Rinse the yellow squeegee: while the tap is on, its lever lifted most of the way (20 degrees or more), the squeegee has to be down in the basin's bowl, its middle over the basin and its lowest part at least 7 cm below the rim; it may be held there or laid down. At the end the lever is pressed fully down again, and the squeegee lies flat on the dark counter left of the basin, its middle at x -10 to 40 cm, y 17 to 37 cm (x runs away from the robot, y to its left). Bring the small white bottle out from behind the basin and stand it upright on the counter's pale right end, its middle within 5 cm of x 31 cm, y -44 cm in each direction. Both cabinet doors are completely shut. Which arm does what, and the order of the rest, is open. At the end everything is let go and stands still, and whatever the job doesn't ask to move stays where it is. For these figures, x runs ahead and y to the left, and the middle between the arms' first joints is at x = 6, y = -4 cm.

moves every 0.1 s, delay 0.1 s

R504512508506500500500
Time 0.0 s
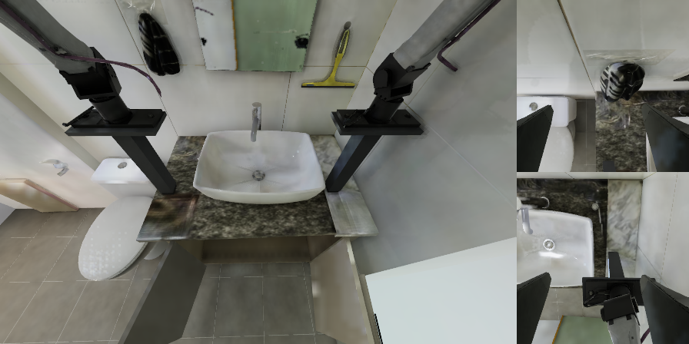C551 R570497406496587548600502504087 L392495419499556583600497503087

R507525515512500500500
R510528514513499499500
R514528511513499498500
R514529515515499497500
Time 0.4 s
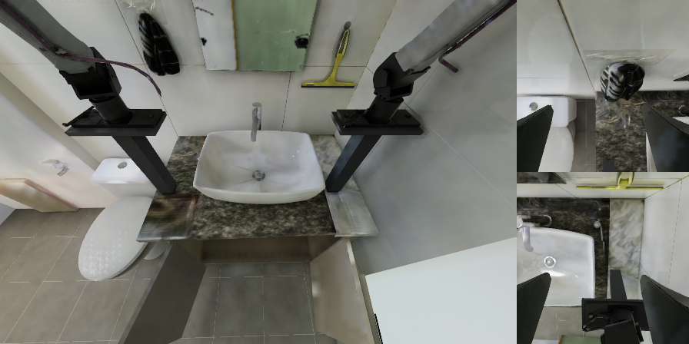C551 R570504410494582557600504504087 L392495419499556583600497503087

R513529513513499497500
R514530513513499497500
R514531516515500497500
R512529514513499497500
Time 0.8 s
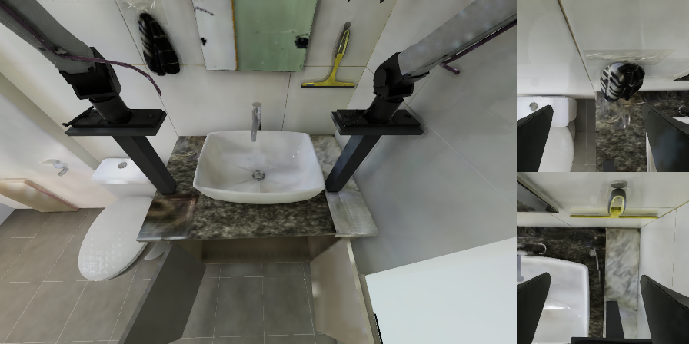C551 R574516418495569572600503505087 L392495419499556583600497503087

R510531513513498497500
R510532515515498498500
R508530511512498498500
R506530510512498498500
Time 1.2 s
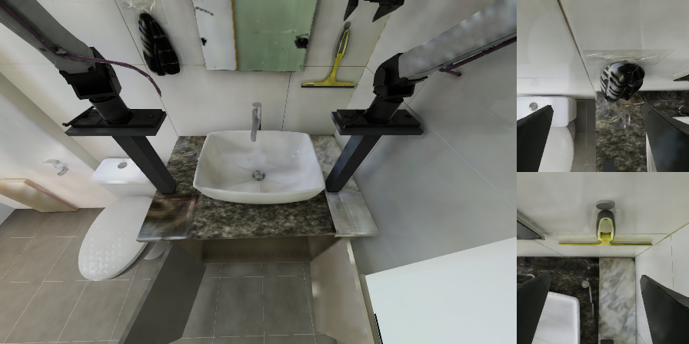C551 R577527424496554584600501504087 L392495419499556583600497503087

R503528511513498499500
R503528508512498499500
R502520504507498499500
R500515503506498499500
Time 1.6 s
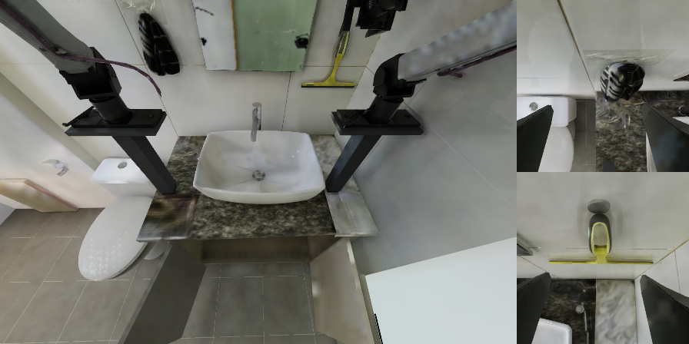C551 R579537428496541591600500504087 L392495419499556583600497503087

R499510505507498500500
R500512504507499500500
R500512503505499500500
R500510502504499500500
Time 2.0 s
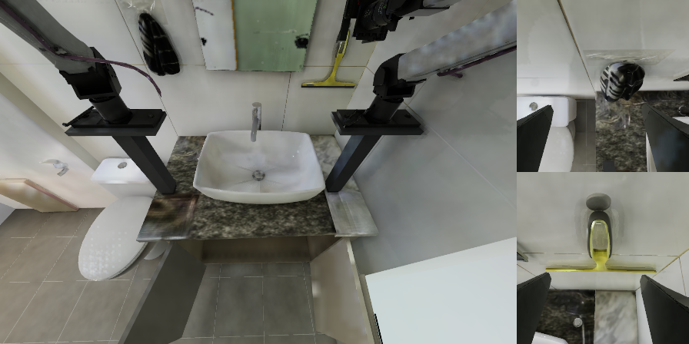C551 R579541429495533594600500505087 L392495419499556583600497503087

R500508502504499500500
R500509502504499500500
R500509502504499499500
R500508502
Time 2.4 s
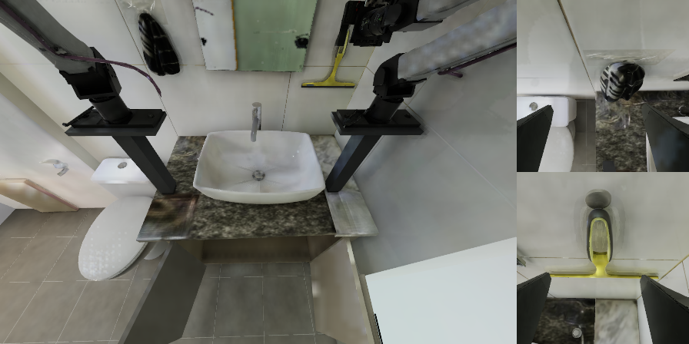C551 R579543430495528596600500505087 L392495419499556583600497503087

R500506501
hold
hold
hold
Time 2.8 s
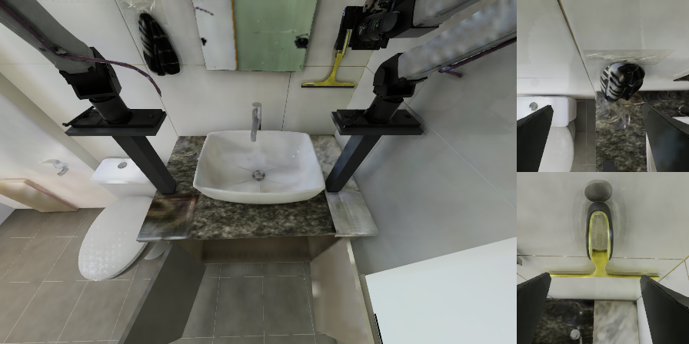C551 R579546430495527596600499505087 L392495419499556583600497503087

hold
hold
hold
hold
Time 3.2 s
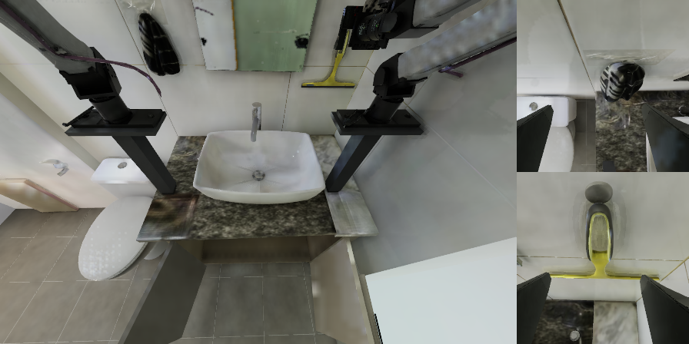C551 R579545431495526596600499506087 L392495419499556583600497503087

R501507510503500501483
R502512518504500501483
R502521514499500500490
R501522511498499499485
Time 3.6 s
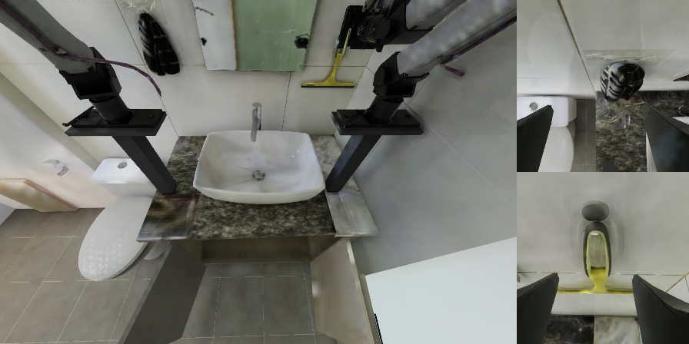C551 R579544435495519598600500505072 L392495419499556583600497503087

R500513512501499499485
R500512511500499500491
R500512509
R500507507500500500500
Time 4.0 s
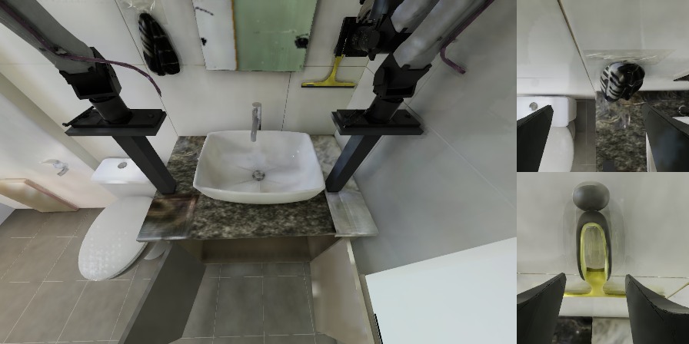C551 R579552439495520598600499506057 L392495419499556583600497503087

R499504508
R500502509
R500501510
R500497513
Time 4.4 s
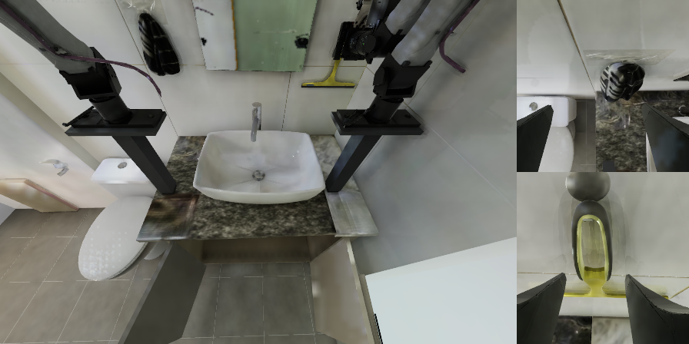C551 R580555440495522597600499506057 L392495419499556583600497503087

R499494513
R499490513503500500500
R499489511504500500500
R499489510504500500500
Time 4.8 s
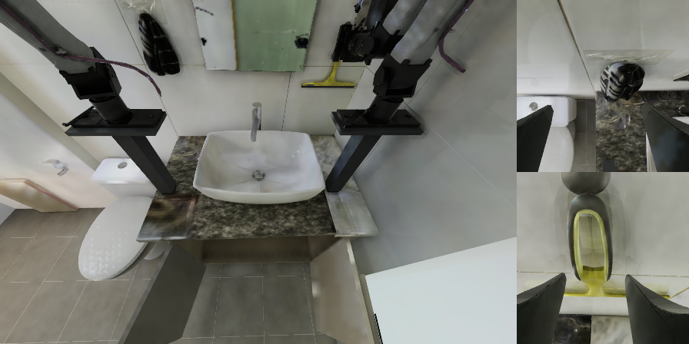C551 R580556441495523597600499506057 L392495419499556583600497503087

R499491509
R499492509
R499493507
R500495505
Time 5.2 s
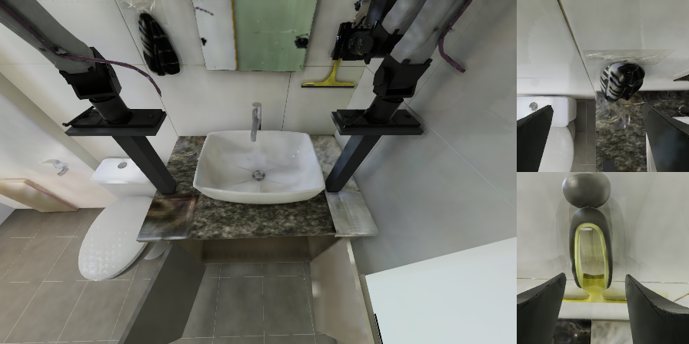C551 R579555443495521598600499506057 L392495419499556583600497503087

R500497502
R500498501
hold
hold
R500499500500500500460
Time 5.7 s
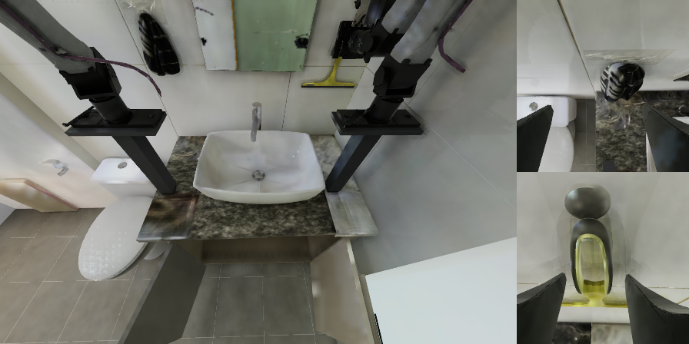C551 R579554443495520598600499506057 L392495419499556583600497503087

R500499500500500500460
R500499500500500500461
R500500500500500500469
R500499500500500500469
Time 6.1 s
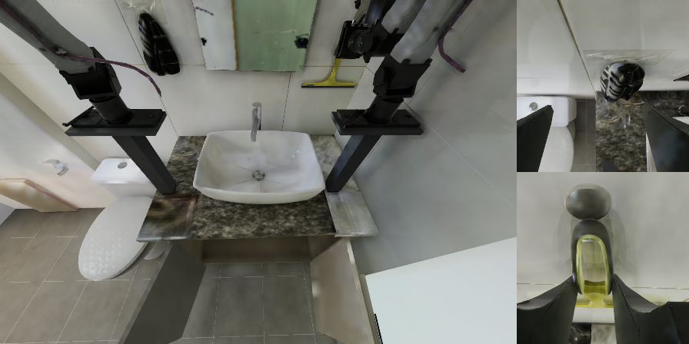C551 R579554443494520598600499506032 L392495419499556583600497503087

R500500500500500500469
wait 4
R500496499
R500494498
R500490497
R500488497
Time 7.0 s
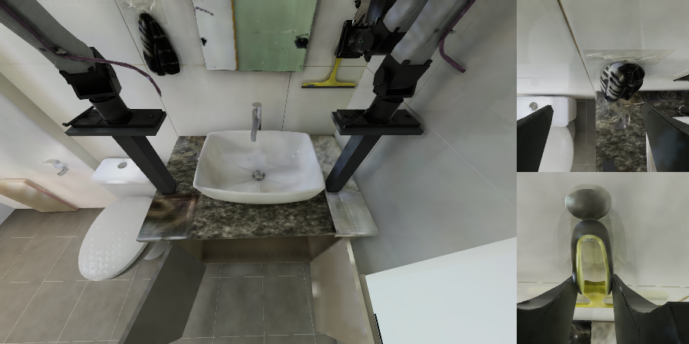C551 R579554443494521598600499506032 L392495419499556583600497503087

R500486495
R500485493
R500487489501500501490
R500489485499501501490
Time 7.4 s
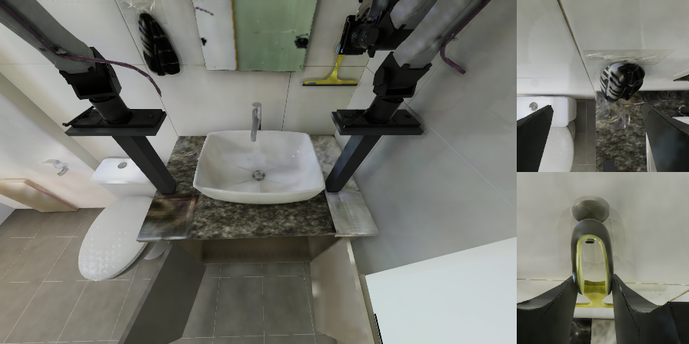C551 R579550441494521598600499506032 L392495419499556583600497503087

R500493476497501500490
R501494470495501500490
R495498473491496499490
R490503479487492498490
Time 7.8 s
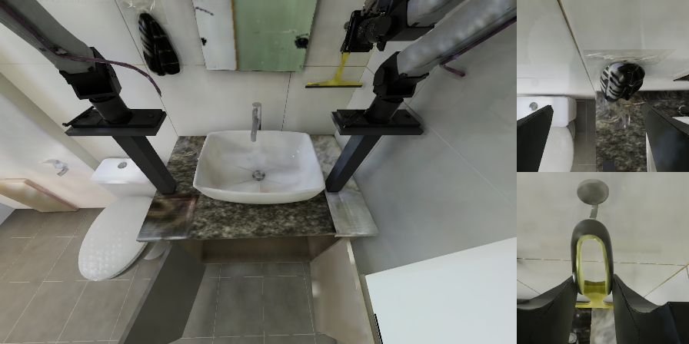C551 R580548432494529595600498507032 L392495419499556583600497503087

R482505487485489496490
R476505492486486495490
R472509493486485493490
R471516492485485492490
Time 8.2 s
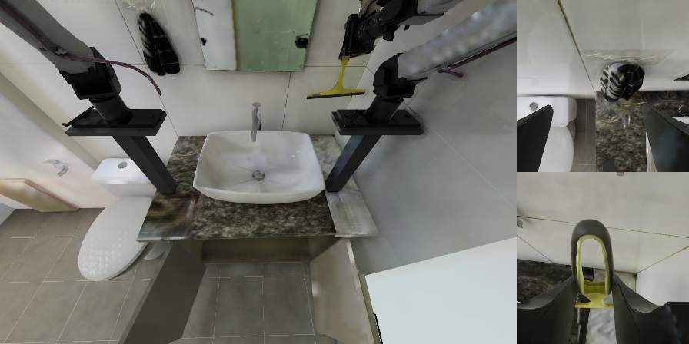C551 R576552426488548587599495517032 L392495419499556583600497503087

R470524491484485490490
R471526491484485489490
R471526490485486488490
R471524490487487487490
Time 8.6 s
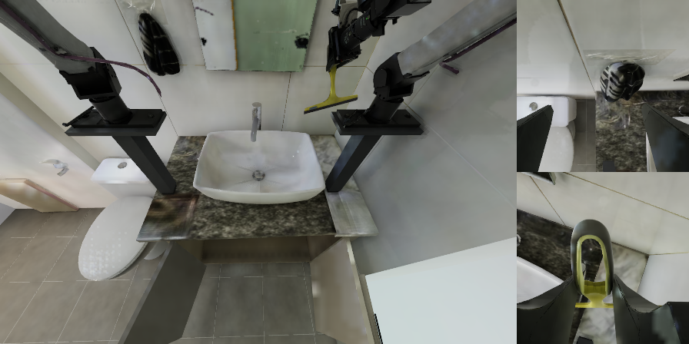C551 R566560422479565573593492535032 L392495419499556583600497503087

R481516494492492490490
R481516493493492491490
R478518491493491490490
R478518490492491491490
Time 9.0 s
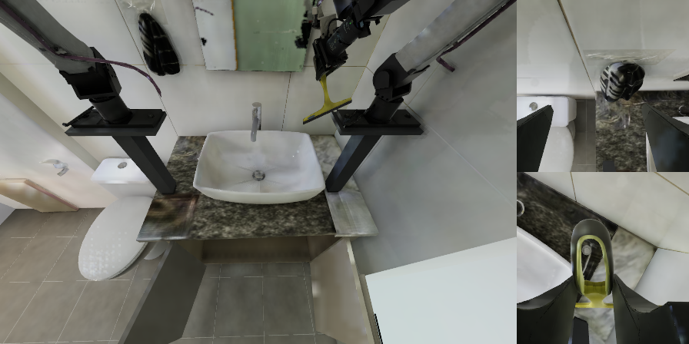C551 R556567418476577560585487551032 L392495419499556583600497503087

R478520487492492490490
R476520486493492490490
R474520485493492491490
R475521483493493491490
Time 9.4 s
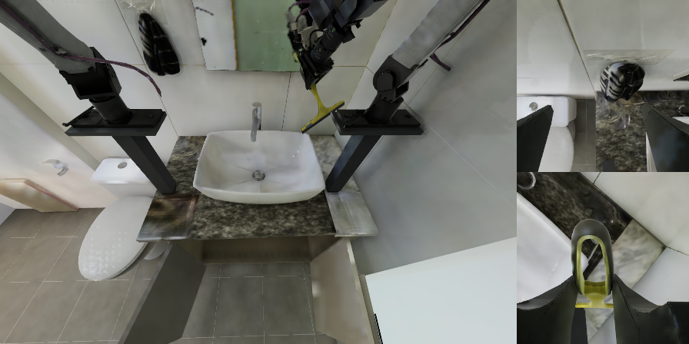C551 R547573413477584548575484564032 L392495419499556583600497503087

R473521482493493491490
R472522480493492491490
R483516487495496494490
R484516485496496494490
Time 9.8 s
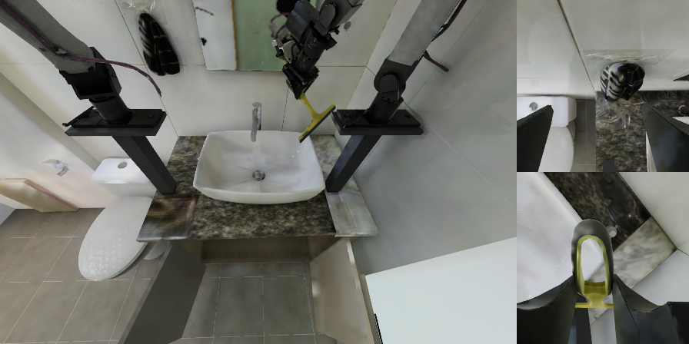C551 R537580407479590538565484574032 L392495419499556583600497503087

R480518482495495493490
R473522476494492491490
R482518482496495493490
R482518482497495494490
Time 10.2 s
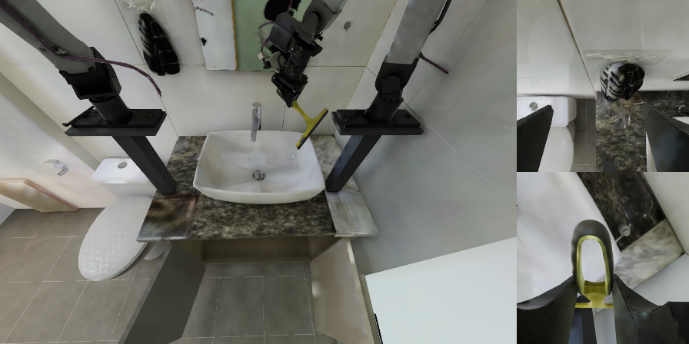C551 R529585401482593531557484581032 L392495419499556583600497503087

R481520480496495493490
R476524475495493491490
R485520481496495493490
R485520481497495494490
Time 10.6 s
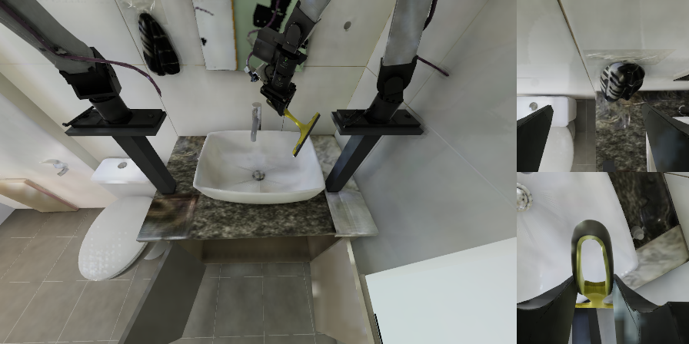C551 R521590395485596526548484586032 L392495419499556583600497503087

R483522478496494493490
R478527472495492492490
R485522478496494493490
R487523478495494493490
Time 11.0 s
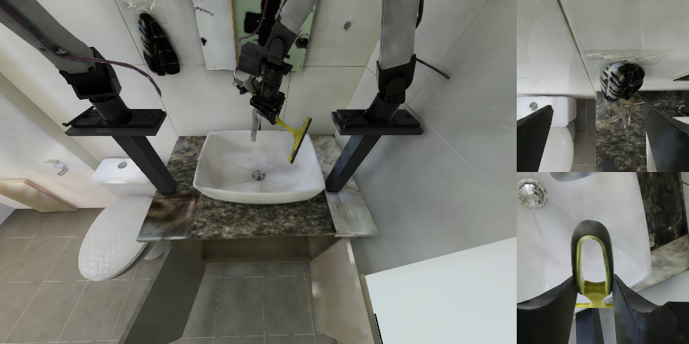C551 R513596389488597522540485591032 L392495419499556583600497503087

R484526477494494493490
R481532472493492492490
R488526476494494494490
R490527477494493493490
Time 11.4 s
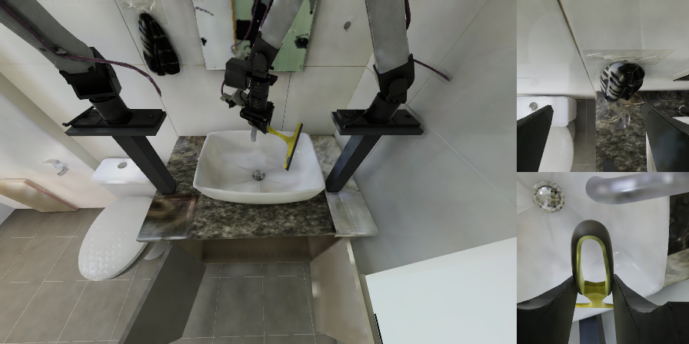C551 R505602383492598517531486594032 L392495419499556583600497503087

R489530477494492492490
R486537473493490491490
R494530477494492493490
R496532479493491492490
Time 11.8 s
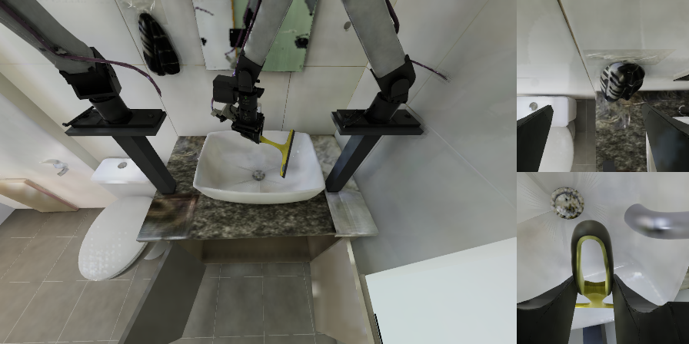C551 R499610377497599512523489597032 L392495419499556583600497503087

R496536481493491491490
R493544479492489490490
R501536480493490491490
R506538484492491491490
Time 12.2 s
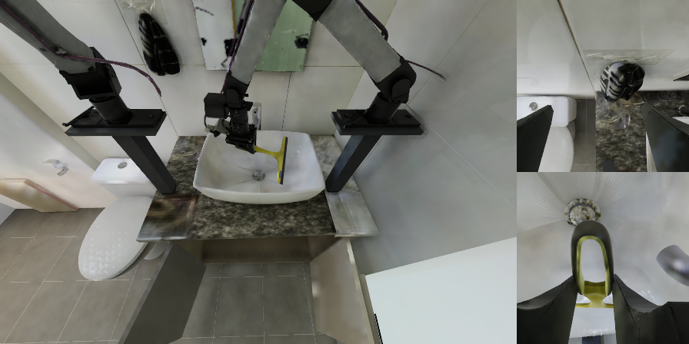C551 R494620372503600507514493599032 L392495419499556583600497503087

R507541488492491491490
R507548490491490490490
R513539490493492490490
R514536492495495491490
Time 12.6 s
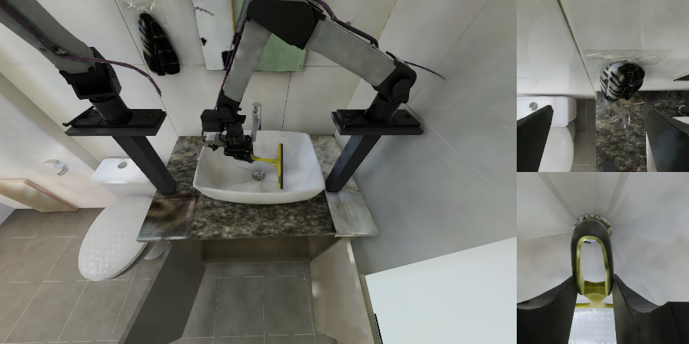C551 R492631370510600501506499600032 L392495419499556583600497503087

R511531493496497493490
R509532494497498494490
R514529493497498493490
R516525494497498493490
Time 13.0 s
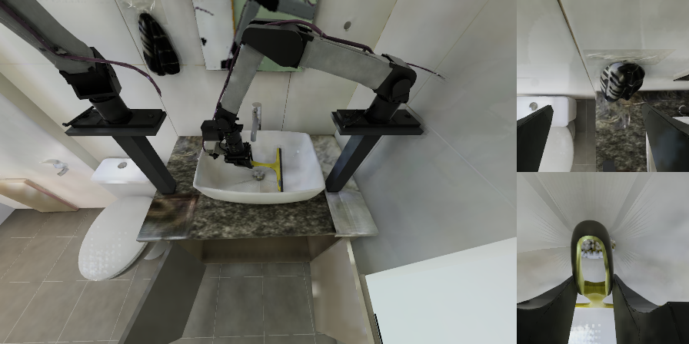C551 R491640370514599499503501600032 L392495419499556583600497503087

R515522494498499494490
R513520494498499496490
R514519494498499496490
R515519494498499496490
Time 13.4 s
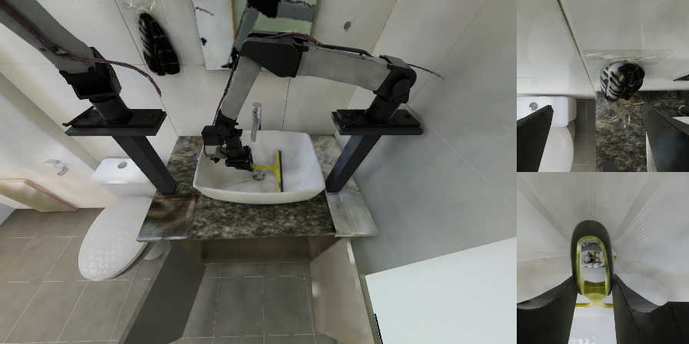C551 R492644370516599498502501600032 L392495419499556583600497503087

R514519494498499496490
R513519494498499496490
R513517494498499496490
R514515495499499496490
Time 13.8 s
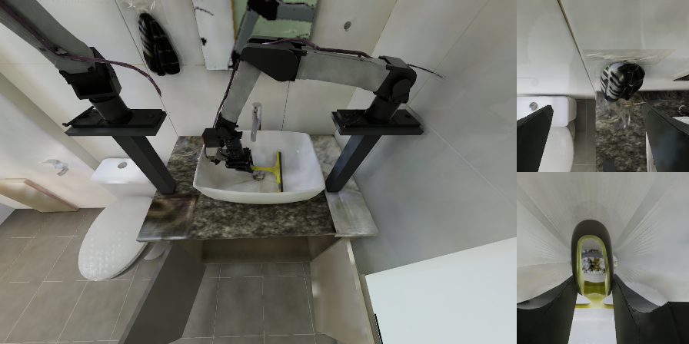C551 R492646370516599498502502600032 L392495419499556583600497503087

R515514495499499496490
R515514495499499496490
R515513495499499496490
R515513494499499496490
R515512495499499496490
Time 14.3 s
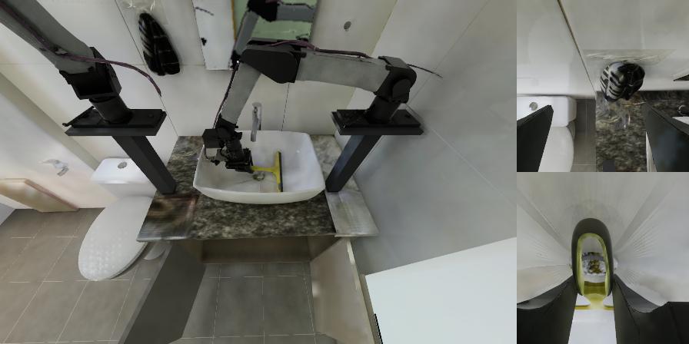C551 R492647369516599498502502600032 L392495419499556583600497503087

R514510495499500496490
R510506497
R504501498
R500499499
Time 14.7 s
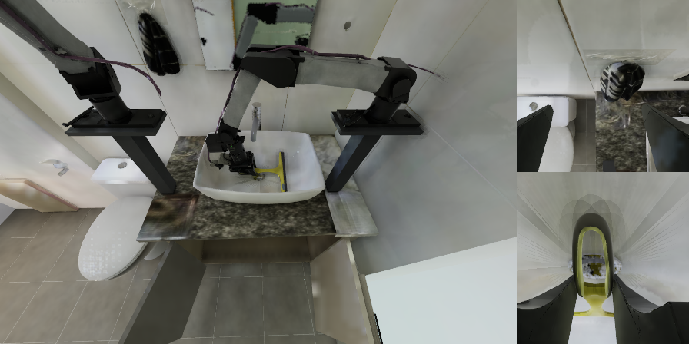C551 R495650369520598498501502600032 L392495419499556583600497503087

R501498499
R500498499
R501499499
R500499499
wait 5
R500499499500501500527 L512509499
R500499499500501500527 L524518497499501500500
R499499499500500501523 L532525495498501500500
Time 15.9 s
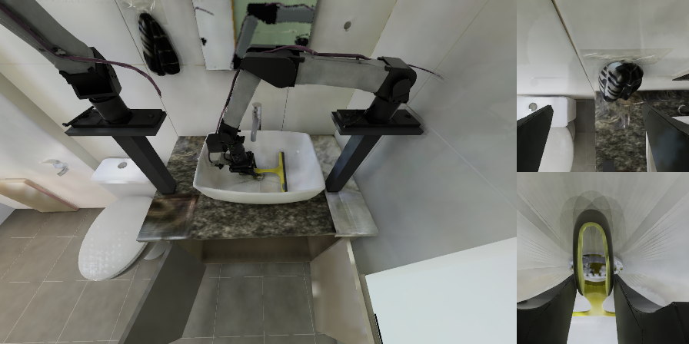C551 R496650368520598497502503600045 L395496419501557582600497501087

R496498501 L519518496
R496497502 L516518497498497500500
R494497503500497502500 L521521497499497500500
R493497503 L528526495498498500500
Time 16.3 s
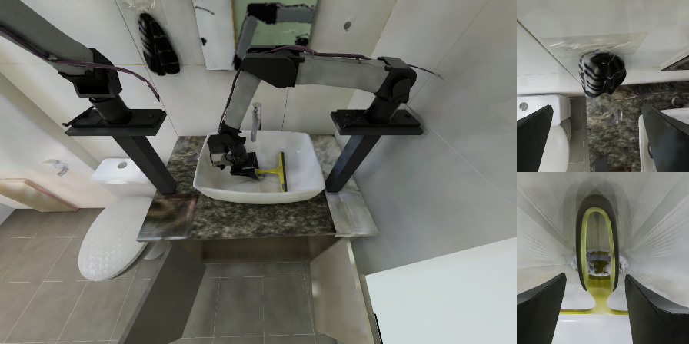C551 R498650367521598496504503600057 L404502418504558581600496498087

R494497503 L517518496499496500500
R494484503501499505500 L515517497500495500500
R496471502501500508500 L520519498500496500500
R496459502501500509500 L527526495
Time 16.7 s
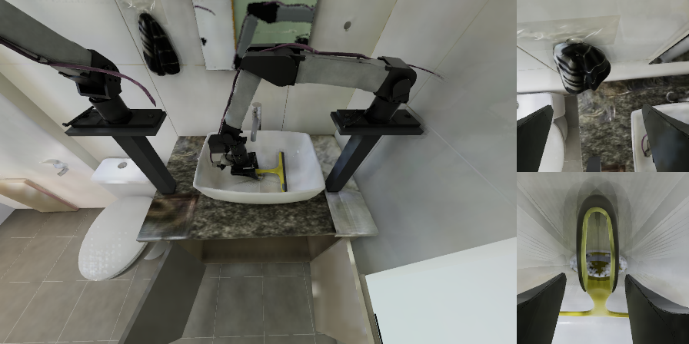C551 R498650368519598497502503600057 L414510417507560580600496494087

R491465503501500508500 L516519497500496500500
R494469504501503509500 L515519498500495500500
R503471503501505510500 L520520499501496500500
R510468502501508510500 L527525497
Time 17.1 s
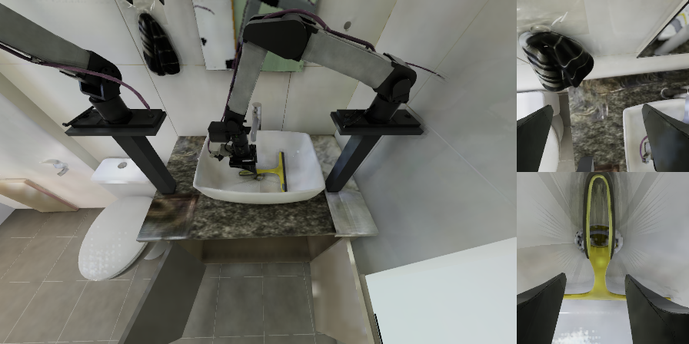C551 R496639368508600498501502600057 L423517415508560579600496493087

R504474502501507508500 L517519497500496501500
R507477507501509509500 L516521498500495502500
R516480511501511511500 L520522498501496501500
R527478513501513510500 L526528496501497501500
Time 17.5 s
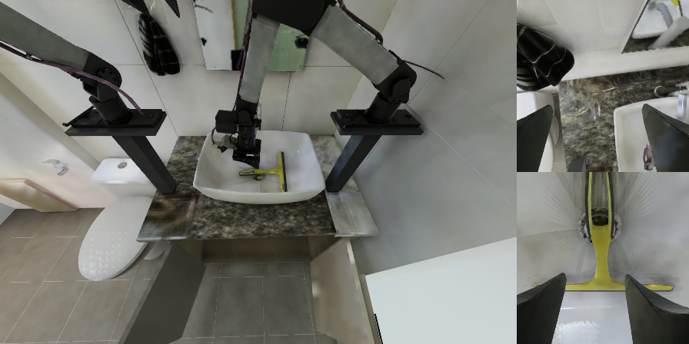C551 R498632368497600499504501600057 L431523414509561579600496492087

R520482510501511507500 L516522498500496501500
R521484513500511507500 L515521497501495501500
R525485517501512509500 L519521497502496501500
R535483522500513508500 L526526494502497501500
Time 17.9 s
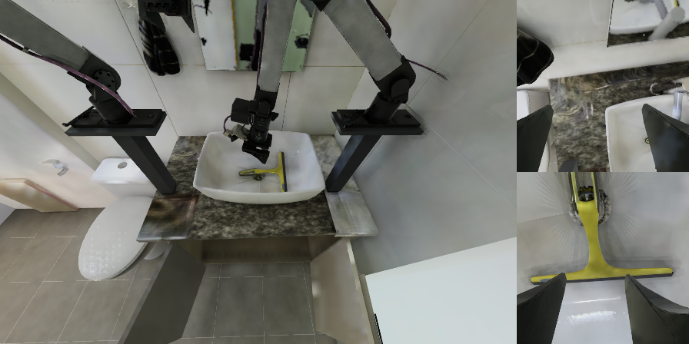C551 R506627371486599501513501599057 L439531413509562578600497491087

R527487517500511506500 L516522496501496502500
R525489517500509506500 L516521495502496501500
R526489519500509507500 L519521495503496500500
R534488523499510507500 L524527492503497501500
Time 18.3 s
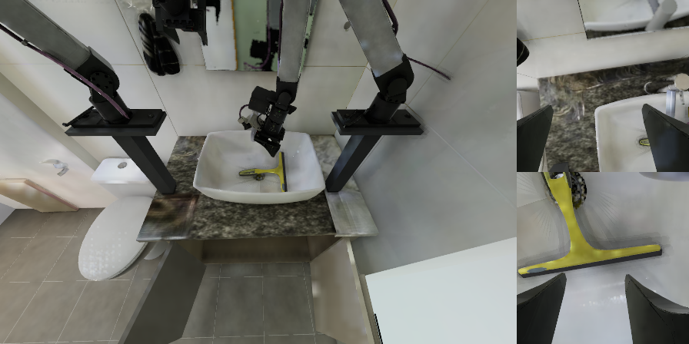C551 R517623377476597505525502597057 L449539411510561579599498490087

R526491519499508505500 L515522494502497502500
R526492518499507505496 L515521494503497501500
R526492520500507506500 L519521493504497500500
R533491524500508506500 L523527490503497501500
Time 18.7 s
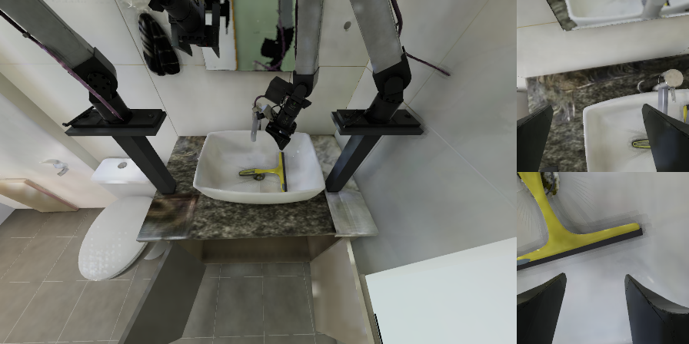C551 R525620383471596507534504594057 L457545409510561579599498489087

R525493518500506505500 L514522492503497502500
R525494517500506506500 L515520493504497501500
R527494519500506507500 L519520493505497500500
R534493522500508507500 L523526490505497501500
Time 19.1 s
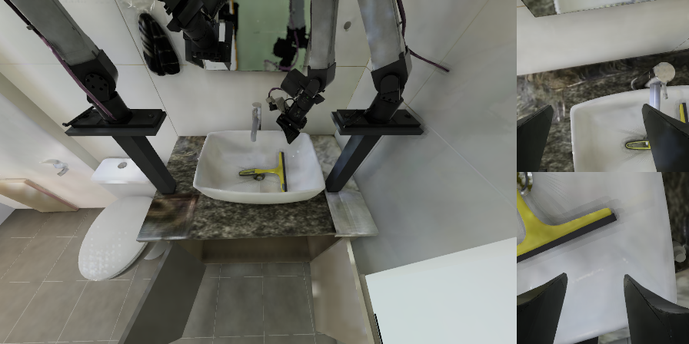C551 R536618392465593512545506589055 L465555405510560580599499488087

R525494516500505506500 L517518494504497500500
R524495515501505507494 L521514495505497498500
R527495517502507508494 L528512495507498496500
R534496519502509509500 L533519492507499496500
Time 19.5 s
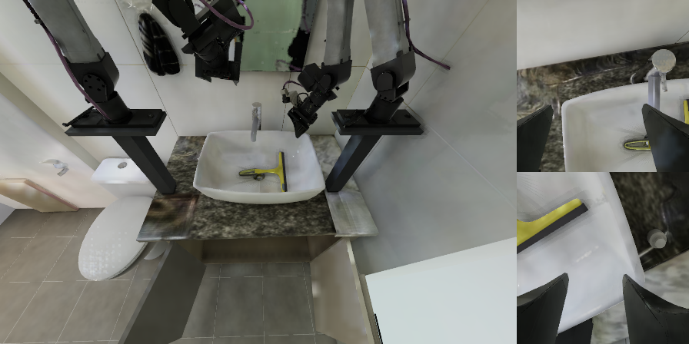C551 R545616399460590517554508584051 L471564401508559580599502488087

R525498511501506507500 L523513495506498497500
R523501506501505507500 L523513495506498497500
R525503505500506508500 L528514494506498496500
R532505506500509509500 L533521491506499497500
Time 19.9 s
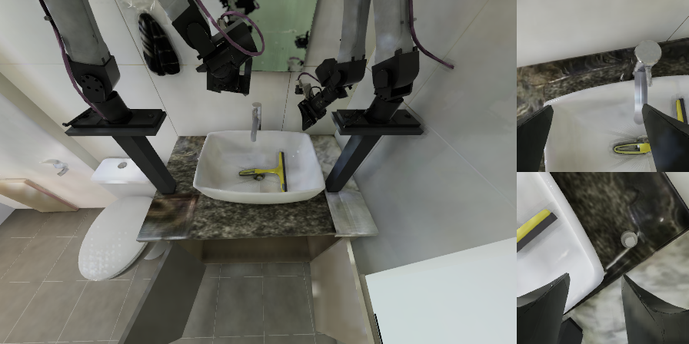C551 R554614408455585528562508578050 L479572398510556582599501488087

R521505500499505507500 L523514494505498498500
R514505497499503508500 L522512495506498497500
R510505497499503508500 L523510495506498496500
R511506498499505509500 L522513494506499497500
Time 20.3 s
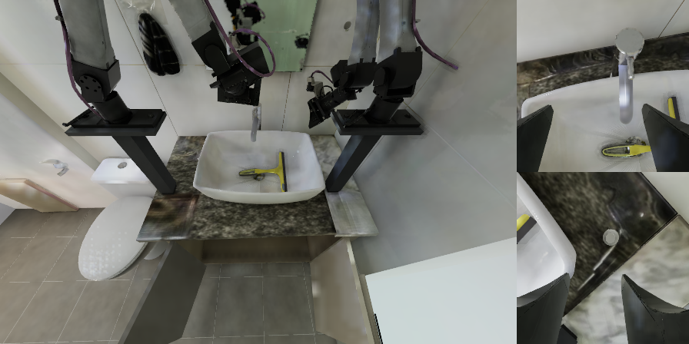C551 R562614412452580535569510572050 L486579395510555583599501487087

R508506498499504508500 L519512495506499497500
R506505497499503507500 L517508497506499497500
R504504498499503506500 L515506498505499498500
R502504497499502505500 L511502499504499498500
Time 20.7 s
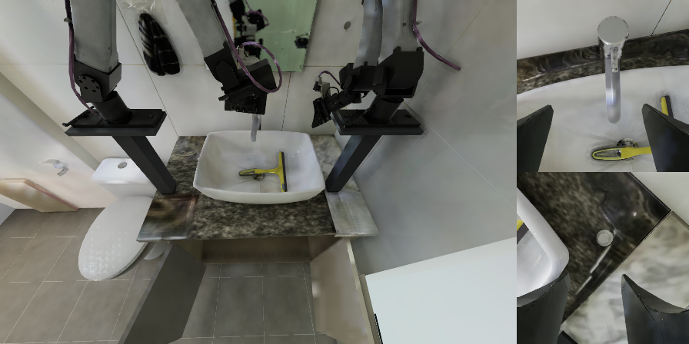C551 R566615413449577539572513568050 L491585393511552584599501487087

R501506499499503506500 L507499500504499498500
R500507500499504508500 L505497501504499498500
R501508501499505509500 L505497501504499499500
R500508502499506510500 L505497501504500499500
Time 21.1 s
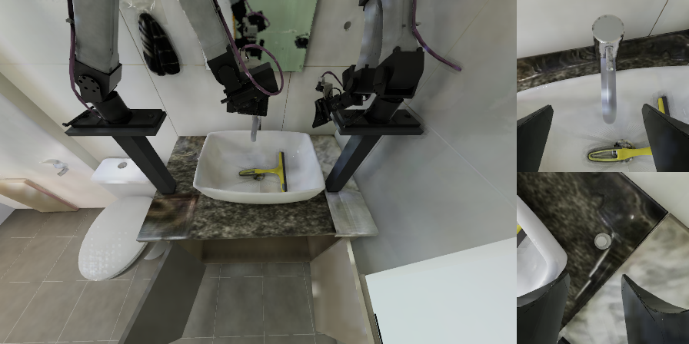C551 R567616414447574542574515566050 L492585392511552585599500487087

R499508503499507511500 L504498501503500499500
R498507500497505510500 L503498501
R498506496496504508500 L501499501
R498503496497502506500
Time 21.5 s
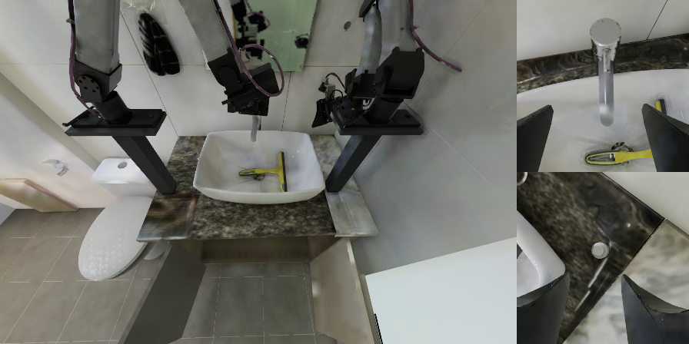C551 R567618417444569547576518563050 L493585392512550586599499487087

R498504495497502504500
R498504495497501503500
R499504495497502503500
R499503497497501503500
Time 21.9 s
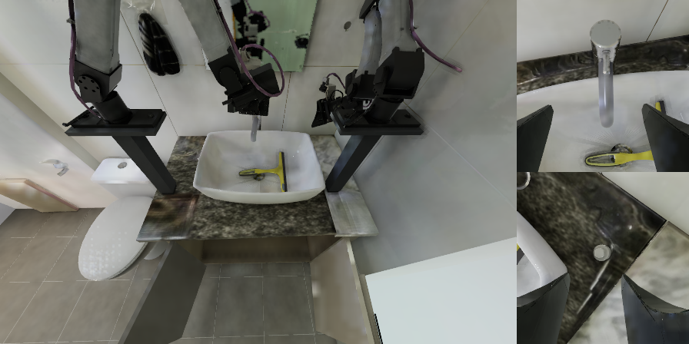C551 R567618416443568547576521562050 L493585393512549586599499487087

R500502498
hold
hold
hold
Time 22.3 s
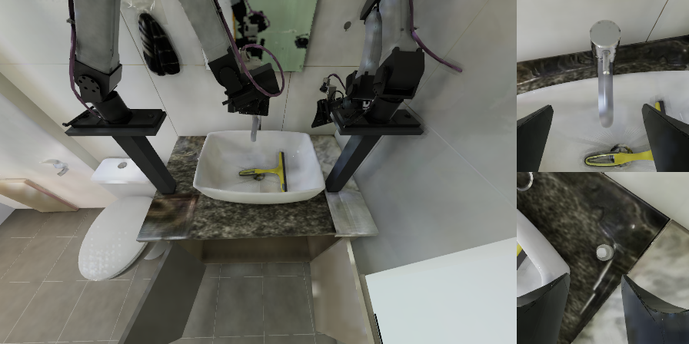C551 R567618416442567546576523561050 L493585393512549586599499487087

hold
hold
hold
hold
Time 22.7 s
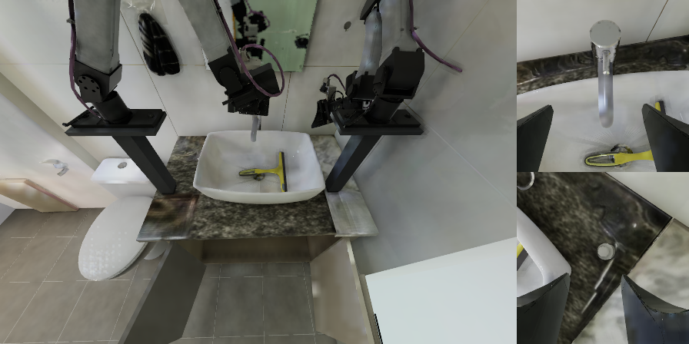C551 R567618416442567546576524561050 L493585393512549586599499487087

R498511501501497500500 L505509511500500501475
R497522502501494501500 L510518522500500500475
R497519501501495501500 L505517519500500502486
R497518503503493501500 L500519524499500505479
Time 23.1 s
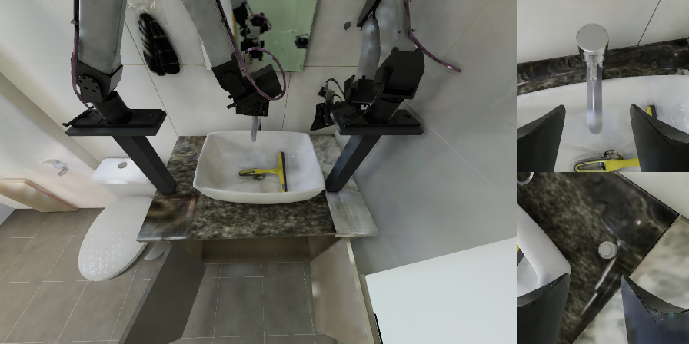C551 R566622415441568544575526561050 L497587394514548587599495486063

R496518503504492501500 L504518525499500503479
R497516501503493501500 L504515521498501503489
R497516500503493501500 L499515519498501504494
R497517502503493501500 L501512518498501503494
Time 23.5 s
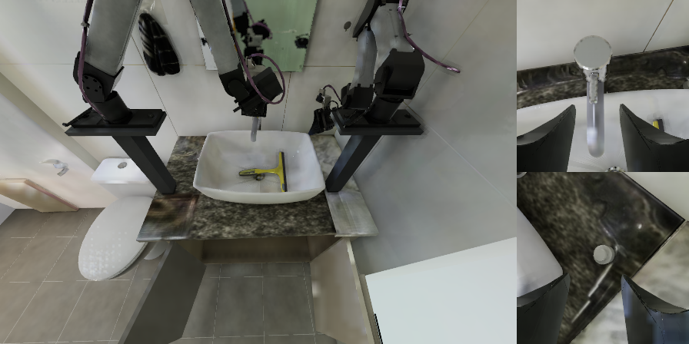C551 R566630416437566541570526566050 L498593402512547587599497488042

R496517501503493501500 L501511517498501502500
R496514501503493501500 L499508512498501502500
R497512501502494501500 L498505506498501502500
R498510501502495501500 L500503503
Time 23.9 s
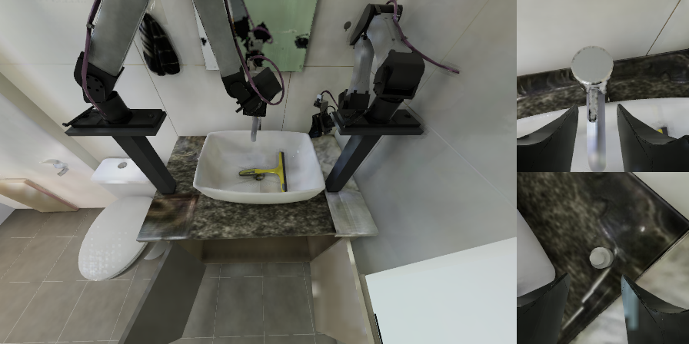C551 R565635417434565539567526570050 L498595406512547587599498487037

R498508501503495501500 L500503503
R498507500502496501500 L499503503
R498507500502496501500 L498503503
R498508501502496501500 L499502503
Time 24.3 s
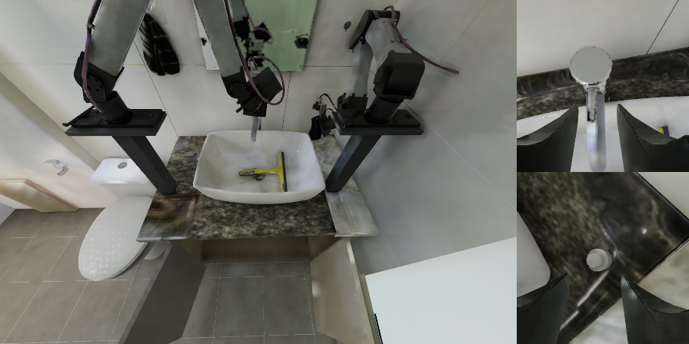C551 R564639417432563536563527573050 L498595407512548587599499486037

R498506500502496500500 L499502502
R498503499502497500500
hold
hold
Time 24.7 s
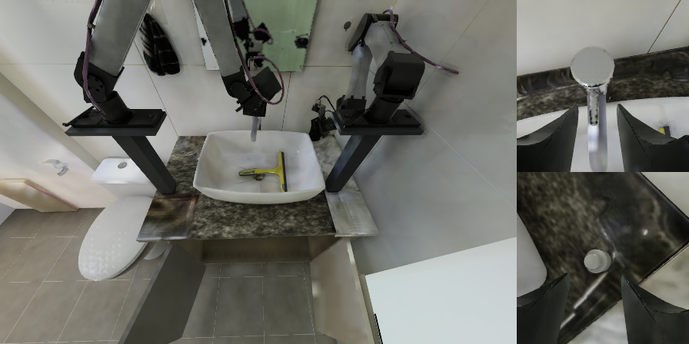C551 R564641417431563535562526574050 L498596407512549586599499486037

hold
hold
R497505501502498501500 L499499500500500500493
R494510501502497502500 L498499500500500500493
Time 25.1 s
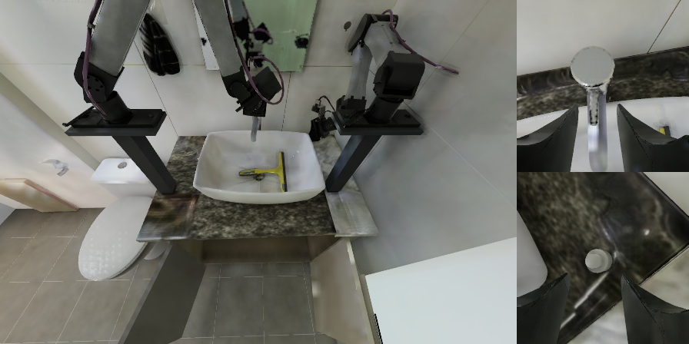C551 R564641417430562535561526575050 L498596407512549586599499486036

R493513501502497502500 L498499500500500500466
R493513502503497502500 L498500500500500500469
R492511502503497503500 L498500499500500500487
R491511501502496503500 L501499499499500499492
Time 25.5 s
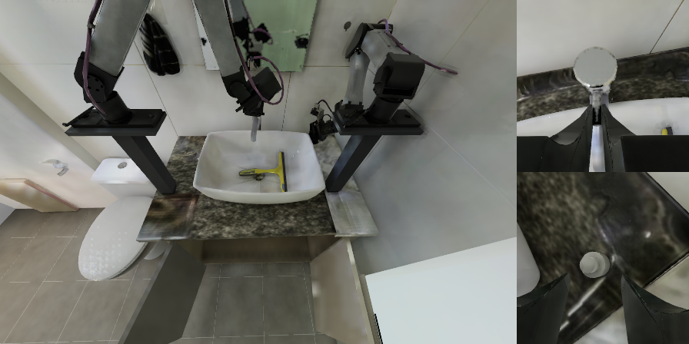C551 R563646417428560535559526576050 L497596407511549586599500487009

R491509501502496503500 L500499499496500500492
R491509501502496502500 L501497500492500500492
R491508500502496502500 L501495501484500501492
R492508500502497502500 L503493501479500501492
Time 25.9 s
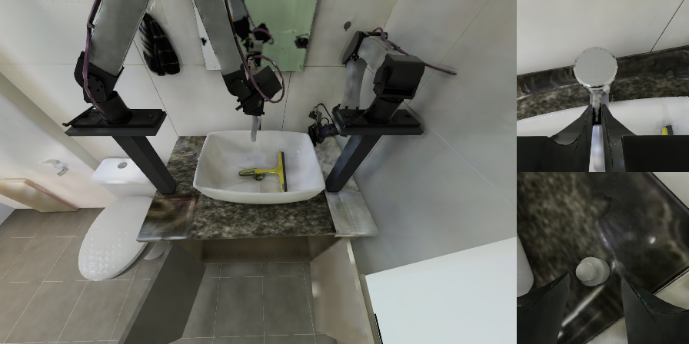C551 R561649418426558534557526578050 L497596407511550586599501487009

R494505501502497502500 L503494500483500499492
R494504500502498502500 L503495500483500499492
R494505500502497502500 L501495501481500500492
R494505499 L503495501483499499492
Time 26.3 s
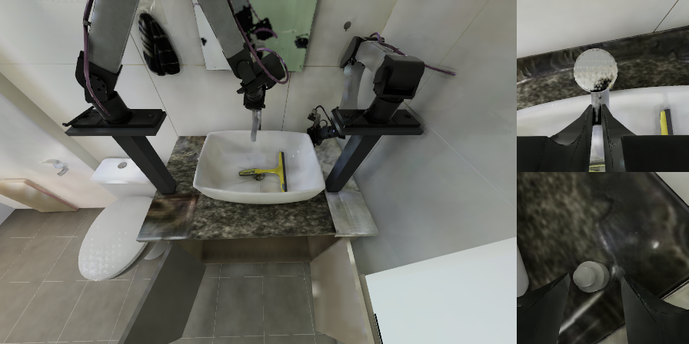C551 R560652418424556534555526580050 L498594409508567573599502487009

R495502500 L503495501481499499492
R496500499 L502495501479499500492
R496499499 L502496500483499499492
R496500499 L502498499490499498492
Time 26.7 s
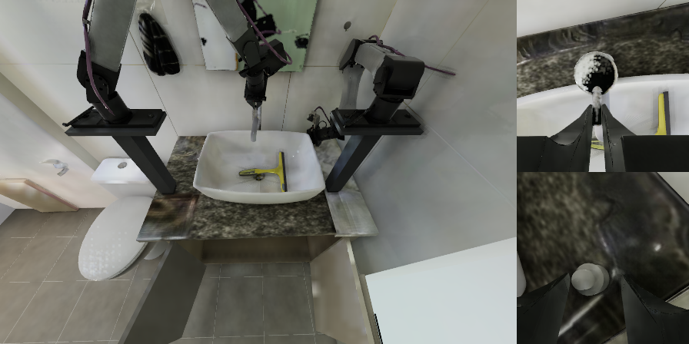C551 R559653418423555534554525580050 L498592410506579560599503487009

R497500499 L501499498495499498492
R498500499 L501498498496499498492
L501498498497499498492
L501498499497499499492
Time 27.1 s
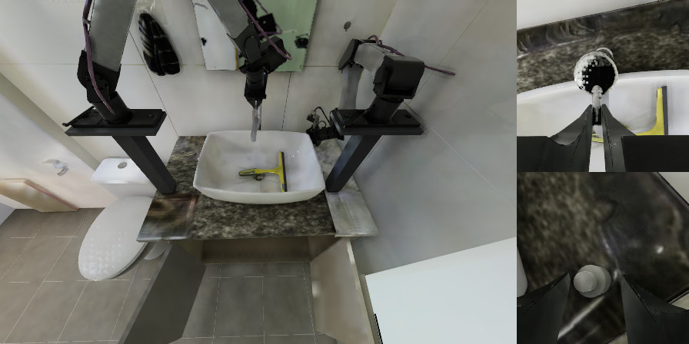C551 R559653418423555533553525581050 L498592410506583555599501487009

L500498499
L501498498
L501498498
L501498499
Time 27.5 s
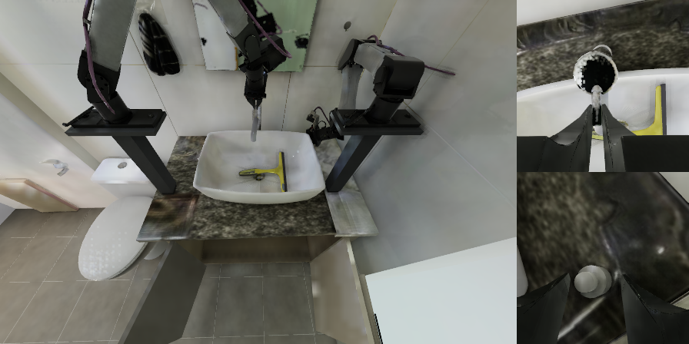C551 R558653418423555533553525581050 L498592410507584553599500487009

L501498499
L501498499
L502498499
L502498499
R500500500500500500460 L501500498507500498492
R500500500500500500460 L501501498514499497492
R500500500500500500468 L498504497521499497492
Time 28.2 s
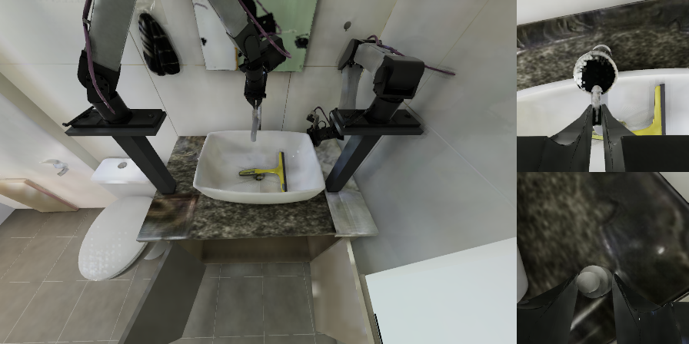C551 R558653418423554533553526581033 L498592410507583555599500488009

R500500500500500500468 L497505497525499497492
R500500500500500500468 L497505497526499497492
L497506498527499498492
R504488499498502498490 L497506499527499499492
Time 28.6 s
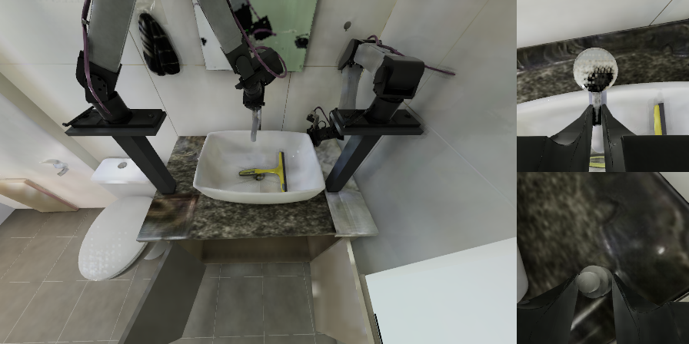C551 R558653418423554533553526581032 L498594409511570570599497487009

R508477499497504496490 L497506499526499500492
R514467500496505493490 L497505500523499500492
R521463510498507491490 L498504501520499501492
R522464514500506489490 L498503501513500503492
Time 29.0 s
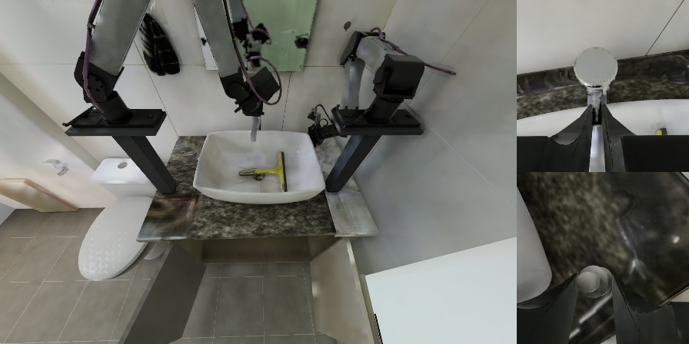C551 R559647414424558530554530579032 L497596407513546588599496488009

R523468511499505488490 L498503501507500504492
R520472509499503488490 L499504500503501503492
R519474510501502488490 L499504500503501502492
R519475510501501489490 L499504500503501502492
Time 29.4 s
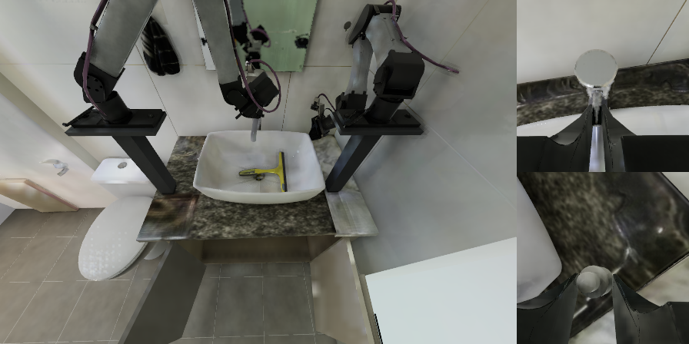C551 R562638414429565529558529576032 L497596407512541590599498488009

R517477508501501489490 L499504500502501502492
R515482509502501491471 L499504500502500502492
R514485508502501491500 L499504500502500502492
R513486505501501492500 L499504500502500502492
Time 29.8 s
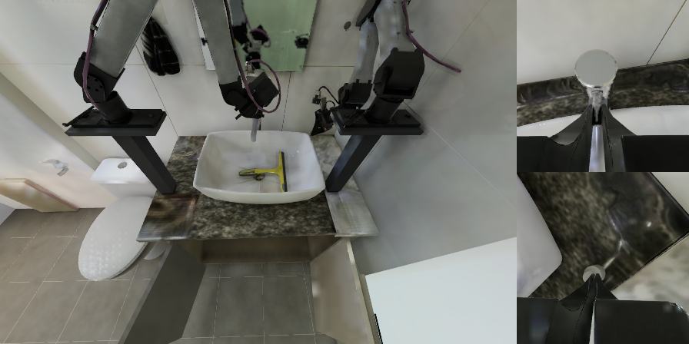C551 R565631415434570528560526576000 L497596407512541591599498488009

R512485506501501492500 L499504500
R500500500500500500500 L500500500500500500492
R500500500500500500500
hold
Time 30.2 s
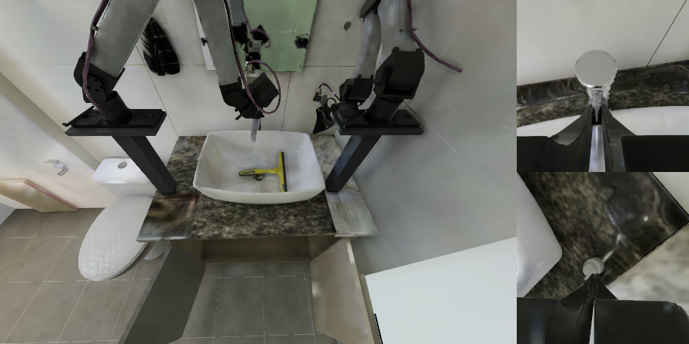C551 R567629415437573526561525575000 L497596407512540591599498488009

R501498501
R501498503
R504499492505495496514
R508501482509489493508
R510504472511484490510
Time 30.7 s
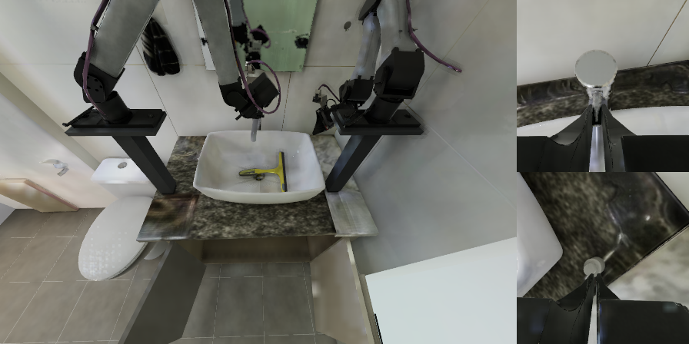C551 R567629414437573527560524576002 L497596407512540591599498488009

R511506467511482488500
R512509475512481486511
R514511481512480485508
R514516489511479485512
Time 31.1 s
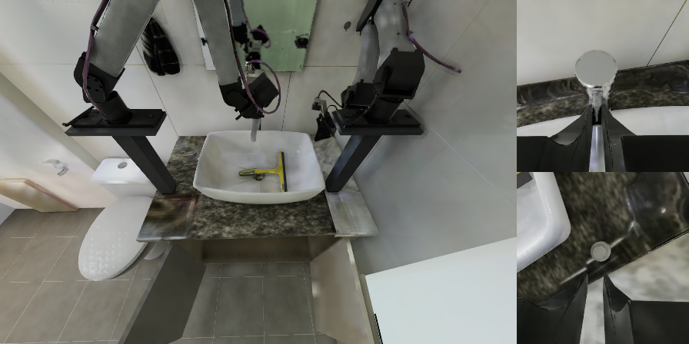C551 R568630405438575523545509589017 L497596407512540591599498488009

R514520494511478486508
R511523502511479489512
R509523508511480491508
R507520509509483493505
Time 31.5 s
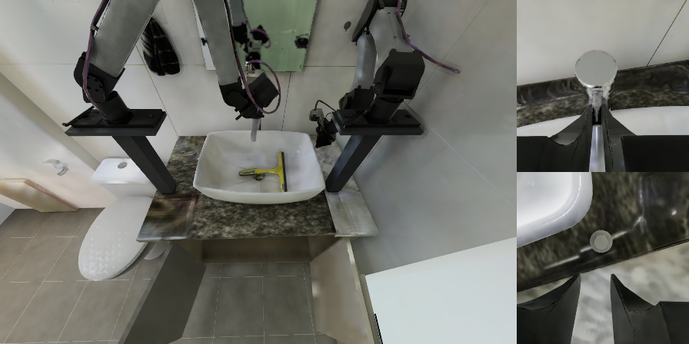C551 R569637403441578518524496597031 L497596407512540591599498488009

R503514509507484497508
R500509509506486500508
R498505510506487502505
R498503508505491502500
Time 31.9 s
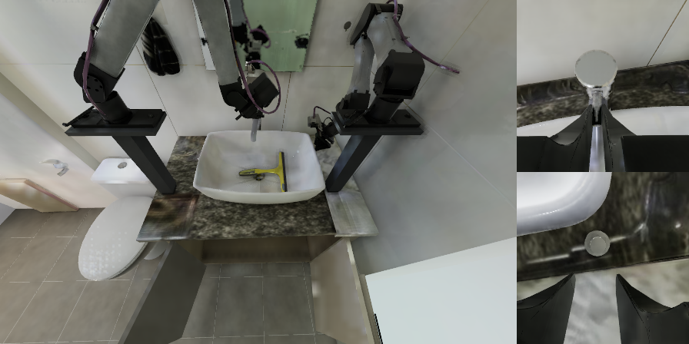C551 R569642404440579512508491599039 L497596407512540591599498488009

R495497507504492505500
R491493506502491508500
R494492507503494507500
R498492515507497504500
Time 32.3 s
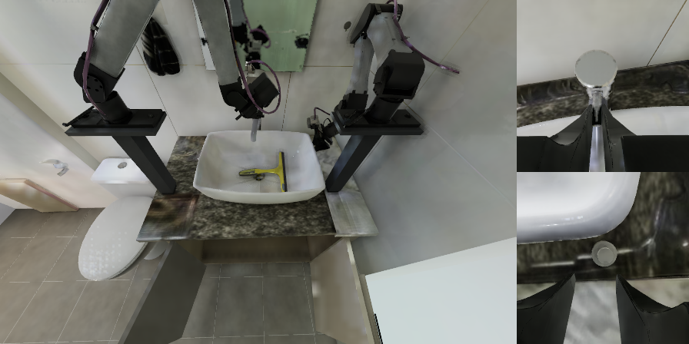C551 R566642403435575504499494600039 L497596407512540591599498488009

R501493515506499502500
R503494514505500501500
R503495514504500501500
R504495513504501500500
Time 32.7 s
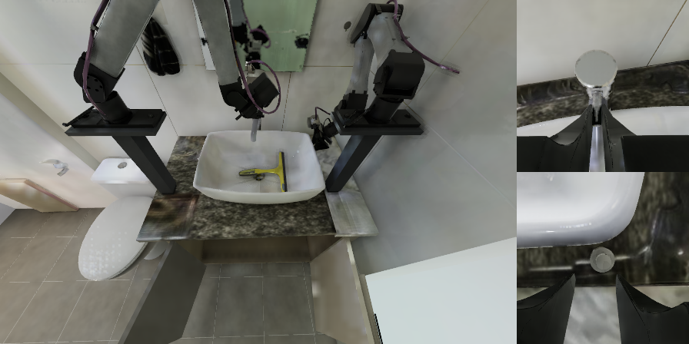C551 R565642403432574504497492600039 L497596407512540591599498488009

R503495512504501500500
R502496508
R501498503
hold
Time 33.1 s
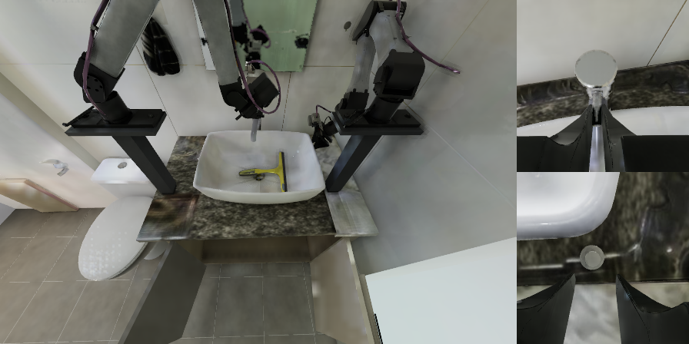C551 R566641406432573506497489599039 L497596407512540591599498488009

hold
hold
R497508500499500503500
R493517499498500505500
R491522498497500507500
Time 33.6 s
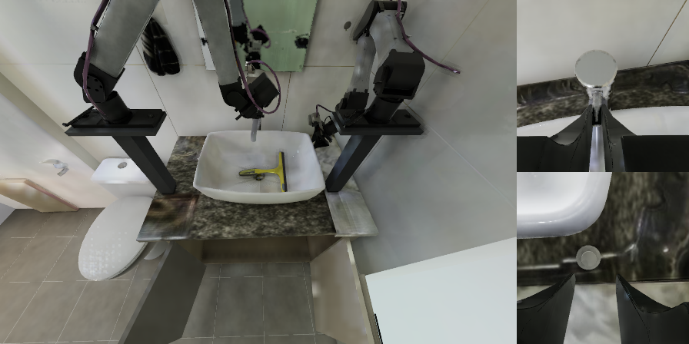C551 R566641408431572508498487599039 L497596407512540591599498488009

R489524487494500508500
R490517485494500506500
R491515486495500505500
R492514487495500505500
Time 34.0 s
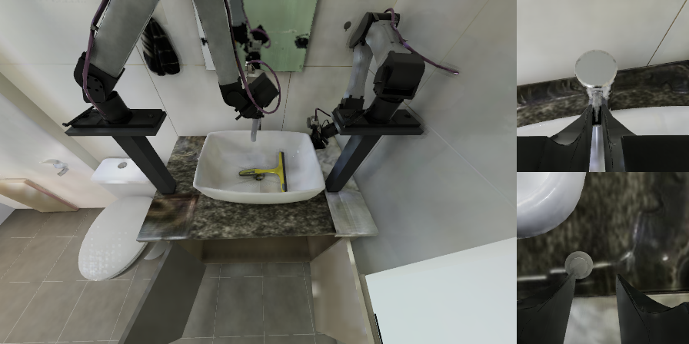C551 R564646410427568508498487599039 L497596407512540591599498488009

R493514486495500504500
R493513485494500504500
R493513485494500504500
R493512486494500504500
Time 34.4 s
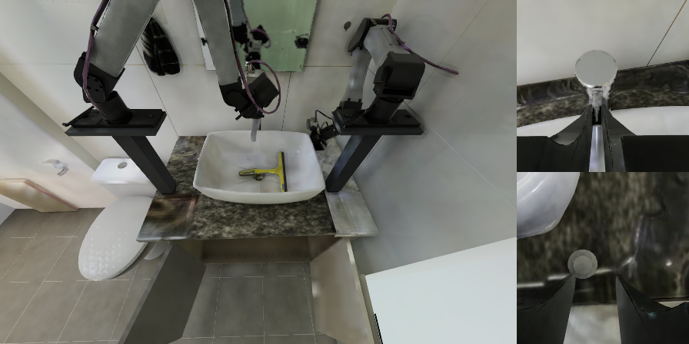C551 R563649410425566507499488599039 L497596407512540591599498488009

R493512485494500504500
R493513485494500504500
R493513485495500503500
R494511484495500502500
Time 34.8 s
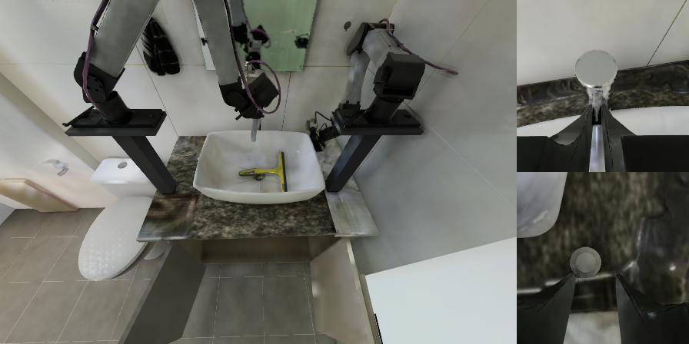C551 R562651410423564507499489599039 L497596407512540591599498488009

R495508484495500502500
R496507486495500502500
R496507487496500501500
R496507486495500501500
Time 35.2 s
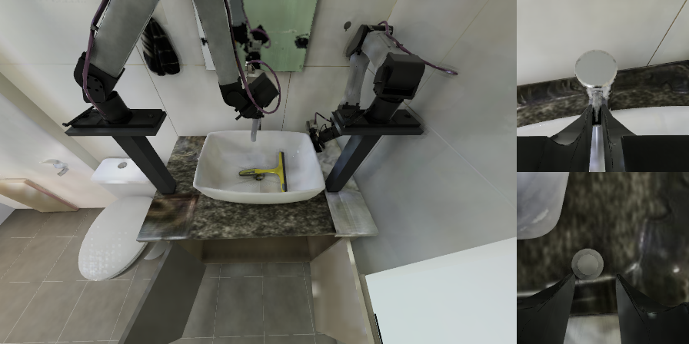C551 R562652410423563506499489599039 L497596407512540591599498488009

R496507485495500501500
R497505488496500501500
R498503493
R499501497
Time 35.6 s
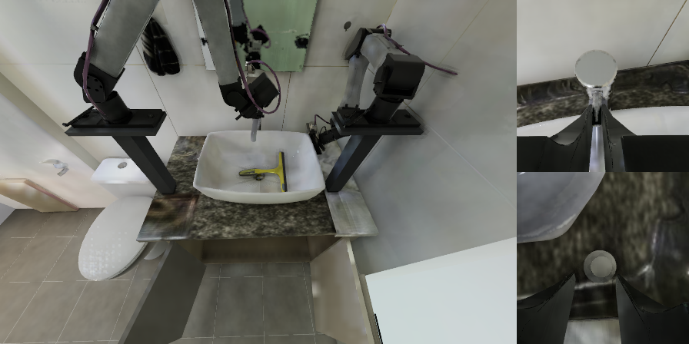C551 R561653407422563505499492600039 L497596407512540591599498488009

hold
hold
hold
hold
R500500499500500500516
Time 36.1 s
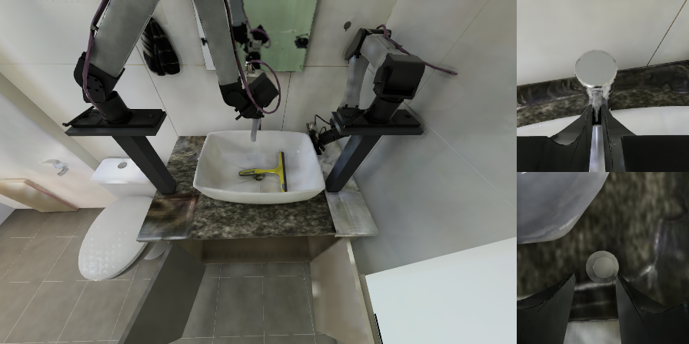C551 R561653406422562504500493600039 L497596407512540591599498488009

R500500499500500500516
R500500500500500500509
hold
hold
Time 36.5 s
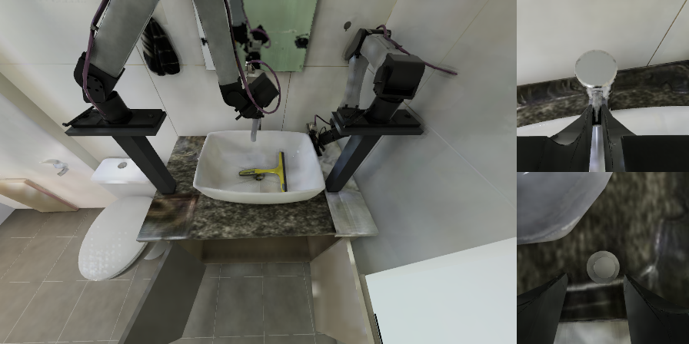C551 R561653406422562504500493600054 L497596407512540591599498488009

hold
R498500501500500502500
R496500501501500504500
R494500502502499505500
R493499502502499506500
R493499503502499506500
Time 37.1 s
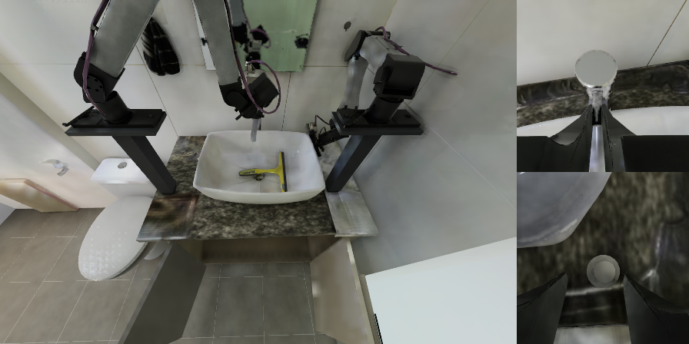C551 R560654406420560504500493600054 L497596407512540591599498488009

R493498504503499507500
R493498504503499507500
R493498504503498507500
R495498503503499505500
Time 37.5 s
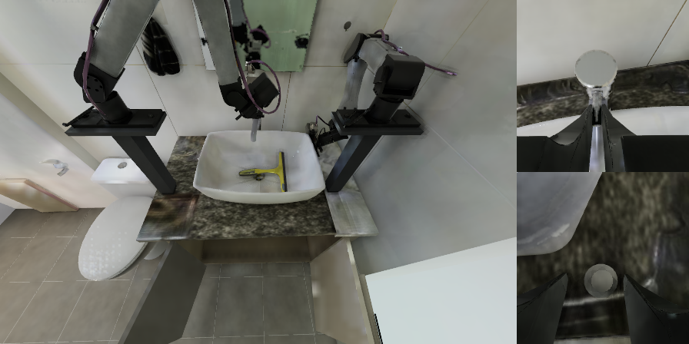C551 R558654407416555504500493600054 L497596407512540591599498488009

R497498503504499503500
R499499502503499501500
hold
R500500503503499500500
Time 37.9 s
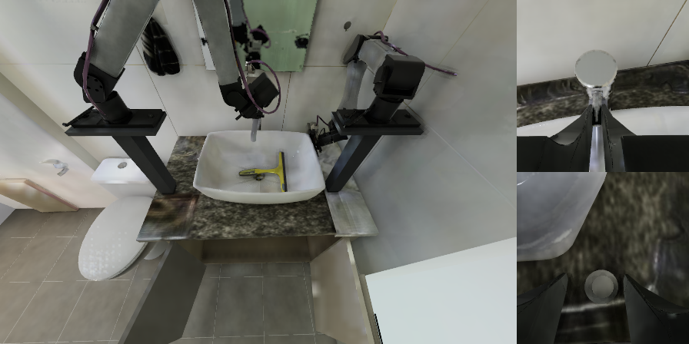C551 R557653407414551504500493600054 L497596407512540591599498488009

R500500503
R500500502
hold
hold
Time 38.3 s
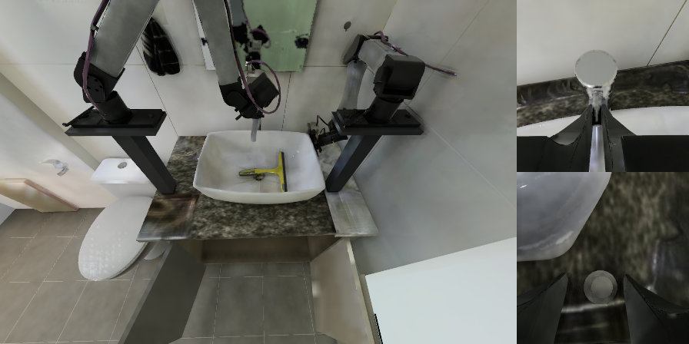C551 R557653407414551504500492600054 L497596407512540591599498488009

R500500502501500500482
R501500504500500500482
R500500503500500500470
R500500502500500500479
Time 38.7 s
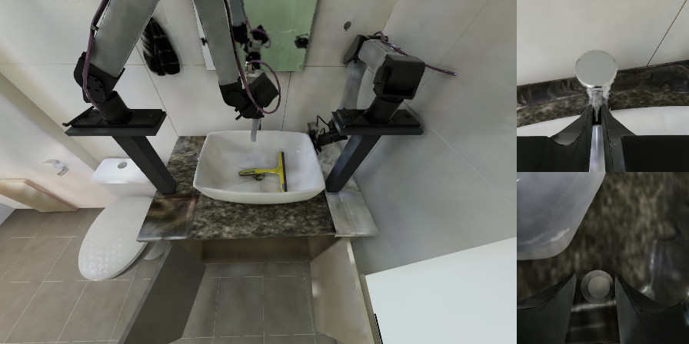C551 R557653408414551504499490600034 L497596407512540591599498488009

R500499500499500500487
R500499500499500500488
R500499500499500500488
hold
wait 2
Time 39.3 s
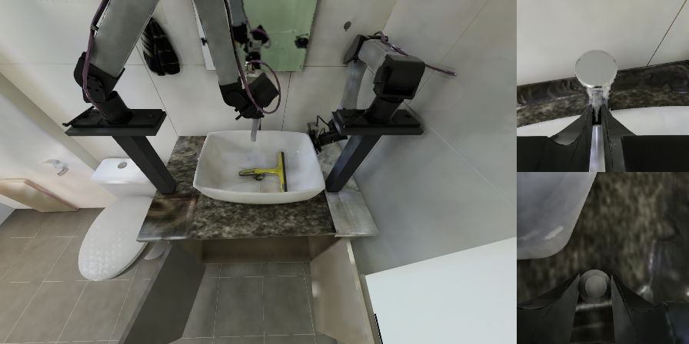C551 R557654408414551504499491600030 L497596407512540591599498488009

hold
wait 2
R501499502
R501499502
R500499502
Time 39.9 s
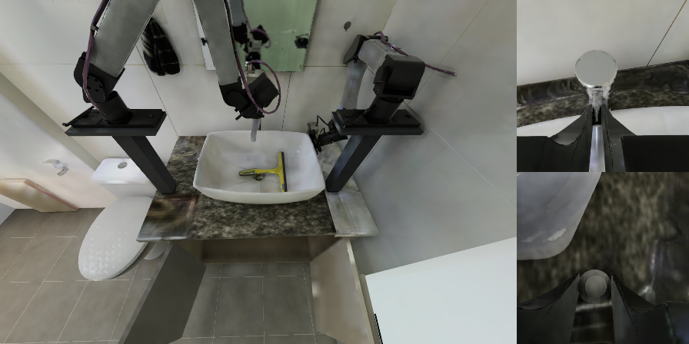C551 R557654407414551504499492600030 L497596407512540591599498488009

R500499503
R501500503
R501500503
R501500503
hold
R500499502
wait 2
R503495501
R505490501501500499490
R507486500501499496490
R507485496501499494490
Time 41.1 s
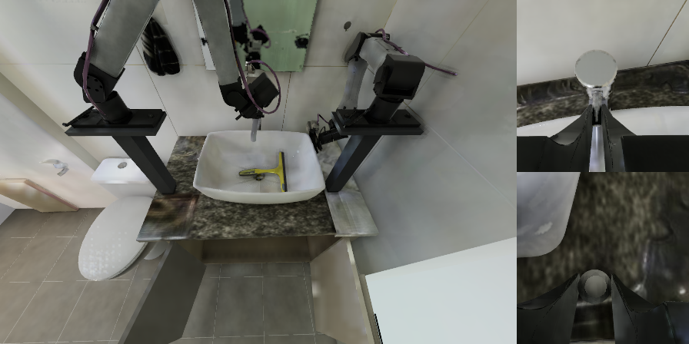C551 R557652410414551505499489599030 L497596407512540591599498488009

R508486492500498492490
R509487490499498490490
R510486491500498489490
R510485493500498489490
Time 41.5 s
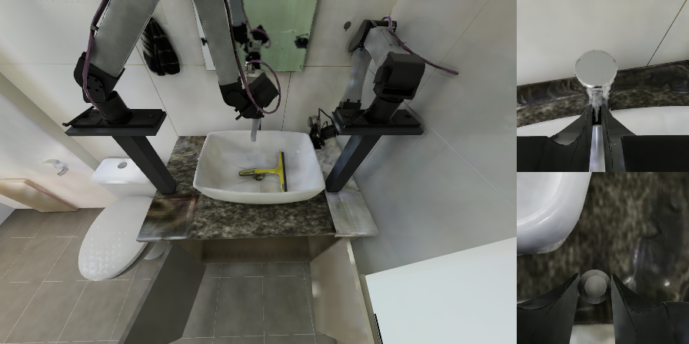C551 R559645410417556504497488599030 L497596407512540591599498488009

R510484493499499489490
R511483493499499488490
R510483493498500489490
R510483493497501489490
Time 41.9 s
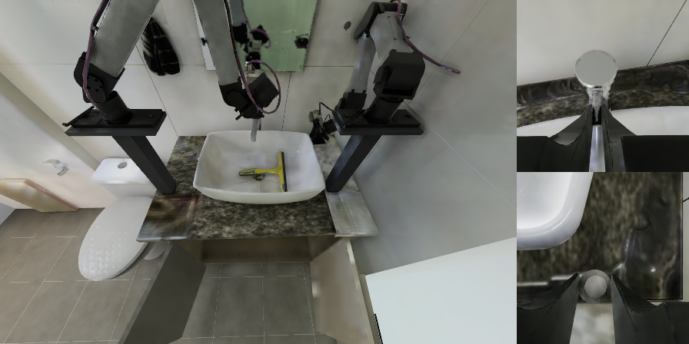C551 R562638410423564505495486599030 L497596407512540591599498488009

R510482493496502489490
R510480492496503489490
R512474490496504488490
R514470487495506486490
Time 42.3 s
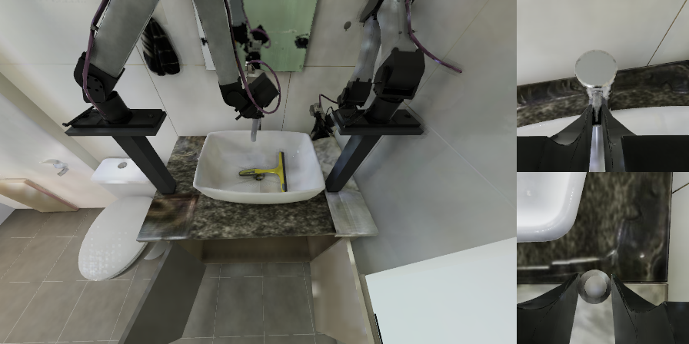C551 R565630411430571507495485599030 L497596407512540591599498488009

R510480488495505489490
R507494489495503493490
R504504487494502496490
R502504486494502497490
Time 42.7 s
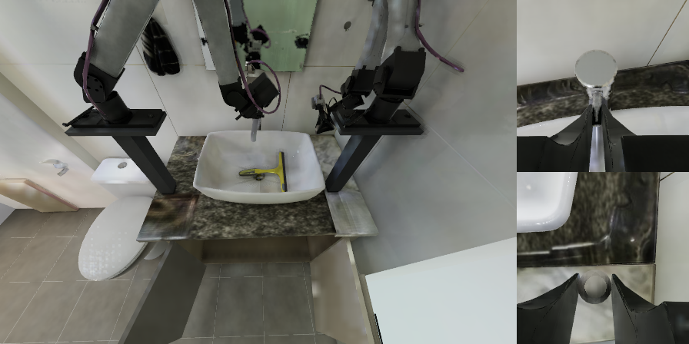C551 R568623412436576510497484599030 L497596407512540591599498488009

R501504487495501497490
R501503487495501498490
R501503490497500498490
R501502494
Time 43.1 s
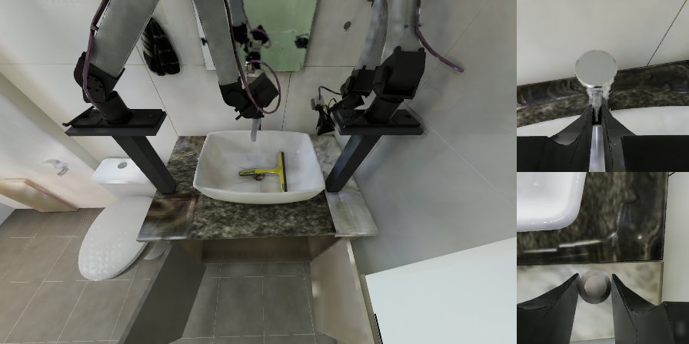C551 R568623410438578509498487599030 L497596407512540591599498488009

R500502496
R499501498
R499501498
R499501498
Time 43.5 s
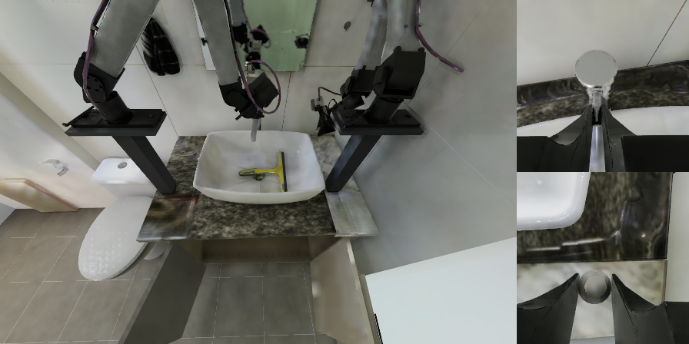C551 R568624409438578508498488599030 L497596407512540591599498488009

hold
R500501498
R500501498
hold
R502497500500508499490 L500500500500500500514
R504494500500516497490 L500500500500500500514
R505492499498522497490 L499501500496500502524
R506492500497526496490 L496500502494499504514
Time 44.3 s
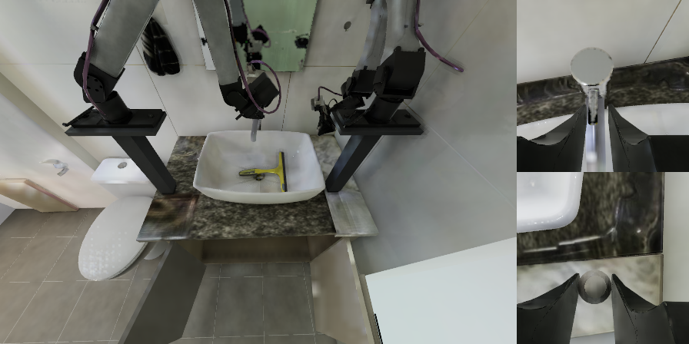C551 R569622409441579515505485599030 L498597407514542590599498486024

R508493504497528496490 L496491489493503503515
R509496504496529496490 L498479479494506499509
R510499504496530497490 L498472470495510498512
R510501504496530497490 L495476463495514501508
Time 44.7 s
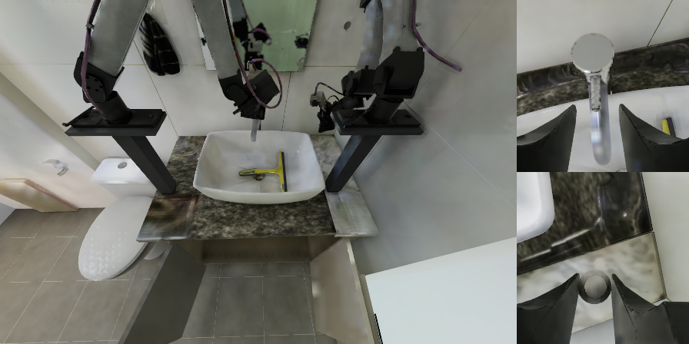C551 R570620411448580529525482595030 L497597404514550586599501483041

R511503502496530497490 L494488465496518505509
R512504504497530497490 L494496471496521508505
R513505505498531497490 L496503475498524510507
R513505505499531497490 L497507476498526510505
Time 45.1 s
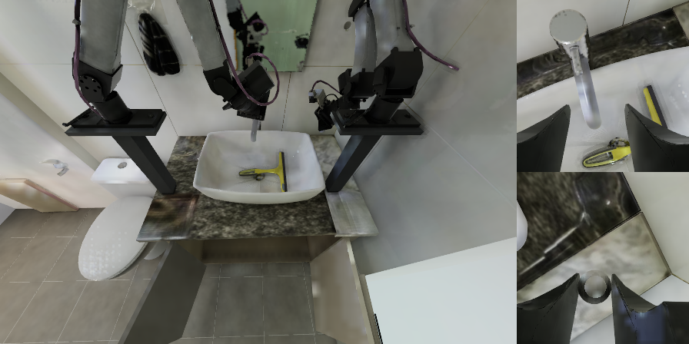C551 R572619413460581542549480585030 L498591394529555578594496467053

R514505506500531497490 L499510475499528511507
R516505506501532497490 L499513475499528511505
R517505508502532497490 L500515475499529511507
R518505511504532497490 L498520475499529511505
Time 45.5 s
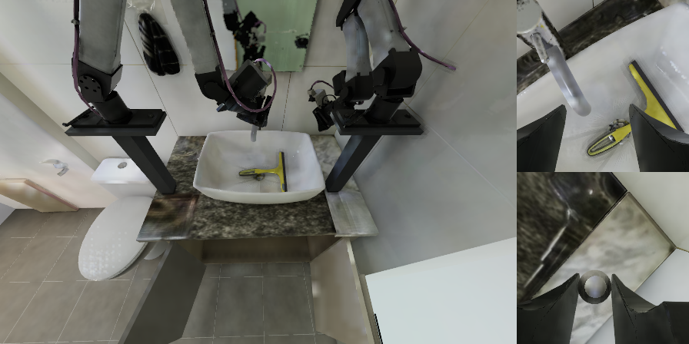C551 R574621414474582551569479569030 L501593387546559566583497445061

R518505515506531497490 L495525475500529512507
R518505516508531496490 L491530475500529513505
R519505515509531496490 L489532476500529512507
R520505514510531496490 L489531477500529511505
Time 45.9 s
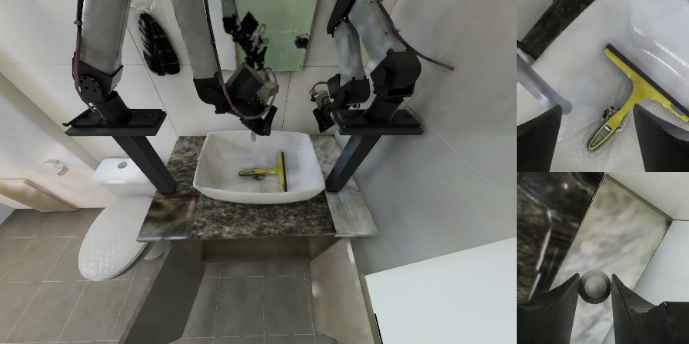C551 R577623415491582557584476548030 L505597380560563550565498424070

R521505514510531497490 L488531478500529510507
R521505514511531497490 L486531479500529510505
R522506513512530497490 L485532482500529509507
R523508510512530497490 L485532483500529508505
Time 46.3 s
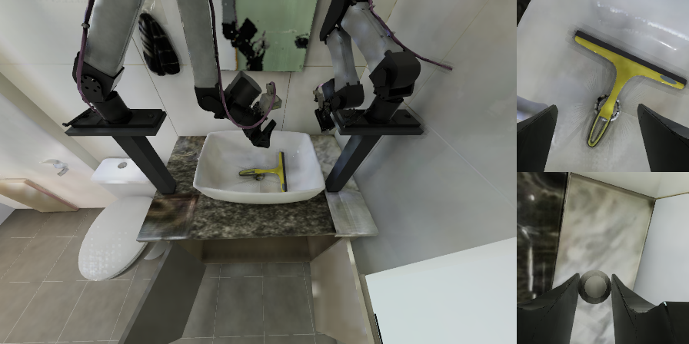C551 R582626417512577562594471519030 L506605373569567527538498408079

R524509509513530497490 L486532483500530507507
R523509510514529498490 L488530483500530505505
R523510509515529499490 L493520488501522503500
R522511509515529500490 L495510493501514501500
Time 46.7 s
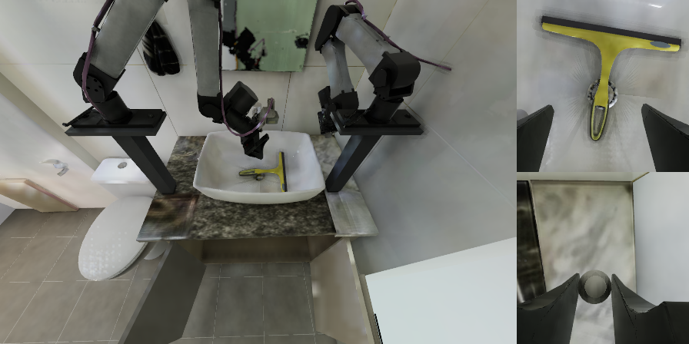C551 R587631418528573563595469495030 L503613369570571509516497401086

R522513508516529501490 L497504497502508501500
R522514508516528503490 L497504500502504501500
R521517505515527505490 L496504502502502501500
R520518505516527506490 L495505503502501502500
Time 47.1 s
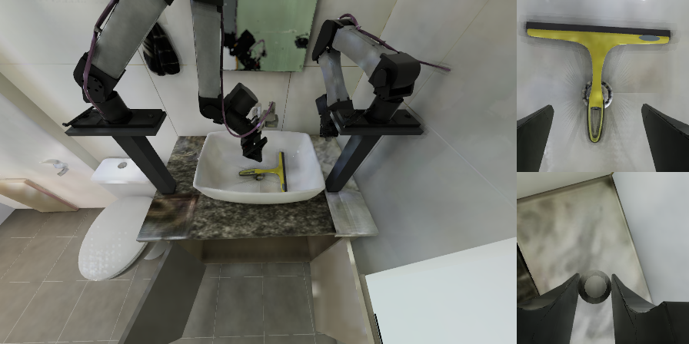C551 R592638418542566562590474466030 L504614366570571500504496400086

R515520507515523506490 L495505502
R512519506513518504490 L496504502
R510516506511515503490 L496503501
R509508506508511501490 L497502501
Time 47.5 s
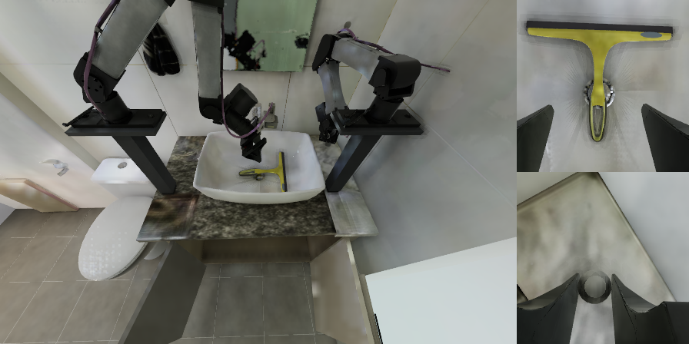C551 R594646418549564560584485448030 L503615367570572500503497400086

R509506508507508499490 L497501501
R509506507506506497490 L498501501
R508508505505505497490 L498501501
R508506505505505497490
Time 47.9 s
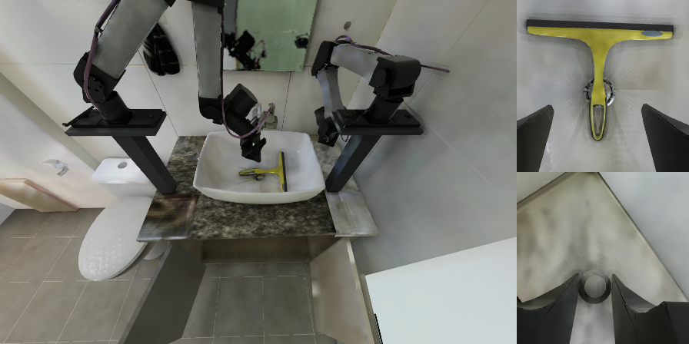C551 R595650418550563560582489443030 L503615367570572500503497400086

R507505507505505497490
R507504508505505497490
R506504507505504497490
R506502506504504497490
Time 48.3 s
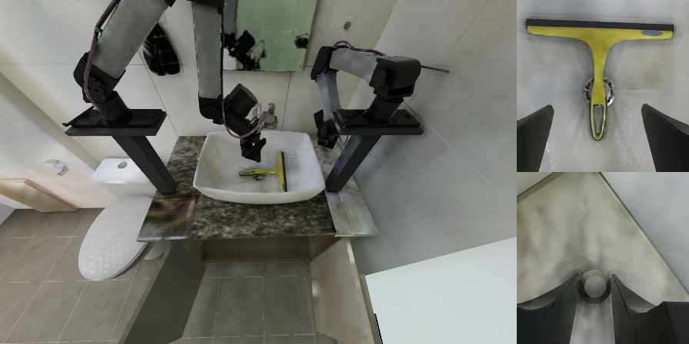C551 R595652418551561560581489442030 L503615367569572500503497400086

R506501505503504497490
R505501504503503498490
R505501503502503498490
R504501503502502498490
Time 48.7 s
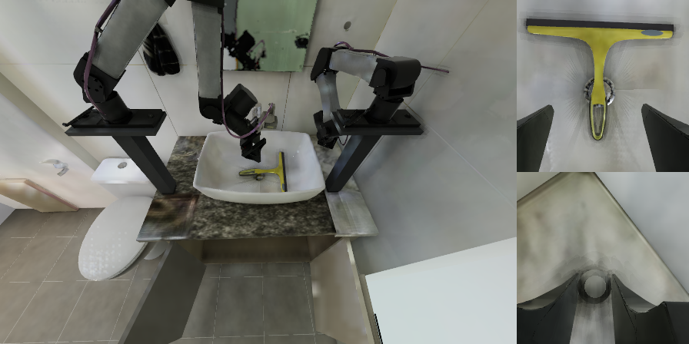C551 R596652418553560560580489441030 L503615367569572500503497400086

R504501503502502498490
R503501502
R502501501
hold
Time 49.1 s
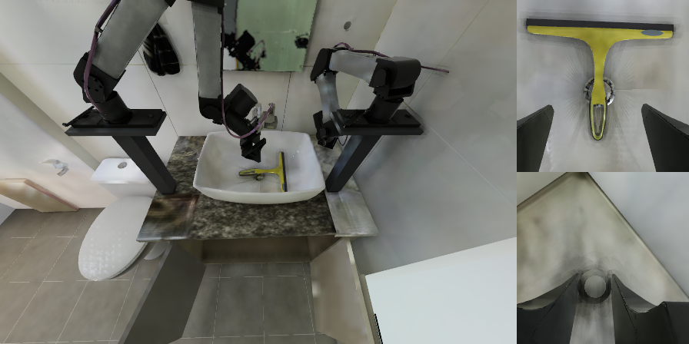C551 R597652419555558561579489439030 L503615367569572500503497400086

hold
hold
hold
R499501500500500501523 L495515500500501507490
R499501500499500501523 L490530500501502514490
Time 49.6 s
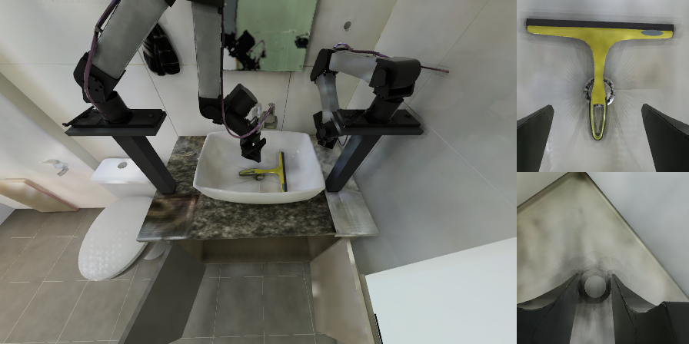C551 R597652419555557561578489439030 L503615367569572500503497400086

R500500500499500500516 L496528502501502511493
R500497502 L501527503503503511488
R500497503 L501530503503504513488
R500497502 L503525503503504510493
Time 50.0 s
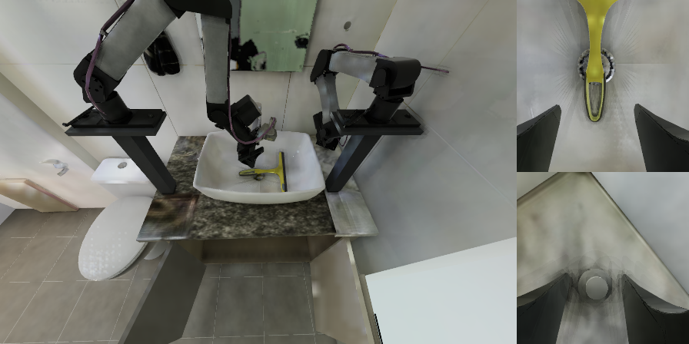C551 R597653419554559560579489440051 L496627366552585498503496400069

R500487503501501501500 L503528503503504508491
R500477503500501502500 L503532503502504508491
R500474504 L503530502502503507495
R497470506500500503500 L504530501502503504500
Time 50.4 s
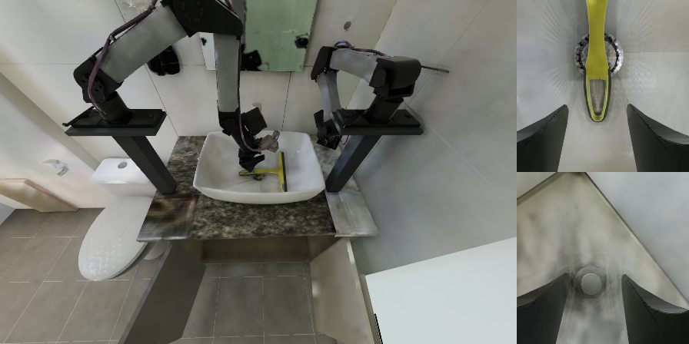C551 R597650418555559559579488439051 L494638367539592498502497400057

R495469504498500504500 L508527501
R495471502498500504500 L508524501
R494474506500500505500 L507514500
R494479503499500504500 L510505500501502497500
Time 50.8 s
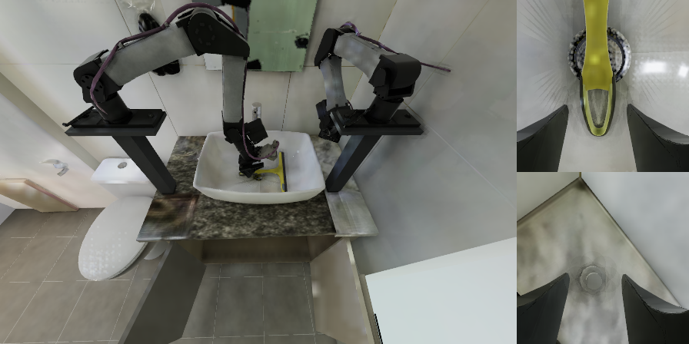C551 R596641419553562558579488440051 L493647367535594498501497400057

R495481501498501504500 L513499501501502496500
R495483503500501504500 L513499500501502497500
R495484504501501504500 L511499500501502497500
R496487502 L511499500501502497500
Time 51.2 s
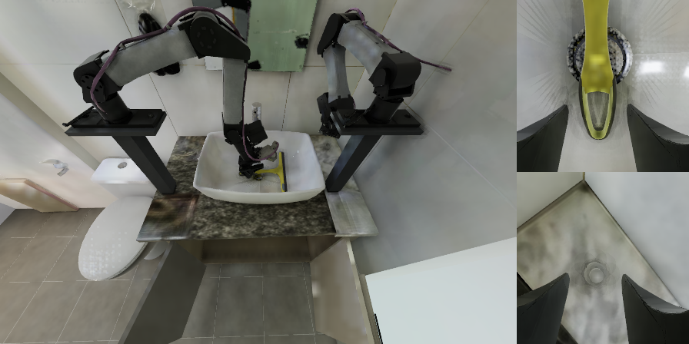C551 R595636419551566555579489440051 L494648367536593498501497400057

R497487501 L506500500
R496487502500500502500 L504501499
R496488502 L502501499
R496490503
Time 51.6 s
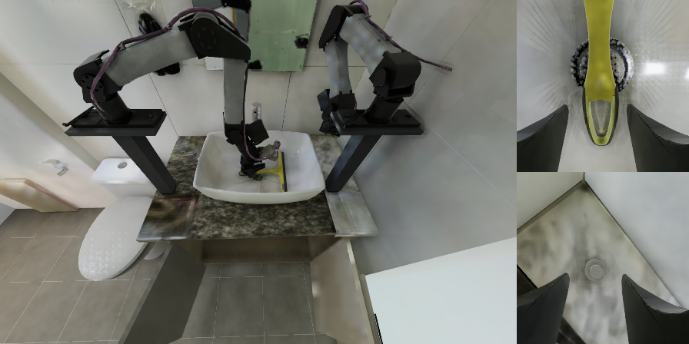C551 R594634418551567554579489440051 L495648368537593498500498400057

R497493503
R498495500
R498495501
R498495501
R498495501
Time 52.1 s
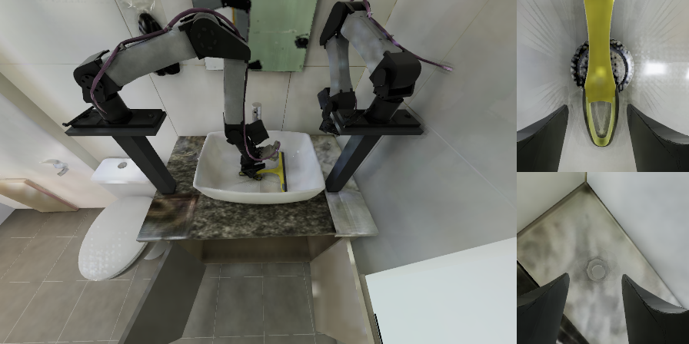C551 R594633419551567554579489440051 L495648368538593498500498400057

R499496501
R499497501
hold
hold
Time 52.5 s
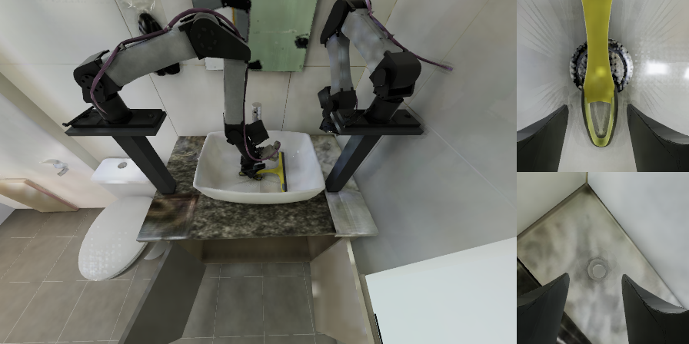C551 R594632419550567554579490439051 L496648368538593498500498400057

hold
hold
L500500500500500500460
L500500500500500500460
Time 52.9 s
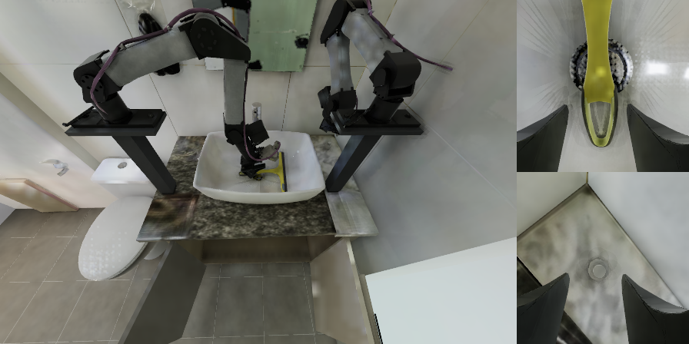C551 R594632419550567554579490439051 L496648368538593498500498400048

L500500500500500500461
L500499500500500500469
L500499500500500500469
L500500500500500500469
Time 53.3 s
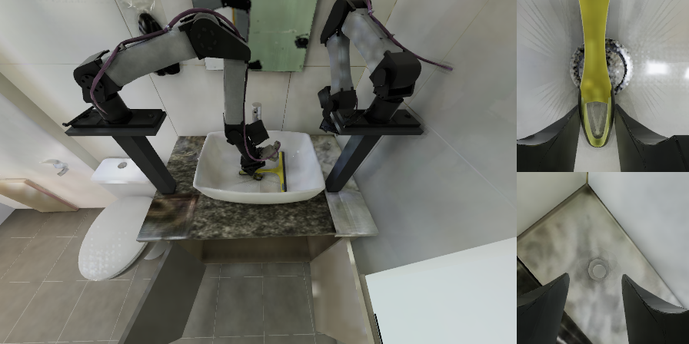C551 R594632419550567555579490439051 L496648368538593498500498400032

L500491500
L500482500
L499464499500496499490
L501446499499493498490
L504430495499489495490
L503422492499485494490
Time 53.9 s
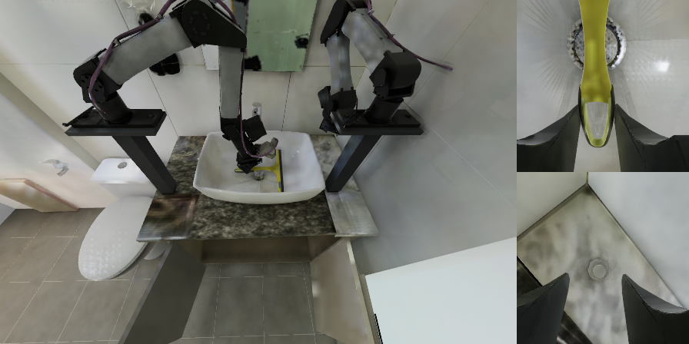C551 R594632419550567555579490439051 L491643367535594498501498400032

L488425485498482495490
L476431482496480496490
L462441486495477497490
L454447492495474498490
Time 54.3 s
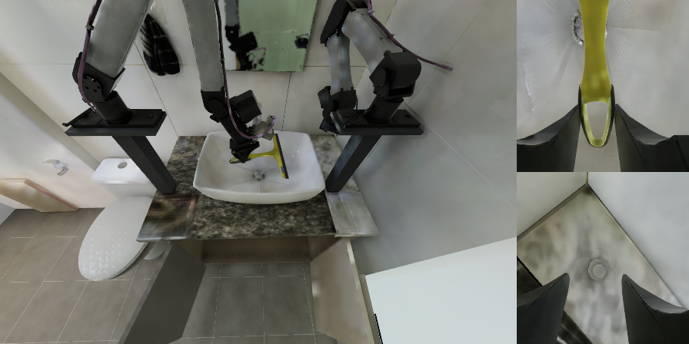C551 R594632419550567555579490439051 L487617361539592502515496401032

L456459502495473498490
L461469510495473498490
L469479513496477499490
L468484520496475500490
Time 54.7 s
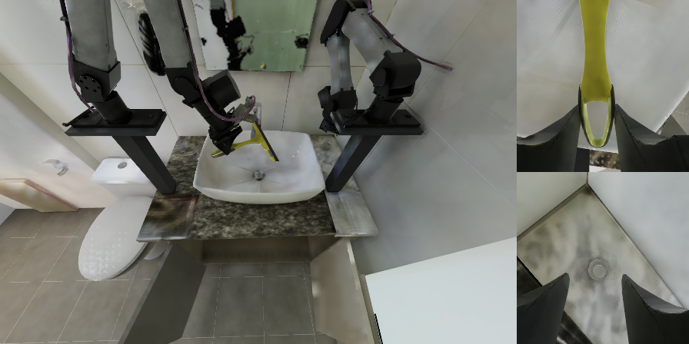C551 R594632419550567555579490439051 L473605360539592507536491407032

L467487524496474499490
L474490520497479499490
L473494521497479500490
L471495523496477500490
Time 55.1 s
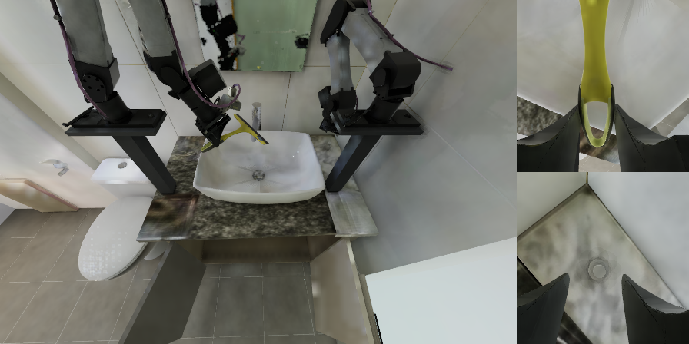C551 R594632419550567555579490439051 L463602366536593512556488418032

L476496518497481500490
L476498517496480500490
L473501520496478500490
L466505524495474500490
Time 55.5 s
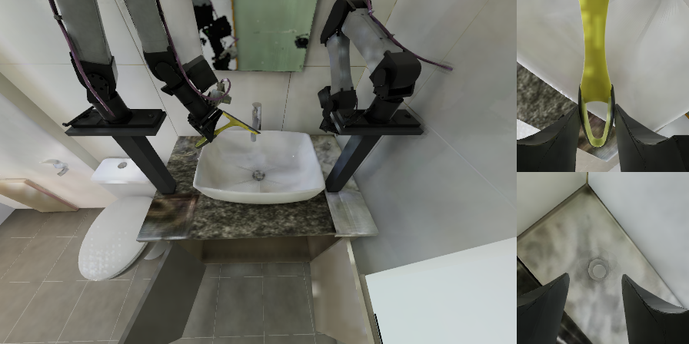C551 R594632419550567555579490439051 L454602373531594516572488432032

L464509521495474501490
L473508510495482501490
L471513505494483503490
L470516508494480502490
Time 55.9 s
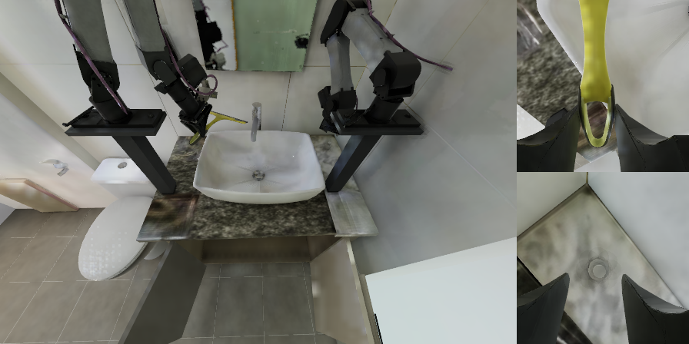C551 R594632419550567555579490439051 L445604381526594521586488451032

L473514505494483503490
L472517502494483503490
L472521503495482503490
L472520501494483504490
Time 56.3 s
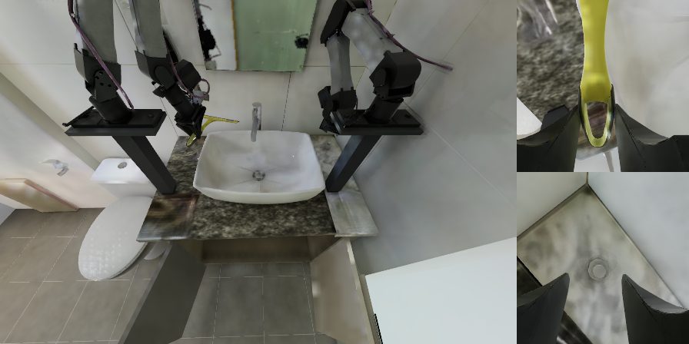C551 R594632419550567555579490439051 L437611384519596521594488469032

L475524499495483504490
L480528504498482503490
L477532503498481505490
L477535498498482506490
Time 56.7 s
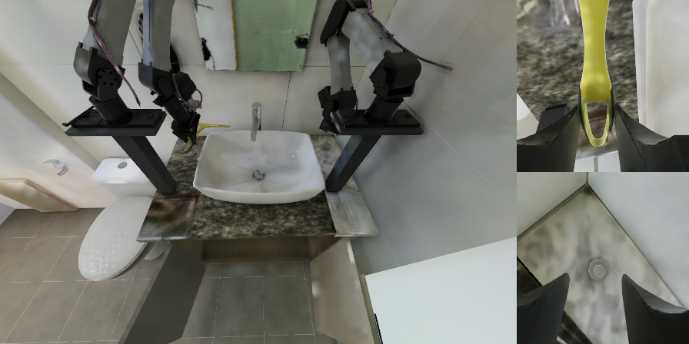C551 R594632419550567555579490439051 L430620385513597519598490485032

L482537498500483506490
L484539497501483506490
L486527498501485505490
L489527497502487504490
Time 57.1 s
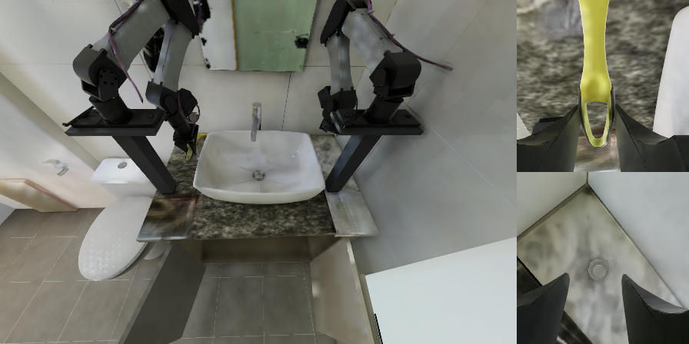C551 R594632419550567555579490439051 L426633385506598520600494497032

L493527501503489503490
L493529499503489504490
L493524497502491504490
L496519500502493502490
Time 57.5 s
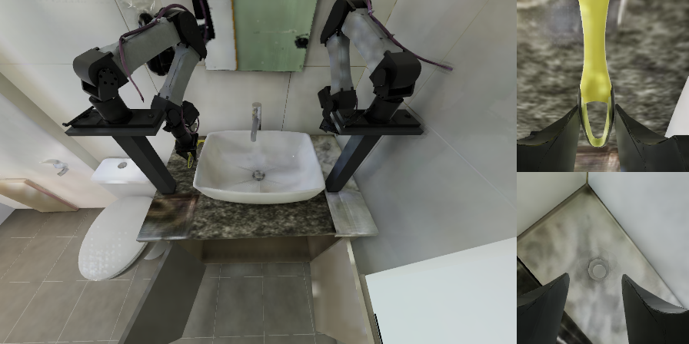C551 R594632419550567555579490439051 L424644383501598522600497507032

L496514502502494502490
L497511502502495502490
L497509502501496501490
L497507501501497501490
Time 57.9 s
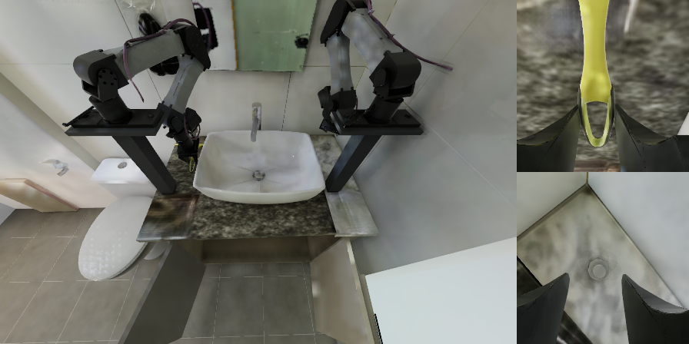C551 R594632419550567555579490439051 L423650383499597523599498510032

L497507501501497501490
L496507501501497501490
L496507501501497501490
L496504500500497501490
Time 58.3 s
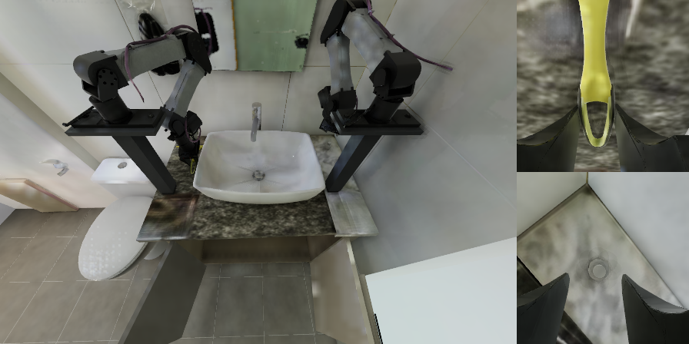C551 R594632419550567555579490439051 L424653383500597523599498510032

L496501501500497502490
L497499501501497501490
L496498500500497502490
L495498499500497502490
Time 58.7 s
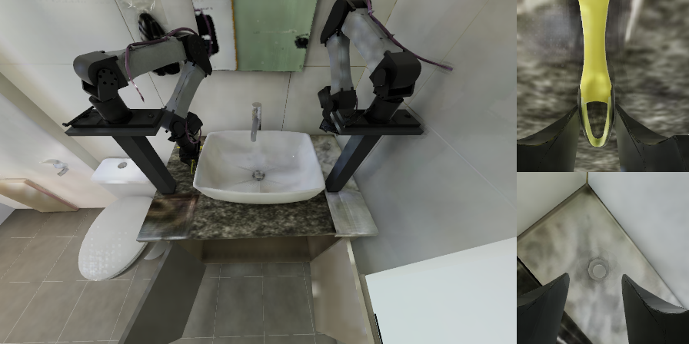C551 R594632419550567555579490439051 L424654384500597524599498510032

L496498500500497502490
L496498499500497502490
L497498499
L497498499
L498498499
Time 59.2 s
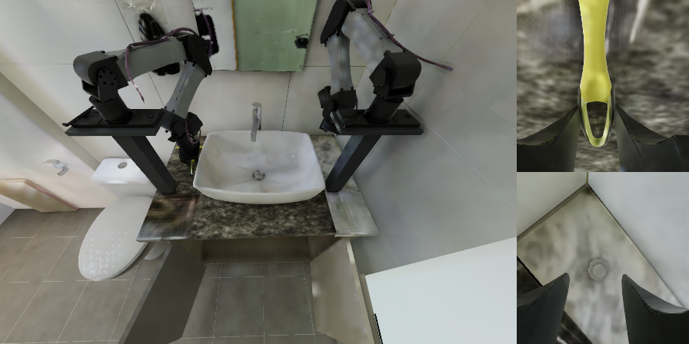C551 R594632419550567555579490439051 L423654384498597524599499513032

L499498500
L499498499
L500498500
hold
hold
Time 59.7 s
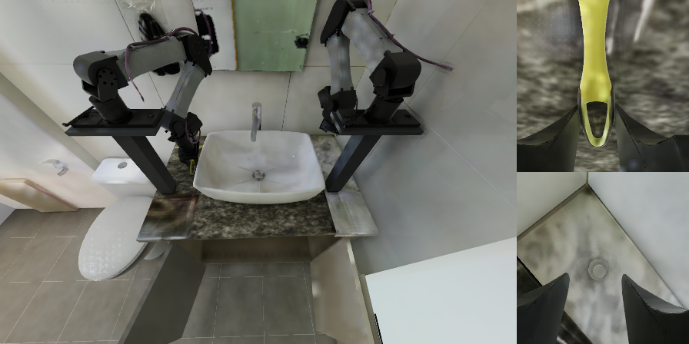C551 R594632419550567555579490439051 L423654383497597524599500514032

hold
hold
R496490498497493498500 L501500501500501499521
R491480495494486494500 L501500501500501499521
R488473495491480492500 L502500501500501499518
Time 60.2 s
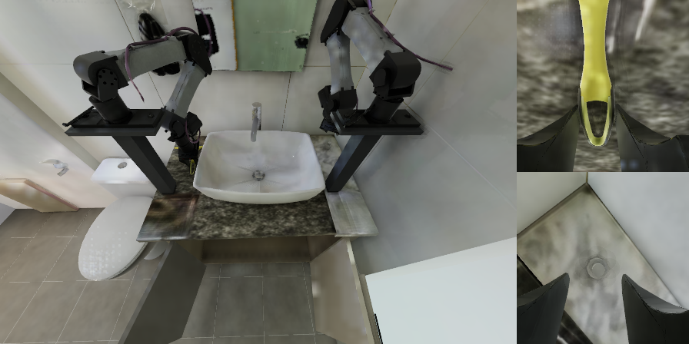C551 R593630418549567555581488442051 L422654383497597523599500514042

R487473495490478491500 L502500501
R487478492488478491500 L501485501500500499500
R486483490487479491500 L500470501499500500500
R490490493490484493500 L501472502
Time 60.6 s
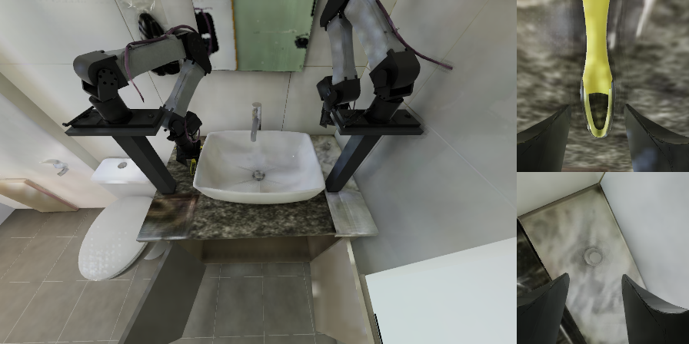C551 R589620416543569558590476462051 L422651383496597523599501514052

R491493495491487495494 L496472502496497501500
R491496493490488495494 L488470498492494503500
R488495492490487496495 L485463498490492503500
R490497497494490497500 L494473504494495501500
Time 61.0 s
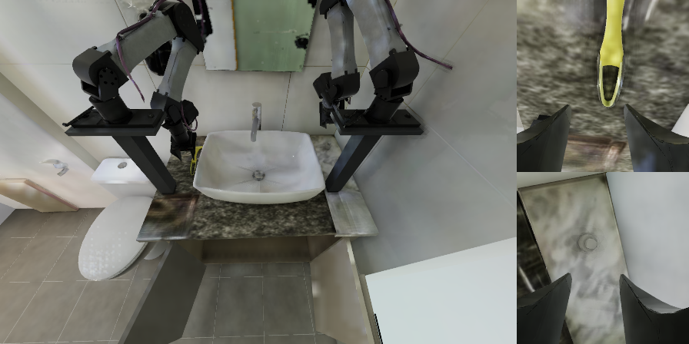C551 R587618414540572556592467477046 L420641382492598517598505517052

R491497495493490497494 L494474502495494500500
R490498492491489496494 L490471494493492501500
R487496493491488497500 L486465490492490502500
R489497497494491498500 L492475497496493501500
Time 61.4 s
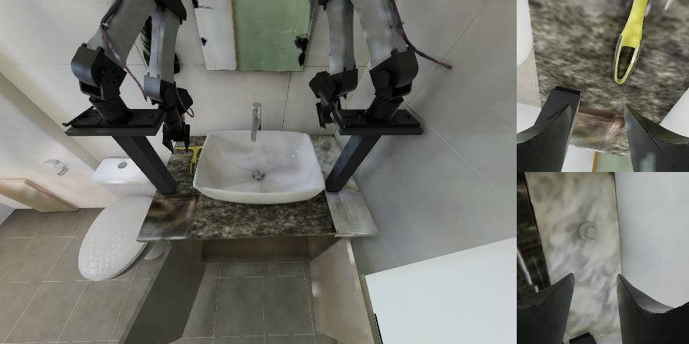C551 R583616411537576554592460493041 L415628381486599505596512527052

R488497494493490498494 L489479498496490501500
R485497489490487497494 L481478492494486503500
R484497491491488498500 L481480491494486503500
R481497490490486498495 L478484493495485504500
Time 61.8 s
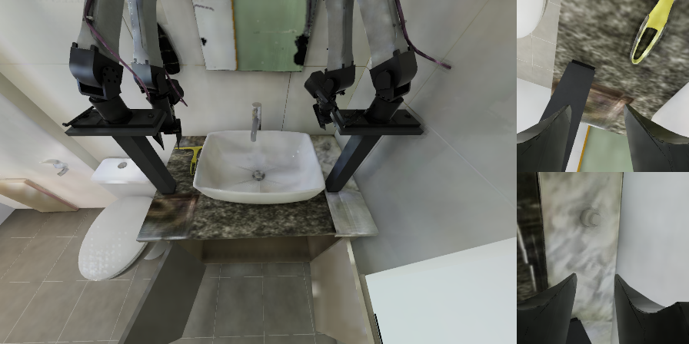C551 R580614408534579550589456508036 L409619378484599496591517538052

R479497486488485497495 L472486492493483505500
R475497484486482497492 L465489488492480506500
R472496485487482498494 L463492488492480506500
R469497484487482499492 L463496485491481505500
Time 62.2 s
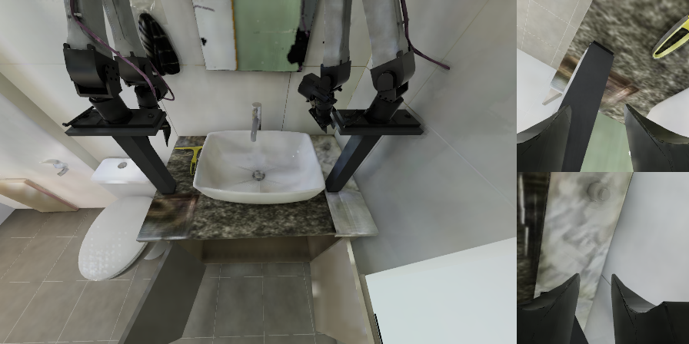C551 R576612400533585542582452532029 L400614373482597482579525556052

R469497480487481500495 L464498485491481504500
R470498476487481500493 L465502483491482503500
R470499473486482500495 L466505480490482502500
R470499471486482500492 L468506472488483500500
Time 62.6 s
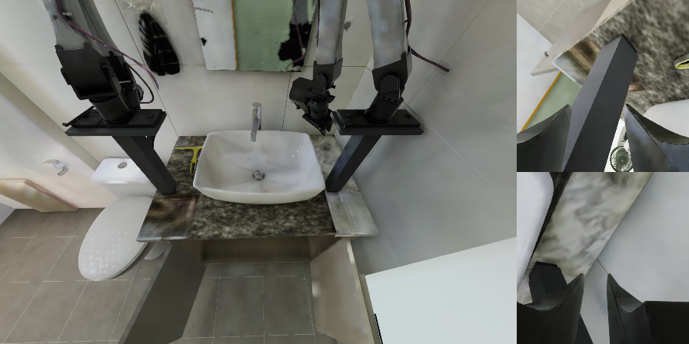C551 R569610391529589535569455557021 L389613366487594468560533573052

R470500469486483501494 L469507469487483499500
R473501466486483501492 L473509465488483498500
R476502462486484500495 L476512462490483497500
R482502473490490501500 L486509471492490497500
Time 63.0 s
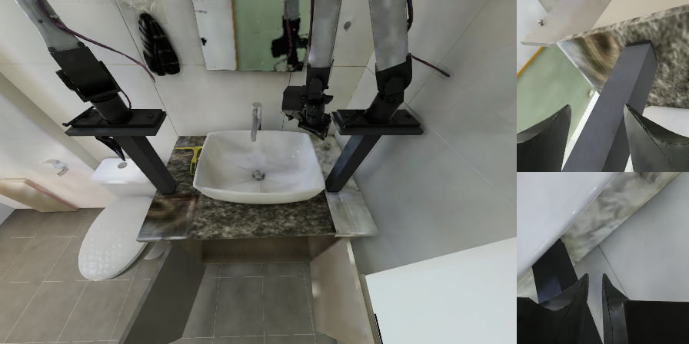C551 R564609381527592528550462577012 L380615356499590456540541582052

R483503471490491502500 L488510470493490496500
R485503467489489500500 L487513468493488496500
R487503470490490500500 L490512471494489496500
R487504468489491500495 L492512468494489496500
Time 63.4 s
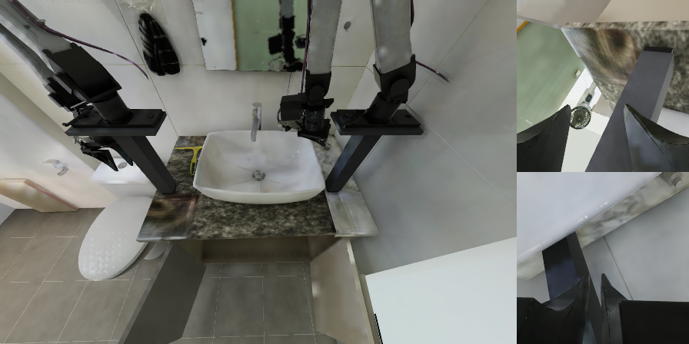C551 R561609371525594523536469588011 L376618346511587452525545586052

R489504464488489499495 L492513465494488495500
R490504467490491499500 L493512468494489495500
R494505467490491498496 L498514466495490496500
R499506465490491497500 L503516464496489496500
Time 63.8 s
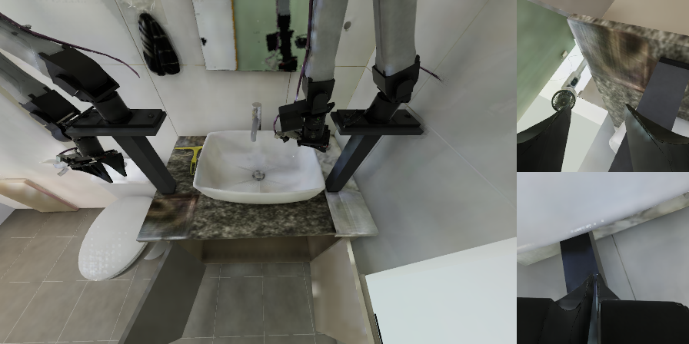C551 R559609362523595519521476595001 L374622336522584451512548587052

R502507465490490496500 L507517462496487495500
R506508463490490494500 L506517461496487496500
R509509462490490494500 L505519460496488497500
R509509462490490494500 L506519461496488496500
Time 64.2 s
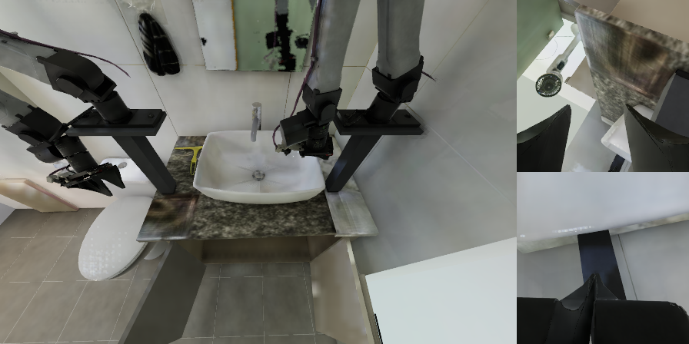C551 R559610352523596515505483598000 L376626324534582454497550587052

R510510463490491494500 L510519461496488496500
R509510462490491494500 L511519460496488497500
R510510462490490494500 L514519459496487497500
R511513462490490494500 L516519460495488498500
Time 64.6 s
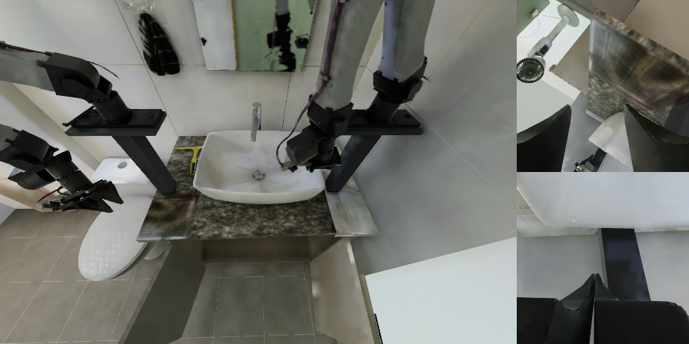C551 R562612342526596512488491599000 L379632311543581459482552583052

R514515462490490495500 L517520461494488499500
R516516463491490494500 L520520462495489499500
R513512472493494495500 L516516473496492498500
R512513472493495495500 L516516474496492498500
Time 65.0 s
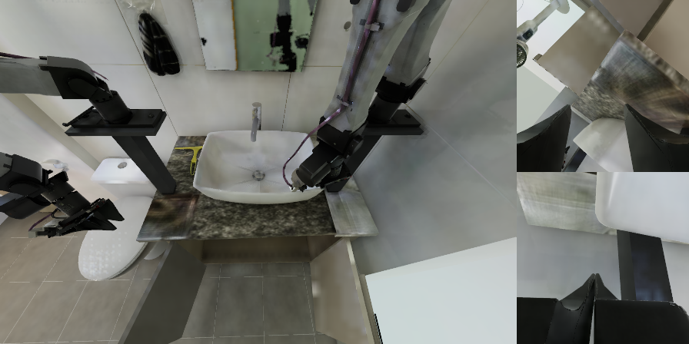C551 R566615332528596509472499596000 L384637299548579462467556576052

R514515469492493495500 L517518471495490499500
R517517464491490495500 L520521465494488500500
R514513474493494495500 L517516476496491499500
R516514474493494495500 L517517479496491499500
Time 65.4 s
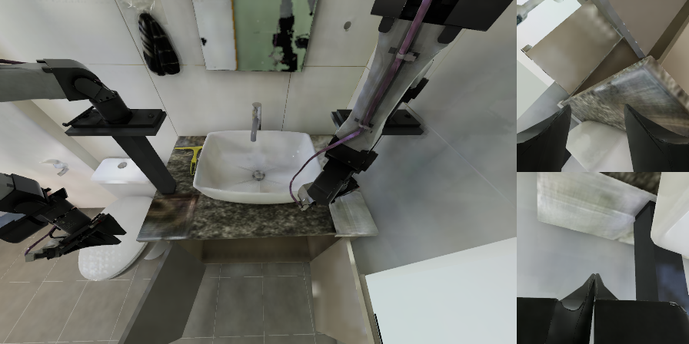C551 R570619323529596505461507592000 L388642289551578464456559568052

R519518470492492495500 L519520477494490500500
R521520466491489495500 L521523474493488501500
R523522466491489494500 L524523475493486501500
R524524467491490494500 L522524477493486502500
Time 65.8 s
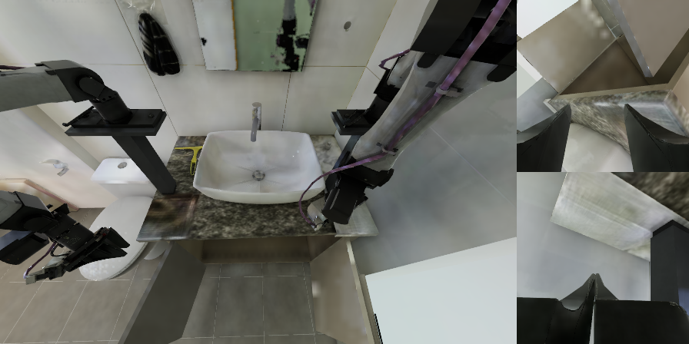C551 R574624314530595501449515585000 L394646280554577466447562558052

R525525469491490494500 L520525478492486502500
R526524470491490494500 L516528484492485503500
R525524471491490494500 L512530491493485504500
R523523473492490494500 L509530496493485505500
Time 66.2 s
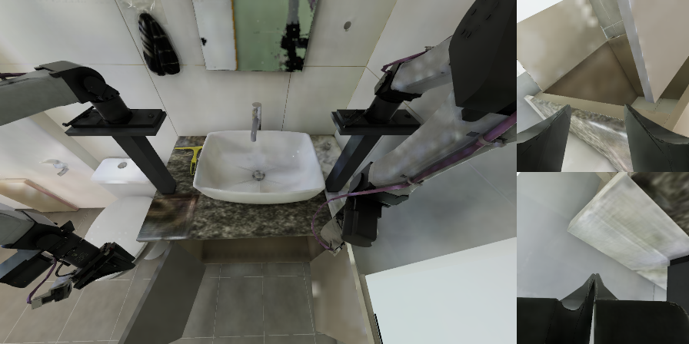C551 R581631303532595496438524575000 L399653272556577468437564545052

R518518481494493495500 L507525501495488504500
R516517486495494495500 L505523503496489504500
R515517489495495495500 L504523503496490504500
R514517491495494495500 L503523502496490504500
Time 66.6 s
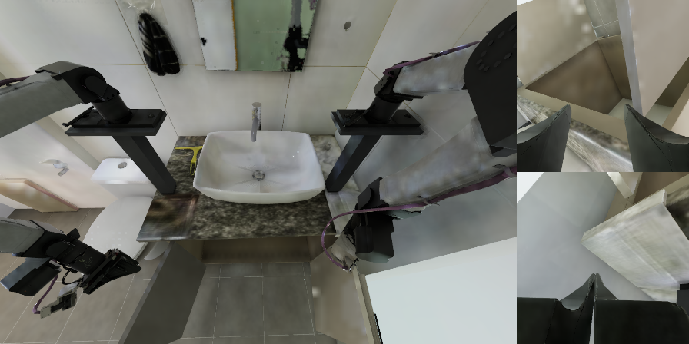C551 R585636297534594492432530567000 L400657271556577470432564535052

R513515493496495495500 L504521504497491504500
R511514494497495496500 L503519505498492504500
R510513495497496496500 L503518505499493503500
R510512495497496496500 L502518504499494503500
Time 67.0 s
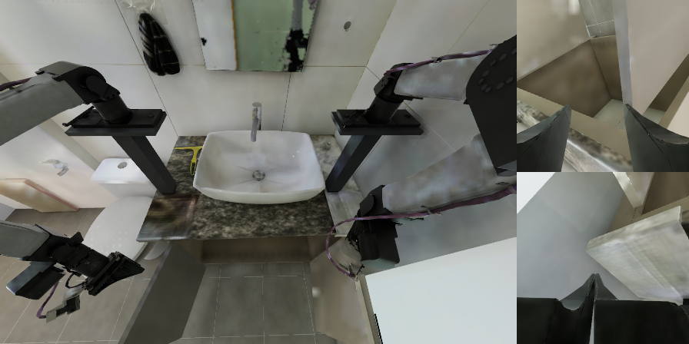C551 R588639294536593490429534562000 L401661270556577471427563527052

R510512496497496496500 L503518504498494503500
R510512496497496496500 L503518505498494503500
R508511498498496497500 L503516505499494503500
R507509500499497497500 L502514505500496502500
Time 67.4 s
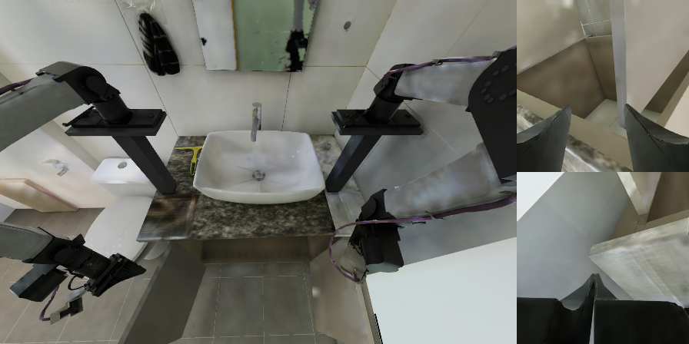C551 R590641292536592489427536559000 L401663270556578472425562523052

R505508500499498497500 L502512505500497502500
R504508500499499497500 L502511505500497502500
R504508501499499497500 L503511506
R504507501500499497500 L503511506
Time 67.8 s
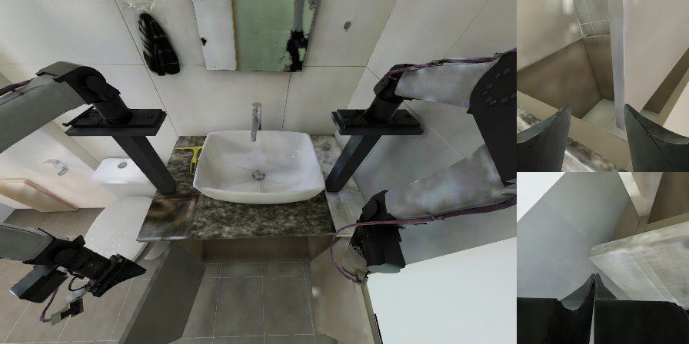C551 R590642292537592488427536558000 L401664269556578473424562522052

R504505502500499497500 L503509506
R502502500 L501506503
R501501500 L499502500
L499500498
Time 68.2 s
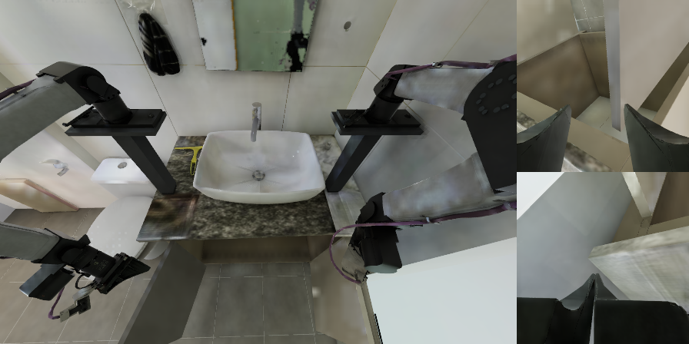C551 R591643292539591489427538557000 L402667271556579474423561521052

hold
hold
hold
R508510492496496500500 L500511499
R516520484492490499500 L500523499
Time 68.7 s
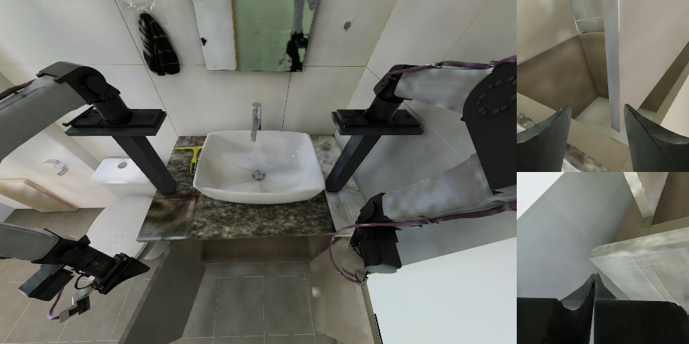C551 R592644292539591488427539556000 L402667271555579474423561520052

R519523484492488499500 L501526502
R521525487491486498500 L507526507
R520528486489485498500 L511525505502500498500
R516523489491487499500 L510519502
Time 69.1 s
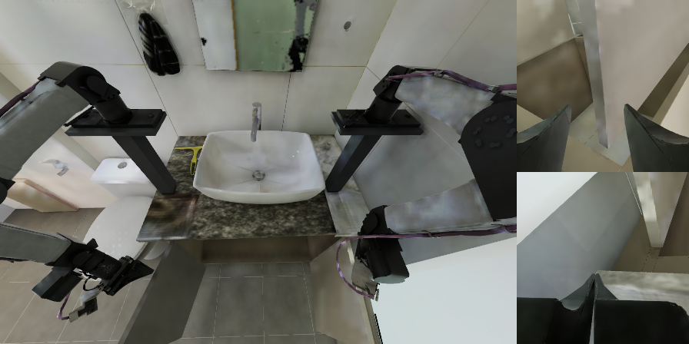C551 R597653286542589483421545542000 L402675271555579474423560519052

R514526495491485499500 L517509502502501497500
R512532495489483499500 L523501501502501496500
R509526497491486499500 L520499499502502497500
R510527502491484500500 L523498503503502496500
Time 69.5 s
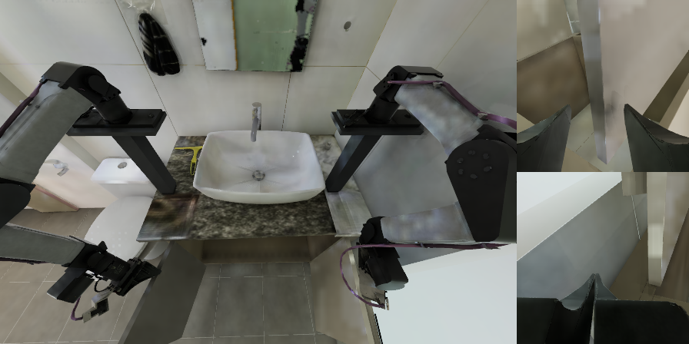C551 R601663283546587480417550525000 L407679270556579474422561516052

R510530498489482500500 L526498506504503495500
R509524496490485500500 L524498508504502495500
R506527500495490500500 L531497510505501493500
R503532500498495499500 L536497511505500492500
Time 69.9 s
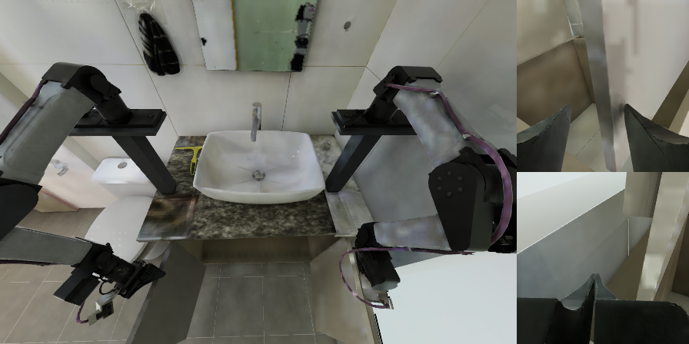C551 R603673282549584479415552508000 L411680269555579474421560516052

R497534500500497501500 L539497517507499491500
R492531506504497502500 L540497523508497491500
R482519506506497504500 L539497531509495491500
R473508500505497506500 L537497538511494491500
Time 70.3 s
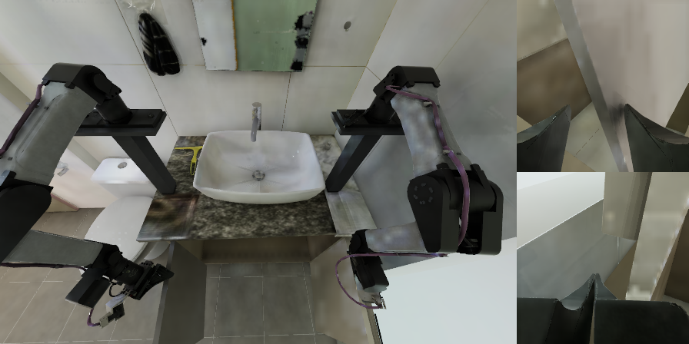C551 R603684284550585483414551505000 L419680268556579476421560513052

R465501496505497507500 L533497542513493491500
R463501495505496509500 L530498547515492492500
R462501497506495511500 L525498553518490492500
R455503499506494516500 L521499555520488493500
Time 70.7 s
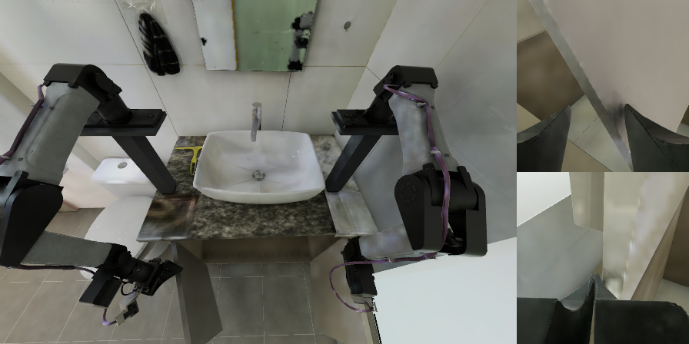C551 R597684285551586493415551507000 L426679273559579486421561510052

R449505504509493520500 L516500554520488494500
R444508509511492524500 L513502552519488495500
R444510512511492527500 L509503552518489496500
R444512518511491528500 L505504552517491497500
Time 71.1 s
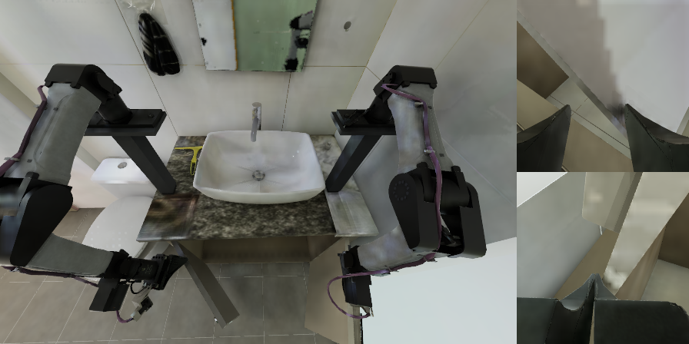C551 R592682285548588505412547508000 L429679280561579507421560510052

R446513523512491529500 L503505552517492497500
R447513526513491529500 L503505553517494498500
R449512529513491529500 L503505547514496498500
R452511533513490528500 L504504541511498499500
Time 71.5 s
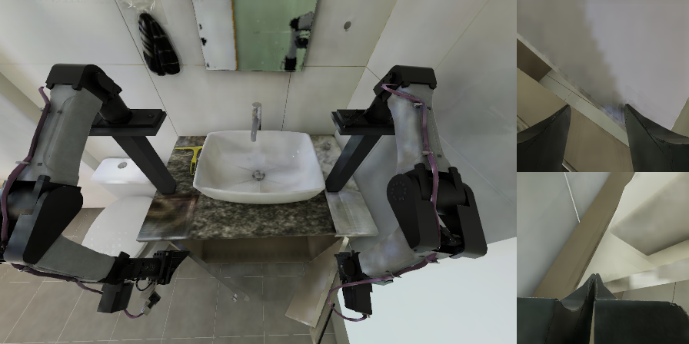C551 R586683286536592515407535507000 L429679286561577520421560509052

R457509538515491526500 L504503538510499499500
R462508541516491524500 L504502535510500499500
R468506542515492522500 L503502530509500499500
R474504541514492519500 L503501529508500499500
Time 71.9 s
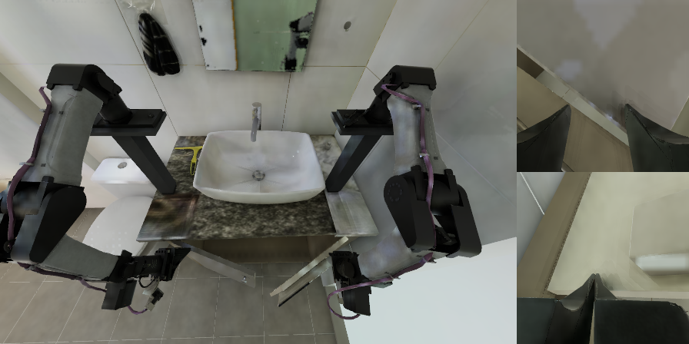C551 R578684290519595523402519504000 L429680289561576522421560509052

R479502539513493516500 L502501526508500499500
R484501534511495513500 L502501524507500500500
R486500531510495511500 L501501521506500500500
R490499529510496509500 L501501519506500501500
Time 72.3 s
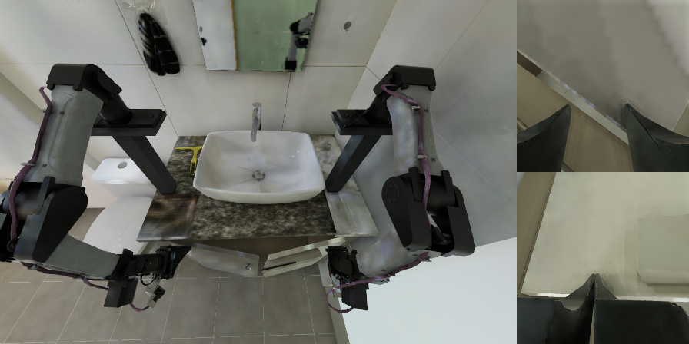C551 R574686295509595529400509502000 L429680290561575523421561510052

R492498528510496508500 L500501517505500501500
R493498527509496508500 L499501514504500501500
R493498525508497508500 L498501512504501501500
R494497522508498507500 L498501510504501501500
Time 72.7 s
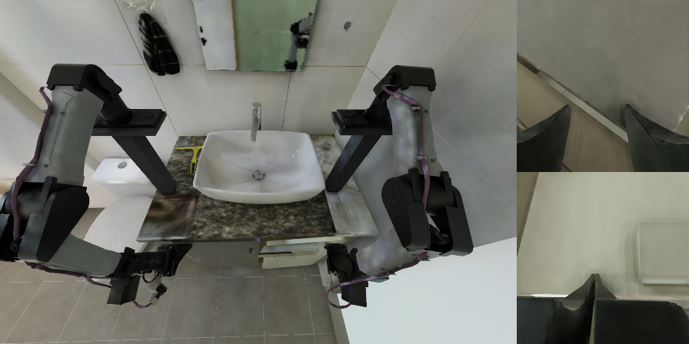C551 R572686298503594533400503499000 L430680292562575525422561511052

R495497520507498505500 L498501510504500501500
R495497518506499504500 L498501510503500501500
R496498517506499504500 L498501510503501501500
R496498517506499504500 L498501510504501501500
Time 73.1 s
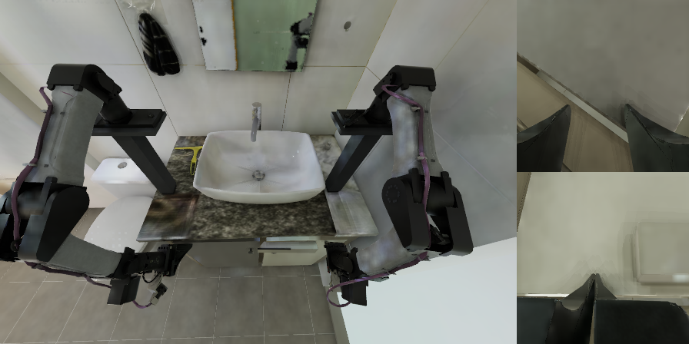C551 R572686299501594534400502498000 L430680292562575525422561510052

R496498516505499504500 L498501510504501501500
R497498516505499503500 L498501510504501502500
R497499514505499503500 L498501510504501502500
R497499513504500502500 L498501510504501501500
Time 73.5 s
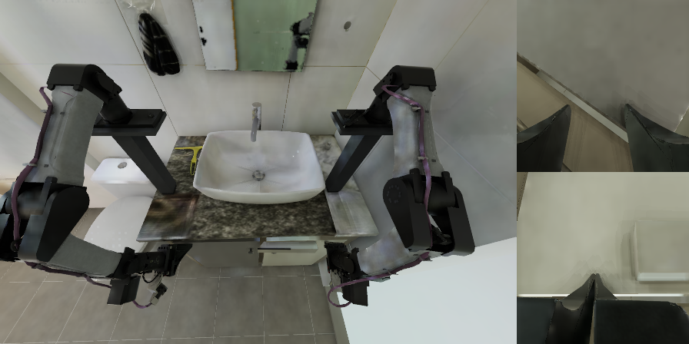C551 R571685299499594535400500497000 L430680292562575525422561510052

R498499513504500502500 L498501510504501501500
R499500512503500501500 L498501510504501502500
R499500512503500501500 L498501510504501502500
R499500512503500500500 L498501510504501501500
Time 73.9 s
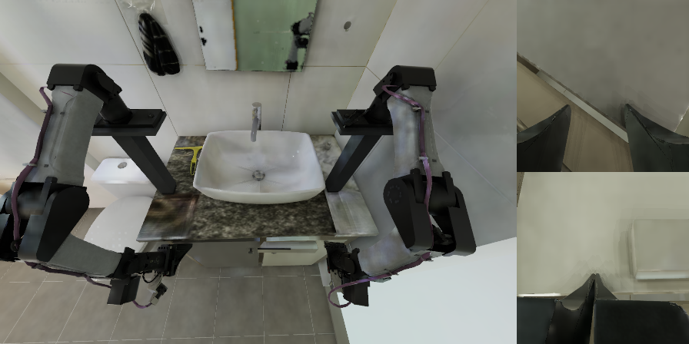C551 R571685299498594535400499497000 L430680292562575525422561510052

R500500512503500500500 L498501510504501501500
R500500512503500500500 L498501510504501502500
R500500512503500500500 L498501510504501502500
R500500512503500500500 L498501510504501501500
R500500512503500500500 L498501510504501501500
R500500512503500500500 L498501510503501502500
R499500512503500500500 L498501510503501502500
R500500512503500500500 L498501511504501501500
R500498501503500500500 L496498500504501501500
R500495491503500500500 L493496489504501501500
R500486482 L491487481503501502500
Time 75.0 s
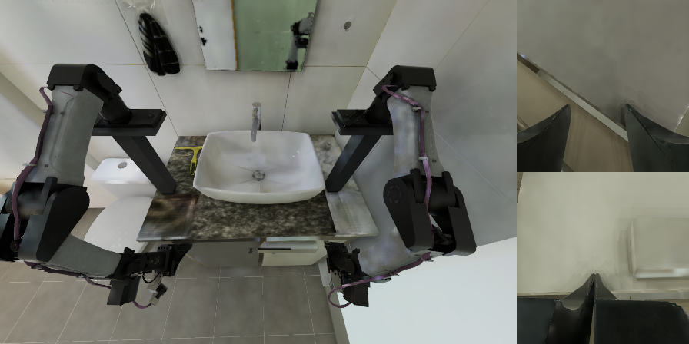C551 R571684299497593537400498497000 L430680292562574527422561511052

R502480475 L490480475
R502466475 L490466473
R502455467494501499500 L489452471497501502500
R502462452489501499500 L491461468494501501500
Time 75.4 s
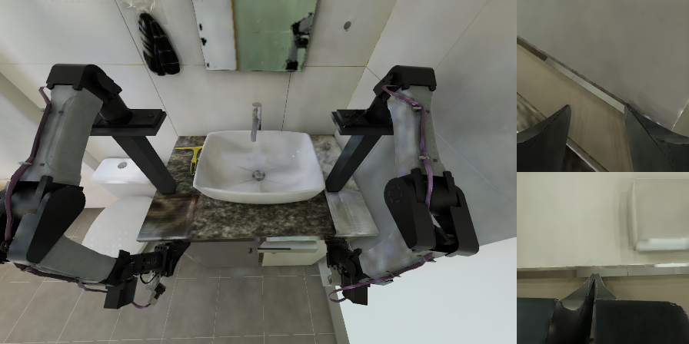C551 R570680305496588547400497496000 L429675293561573532421559515052

R502473457491501498500 L493474473495501500500
R500500500500500500500 L500500500500500500500
R500500500500500500500 L500500500
R501511500
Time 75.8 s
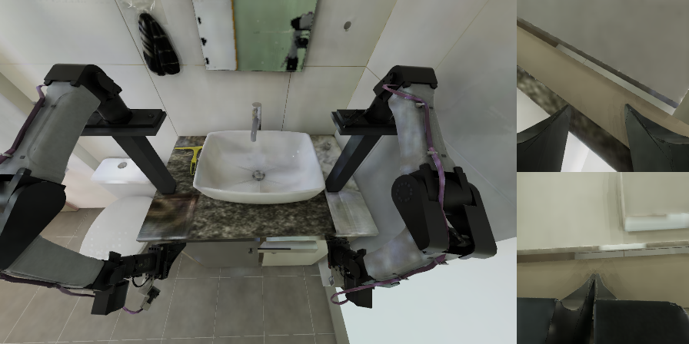C551 R569675303493588547400494496000 L428668290560573532421559514052

R506507496497501497500 L498500498
R508506495497502496500 L498500498
R508506495497502496500 L498500498
R507504491496502496500 L498499496
R507503488496502496500 L498498494
R506500482495502496500 L498496490498501500500
R505498476493502497500 L498494486497501500500
R504495471492502497500 L498492482496501500500
R503493465491502497500 L498491479495501500500
R502491461490502497500 L497490477495501500500
R502490458489502497500 L497489475494501500500
R501488455489502497500 L497488473494501500500
R501487452488502497500 L497487471494501500500
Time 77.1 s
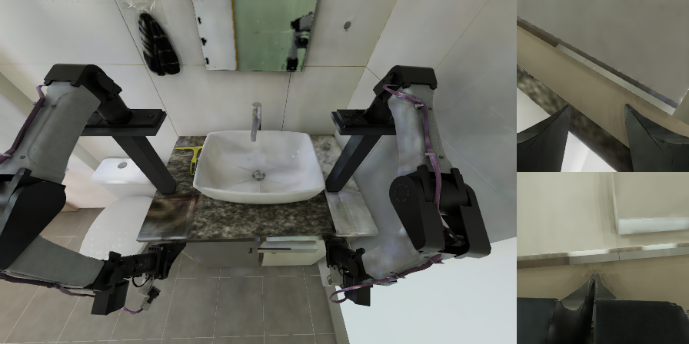C551 R567676304489587547401491494000 L428668290560573532421560513052

R501486450487502497500 L497486469493501501500
R501487452488502497500 L497487469493501501500
R501487451488501498500 L497486468493501501500
R500487449487501498500 L497486466493501501500
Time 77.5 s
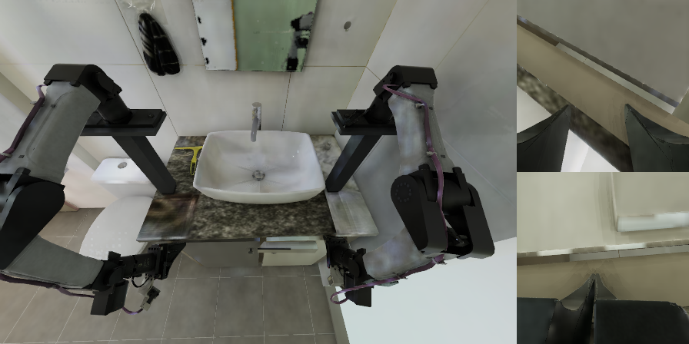C551 R567675304489588547401491494000 L428667290560573532421560513052

R500486448487502498500 L497486466493501501500
R500486448487502497500 L497486466493501501500
R500487449487502497500 L497487466493501501500
R501488449487502498500 L497487466492502501500
R501488449487501498500 L497487466492502501500
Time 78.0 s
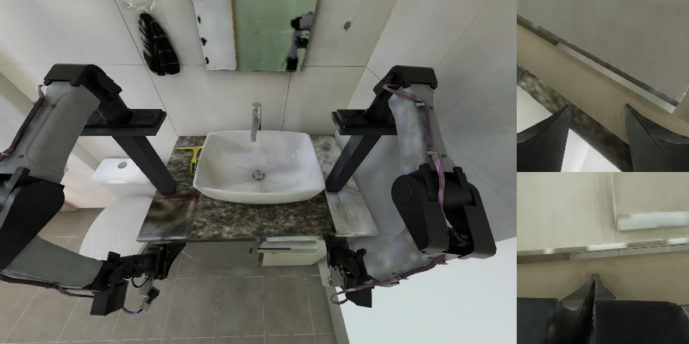C551 R567675304489588547401491494000 L428667290560573532421560513052

R500488449487502498500 L497487467493501500500
R500488449487502497500 L498489468493501500500
R500489452487502498500 L498493473493501500500
R500492462490501498500 L498497475493501500500
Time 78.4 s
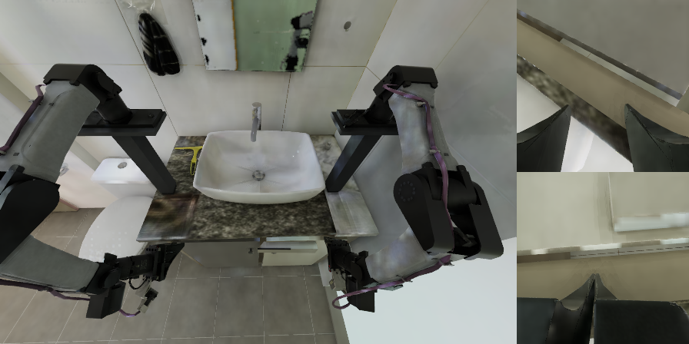C551 R567673299490589544401492495000 L428664289560573533421559514052

R500497476493501499500 L499498478493501500500
R501501491497500499500 L499499482494500500500
R501502501 L500499488496500500500
R500502503 L500500492
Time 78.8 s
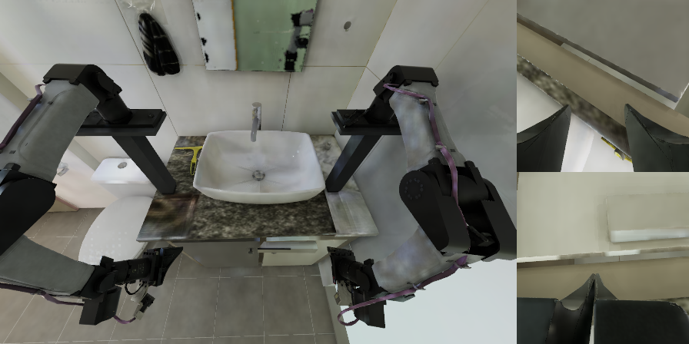C551 R567671291492593537400493496000 L428664285560574530421560512052

R500502503 L500501496
R500502503
R500501503
R500501504
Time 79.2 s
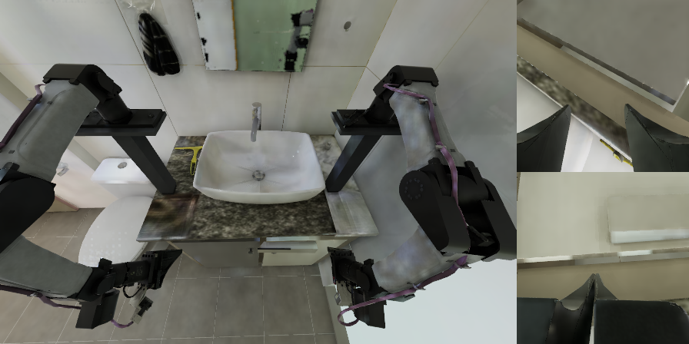C551 R567671290492593537400493496000 L428663283560575529420560511052

R500501503
R500501504
R500501503
R500501504
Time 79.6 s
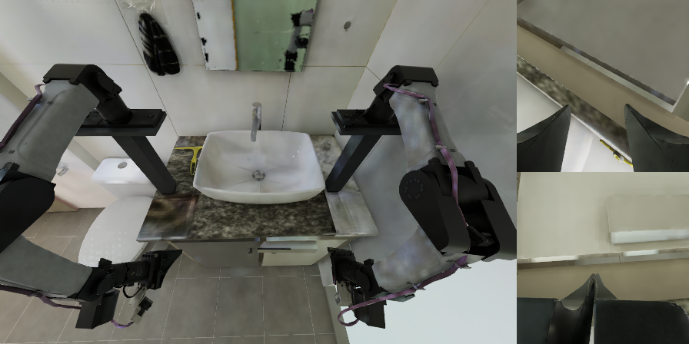C551 R567671290492593536400493496000 L428663283560575528420560511052

R500501503
R500501503
R500501503
R500501503
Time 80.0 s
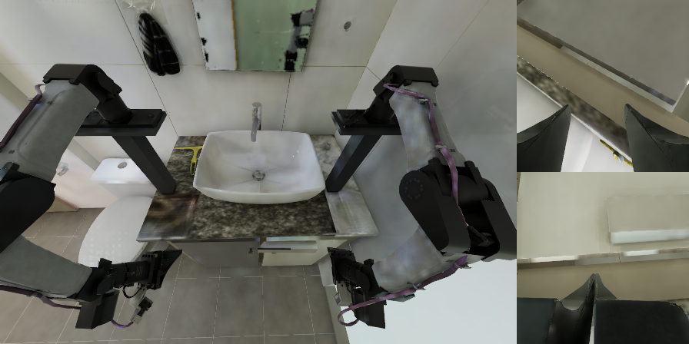C551 R567671290492593536400493496000 L428663283560575528420560511052

R500501503
R500501503
R500501503
R500501503
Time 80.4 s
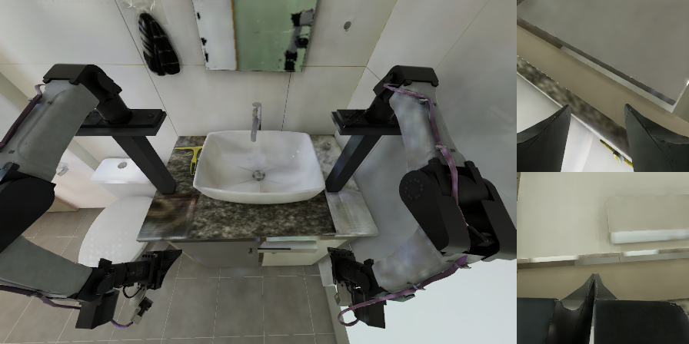C551 R567671290492593536400493496000 L428663283560575528420560511052

R500501503
R500501503
R500501503
R501501503
R501501503
done
